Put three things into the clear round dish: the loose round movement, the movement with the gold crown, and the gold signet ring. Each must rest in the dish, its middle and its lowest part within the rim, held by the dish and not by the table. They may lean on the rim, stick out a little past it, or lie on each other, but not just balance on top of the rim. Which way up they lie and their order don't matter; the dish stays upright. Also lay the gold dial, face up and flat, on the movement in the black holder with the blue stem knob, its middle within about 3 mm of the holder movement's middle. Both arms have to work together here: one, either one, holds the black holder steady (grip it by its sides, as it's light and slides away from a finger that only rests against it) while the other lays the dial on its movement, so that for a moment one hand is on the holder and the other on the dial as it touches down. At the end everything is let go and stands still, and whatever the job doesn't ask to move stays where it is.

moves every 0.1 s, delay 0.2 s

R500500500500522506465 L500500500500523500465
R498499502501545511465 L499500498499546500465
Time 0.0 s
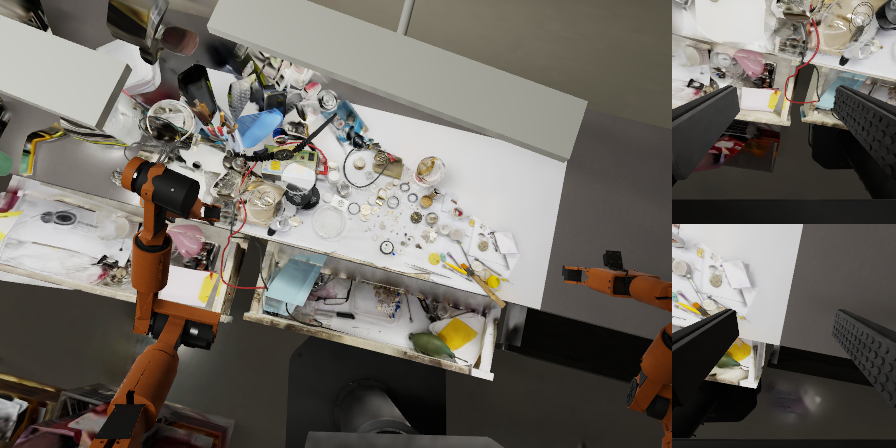C579 R624776275501597524600500493072e640757214 L423771302500600500600500494073e415744250

R496500502501528507473 L497501498499528500474
R497500502501505502493 L497501498500505500494
R498500502 L499500498500500501505
R498499503 L499500498
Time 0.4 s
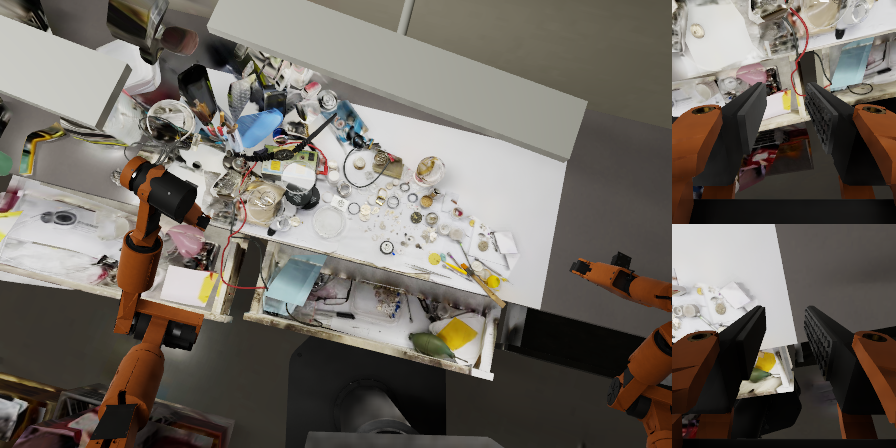C579 R624776274502597524589509455033e633759214 L423772302500600499590500456034e408742250

R498499503 L499501498
R498499502 L499501498
R499500502 L498500498
R499500502 L498500498
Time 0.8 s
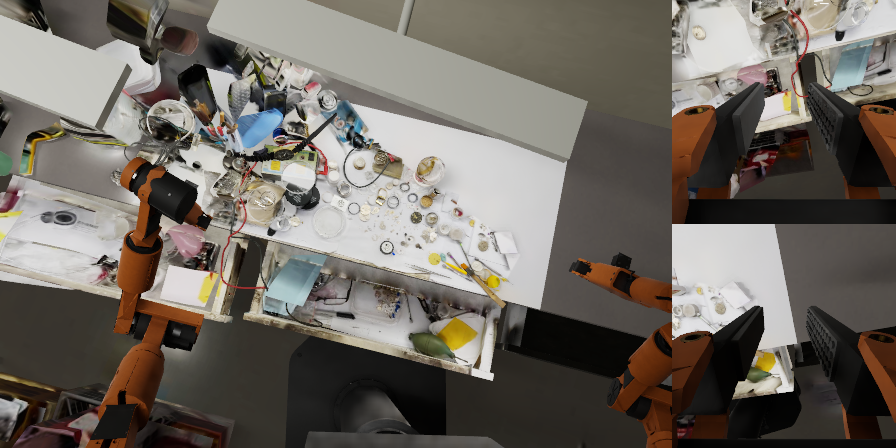C579 R624776274502597524589509455035e633759214 L423772302499600500590500456037e408742250

R498499502 L499501498
R498499503 L499501498
R498499503 L499501498
R498499502 L499501498
R498500502 L499500498
R498500503
R498499503
R499499502
R499500502
R498500503
R498499502
R498499502
R498499503
R498499503
R498500502
R499500502
R499499503
R498499502 L500502503500499499500e499500500
R498499502 L499506510500495499500e499498502
R498499503 L497512519499491499500e498496504
R498500503 L494518527499487499500e497494506
R498500502 L490523533500483499500e496492507
R499499502 L485528537500481499500e495491507
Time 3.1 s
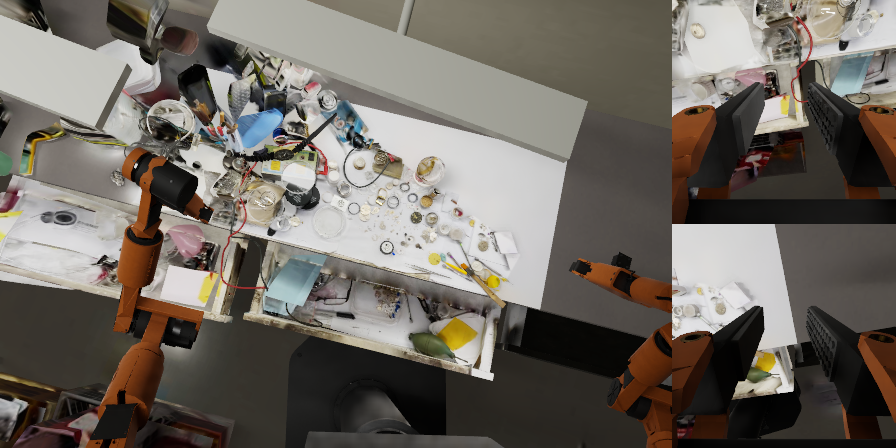C579 R624776274502597524589509455035e633759214 L423776307501600499593499464037e407741251

R499499502 L480533538500479499500e494489509
R498499502 L476536536500477500500e494489509
R498500503 L471539533500477500500e495488509
R498500503 L468539529500478500500e495488509
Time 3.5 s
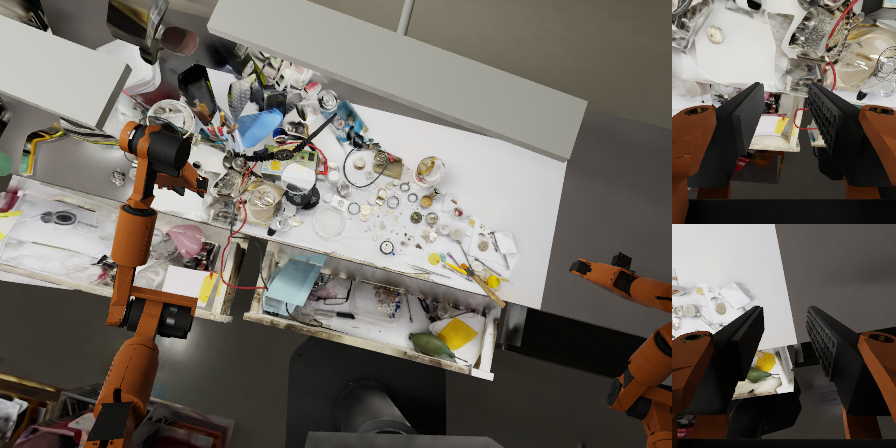C579 R624776274502597524589509455035e633759214 L416789322503600499600497494037e405738254

R498499502 L466538523500479501500e494488509
R498499502 L467535517500480501500e495489508
R498499503 L470532511500483501500e496491506
R498499503 L474526507500487501500e496492505
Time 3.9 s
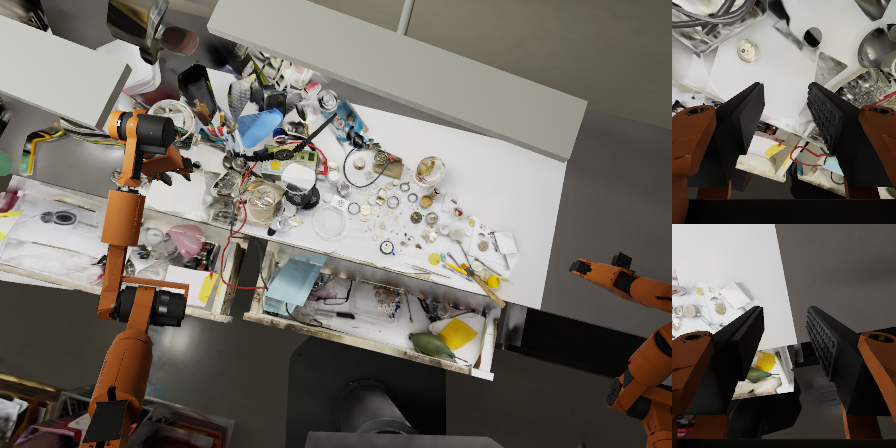C579 R624776274502597524589509455035e633759214 L403806334502600499596498527037e403733258

R498500502 L480519504500490501500e497494503
R499500502 L489510502501494501500e498497501
R499499502 L496504501e499500500
R498499503
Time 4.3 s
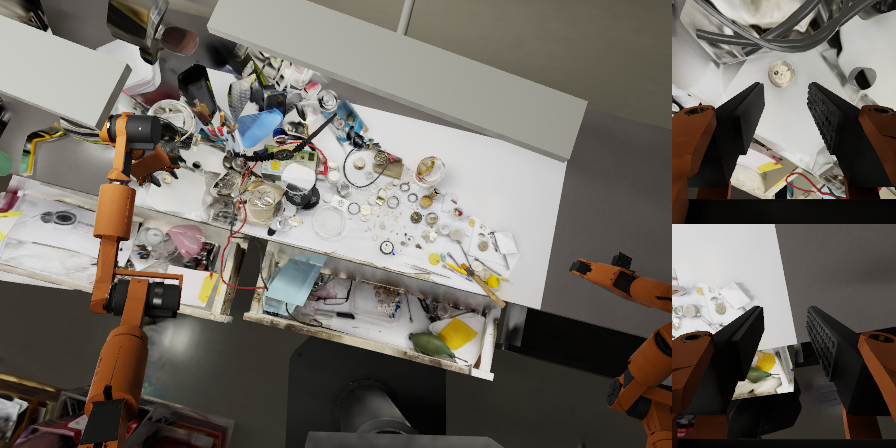C579 R624776274502597524589509455035e633759214 L393816336501600500590499545037e402730260

R498500503
R498500502
R498499502
R498499503
R498499503
R498499502
R499500502
R499500502
R498499502
R498499503
R498499503
R498499502
R498500502
R498500503
R499499503
R499499502
R498500502
R498500503
R498499503
R498499502
R498499502
R498499503
R498499503
R498500502
R498500502 L500506501e502497503
R499499502 L500516504e504493507
R499499503 L500517504e504492508
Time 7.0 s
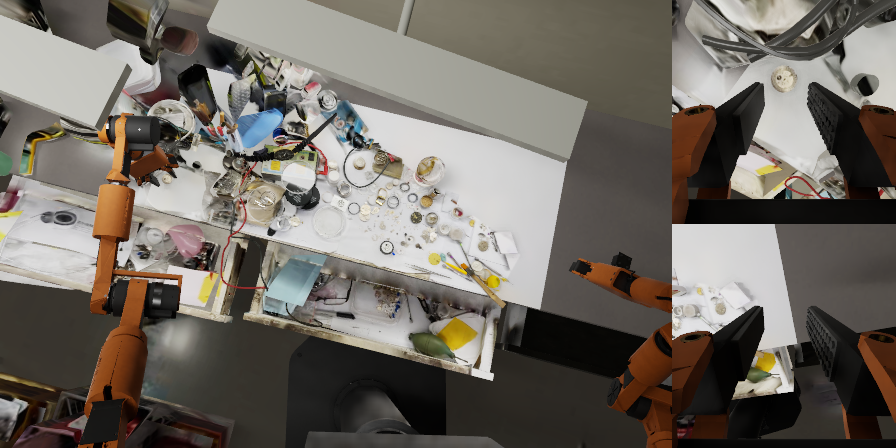C579 R624776274502597524589509455035e633759214 L392816337500600501589499546037e402730260

R498500503 L500507503e502495505
R498500502
R498499502
R498499503
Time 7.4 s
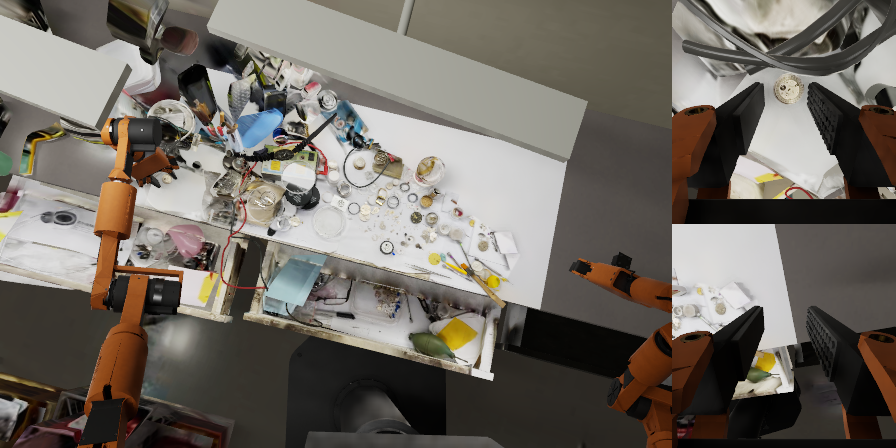C579 R624776274502597524589509455035e633759213 L391821338500600500588500547037e402728261

R498499503
R498499502
R498499502
R498500502
R499500502
R499499503
R498499503
R498499502
R498500502
R498500503
R498499503
R498499502
R499499502
R499500503
R498500503
R498499502
R498499502
R498499502
R498500502
R498500503
R498499503
R499499503
R499499502 L501501500
R498499502 L501502500
R498500502 L501502500
R498500503 L501502500
R498499503
R498499502 L500502500
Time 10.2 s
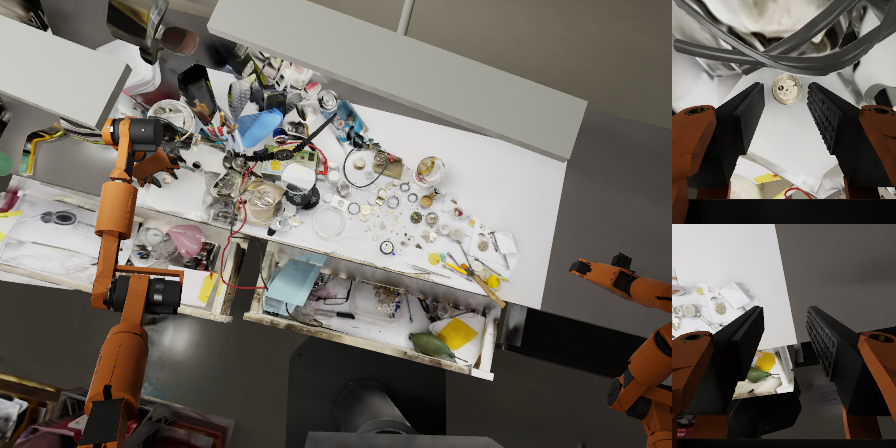C579 R624776274502597524589509455035e633759213 L392822338500600500589500546037e403728262

R498499502 L500502500
R499500502 L500502500
R498500502 L500502500
R498499503 L500503500
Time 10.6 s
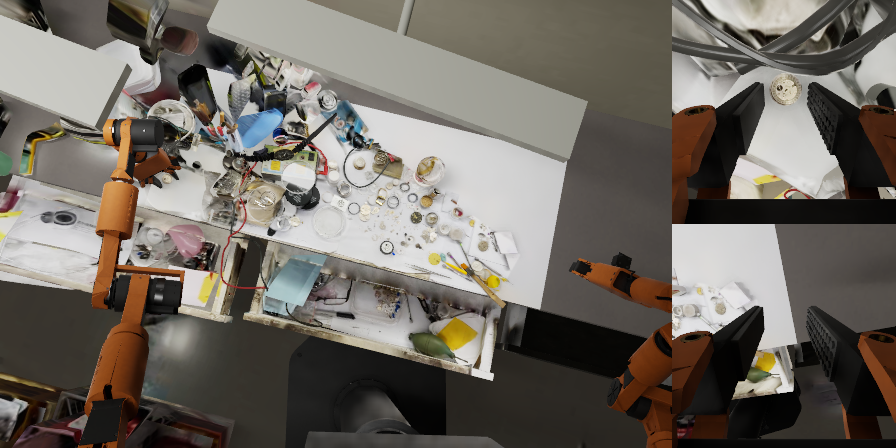C579 R624776274502597524589509455035e633759213 L392823338500600500589500546037e403728262

R498499503 L500500500
R499499502 L500500500
R499500502
R498500503
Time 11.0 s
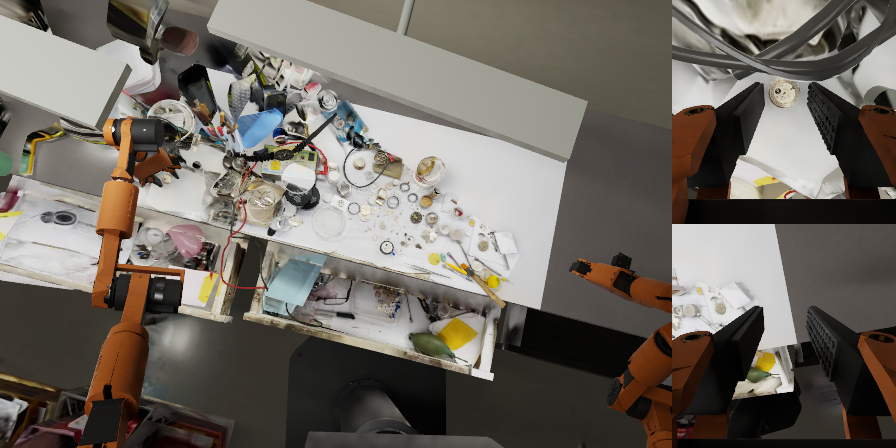C579 R624776274502597524589509455035e633759213 L392823338500600501589499546037e403728262

R498499503
R498499502
R498499502 L500499500500500500480
R498500502 L500499500500500500480
R498500503 L499500500500500500486
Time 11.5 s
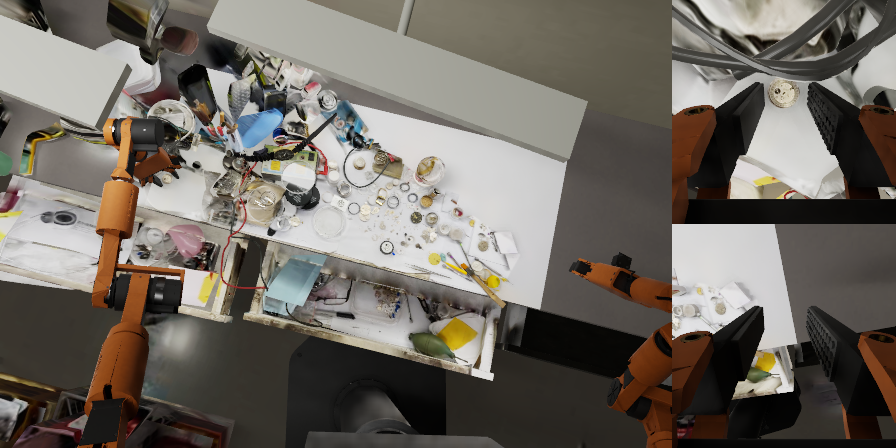C579 R624776274502597524589509455035e633759213 L392823338500600501589499546034e403728262

R498499503 L500500500500500500495
R499499502 L500500500500500500495
R499499502 L500500499500500500495
R498500502 L500490499500500500505
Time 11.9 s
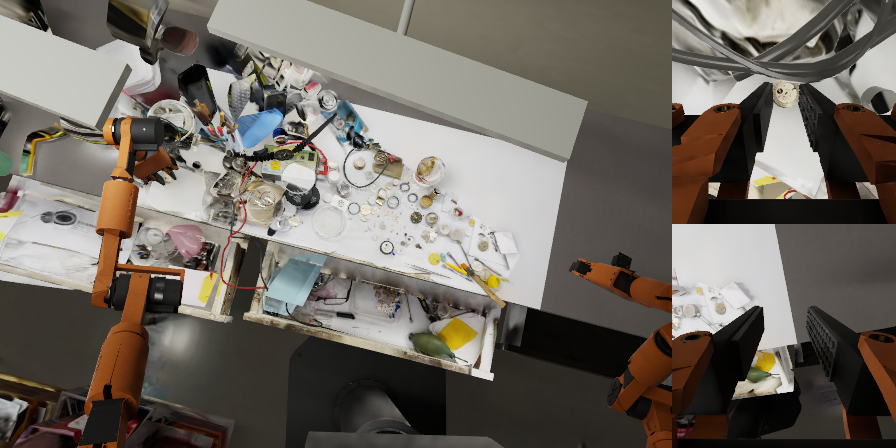C579 R624776274502597524589509455035e633759213 L392822339500600501589499546022e403728262

R498500503 L500481500
R498499503 L513476497500508500500
R498499502 L527473493500517500500
R498499502 L531473491500519500500
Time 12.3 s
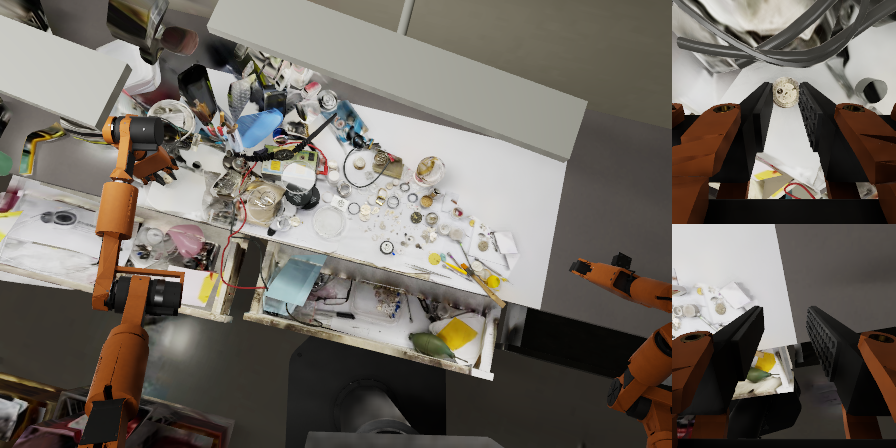C579 R624776274502597524589509455035e633759213 L393818338500600501590499544022e403729261

R498499503 L532475490499519500500
R498500503 L531474491500519500500
R498500502 L531473492500518500500
R499499502 L518485495500510500500
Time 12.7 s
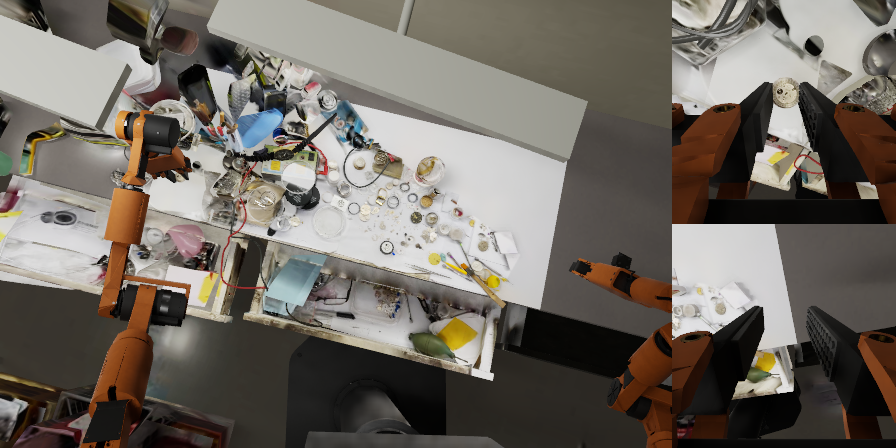C579 R624776274502597524589509455035e633759213 L406805335500600501599500517022e404733258

R499499502 L505497499
R498499503
R498500503
R498500502
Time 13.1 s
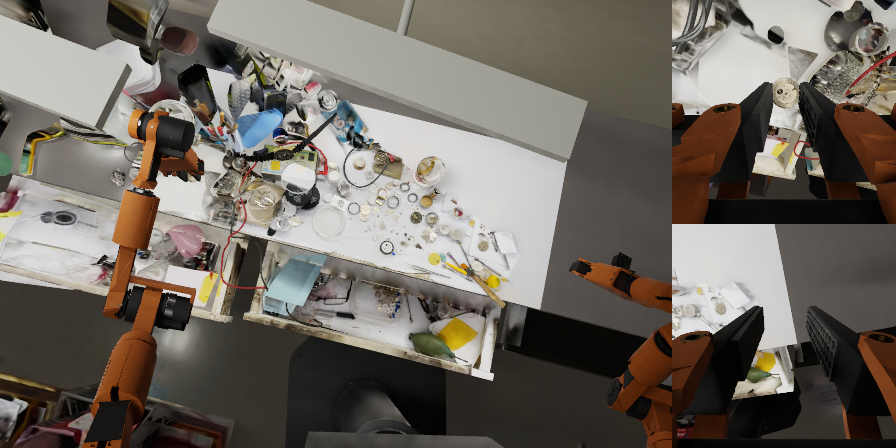C579 R624776274502597524589509455035e633759213 L413800333501600501600499504022e406734258

R498499502
R498499502
R498499502
R499500503
R499500503
R498499502
R498499502
R498499503
R498500502
R498500502
R498499503
R499499503
R499499502
R498499502
R498500503
R498500503
R498499502
R498499502
R498500502
R498500502
R499499503 L505502497500502500500
R499499503 L510506495500503500500
R498499502 L511508494500503500500
R498499502 L511507494500503500500
R498500502 L510507493500504500500
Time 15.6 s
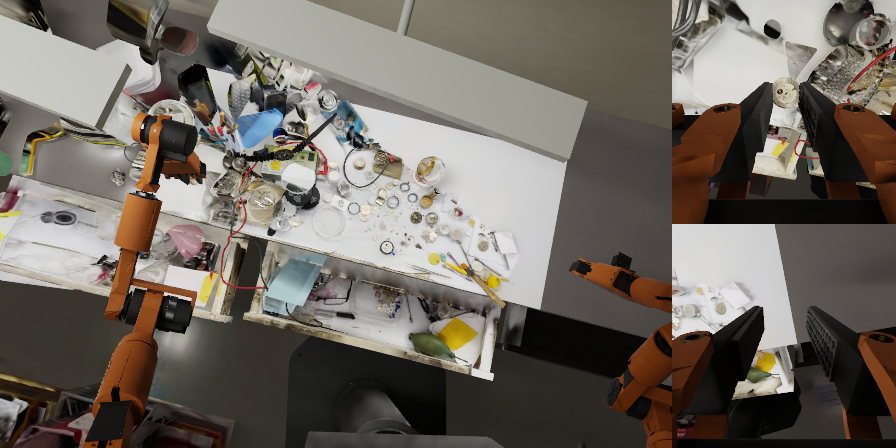C579 R624776274502597524589509455035e633759213 L415802332501600501600499502022e406736256

R498500503 L510507493500504500500
R498499503 L511508494499503500500
R498499502 L509506495499502500500
R499499502 L510503495500503500500
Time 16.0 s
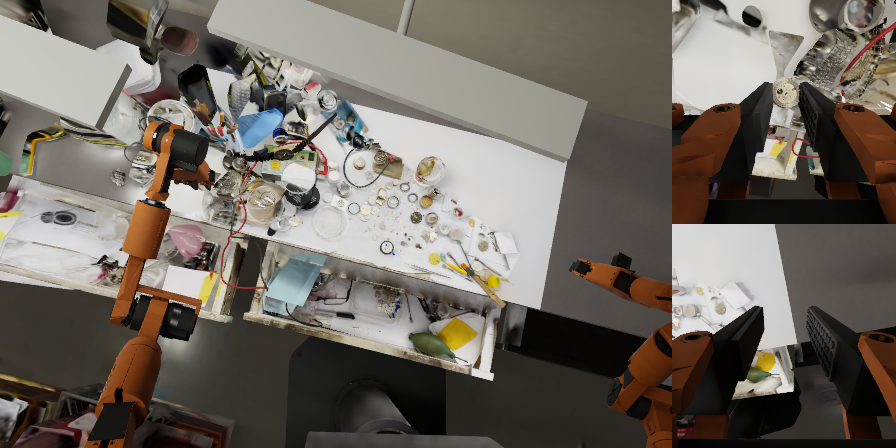C579 R624776274502597524589509455035e633759213 L419805329501600501600499497022e407739254

R499499503 L511502495500503500500
R498500503 L513501495500503500500
R498500502 L513501494500504500500
R498499502 L513501494500504500500
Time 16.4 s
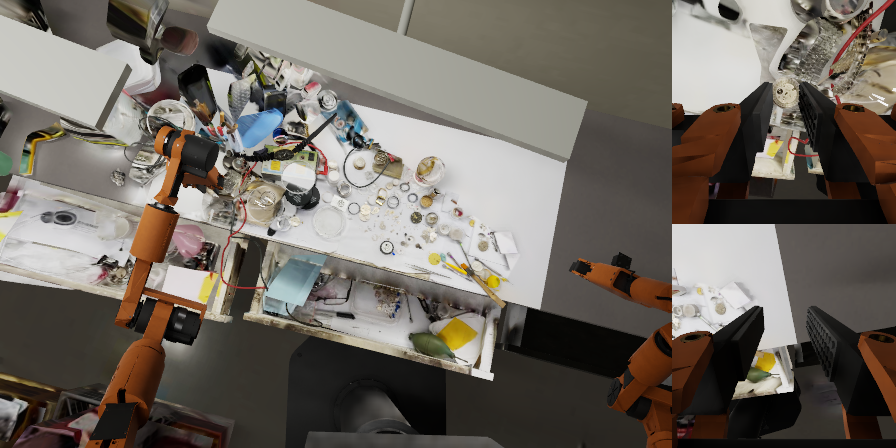C579 R624776274502597524589509455035e633759213 L424806327501600500600499493022e409740253

R498499502 L513501494500503500500
R498500502 L513501494500503500500
R498500503 L511501495500503500500
R499499503 L511499496500503500500
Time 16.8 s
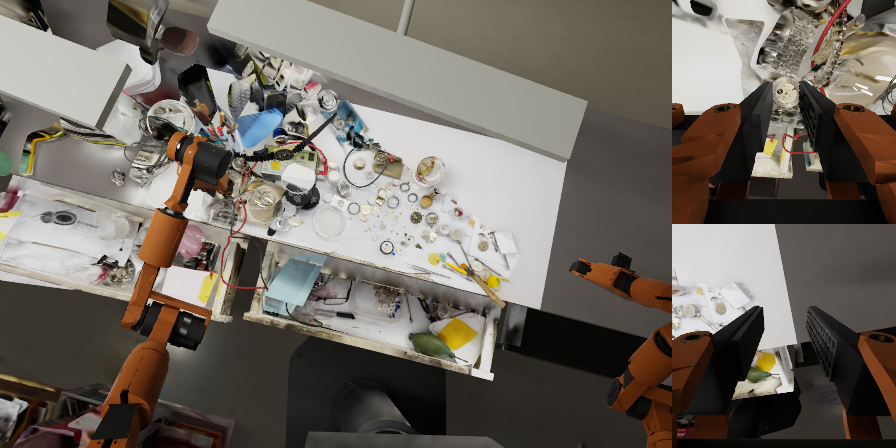C579 R624776274502597524589509455035e633759213 L429806325501600500599499487022e411742252

R498499502 L513498497500503500500
R498499502 L514497496500503500500
R498499503 L513497496500503500500
R498499503 L513497496500504500500
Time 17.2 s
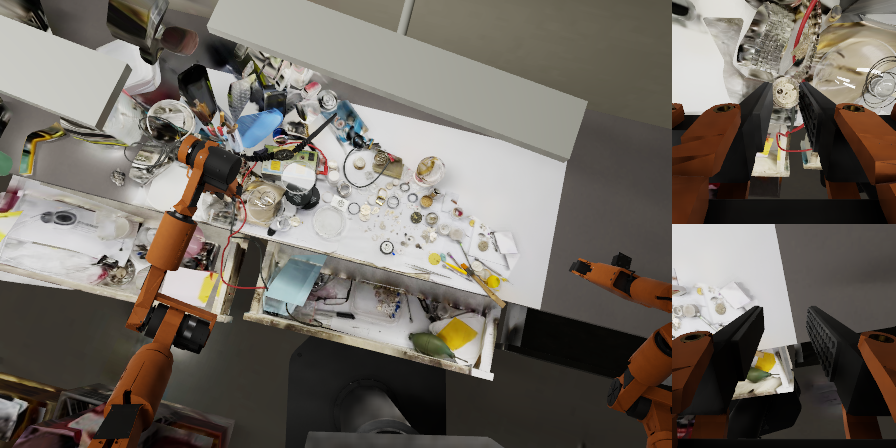C579 R624776274502597524589509455035e633759213 L434806323501600500599499483022e413743251

R498500502 L513497496500504500500
R499500502 L514497496500503500500
R499499502 L512498496500502500500
R498499502 L511498496500503500500
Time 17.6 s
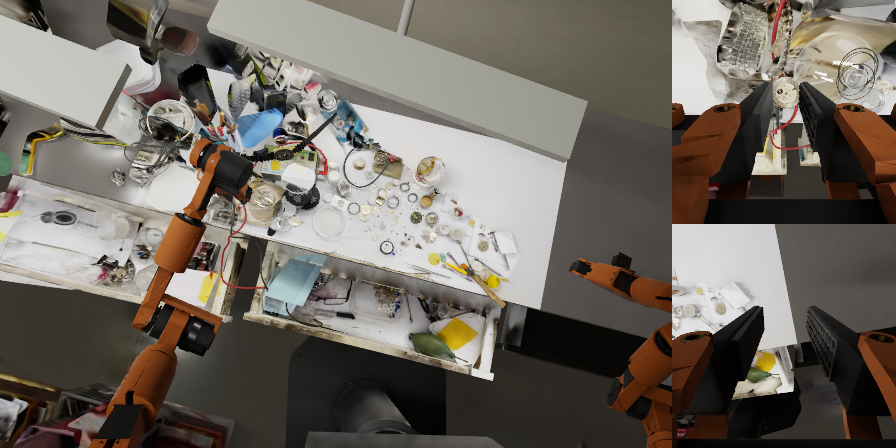C579 R624776274502597524589509455035e633759213 L440805321501600500597499478022e416744251

R498499503 L512498496500504500500
R498500503 L514498496500503500500
R498500502 L514498496500503500500
R498499502 L514498496500504500500
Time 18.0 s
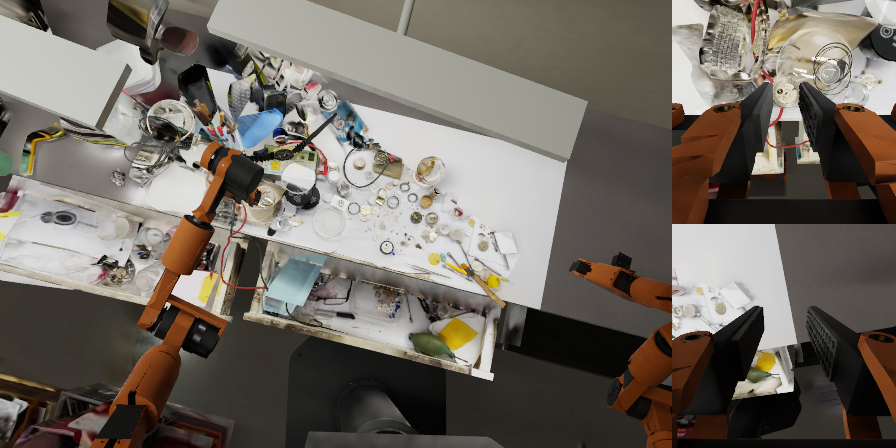C579 R624776274502597524589509455035e633759213 L445804319501600500596499473022e418744251

R498499503 L513498496500503500500
R499499503 L513498496500503500500
R499500502 L512499497500503500500
R498500502 L512500497500503500500
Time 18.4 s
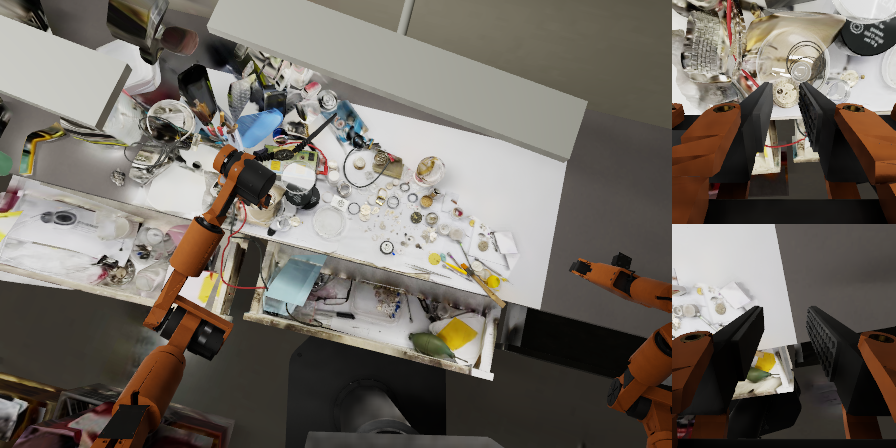C579 R624776274502597524589509455035e633759213 L451803318501600500595499469022e421745251

R498499502 L513501496500503500500
R498499503 L513502495500503500500
R498500503 L513502496500504501500
R498500502 L514502496500504500500
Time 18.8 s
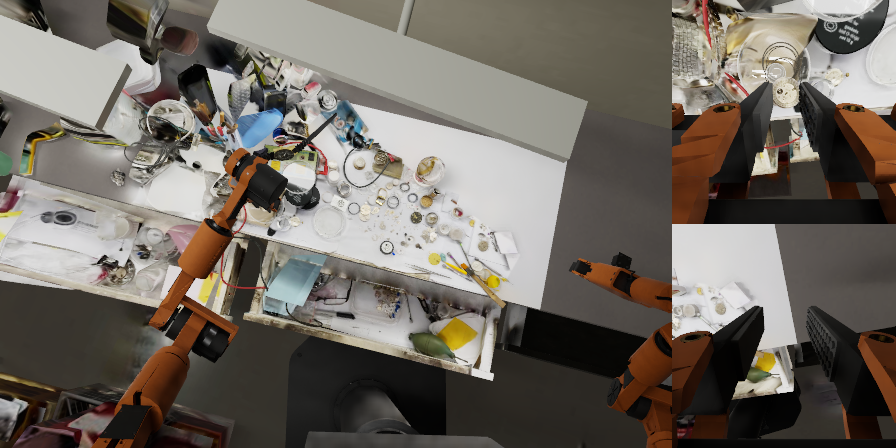C579 R624776274502597524589509455035e633759213 L456803316501600500594499465022e423745251

R498499502 L514502496500503500500
R498499502 L513502496500503500500
R499499503 L512501496
R499499503 L511503497500503500500
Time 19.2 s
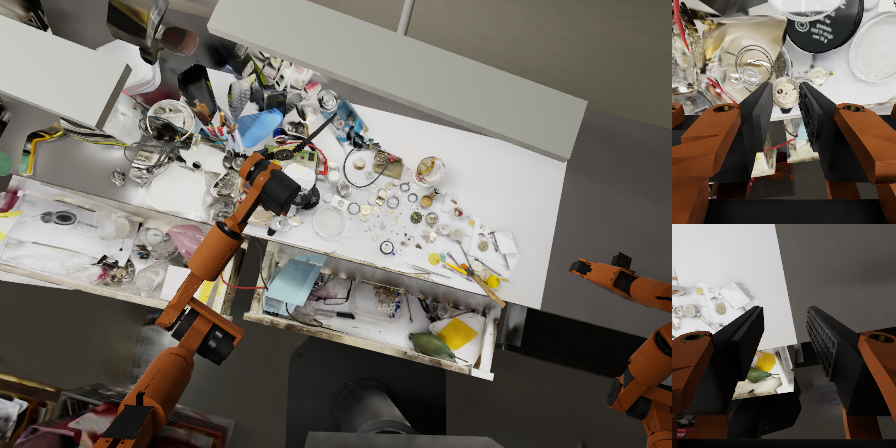C579 R624776274502597524589509455035e633759213 L461804314500600500591500460022e426745251

R498500502 L513504497500504500500
R498500502 L513504497500503500500
R498499502 L513505497500503500500
R498499503 L513505497500504500500
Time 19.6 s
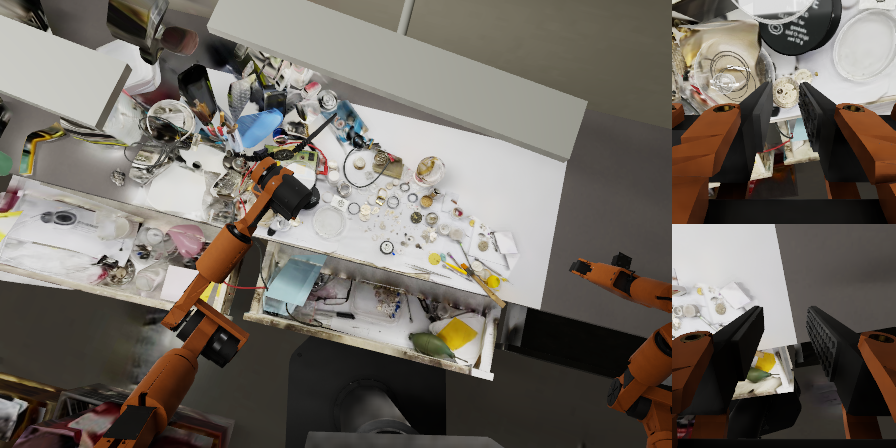C579 R624776274502597524589509455035e633759213 L467805313501600500590500456022e429746250

R498500503 L513505497500504500500
R498500502 L513504498500503500500
R498499502 L512504498500503500500
R499499502 L512504499500503500500e499497504
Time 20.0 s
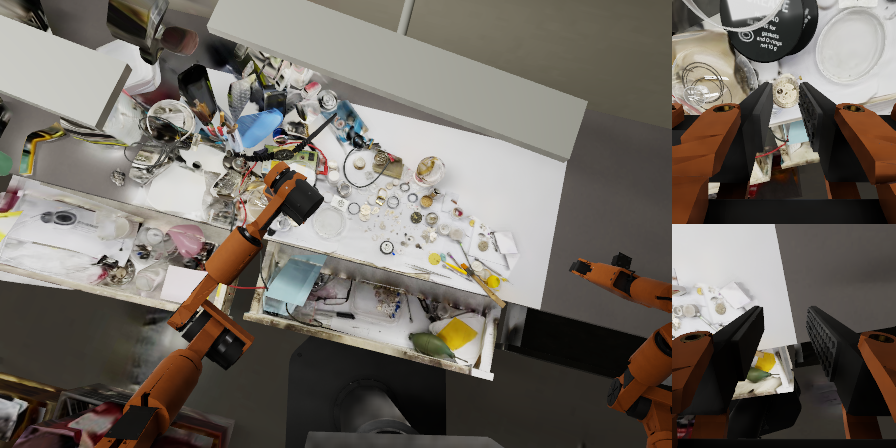C579 R624776274502597524589509455035e633759213 L472807312500600500587500451022e431746250

R498499503 L512505500500503500500e499496505
R498499503 L512506500500503500500
R498500502 L513506500500503500500
R498500502 L514505500500504500500
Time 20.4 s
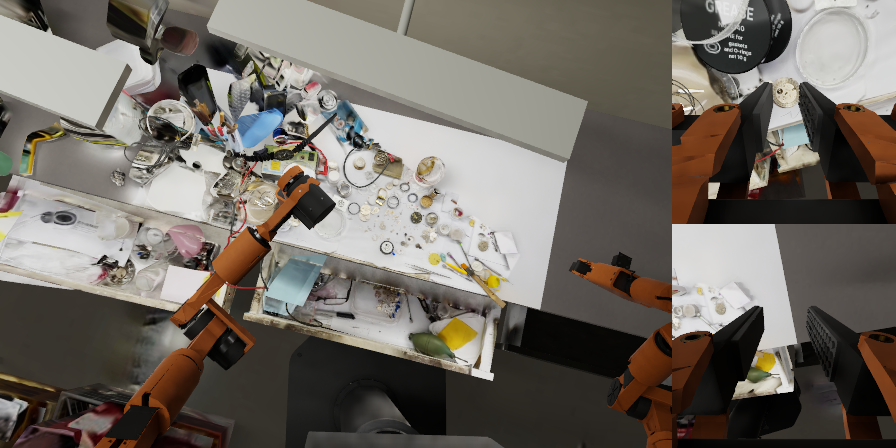C579 R624776274502597524589509455035e633759213 L477810310500600499585499447022e433745251

R499499502 L513505500500504500500
R499499503 L513505500500503500500
R498499503 L511504500e499495506
R498500502 L509504500501502500500e497495507
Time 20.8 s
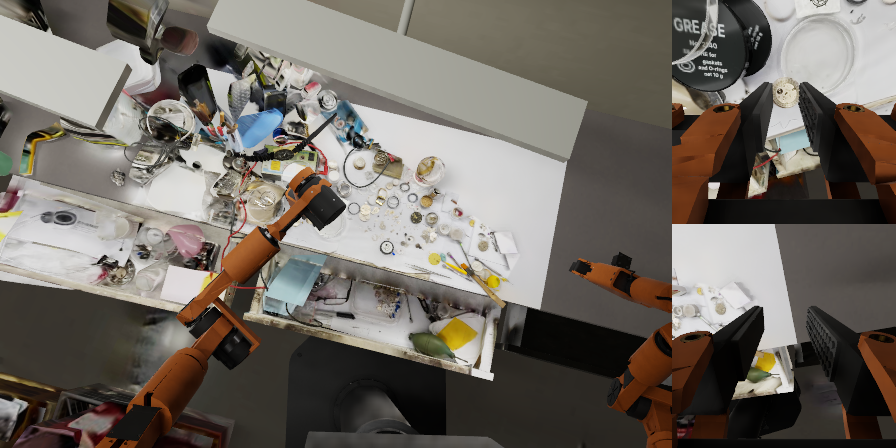C579 R624776274502597524589509455035e633759213 L483812310500600499582499443022e435744252

R498500502 L507505501500503500500
R498499502 L508505501500502500500
R498499503 L507503501500502500500
R498500503 L507503501
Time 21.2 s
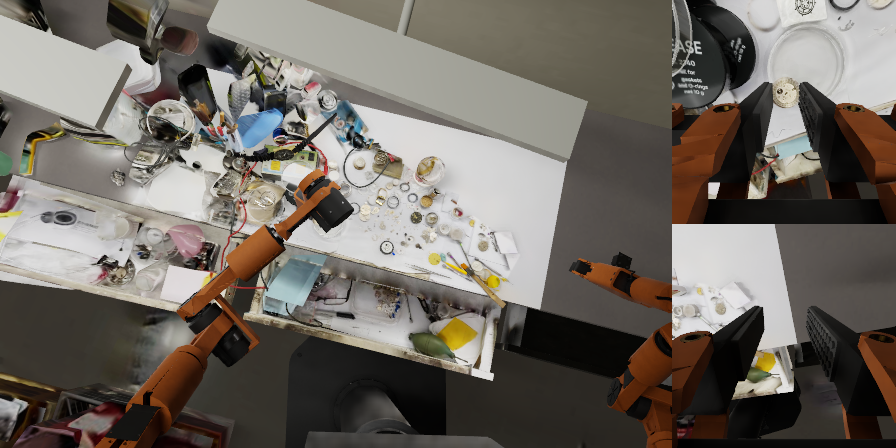C579 R624776274502597524589509455035e633759213 L486815310500600499580500440022e436742254

R498500502 L506503501500502500500
R498499502 L506503500e497495506
R498499503 L505503500e496494507
R498499503 L504502501500501500500
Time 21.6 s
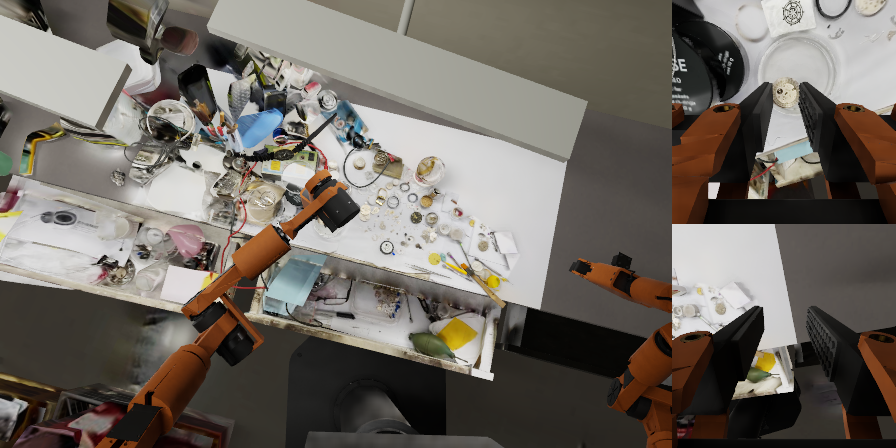C579 R624776274502597524589509455035e633759213 L490816311500600499578499438022e438741254

R499499502 L504502501500502500500
R499500502 L504502500
R498500502 L503501500
R498499502 L503501500
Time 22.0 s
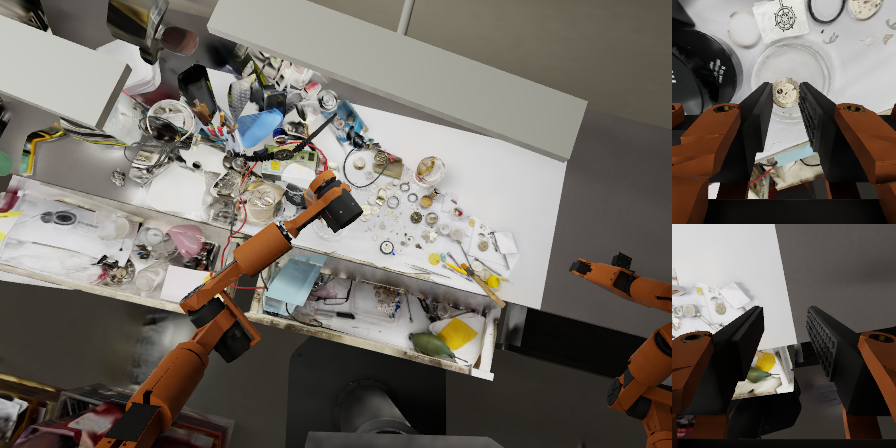C579 R624776274502597524589509455035e633759213 L491817311500600499577499436022e437740256

R498499503 L503501500500501500500
R498499503 L503501500e498496504
R498500502 L503501501e497496504
R498500502 L502501501
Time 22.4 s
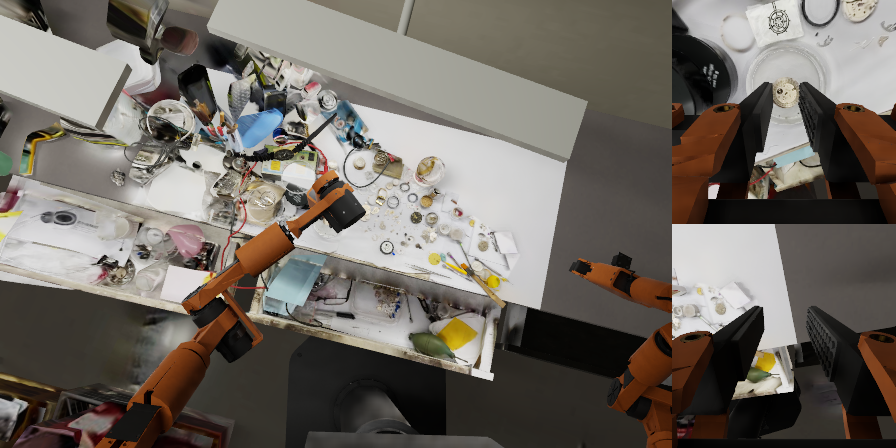C579 R624776274502597524589509455035e633759213 L493817311500600499576499435022e438740256

R499499503 L502501500500501500500
R499499503 L502501500
R498499502 L502501500
R498499502 L502501500
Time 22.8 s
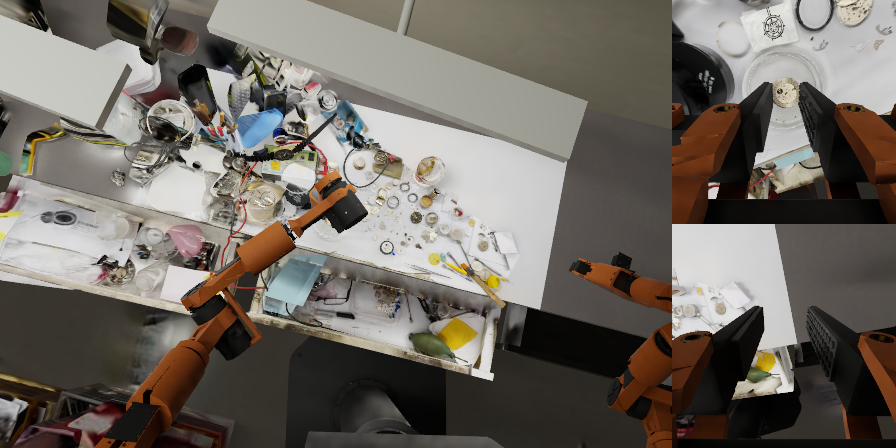C579 R624776274502597524589509455035e633759213 L493818311500600499576499435022e438739257

R498500502 L502501500
R498500502 L502501500500501500500
R498499503 L502501500
R498499503 L502501501
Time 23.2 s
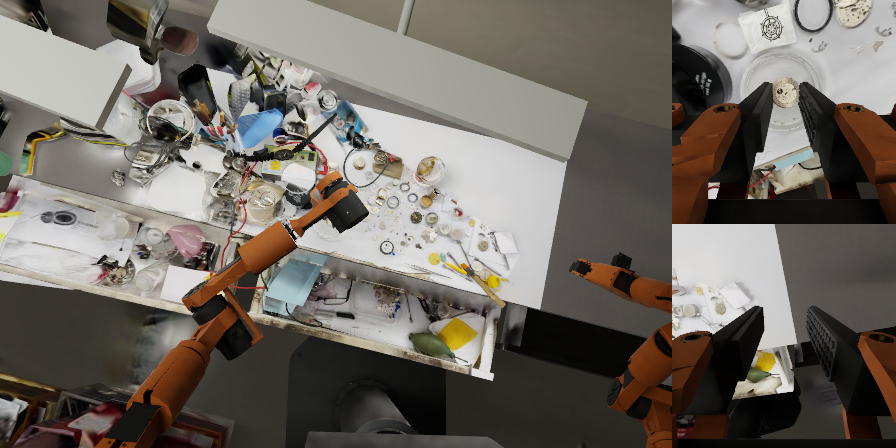C579 R624776274502597524589509455035e633759213 L494818311500600499576499435022e439738257

R499500502
R499500502
R498499503
R498499503
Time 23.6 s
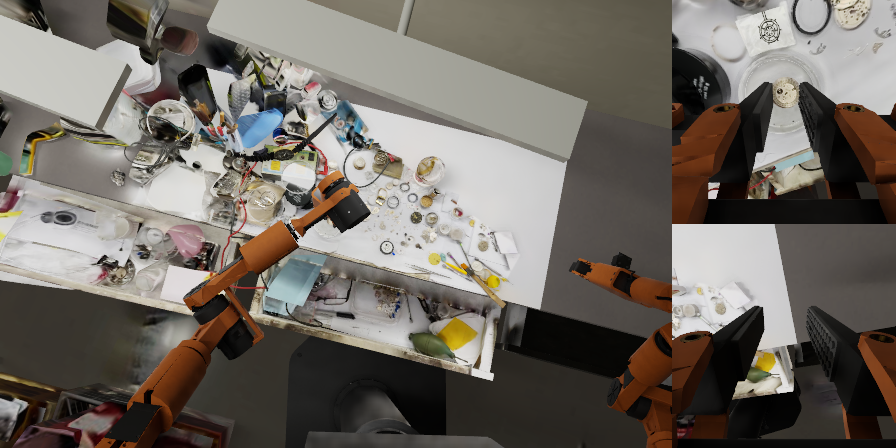C579 R624776274502597524589509455035e633759213 L494819311500600499575499434022e439738258

R498499502
R498500502
R498500502
R498499503
R499499503
R499499502
R498500502
R498500502
R498499502
R498499503
R498499503
R498499502
R498500502
R499500503
R499499503
R498499502
R498499502
R498500503
R498500503
R498499502
R498499502
R498499502 L501503501e500500500
R499500502 L501509504e501497503
R499500503 L501510505e500496503
R498499503 L500504503e500498502
R498499503
R498499502
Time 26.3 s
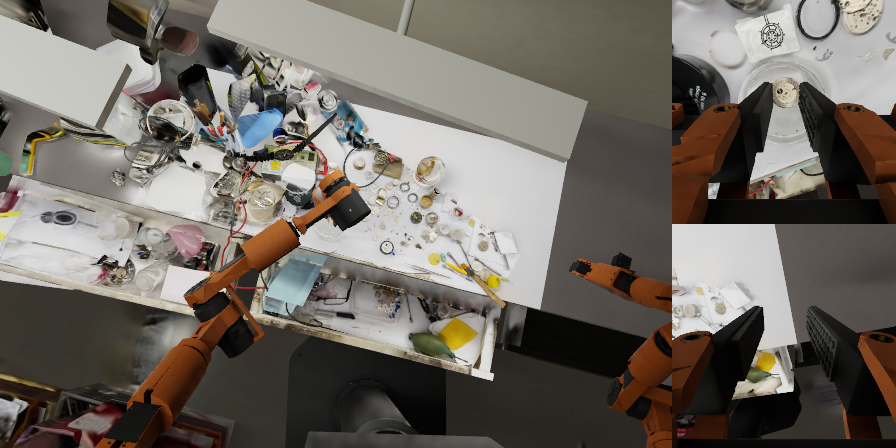C579 R624776274502597524589509455035e633759213 L495822312500600499575499434022e440737259

R498499502
R498500503
R498500502
R499499502
R499499503
R498499503
R498500502
R498500502
R498499502
R498499502
R499499503
R499499503
R498500502
R498500502
R498499503
R498499503
R498500502
R498500502
R498499502
R498499502
R499499503
R499500503
R498500502
R498499502 L501500500501500500514
R498499503 L500500500501500500512
R498499503 L500500499500500500510
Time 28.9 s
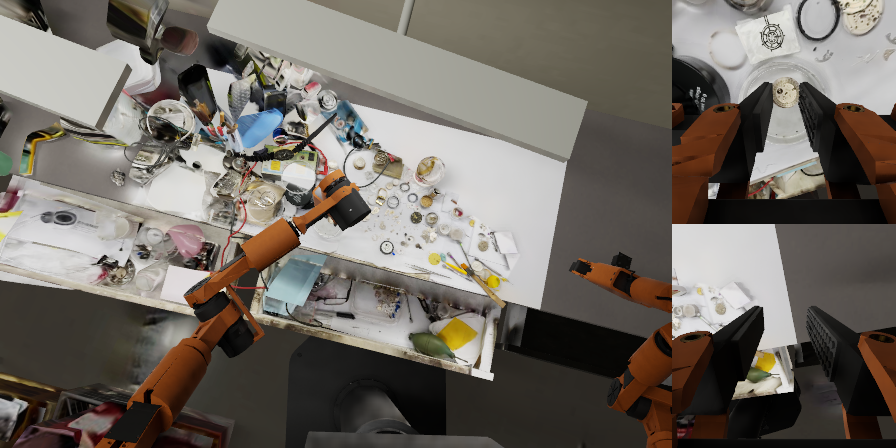C579 R624776274502597524589509455035e633759213 L495822313500600500575500434023e440737259

R498499502
R498500502 L500490500
R498500502 L500481500
R499499502 L496486497500504500500
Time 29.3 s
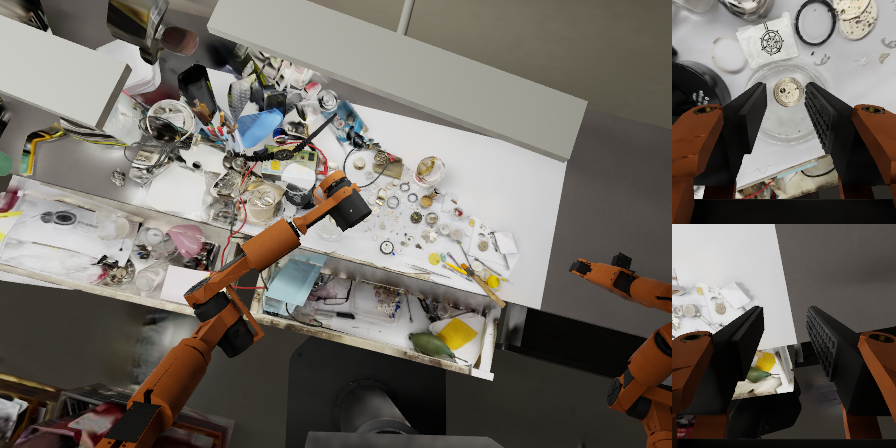C579 R624776274502597524589509455035e633759213 L495820313500600500575500434032e440737259

R499499503 L492495495500506500500
R498500503 L491498494500506500500
R498499502 L492498494500506500500
R498499502 L492498494500505500500
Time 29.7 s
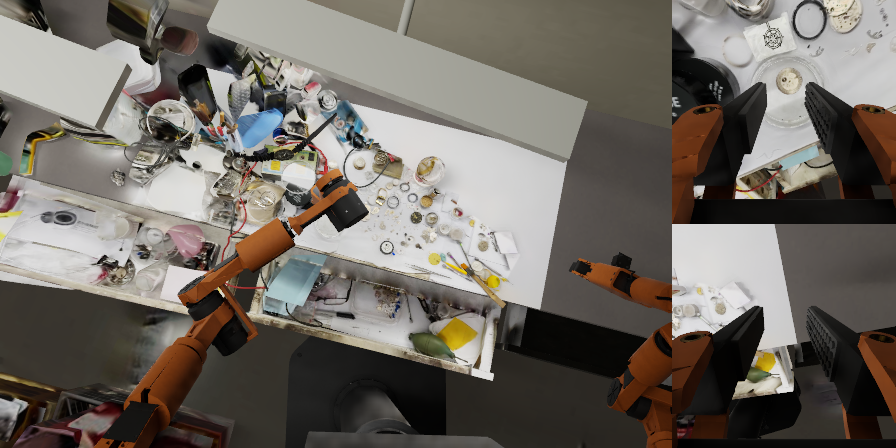C579 R624776274502597524589509455035e633759213 L494815312501600501571500430032e437737259

R498500503 L493498495500505500500
R498500503 L495499496500504500500e499506495
R498499502 L495499497500503500500e501506494
R498499502 L495499496499503500500
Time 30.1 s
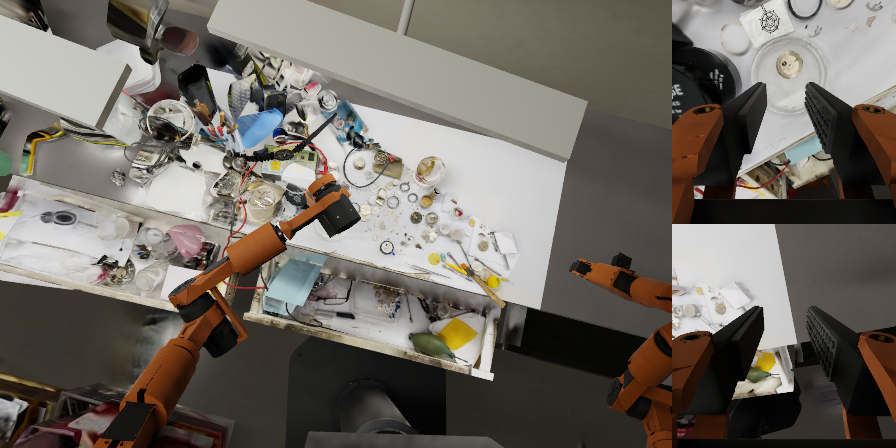C579 R624776274502597524589509455035e633759213 L491815310501600501565500424032e433738258

R498499503 L496498496500503500500
R499499503 L496498497500503500500
R499500502 L496500497
R498500502 L497500498500502500500
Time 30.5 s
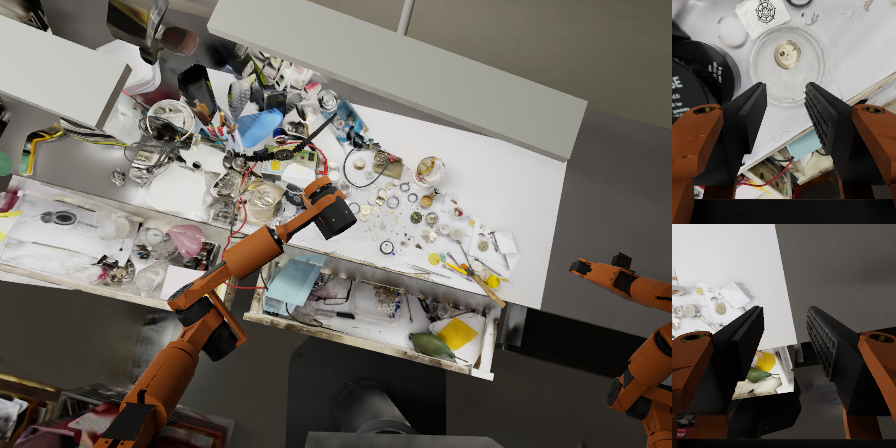C579 R624776274502597524589509455035e633759213 L489814308501600500562500421032e432740257

R498499502 L497499498500503500500
R498499503 L497499498e503505495
R498499503 L498499498500501501500e504505494
R498499502 L499500497500501500500
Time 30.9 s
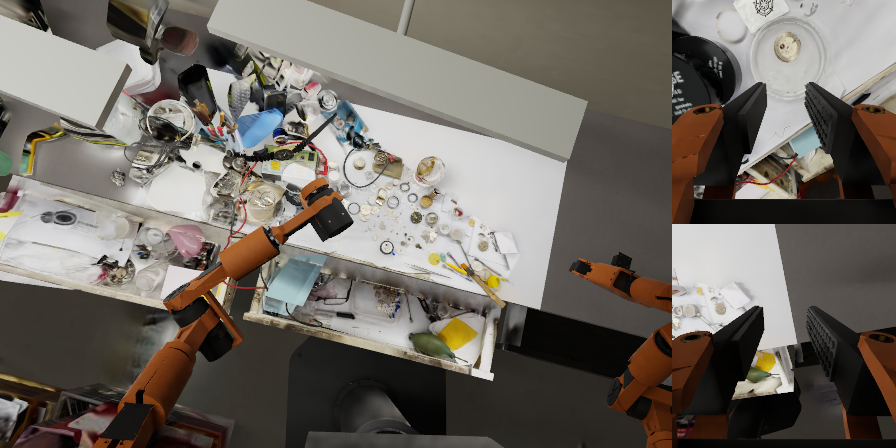C579 R624776274502597524589509455035e633759213 L487813307501600500559500419032e430741256

R498500502 L498500498500502500500
R498500502 L498500499
R499499502 L498499499500501500500
R499499503 L498499498
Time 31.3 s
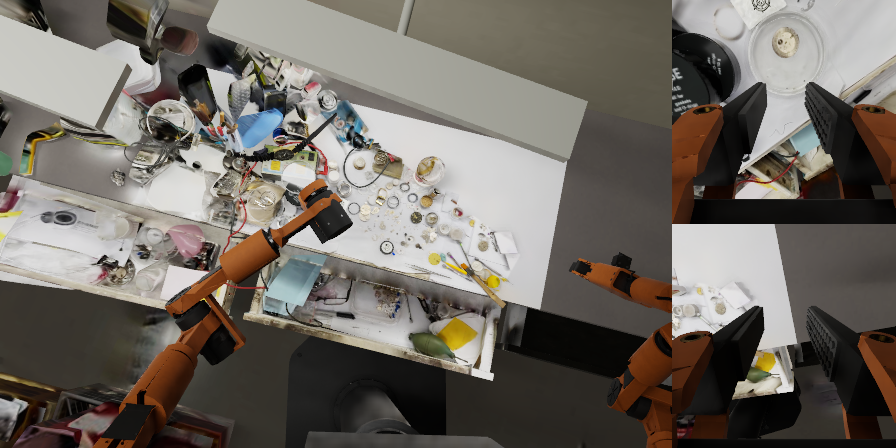C579 R624776274502597524589509455035e633759213 L487813307501600500557500418032e430742255

R498499503 L498499498500502500500
R498500502 L498500498
R498500502 L498500499
R498499503 L498499498500502500500e502504496
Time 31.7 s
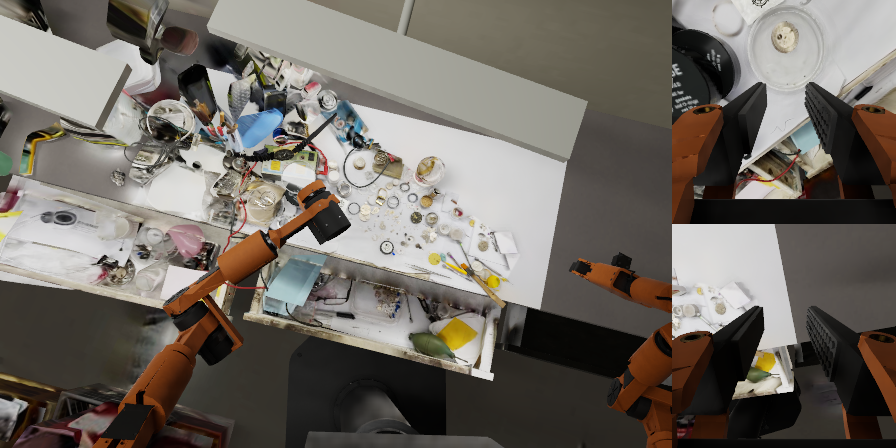C579 R624776274502597524589509455035e633759213 L486813306501600500555500417032e429742255

R498499503 L498499498e502504496
R498499502
R499500502
R499500503
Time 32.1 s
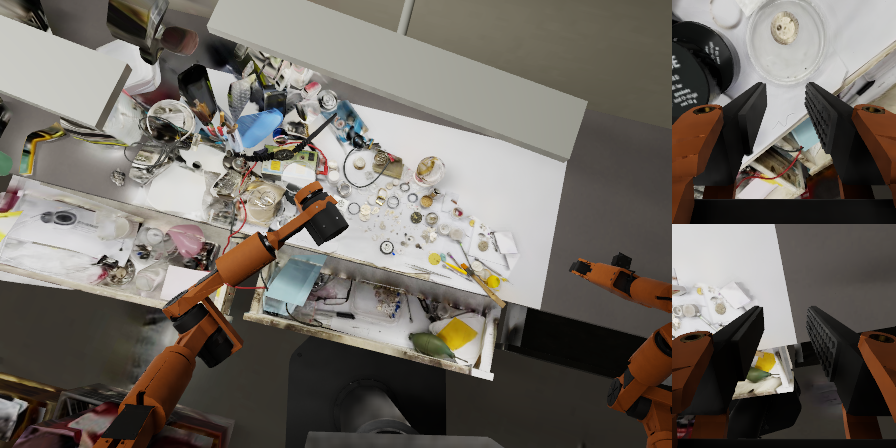C579 R624776274502597524589509455035e633759213 L485813305500600500554500416032e429743254

R498499502
R498499502
R498499503
R498500503
R498499503
R498499502
R498499502
R498500502
R499500503
R499499503
R498499502
R498500502
R498499503
R498499503
R498499502
R499500502
R499500503
R498499502
R498499502
R498499503
R498500503
R498499502
R498499502
R498500503 L487503507500502500500e491498502
R499500502 L465507518500506500500e476495505
R499499502 L459507521500505500500e473494506
R498499503 L479503511e486496503
R498499503 L495501502
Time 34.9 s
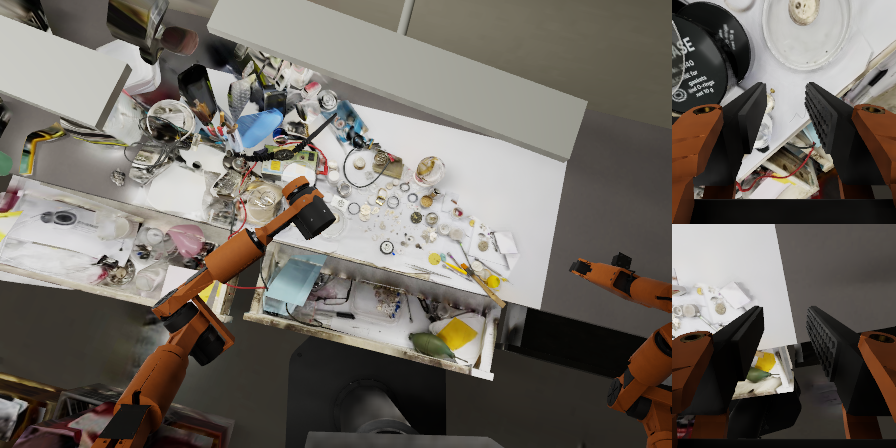C579 R624776274502597524589509455035e633759213 L476815309500600500548500413032e424743254

R498499502
R498500502
R498500503
R498499503
R499499502
R499499502
R498499503
R498499503
R498500502
R498500502
R498499502
R498499503
R498500503
R498500502
R498499502
R498499502
R499499503
R499500503
R498500502
R498499502
R498499503
R498499503
R498499502
R499500502
R499500503 L501506500e501501499
R498499503 L500517499e502504496
R498499502 L499518498e501505495
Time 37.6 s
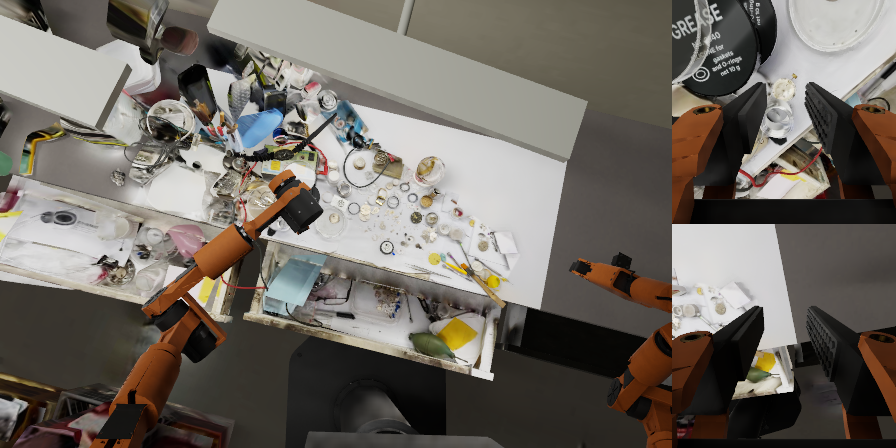C579 R624776274502597524589509455035e633759213 L473816311500600500548500412033e421742255

R498499502 L499510498e501503497
R498499502 L500502500
R498500502
R498500503
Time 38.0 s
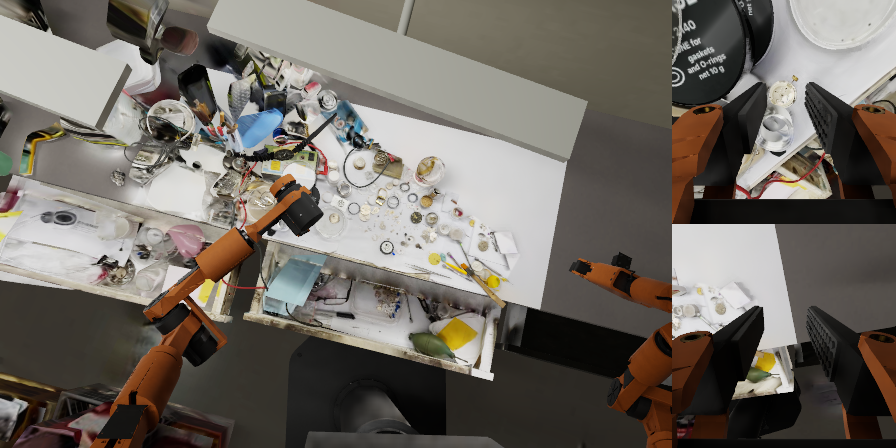C579 R624776274502597524589509455035e633759213 L473821311500600500548500412033e421743253

R498499503
R499499502
R499500502
R498500503
R498499503
R498499502
R498499502
R498499503
R499500503
R499500502
R498499502
R498499503
R498499503
R498499502
R498500502
R498500502
R498499502
R499499503
R499499503
R498500502
R498500502
R498499502
R498499503 L499501501
R498499503 L498501502
R499499502
R499500502 L499501501
R498500503 L500502500
R498499503 L500502500
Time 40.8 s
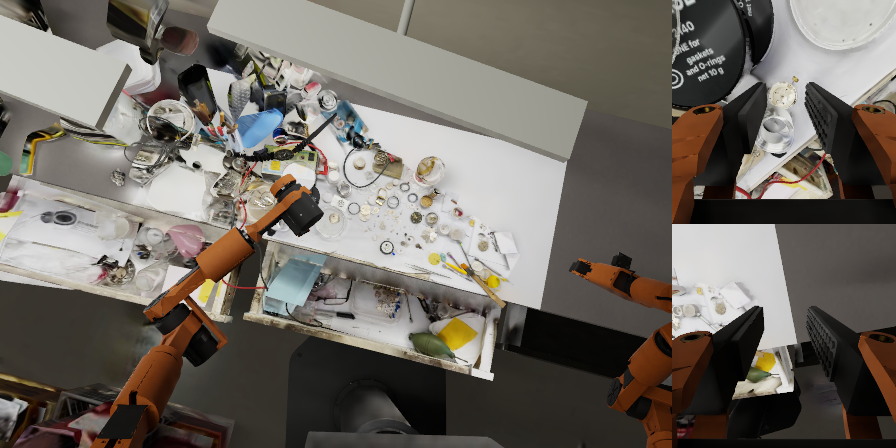C579 R624776274502597524589509455035e633759213 L473821311500600500548500412033e421743253

R498499502 L500502500
R498500502 L500503499
R498500503 L500503500
R498499502 L500502500
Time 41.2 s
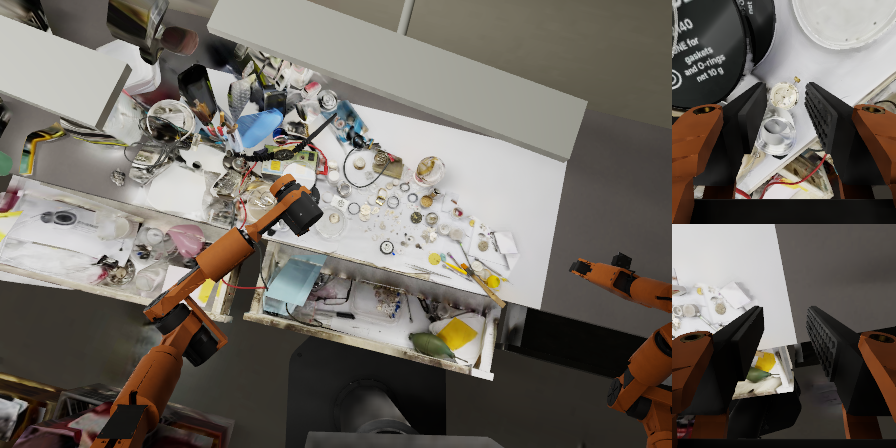C579 R624776274502597524589509455035e633759213 L472822311500600500548500412033e421743253

R498499502 L500502500
R499500503 L500503500
R499499503 L500503500
R498499502 L500502499
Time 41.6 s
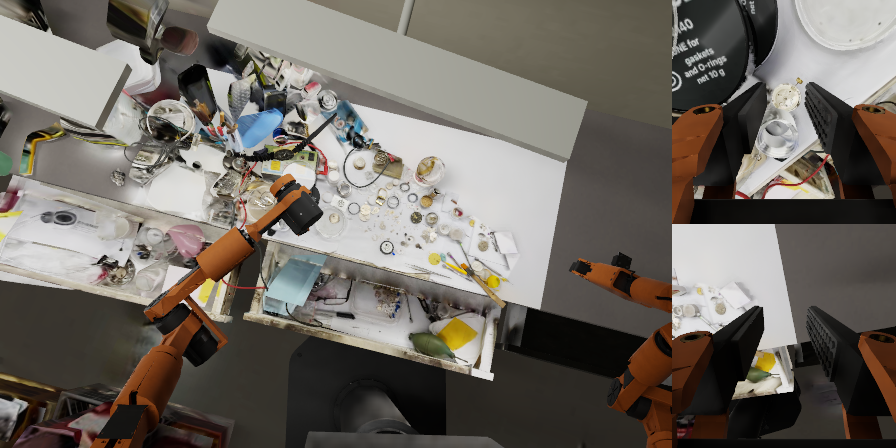C579 R624776274502597524589509455035e633759213 L472823311500600500548500412033e421743253

R498499502 L500500500
R498500503 L500500500
R498500503 L500500499
R498499502 L500498499
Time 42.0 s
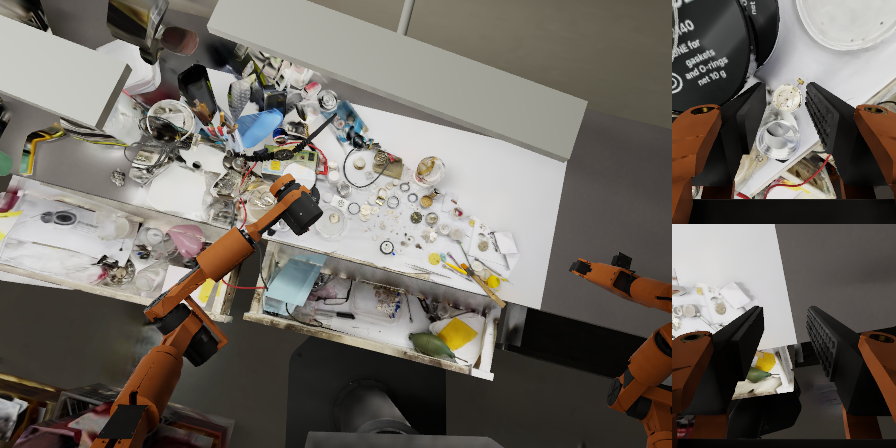C579 R624776274502597524589509455035e633759213 L472823312501600500548500412034e421743253

R498499502
R499499502
R499499503
R498500503
R498500502 L499500499500500500482
R498499502 L499499499500500500482
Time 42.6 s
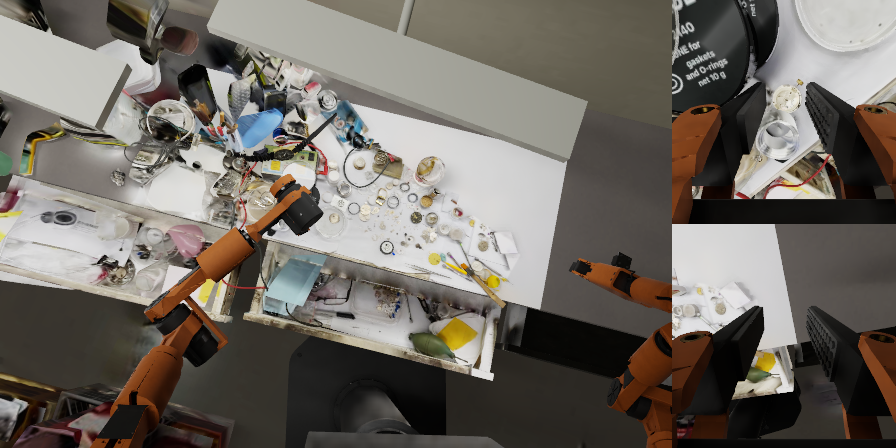C579 R624776274502597524589509455035e633759213 L472823312501600501548500412034e421743253

R498499502 L499500499500500500488
R498500503 L499500500500500500495
R498500503 L500500500500500500495
R498499502 L500500500500500500495
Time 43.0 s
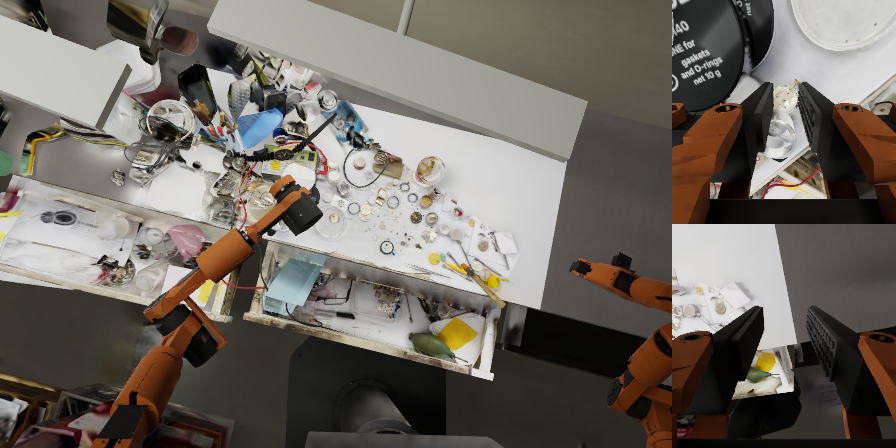C579 R624776274502597524589509455035e633759213 L473822311501600500548500412021e421743253

R499499502 L502499500500500500505
R499499503 L504499500
R498499503 L504498500
R498500502 L503497500
R498500502 L503490499
R498499502 L504483498
R498499502 L506488498500499500500
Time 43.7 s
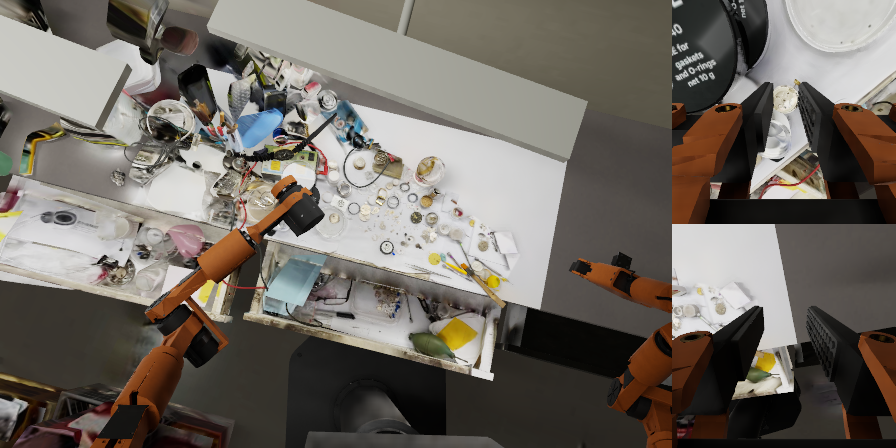C579 R624776274502597524589509455035e633759213 L473822310501600500548499412021e422743253

R498499503 L506495498500497500500
R498500503 L506497498500497500500
R498500502 L505498498500497500500
R499499502 L504498499
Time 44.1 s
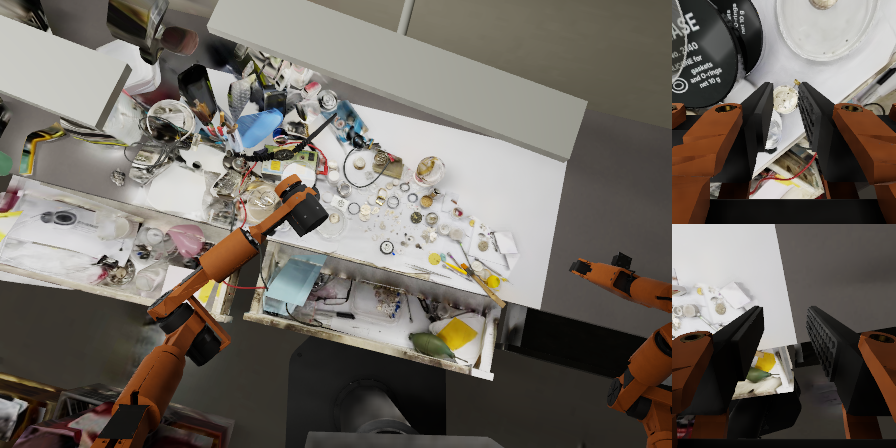C579 R624776274502597524589509455035e633759213 L476817309501600500550499414021e423743254

R499499503 L504498499500498500500
R498499502 L504498499
R498500502 L504498499500498500500
R498500503 L503499499
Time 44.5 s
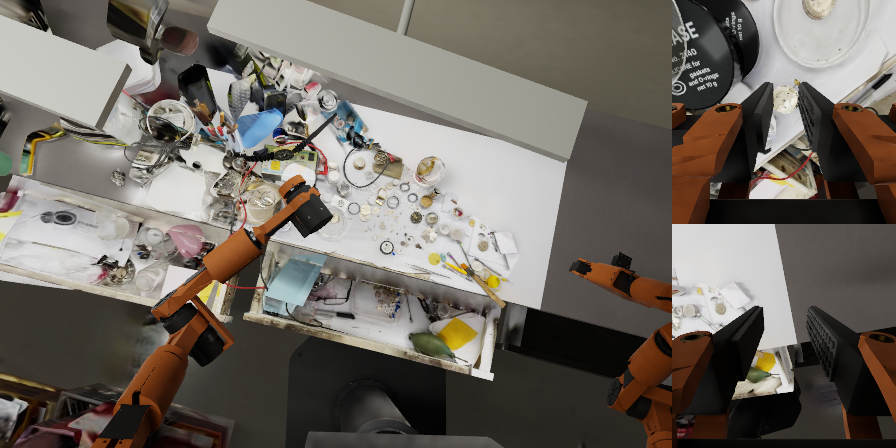C579 R624776274502597524589509455035e633759213 L477816309500600500553500415021e424743254

R498499503 L503499499500498500500
R498499502 L502499499
R498500502 L502499499
R498500502 L502499499500499500500
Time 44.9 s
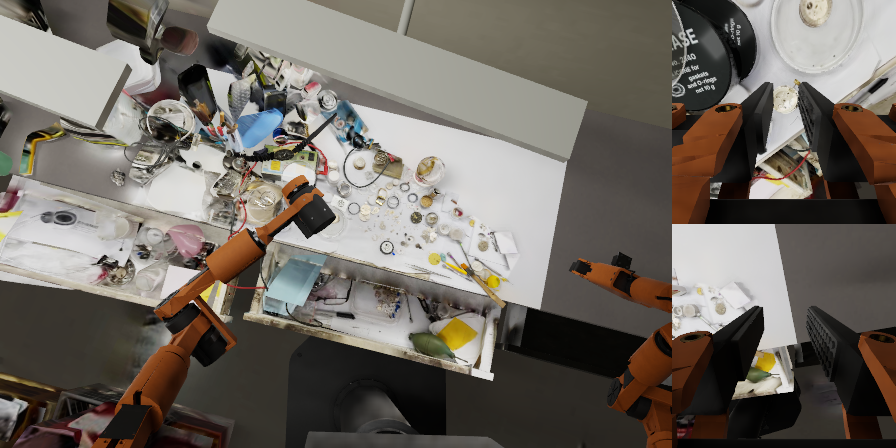C579 R624776274502597524589509455035e633759213 L479816309500600500555500417021e426743254

R499499503 L502499499
R499499503 L502499499500498500500
R498499502 L502499500
R498499502 L502499500
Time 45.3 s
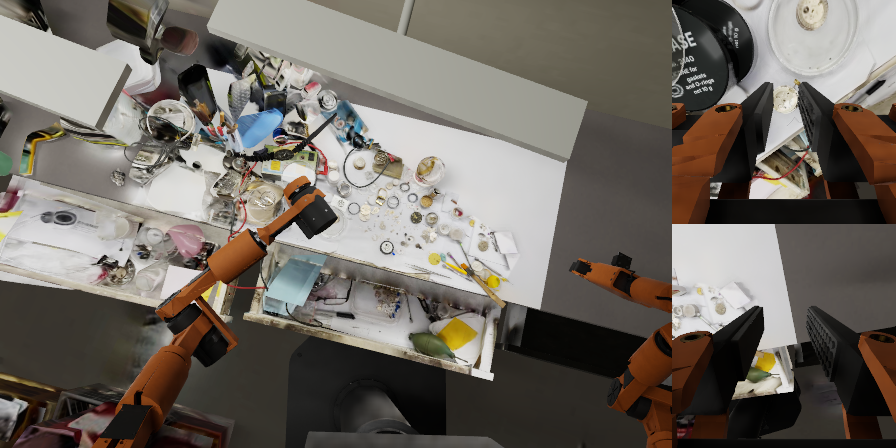C579 R624776274502597524589509455035e633759213 L480815308500600500557500418021e426743253

R498500502 L502499499500499500500
R498500502 L502499499
R498499503 L502499499500499500500
R498499503 L502499500
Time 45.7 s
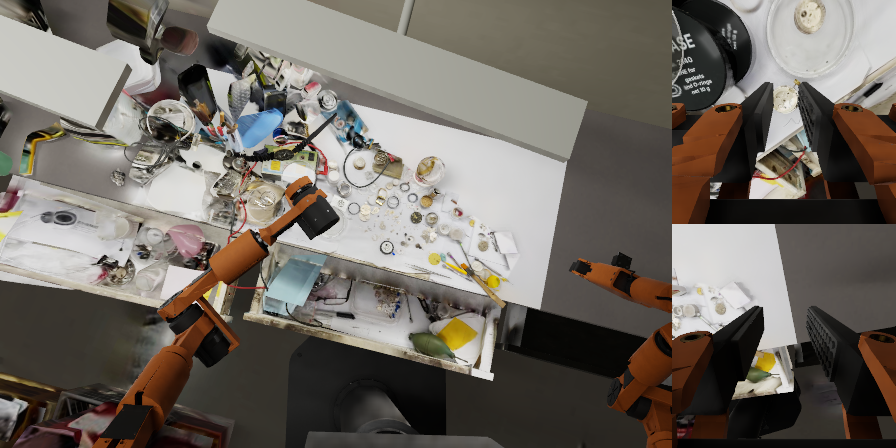C579 R624776274502597524589509455035e633759213 L480815308500600500558500419021e427743253

R498500502
R498500502
R499499502
R499499503
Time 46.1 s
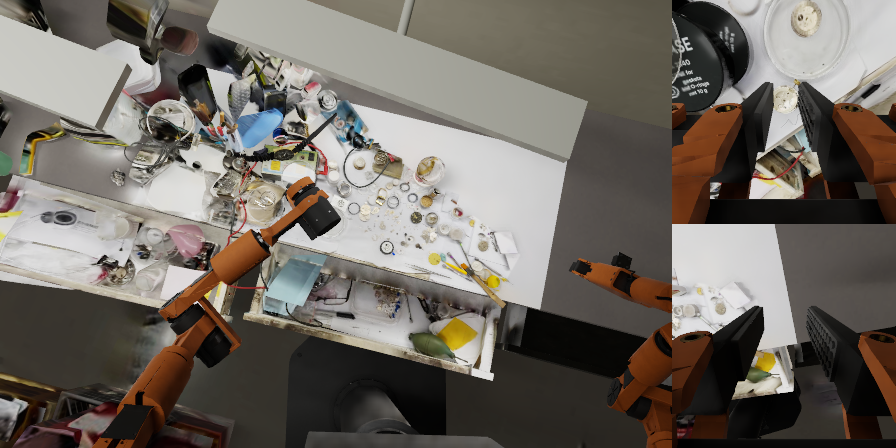C579 R624776274502597524589509455035e633759213 L481815308501600500559500419020e429743254

R498499503
R498499502
R498500502
R498500502
R498499503
R498499503
R499499502
R499500502
R498500503
R498499503
R498499502
R498499502
R498499502
R498500503
R498500503
R499499502
R499499502
R498500502
R498500503
R498499503
R498499502
R498499502 L510503503500497500500e508497504
R498499503 L529509511500492500500e525487512
R498499503 L543511516500490500500e537480517
R499500501 L535507514500493500500e531481514
L516501507e514491507
L504499502
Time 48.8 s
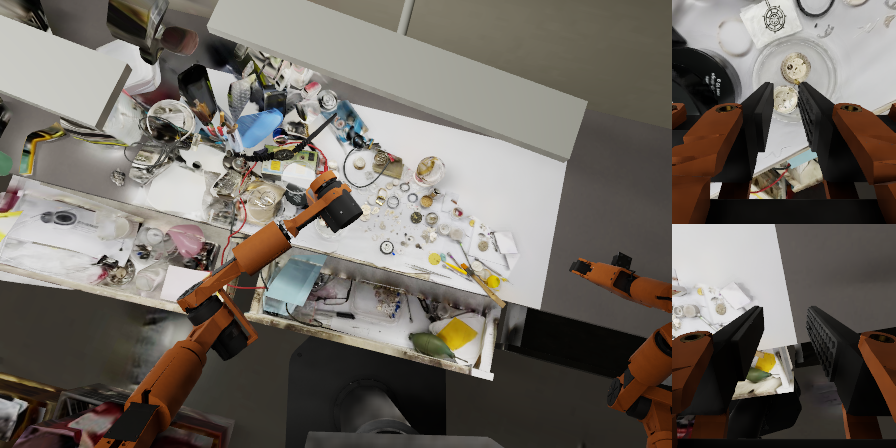C579 R624776275502597524589510455035e633759214 L493819312500600499568499426020e437739257

R499500502
R499500502
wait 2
L500503499e500502499
L500508498e500503497
L499508499e500503497
L499504499e500502498
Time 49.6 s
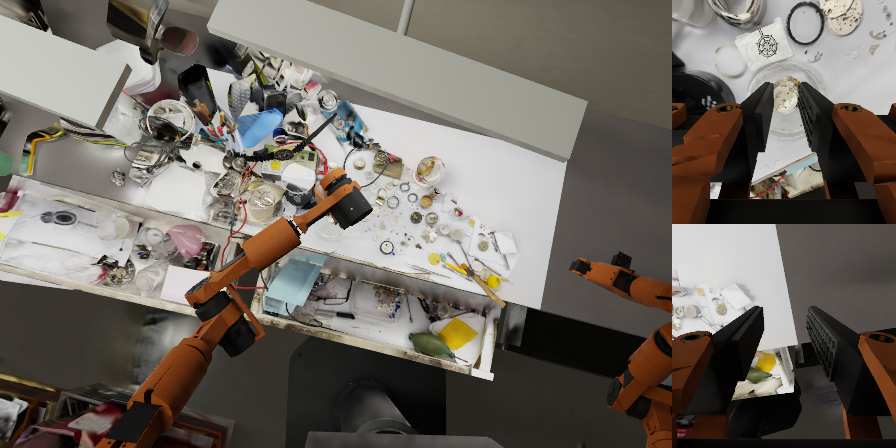C579 R624776275502597524589510455035e633759214 L496819313501600500568499427020e440737259

hold
hold
hold
hold
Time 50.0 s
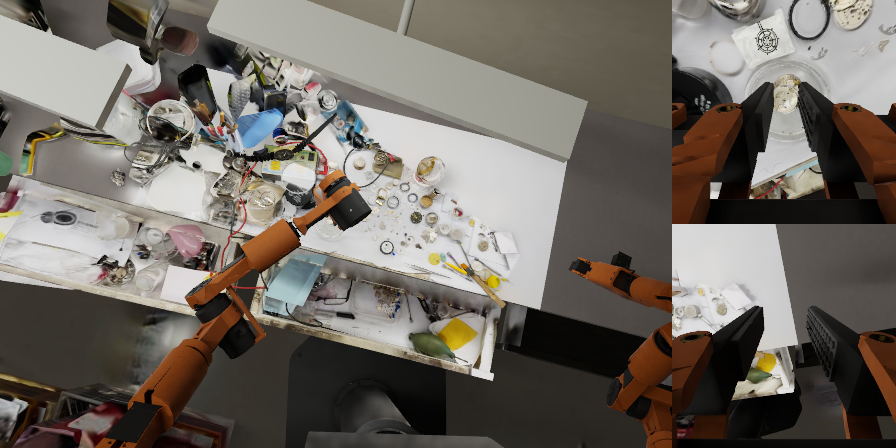C579 R624776275501597524589510455035e633759214 L495821313500600500569500427020e440737258

L500500500500500500514
L500500500500500500509
L500500500500500500506
L500500500
L500491500
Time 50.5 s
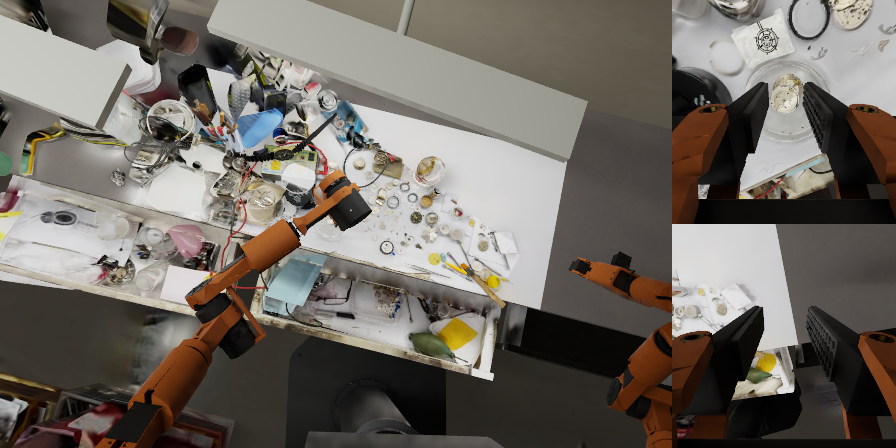C579 R624776275501597524589510455035e633759214 L495821313500600500569500427029e440737258

L500482500
L504485502505493497500
L507491504509487494500
L504497501505493496500
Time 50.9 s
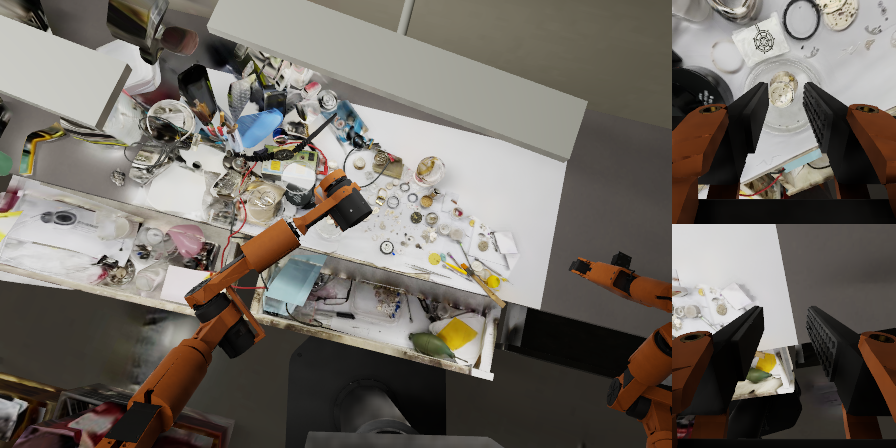C579 R624776275501597524589510455036e633759214 L496816313502600501570500429029e440738258

hold
hold
hold
hold
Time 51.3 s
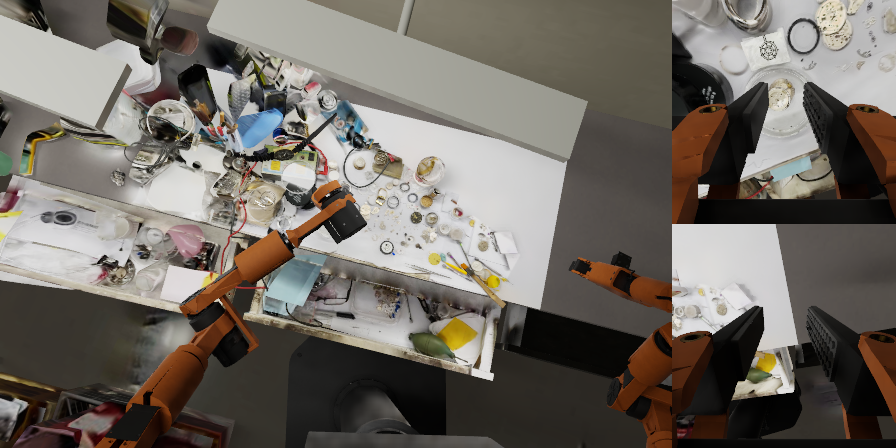C579 R624776275501597524589510455036e633759214 L497816313505600507576501435029e438741255

L507501503500499499500e504498501
L523503510502496498500e516493505
L542503518504493497500e529486508
L553502522505493496500e538480510
L554499522505493496500e540478509
L546497518505494496500e534479506
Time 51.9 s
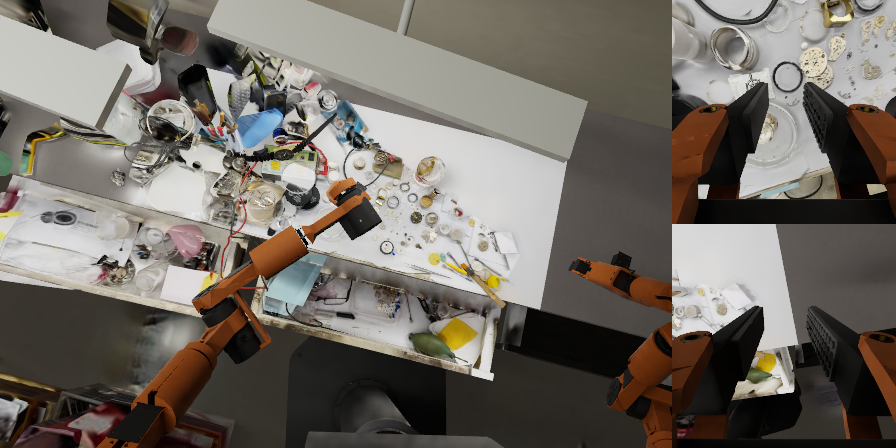C579 R624776275501597524589510455036e633759214 L509817318508599511581500441029e445738257

L530497511503497497500e521487503
L511499504e509494501
L502499501
hold
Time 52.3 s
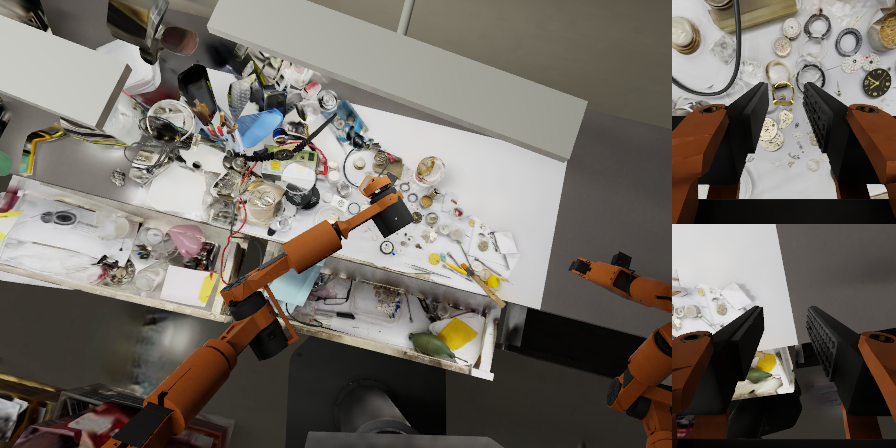C579 R624776275501597524589510455036e633759214 L525816324512598517585499447029e457731259

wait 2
L500501500500500500506
L500502501500500500506
L500502501
L500502501
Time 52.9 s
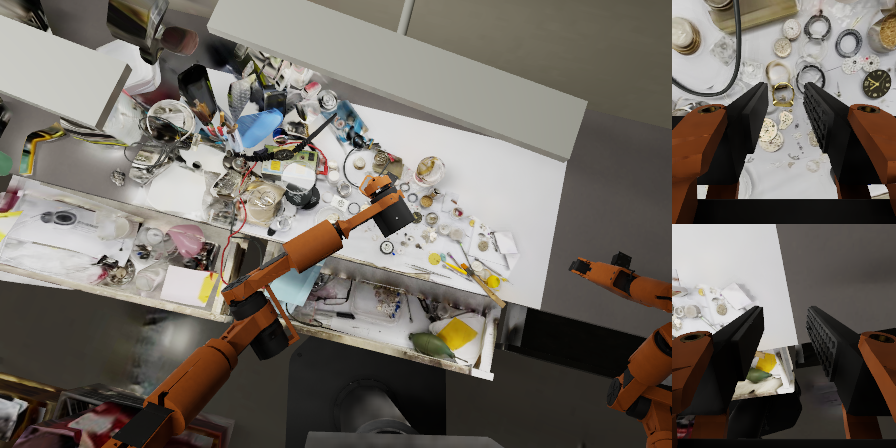C579 R624776275501597524589510455036e633759214 L525817324512598517585499447032e457730259

L500502501
L500502501
L501502501
L501502501
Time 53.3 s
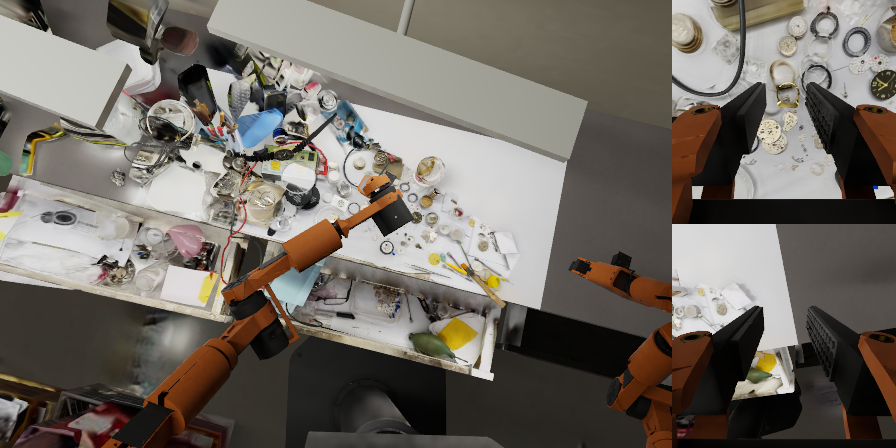C579 R624776275501597524589510455036e633759214 L524818325511598517585499448034e457730259

L500502501
L500502500
L500502500
L500502500
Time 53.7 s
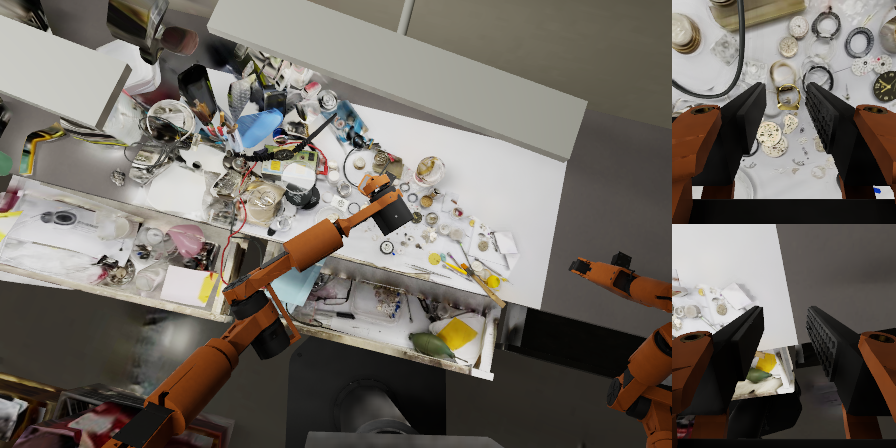C579 R624776275501597524589510455036e633759214 L524819325511598517585499448034e458730259

L500502500
L500503500
L500503500
L500502500
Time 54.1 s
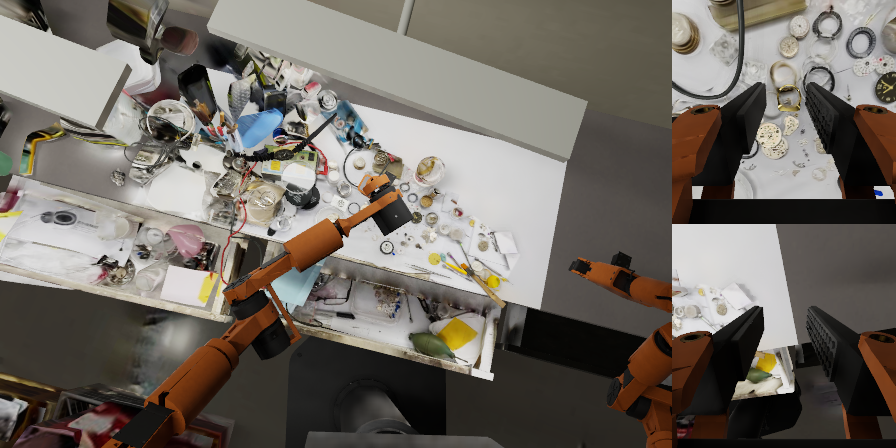C579 R624776275501597524589510455036e633759214 L524819325511598517585499448034e458730259

L501502499
L500502500
L500502500
L500503500
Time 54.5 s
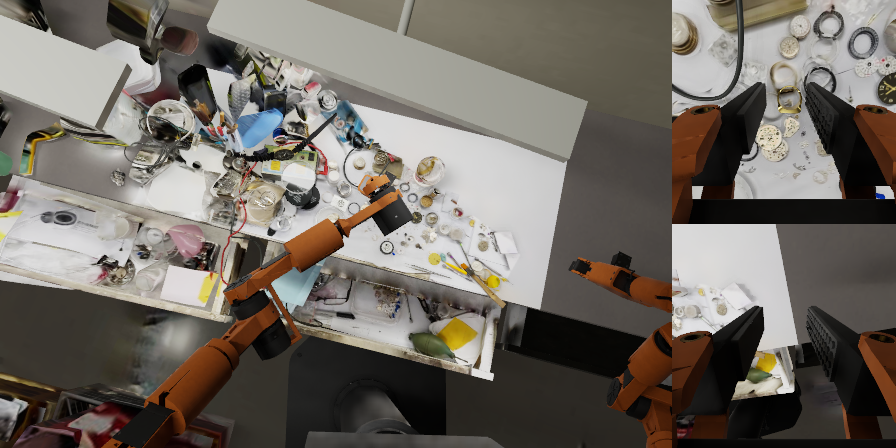C579 R624776275501597524589510455036e633759214 L525820326511598517585499448034e458730259

L500503500
L500502500
L500502500
hold
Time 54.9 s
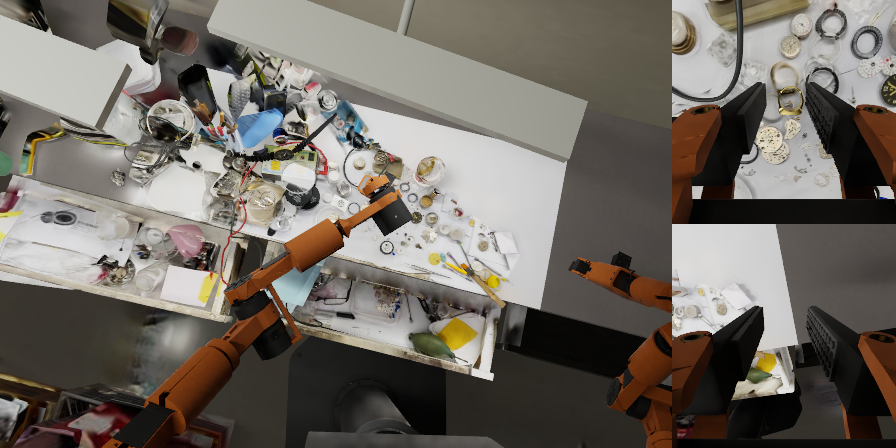C579 R624776275501597524589510455036e633759214 L524821326511598517585499448034e459730259

hold
hold
hold
L501499499500500500483
L503499498500500500483
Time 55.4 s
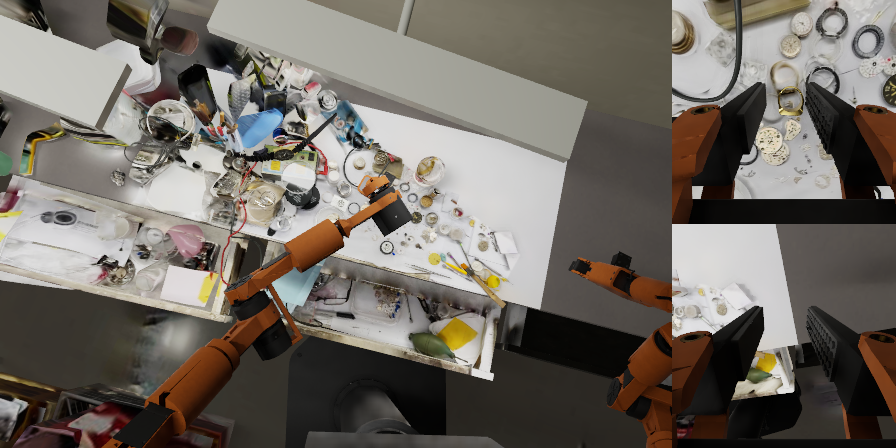C579 R624776275501597524589510455036e633759214 L524821326511598517585499448034e459730259

L502500499500500500488
hold
hold
hold
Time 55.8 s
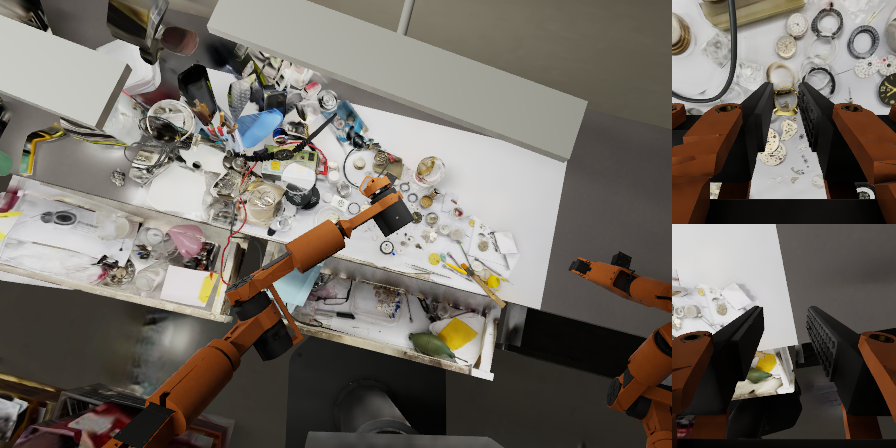C579 R624776275501597524589510455036e633759214 L525821325512598517585499447021e459730259

L500490500500500500506
L500480500
L494481498501508500500
L487486495500516500500
L490494496500510500500
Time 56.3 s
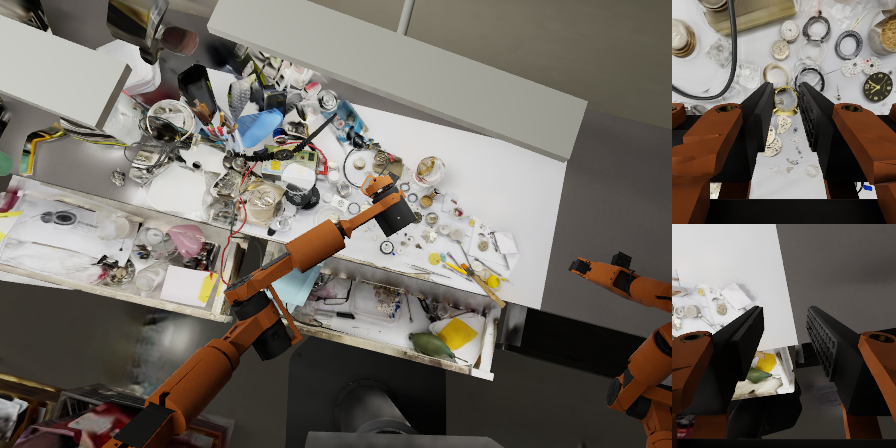C579 R624776275501597524589510455036e633759214 L526816325512598517583499445021e458730259

L497499499
hold
hold
hold
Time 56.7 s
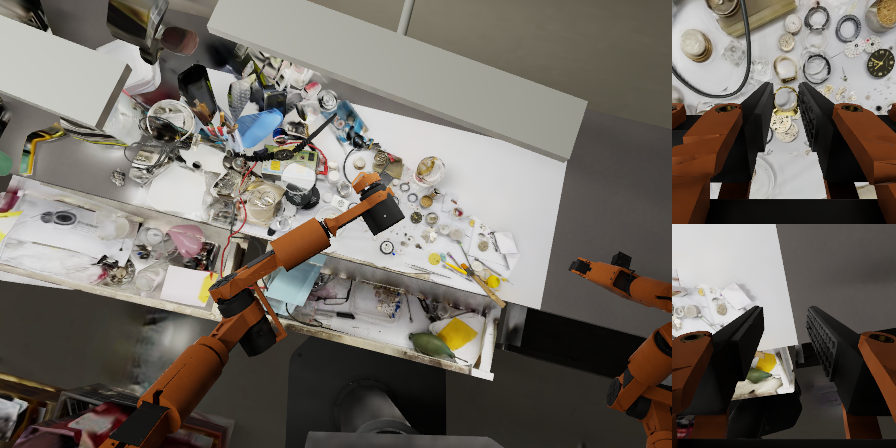C579 R624776275501597524589510455036e633759214 L522814324514598516577500436021e451732260

L496501498e498502499
L486505493499502500500e487511495
L473509487498504500500e475521489
L461511482499505500500e464528482
L453509478500506500500e457531477
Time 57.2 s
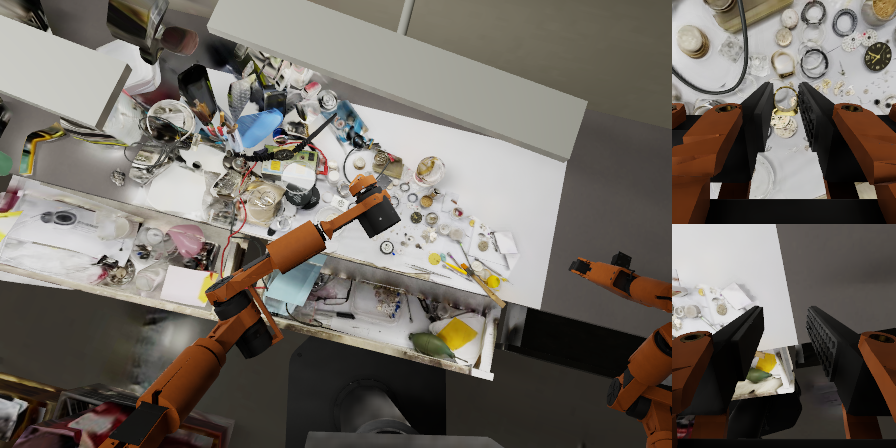C579 R624776275501597524589510455036e633759214 L519814322515598515575499434021e448735258

L449507477500506500500e456529474
L451505478500505501500e459524475
L459503481500504501500e467517479
L474501488e479510486
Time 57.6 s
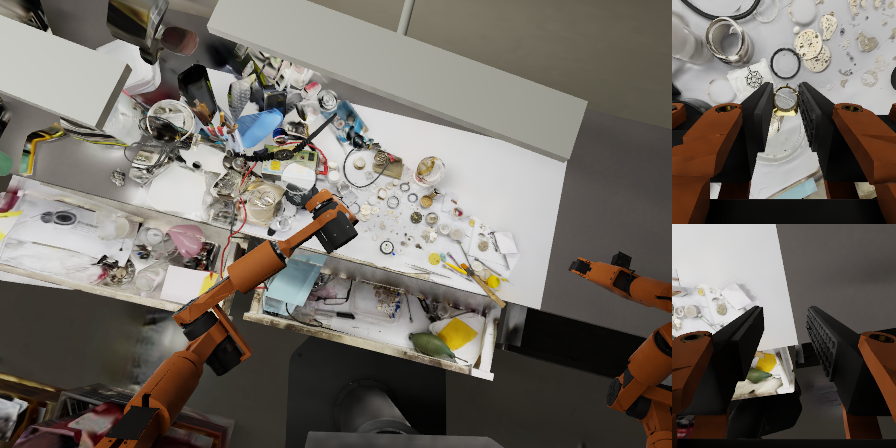C579 R624776275501597524589510455036e633759214 L500817313517598514569499427021e432746250

L489501495e492504494
L497501499
hold
hold
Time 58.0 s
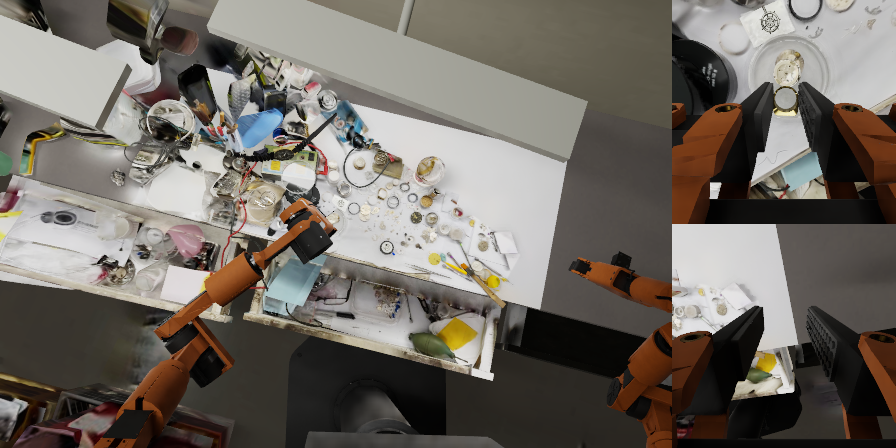C579 R624776275501597524589510455036e633759214 L490818309516598513567499426021e424750244

hold
L500500499
L501501498
L501501498
L501501498
hold
L500502500
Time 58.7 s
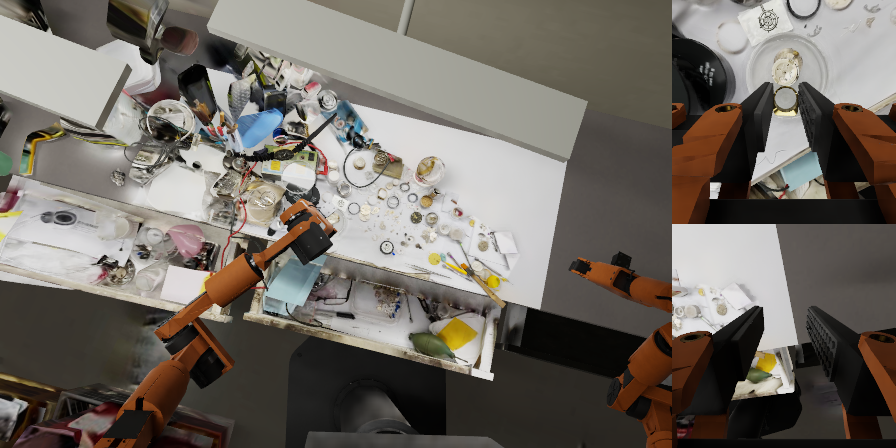C579 R624776275501597524589510455036e633759214 L490818309516598513567499426021e424751244

L500502500
L500502500
L500503500
L500503500
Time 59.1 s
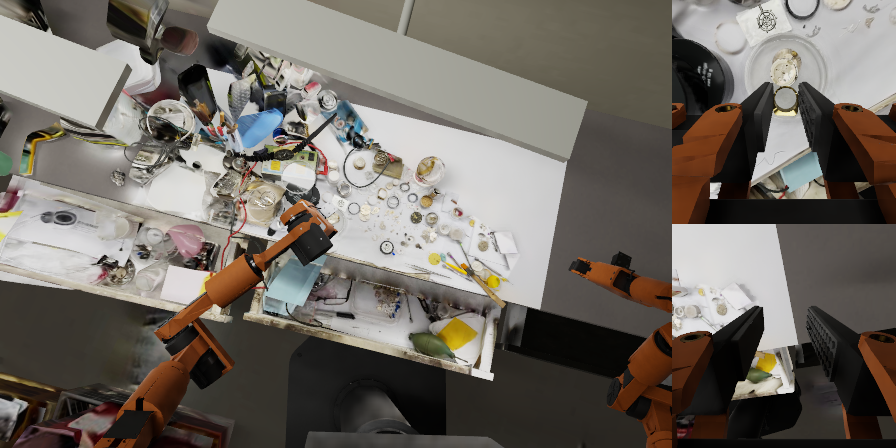C579 R624776275501597524589510455036e633759214 L491818309516598513567499426021e424751244

L500502500
L500502500
L500502500
L500503500
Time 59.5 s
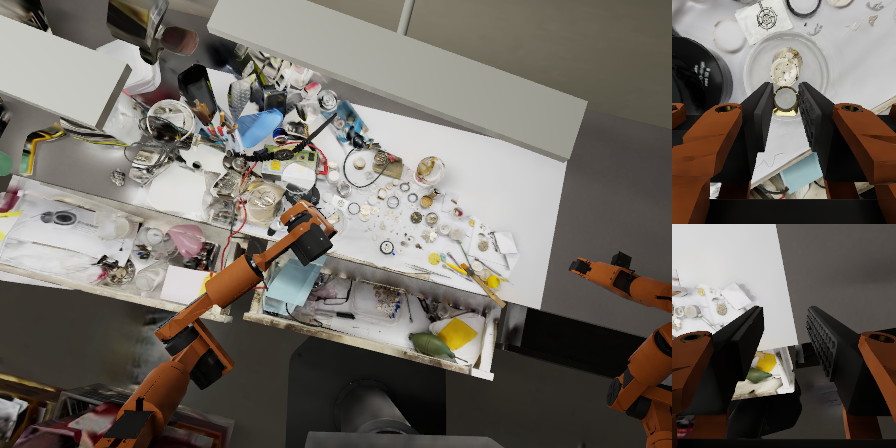C579 R624776275501597524589510455036e633759214 L491819309516598513567499426021e424751244

L500503500
L500502499
L500502500
L500503500
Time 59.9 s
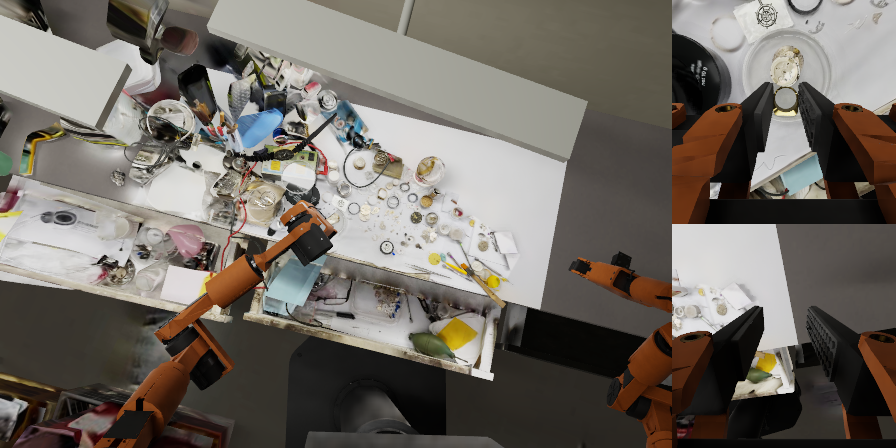C579 R624776275501597524589510455036e633759214 L491820309516598513567499426021e424751243

L500502500
hold
hold
L500499499
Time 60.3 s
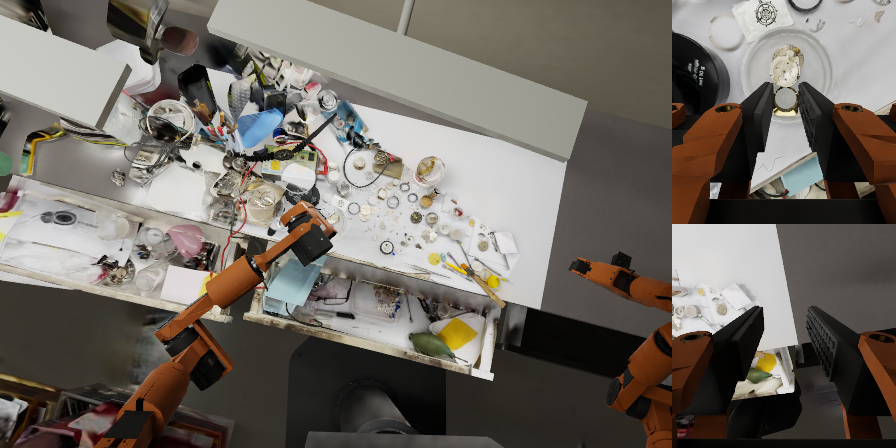C579 R624776275501597524589510455036e633759214 L491821309516598514567499426021e424751243

L499498499
hold
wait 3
L500500500500500500514
L500500500500500500509
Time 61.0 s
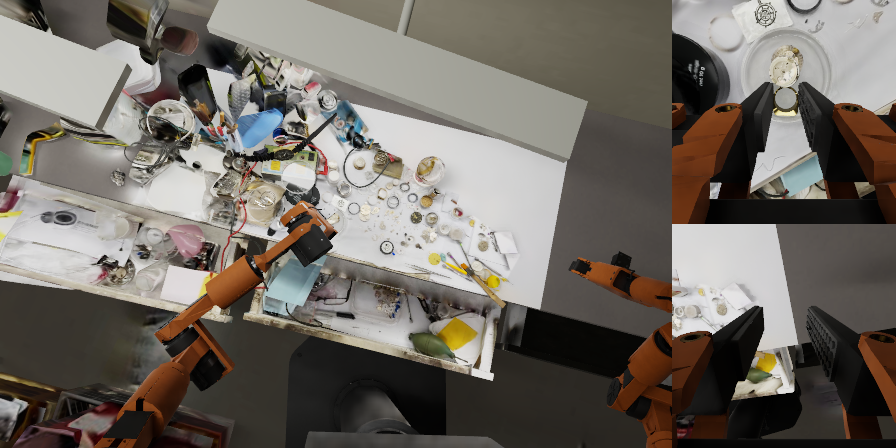C579 R624776275501597524589510455036e633759214 L491821309516598514567499426021e424751243

L500500500500500500506
L500500500
L501489500
L500479500
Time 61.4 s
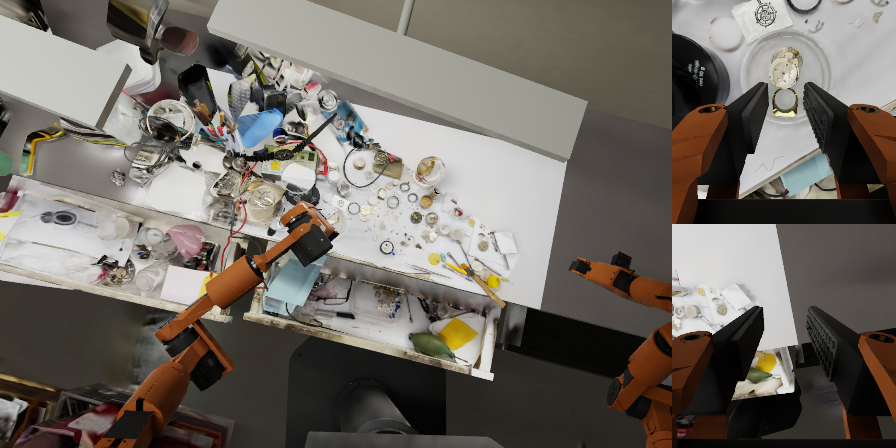C579 R624776275501597524589510455036e633759214 L491821309516598514567499426030e423751243

L507483497502505494500
L514487496505511488500
L515490493505512486500
L515490493505511486500
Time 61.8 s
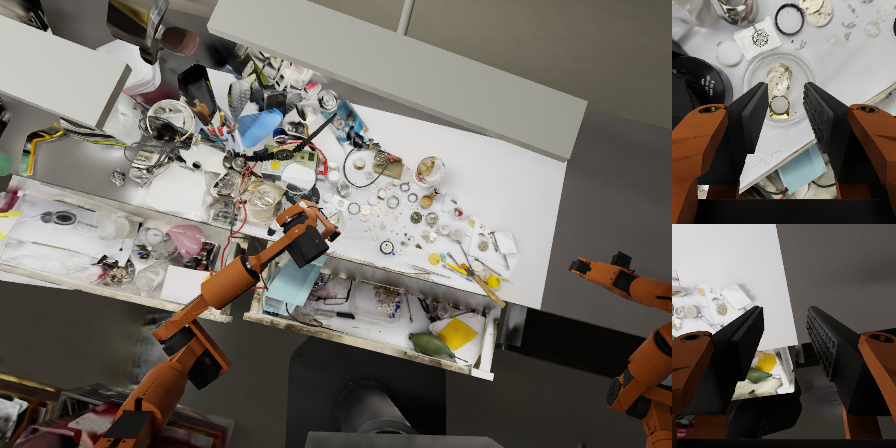C579 R624776275501597524589510455036e633759214 L494814308523596515562497422030e421751243

L508494496503506492500
hold
hold
hold
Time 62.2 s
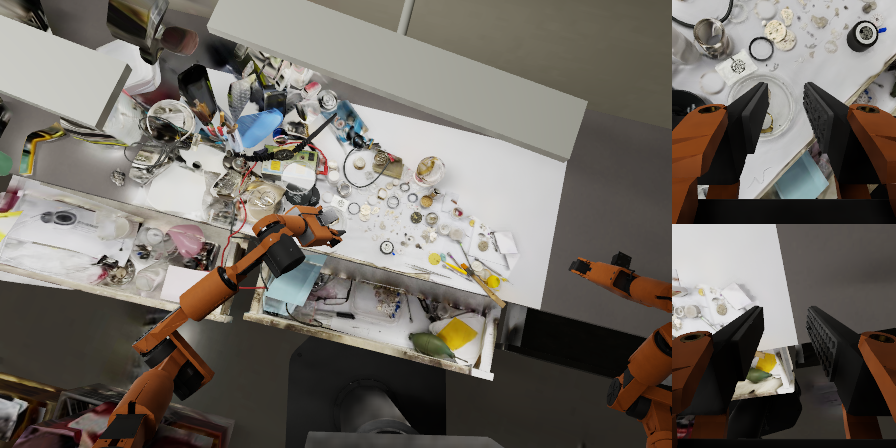C579 R624776275501597524589510455036e633759214 L498811305539591516551494414030e413754238

R495502502499500501500e498500503
R482509509497500503500e492500506
R463519518496500505500e483500510
R446527523494500505500e476501513
R433534524492499505500e470499516
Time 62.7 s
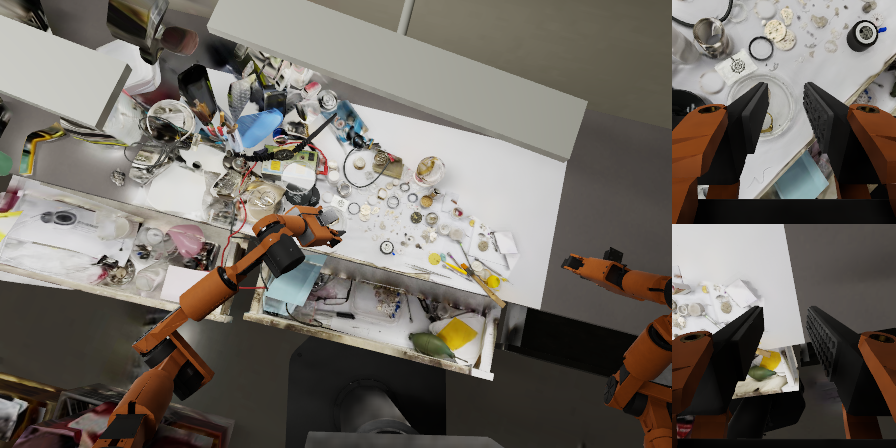C579 R618779278499598521588511455036e630759216 L498811305539591516551494414030e413754238

R424539521492499504500e467498517
R421542515492500502500e465497517
R423543510492500499500e465494517
R430542505493500497500e466493517
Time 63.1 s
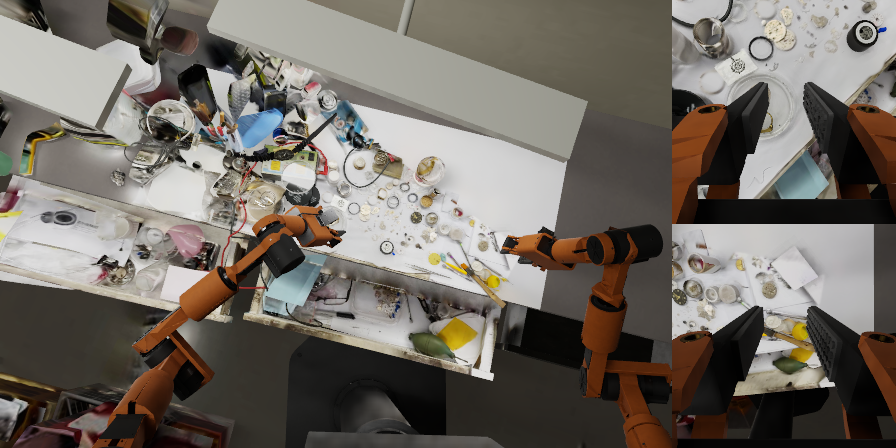C579 R589794287492599510587512453036e618758222 L498811305539591516551494414030e413754238

R441538501495501496500e470493514
R455533498497501495500e475493511
R469525498498500495500e481494508
R482514499499500497500e489496505
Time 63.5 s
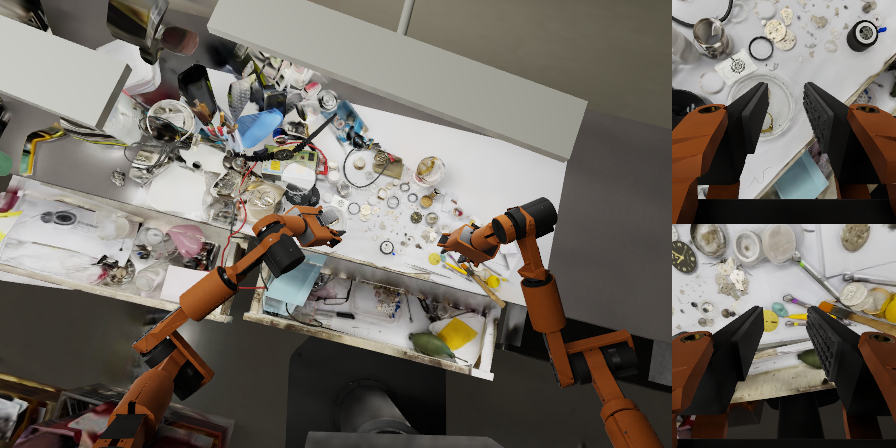C579 R562812288496600501587504450036e605756228 L498811305539591516551494414030e413754238

R493504500e496499502
hold
hold
hold
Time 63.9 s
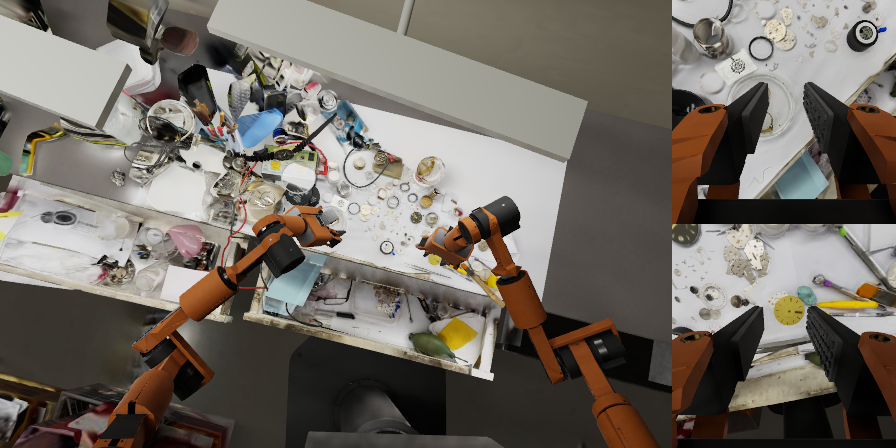C579 R556817288500600499587500450036e601755230 L498811305539591516551494414030e413754238

hold
R500500500500506500506 L505502498501503497517
R500501500500512500506 L511504495502506493517
R500501500500511500505 L511504494502506493512
R500501499500511500500 L511503495502505493500
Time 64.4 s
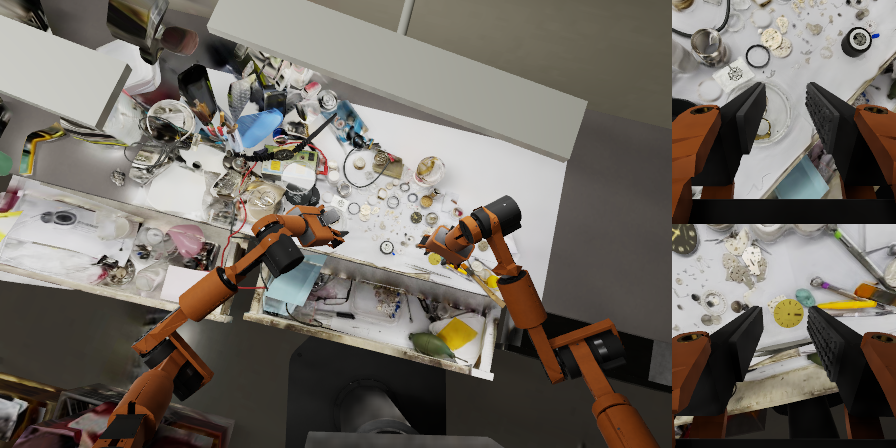C579 R556817288500600500583500444038e600755230 L500811305543589516548493412039e413754237

R500501499500512500500 L512503495503506493500
R500501500500511500500 L512504494503506493500
R500501500500511500500 L512503495502506493500
R500501500500512500500 L513503495502506493500
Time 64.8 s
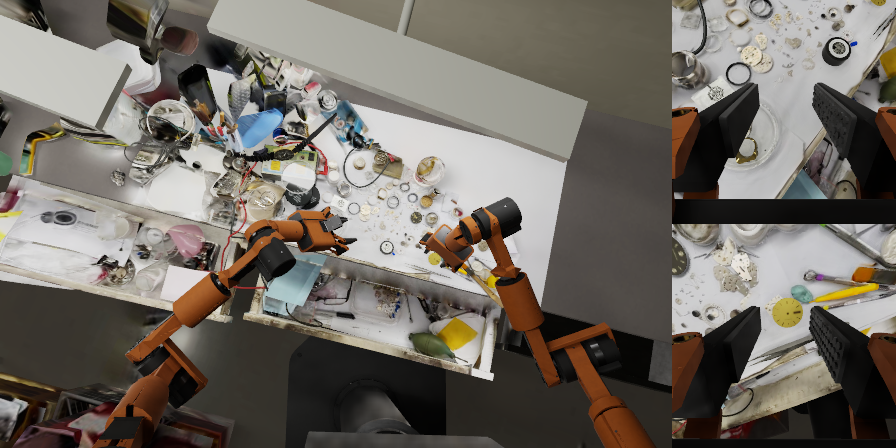C579 R556817288500600500572499431040e598755228 L505812303554583515538492408045e410755234

R500501500500512500500 L513503495503505493500
R500501500500512500500 L513503495503505493500
R500502500500512500500 L513503495502506492500
R500502500500512500500 L513502495502506492500
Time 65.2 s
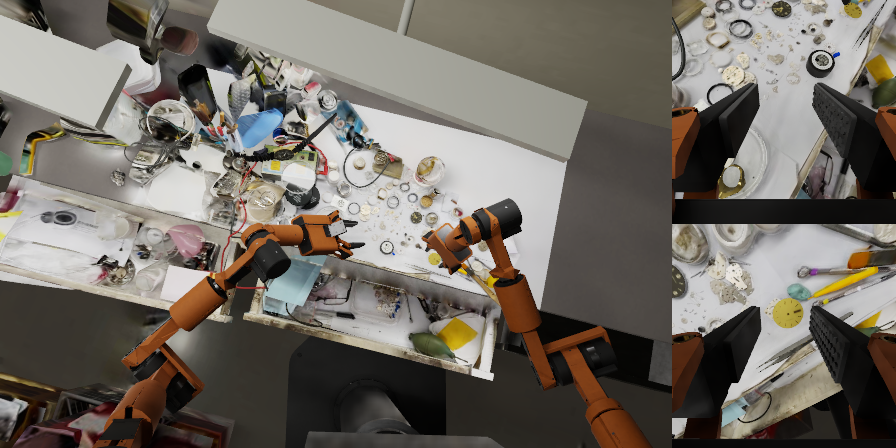C579 R556818288500600500558499419040e597756227 L511813301563576513529493405045e408756232

R501501500500512500500 L513502495502506493500
R501501500500512500500 L513501496502506493500
R500502500500511500500 L513500497502505493500
R499501500500506500500e503500501 L508500498501503496500
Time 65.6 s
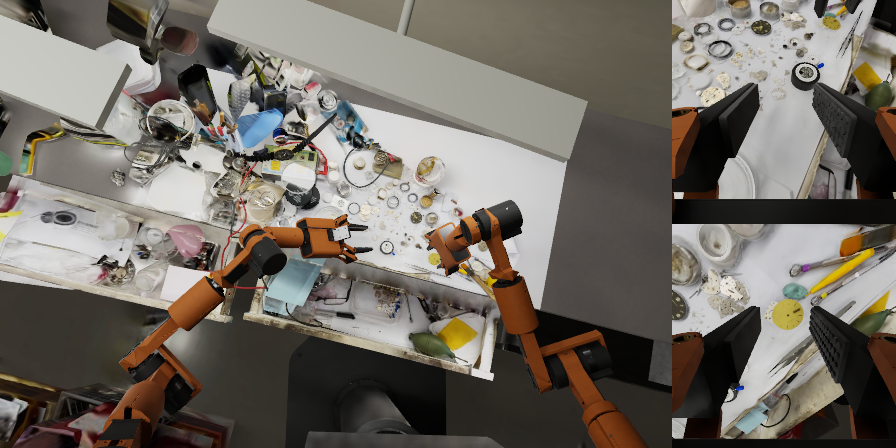C579 R557818288501600500542499409040e595756225 L516814298572568509519493402045e407756231

R500501499500505500500e505500501 L507501498501503496500
R501501500500508500500 L509501497502504495500
R501501500500508500500 L510500497501503495500
R500501500500507500500 L510500497501503496500
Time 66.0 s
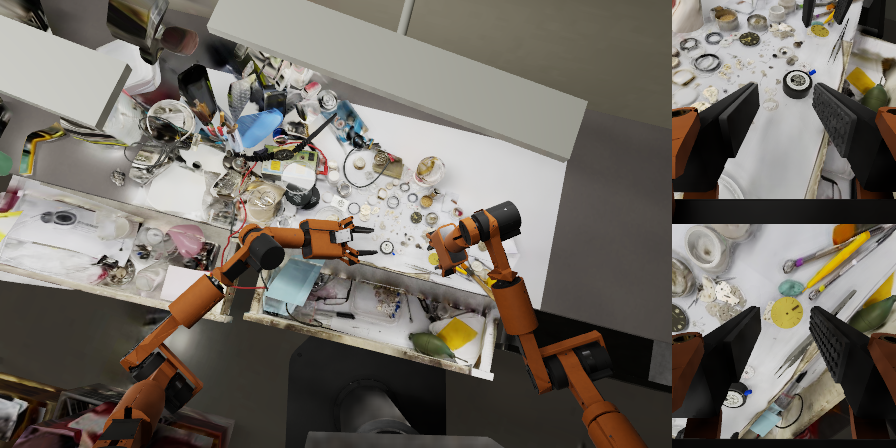C579 R556819288500600499531499405040e595756225 L520815297577563506512495401045e407756231

R500501500500506500500 L507500498501503497500
R500501500500505500500 L506500498501503497500
R500501500500505500500 L506501498501502496500
R500501500500506500500 L507501498501502496500
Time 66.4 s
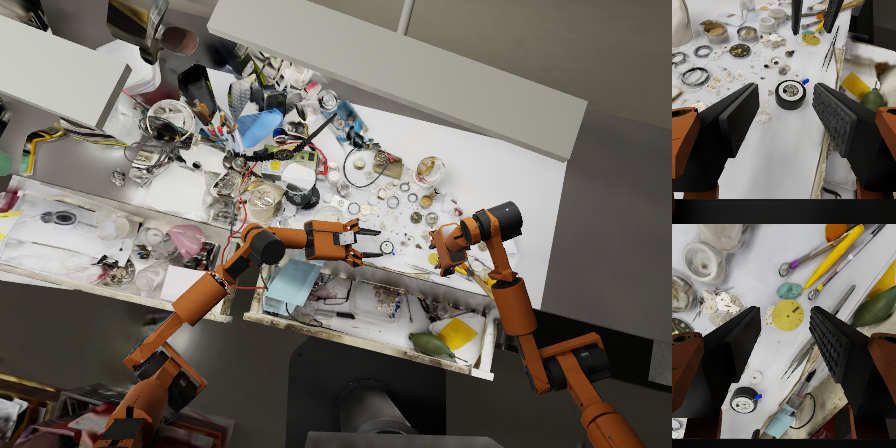C579 R557819288500600499521499402040e594756224 L523815296581558503507496400045e409756232

R500501500500505500500 L506500498501502497500
R500501500500504500500e505500502 L505500498501502497500
R500501500500504500500e506500502 L505501498501502497500
R501501501500503500500 L504501499500502498500
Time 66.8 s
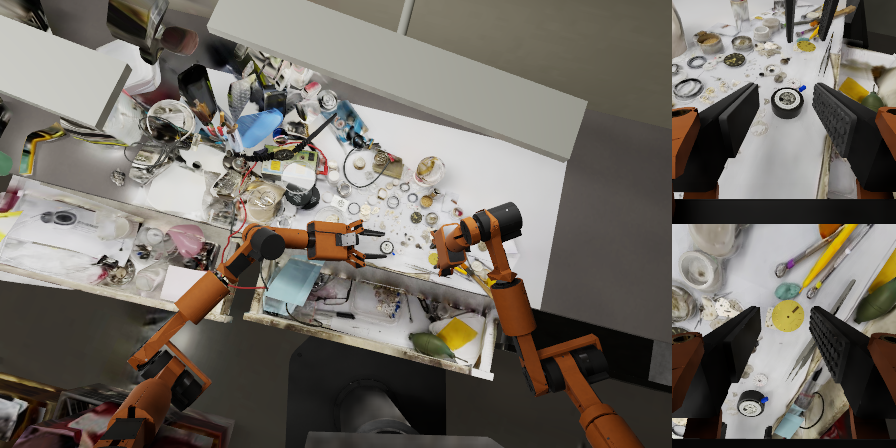C579 R557820288501600499513499401040e593756224 L526816295584554502503498400045e411756232

R500500501500503500500 L504500499500502498500
R500500500500504500500 L503501500
R500501500500504500500 L501502500
R500501500500503500500 L501502500
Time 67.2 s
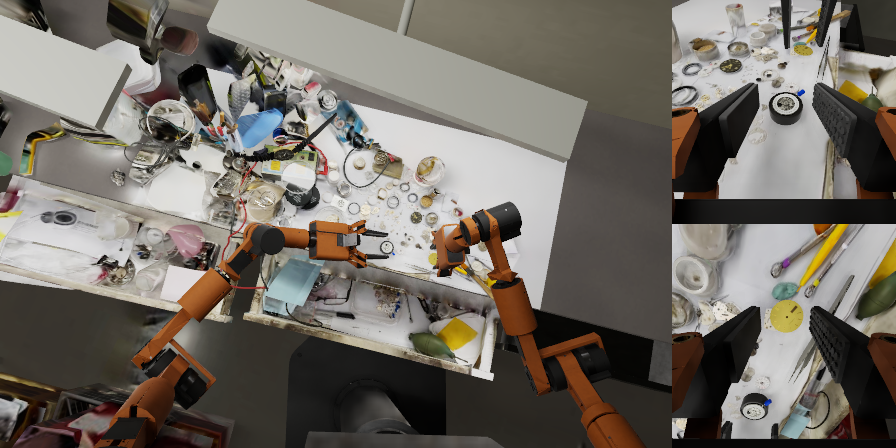C579 R557820288501600499508499400040e594756224 L527816294586551500501499400045e412756233

R500500500500503500500 L501502500
R500501500 L501502500
R500501500500502500500e505501501 L500502501
R500501500500503500500e506501501 L501502500
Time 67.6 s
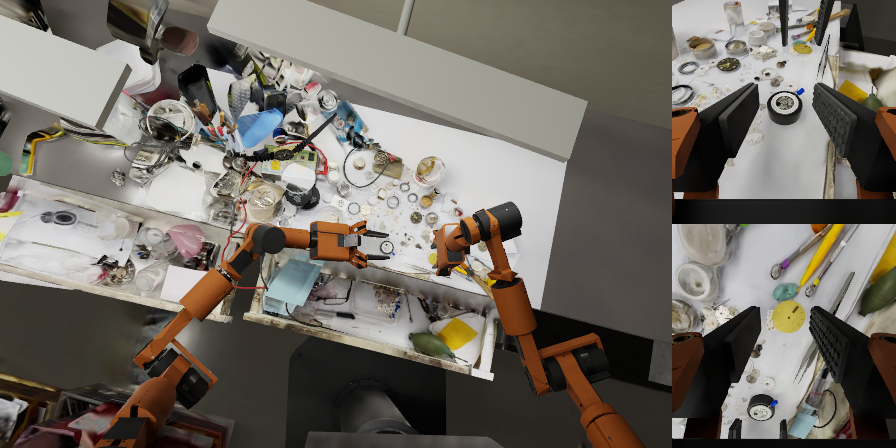C579 R557820288500600499504499400040e594756224 L528817294586551500500499400045e413756233

R501501500500503500500 L501503500
R500500500500503500500 L501503500
R500500500500503500500 L500502500
L500502500
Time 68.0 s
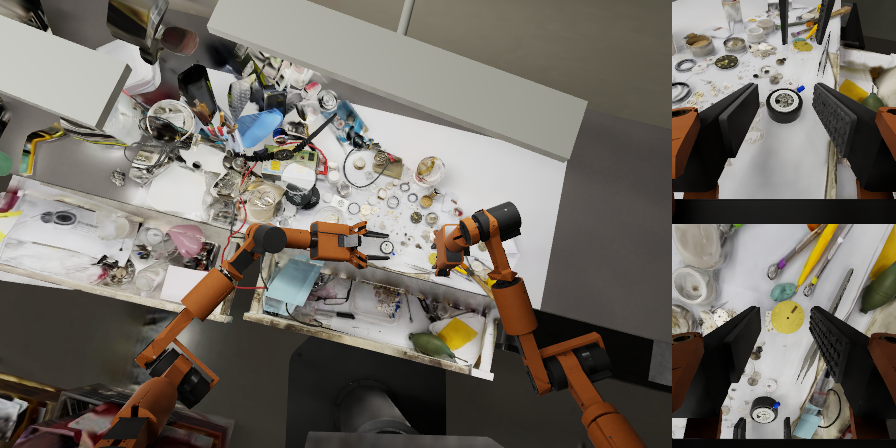C579 R557821288501600499499499400040e594756225 L528818294586551500500499400045e414757233

R500501500500502500500 L501502500
R500501500500503500500 L501502500
hold
hold
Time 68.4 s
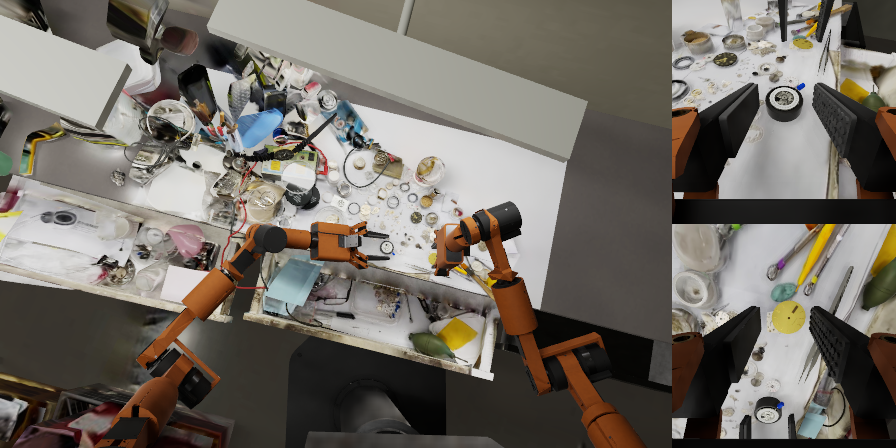C579 R557821288500600499496499400040e594756224 L528819294586551500500499400045e414757233

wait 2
L501501500
R500501500 L502501501
L502501501
R500502500
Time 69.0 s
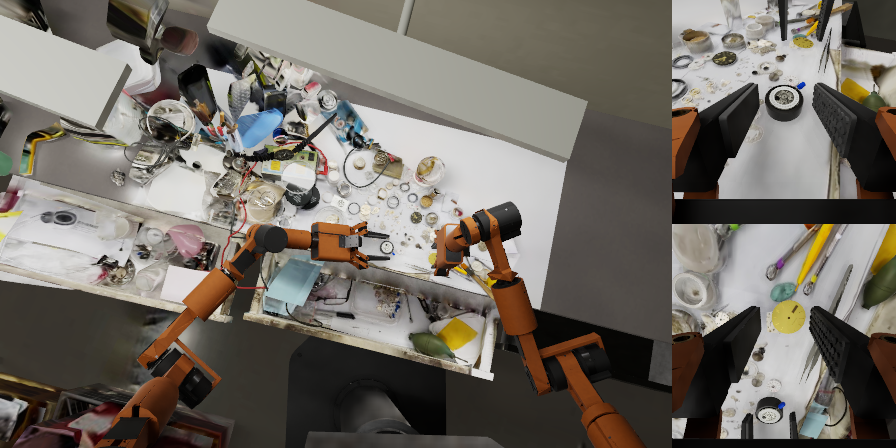C579 R557821288500600499495499400040e594756224 L528820294586551500500499400045e415757233

R500502500
R501503500
R501503500
R500502500 L500501500
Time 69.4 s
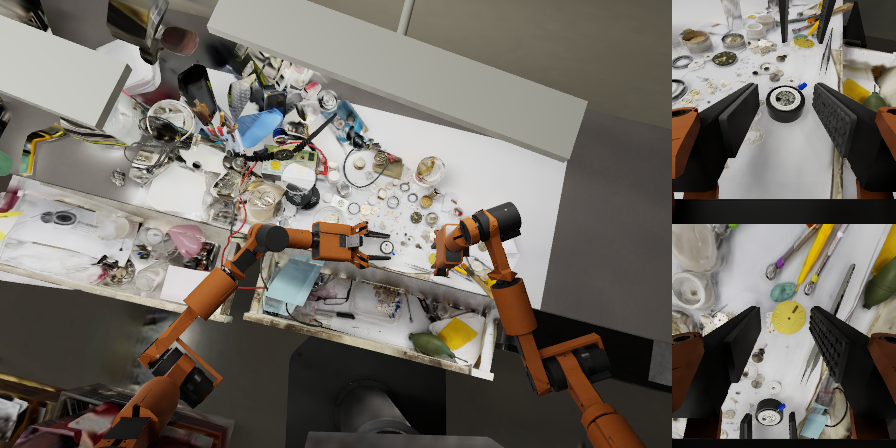C579 R557822288500600499495499400040e594756224 L529820294586551500500499400045e415757233

R500502500e506501501
R501503500e507501501
R502503500
R500500500
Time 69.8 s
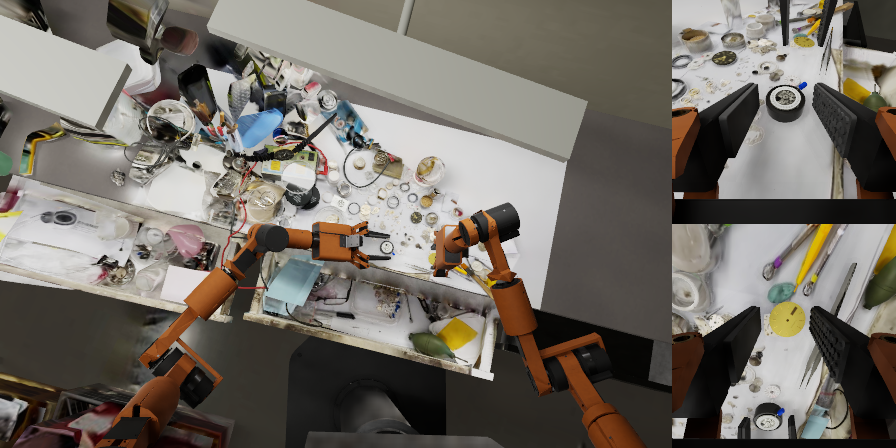C579 R557823288500600499494499400040e595757224 L529820294586551500500499400045e415757233

R500500500
hold
hold
R500500500500500500485 L500500500500500500482
R500499500500500500485 L500500500500500500482
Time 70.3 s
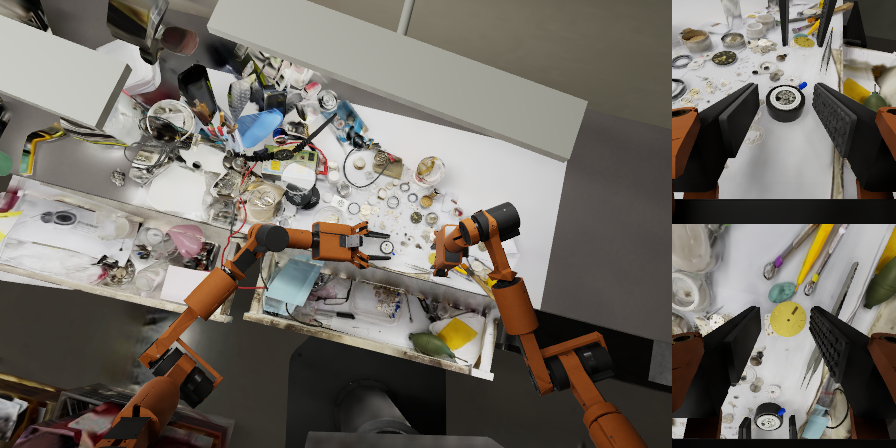C579 R557823288500600499494499400040e595757225 L529820294586551500500499400045e415757233

R500499500500500500489 L500500500500500500488
hold
hold
hold
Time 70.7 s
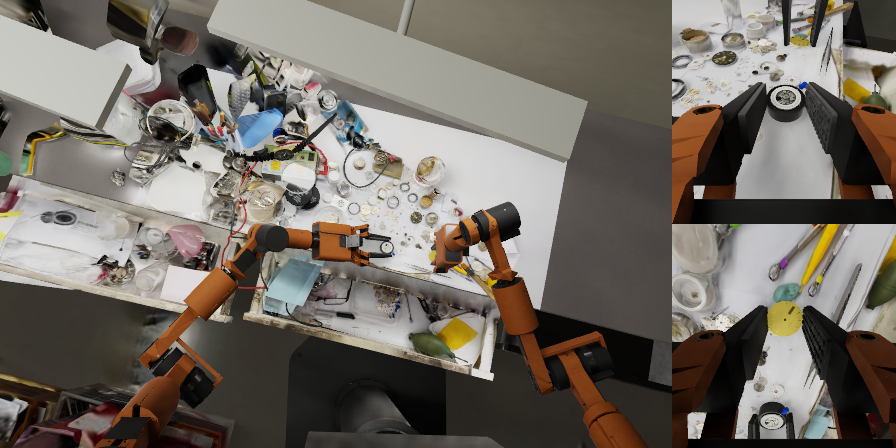C579 R557823289500600500494500400029e596756225 L529820294586551500500499400032e415757233

R500490500 L500500500500500500506
R500480500
R487476503500492500500
R475475505500483500500
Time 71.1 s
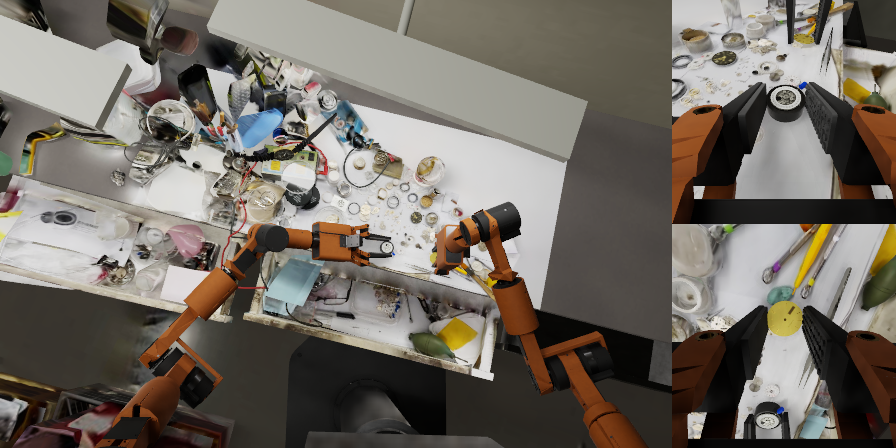C579 R558821288501600499494499400029e595756225 L529820294586551500500499400033e415757233

R482484504500489500500
R495495502
hold
hold
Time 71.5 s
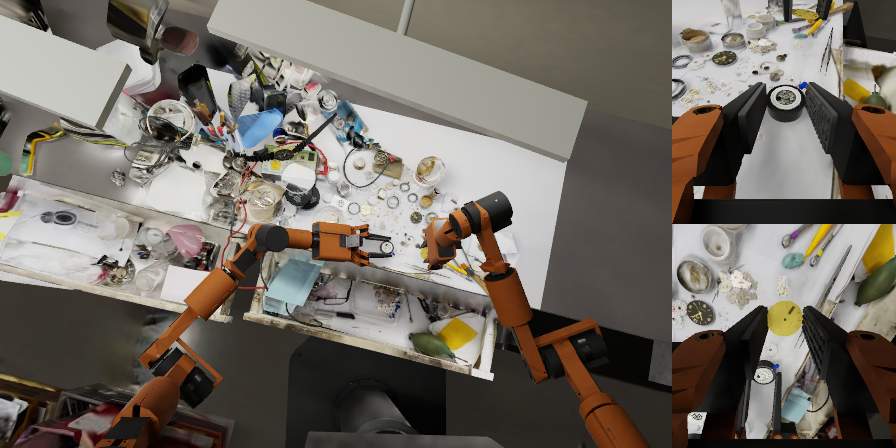C579 R550812289500600499509499400029e592753230 L529820294586551500500499400033e415757233

hold
R498499501501499501500e500500500
R495499502501494501500e500499502
R491498502500487500500e498497505
R487497502500482500500e497495508
R483496503500478501500e497494509
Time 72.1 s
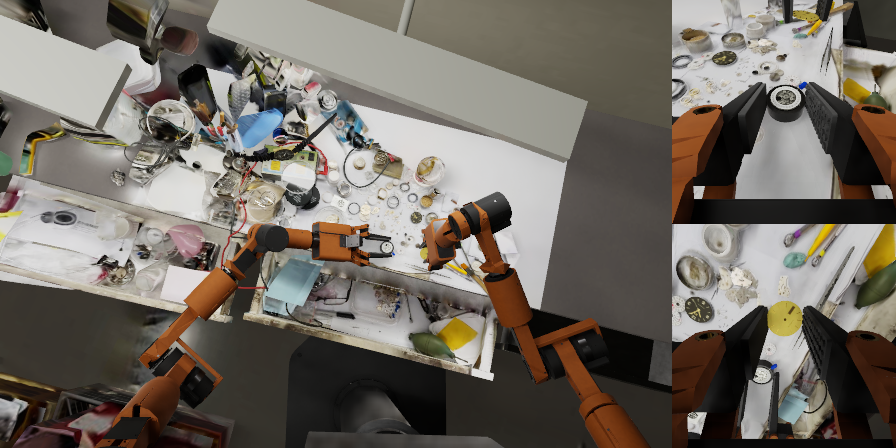C579 R550813290500600499515499401029e592753231 L529820294586551500500499400033e415757233

R482496504500474501500e496493510
R480496504501472501500e496492511
R480495504501470501500e496491512
R481495503501468500500e496490513
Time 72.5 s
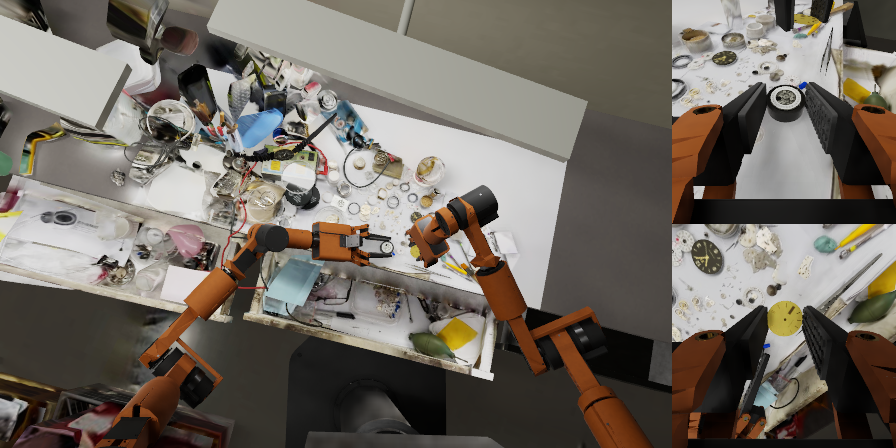C579 R543811291500600499550499413029e590750235 L529820294586551500500499400033e415757233

R481496503501468500500e495489513
R482496503500469500500e495489513
R485496504500471500500e495489513
R487496504501472500500e496490511
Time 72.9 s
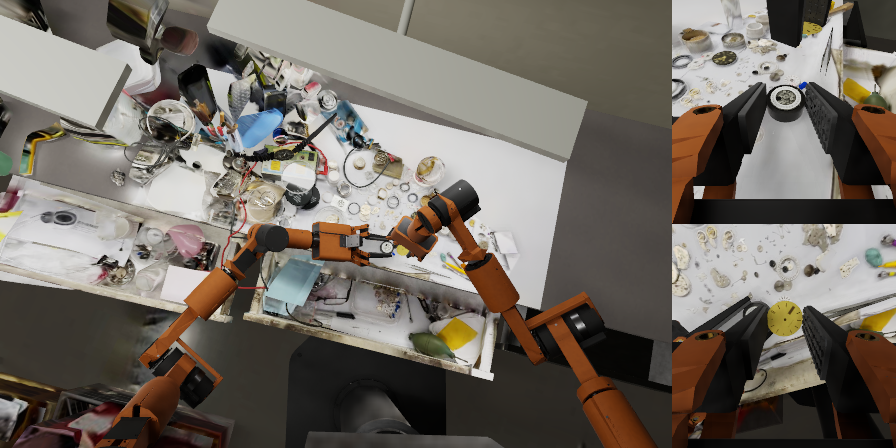C579 R535810292499600499584500446029e589746240 L529820294586551500500499400033e415757233

R489497503501475499500e497491510
R491498503500479499500e496491509
R493498503500483500500e497493507
R495498502500487500500e499495505
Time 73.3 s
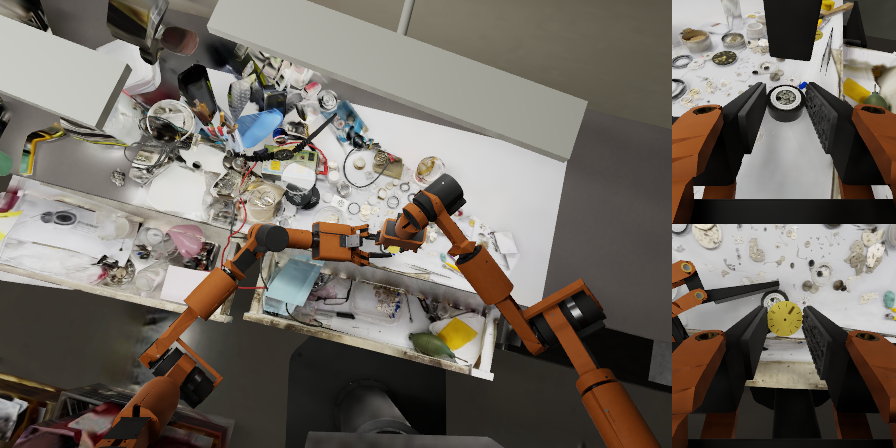C579 R530809293500600500599500484029e587741244 L529820294586551500500499400033e415757233

R497499501500493500500e499497503
Re500499501
hold
hold
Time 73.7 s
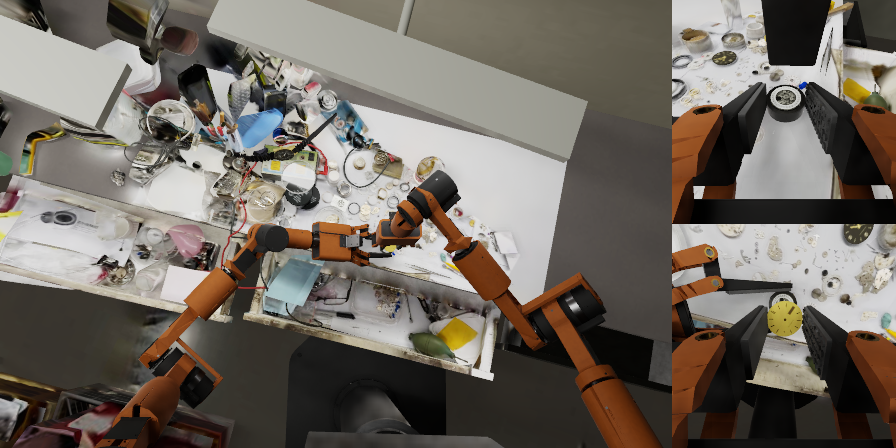C579 R528808294500600499600500500029e586739246 L529820294586551500500499400033e415757233

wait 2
R500506500e500501499
R499518501e500502498
R499521501e499503497
R500511500e499502498
hold
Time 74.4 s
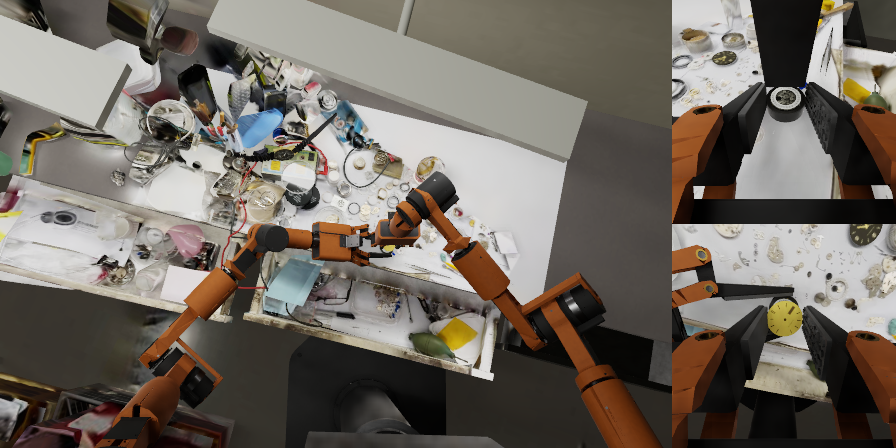C579 R528812295500600500600500500029e586740246 L529820294586551500500499400033e415757233

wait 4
R501502500
R501502501
R501502500
R501502500
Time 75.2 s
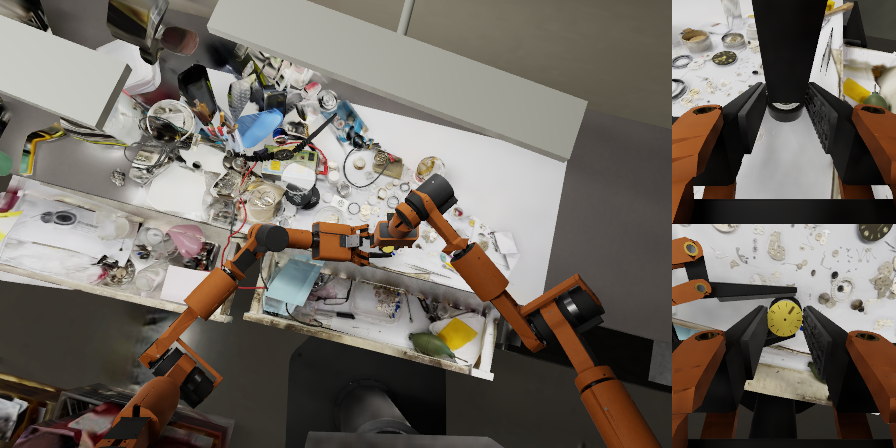C579 R528814294500600500600500500029e586740245 L529820294586551500500499400033e415757233

R501503500
R500503500
hold
R500501500
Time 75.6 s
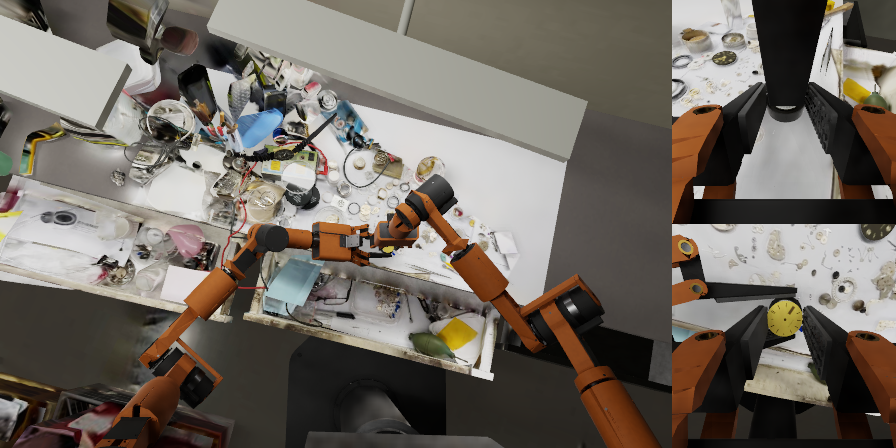C579 R528815294500600500600500500029e586740245 L529820294586551500500499400033e415757233

R500502500
R500502500
R500502500
R500503500
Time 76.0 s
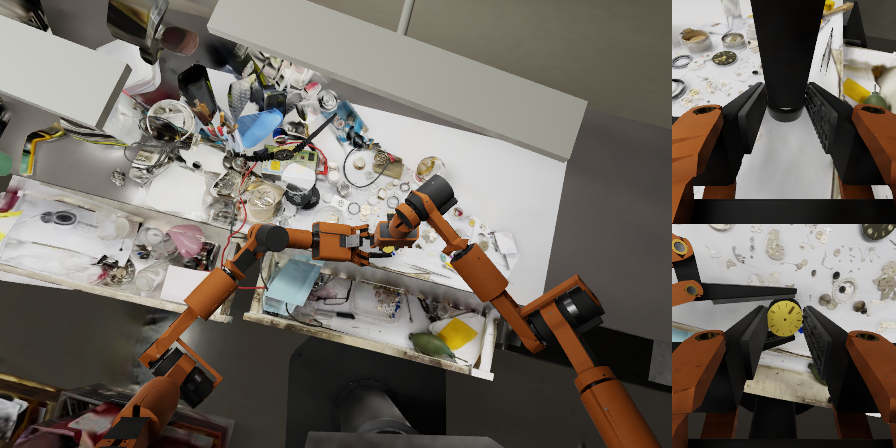C579 R528816294500600500600500500029e586741245 L529820294586551500500499400033e415757233

R500503500
R500502500
R500502500
R500502500
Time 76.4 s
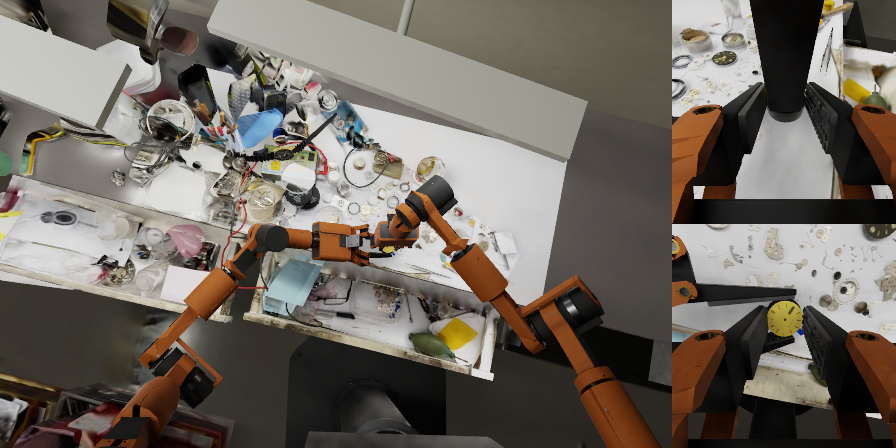C579 R528817295500600499600500500029e586741245 L529820294586551500500499400033e415757233

R500503500
R500503499
R500502499
R499502500
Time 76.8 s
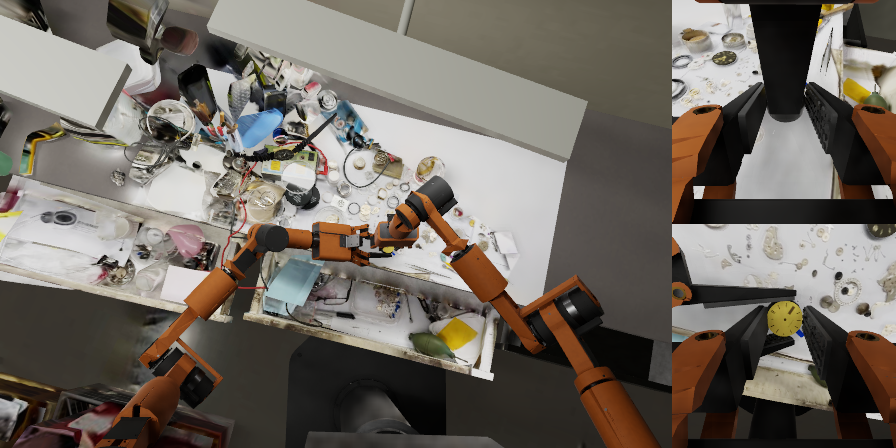C579 R528818294500600499600500500029e586741245 L529820294586551500500499400033e415757233

R499502500
R500502500
R500503500
R500503500
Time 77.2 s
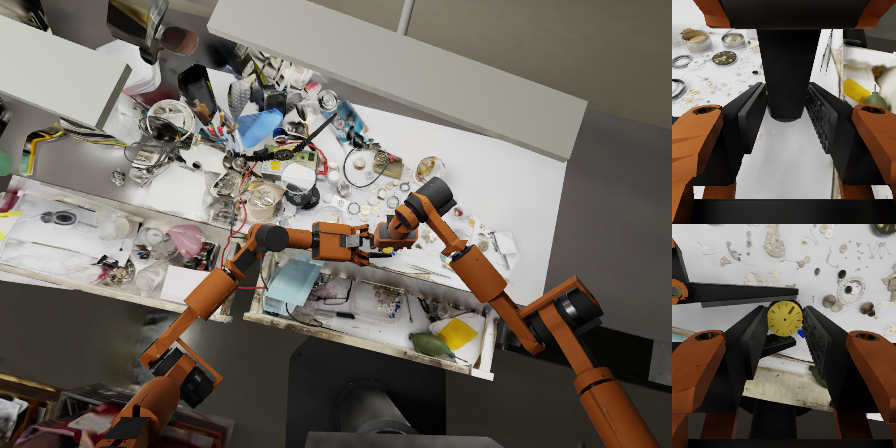C579 R528819294499600499600501500029e586741245 L529820294586551500500499400033e415757233

R500500500
R500500500
hold
hold
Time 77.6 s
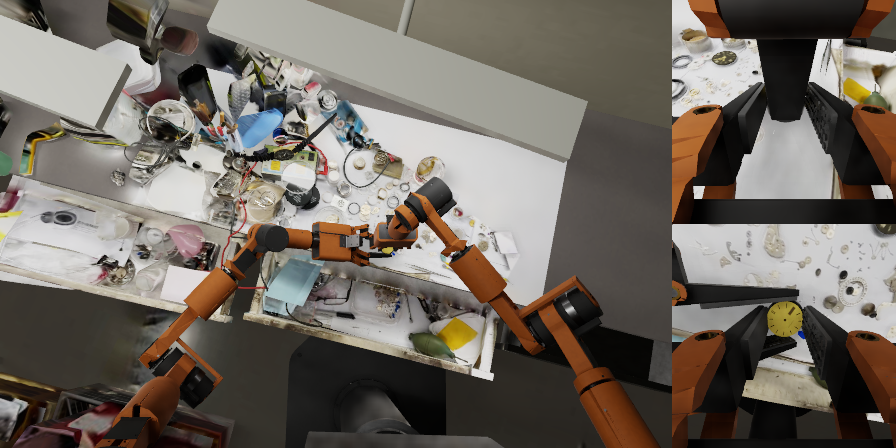C579 R528819294499600499600501500029e586741244 L529820294586551500500499400033e415757233

R500500500500500500507
R500500500500500500507
R500500500500500500506
hold
R500492500
R500485500
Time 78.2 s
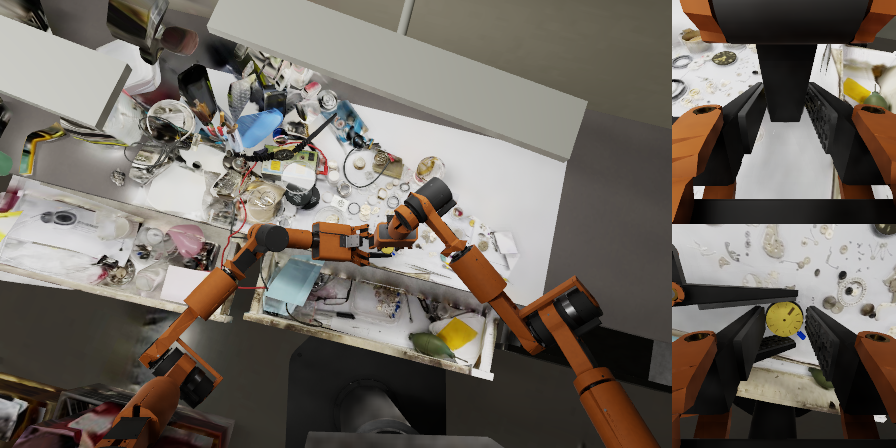C579 R528820294500600500600500500034e586741245 L529820294586551500500499400033e415757233

R504477500
R508471500
R506482500
R502496501
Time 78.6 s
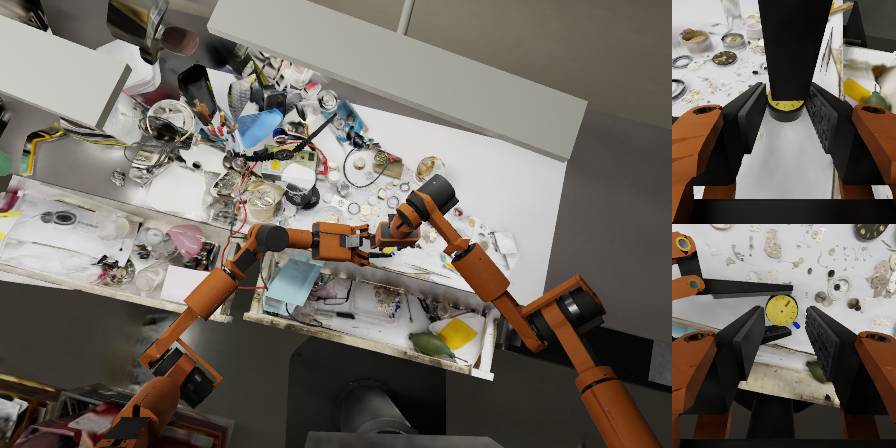C579 R529813294500600500600500501034e587740245 L529820294586551500500499400033e415757233

hold
hold
hold
hold
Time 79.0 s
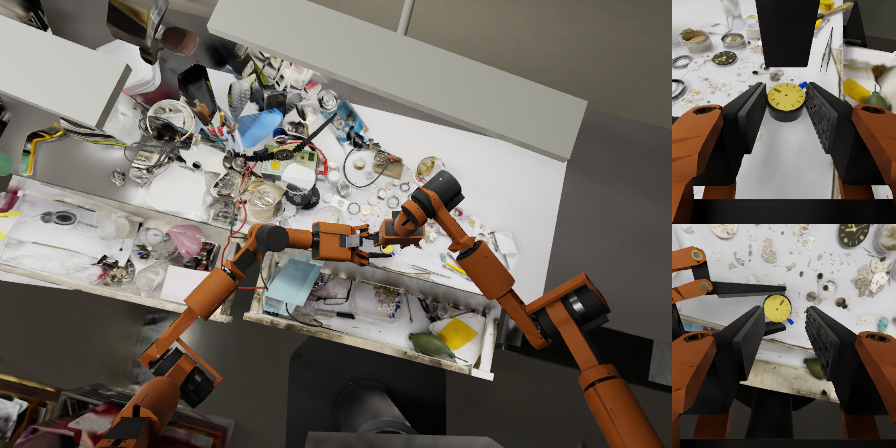C579 R530809294500600500600500500034e588740247 L529820294586551500500499400033e415757233

R502497500500500500517 L500500500500500500518
R504494500500500500517 L500500500500500500518
R506492500500500500512 L500500500500500500514
R507491500
R510485500 L494491500
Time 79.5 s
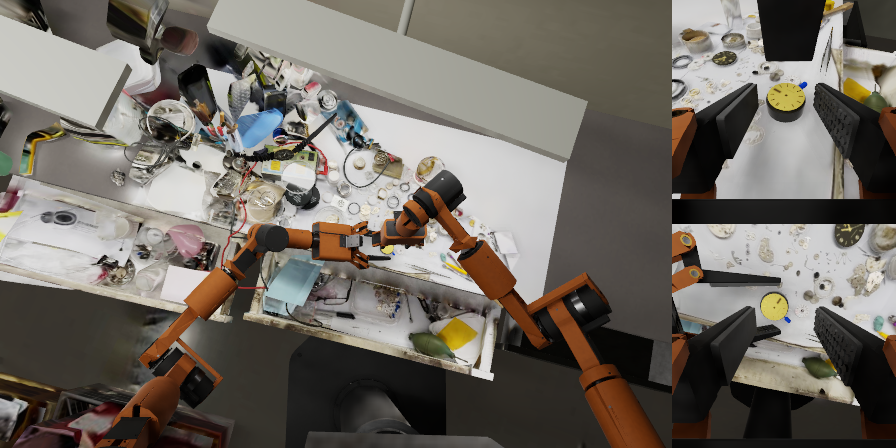C579 R531808294500600500600500501049e589740247 L529820294586551500500499400048e415757233

R513480500 L488483500
R520473501 L480474500
R525467501 L475468500
R515480501 L484482500
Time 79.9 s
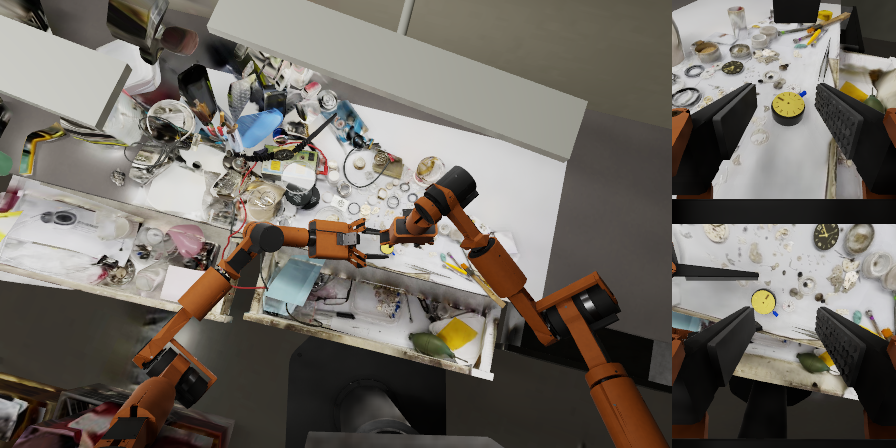C579 R536801294500600500600500501050e593740248 L526814295586551500500499400049e412756233

R504495501 L495496500
hold
hold
hold
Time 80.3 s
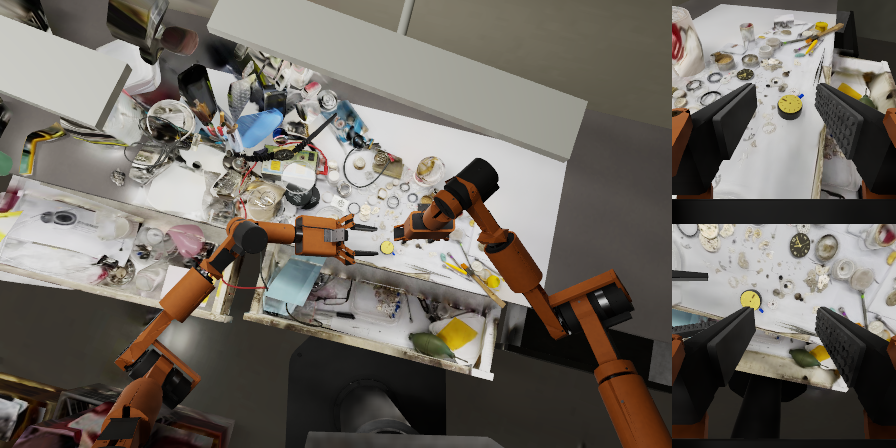C579 R541794295500600500600500500050e597739250 L520807296586551501501500400049e405755232

hold
hold
hold
hold
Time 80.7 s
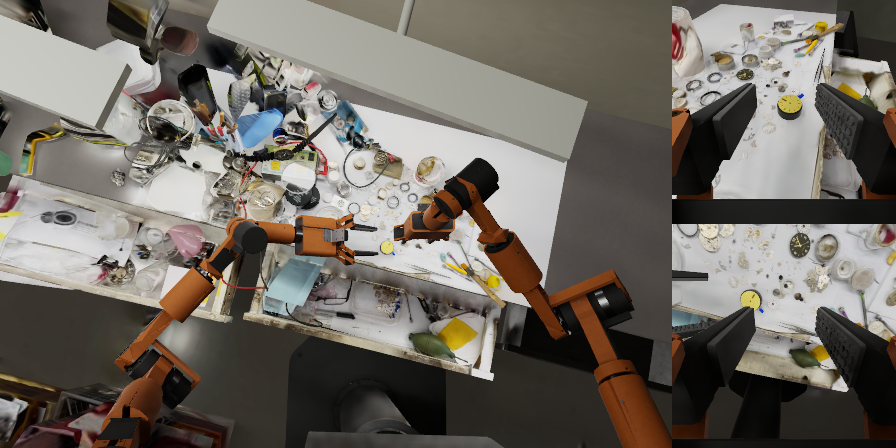C579 R541794295500600500600500500050e597739250 L520807296586551501501500400049e405755232

hold
hold
hold
hold
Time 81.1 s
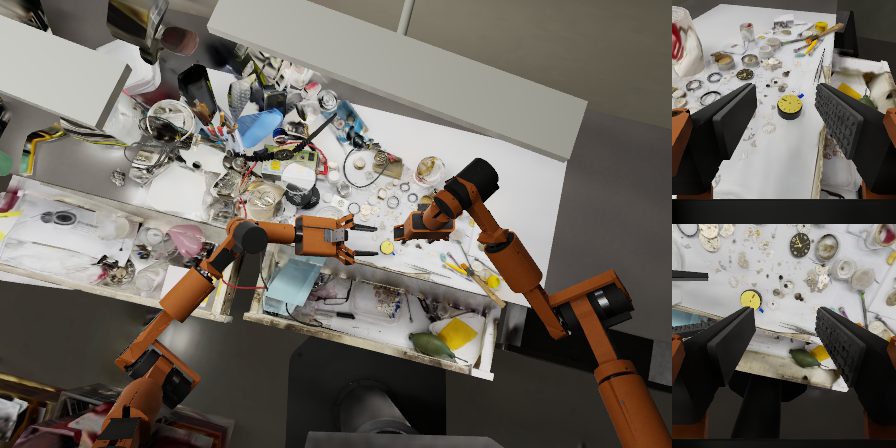C579 R541794295500600500600500500050e597739250 L520807296586551501501500400049e405755232

hold
hold
hold
hold
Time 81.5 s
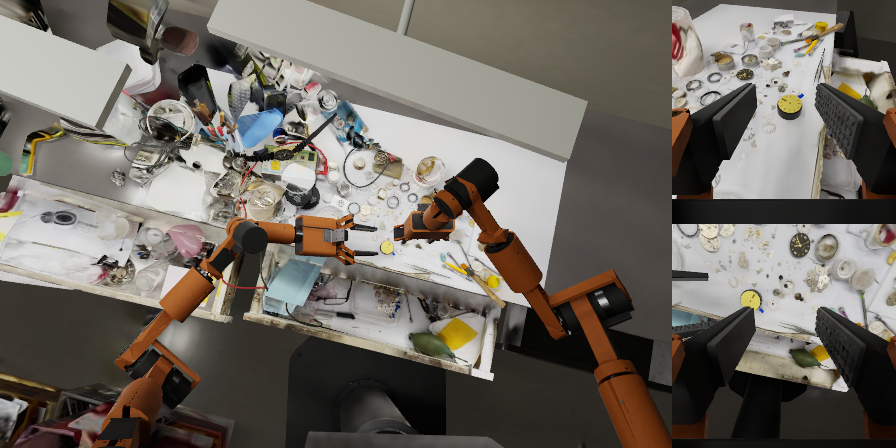C579 R541794295500600500600500500050e597739250 L520807296586551501501500400049e405755232

done
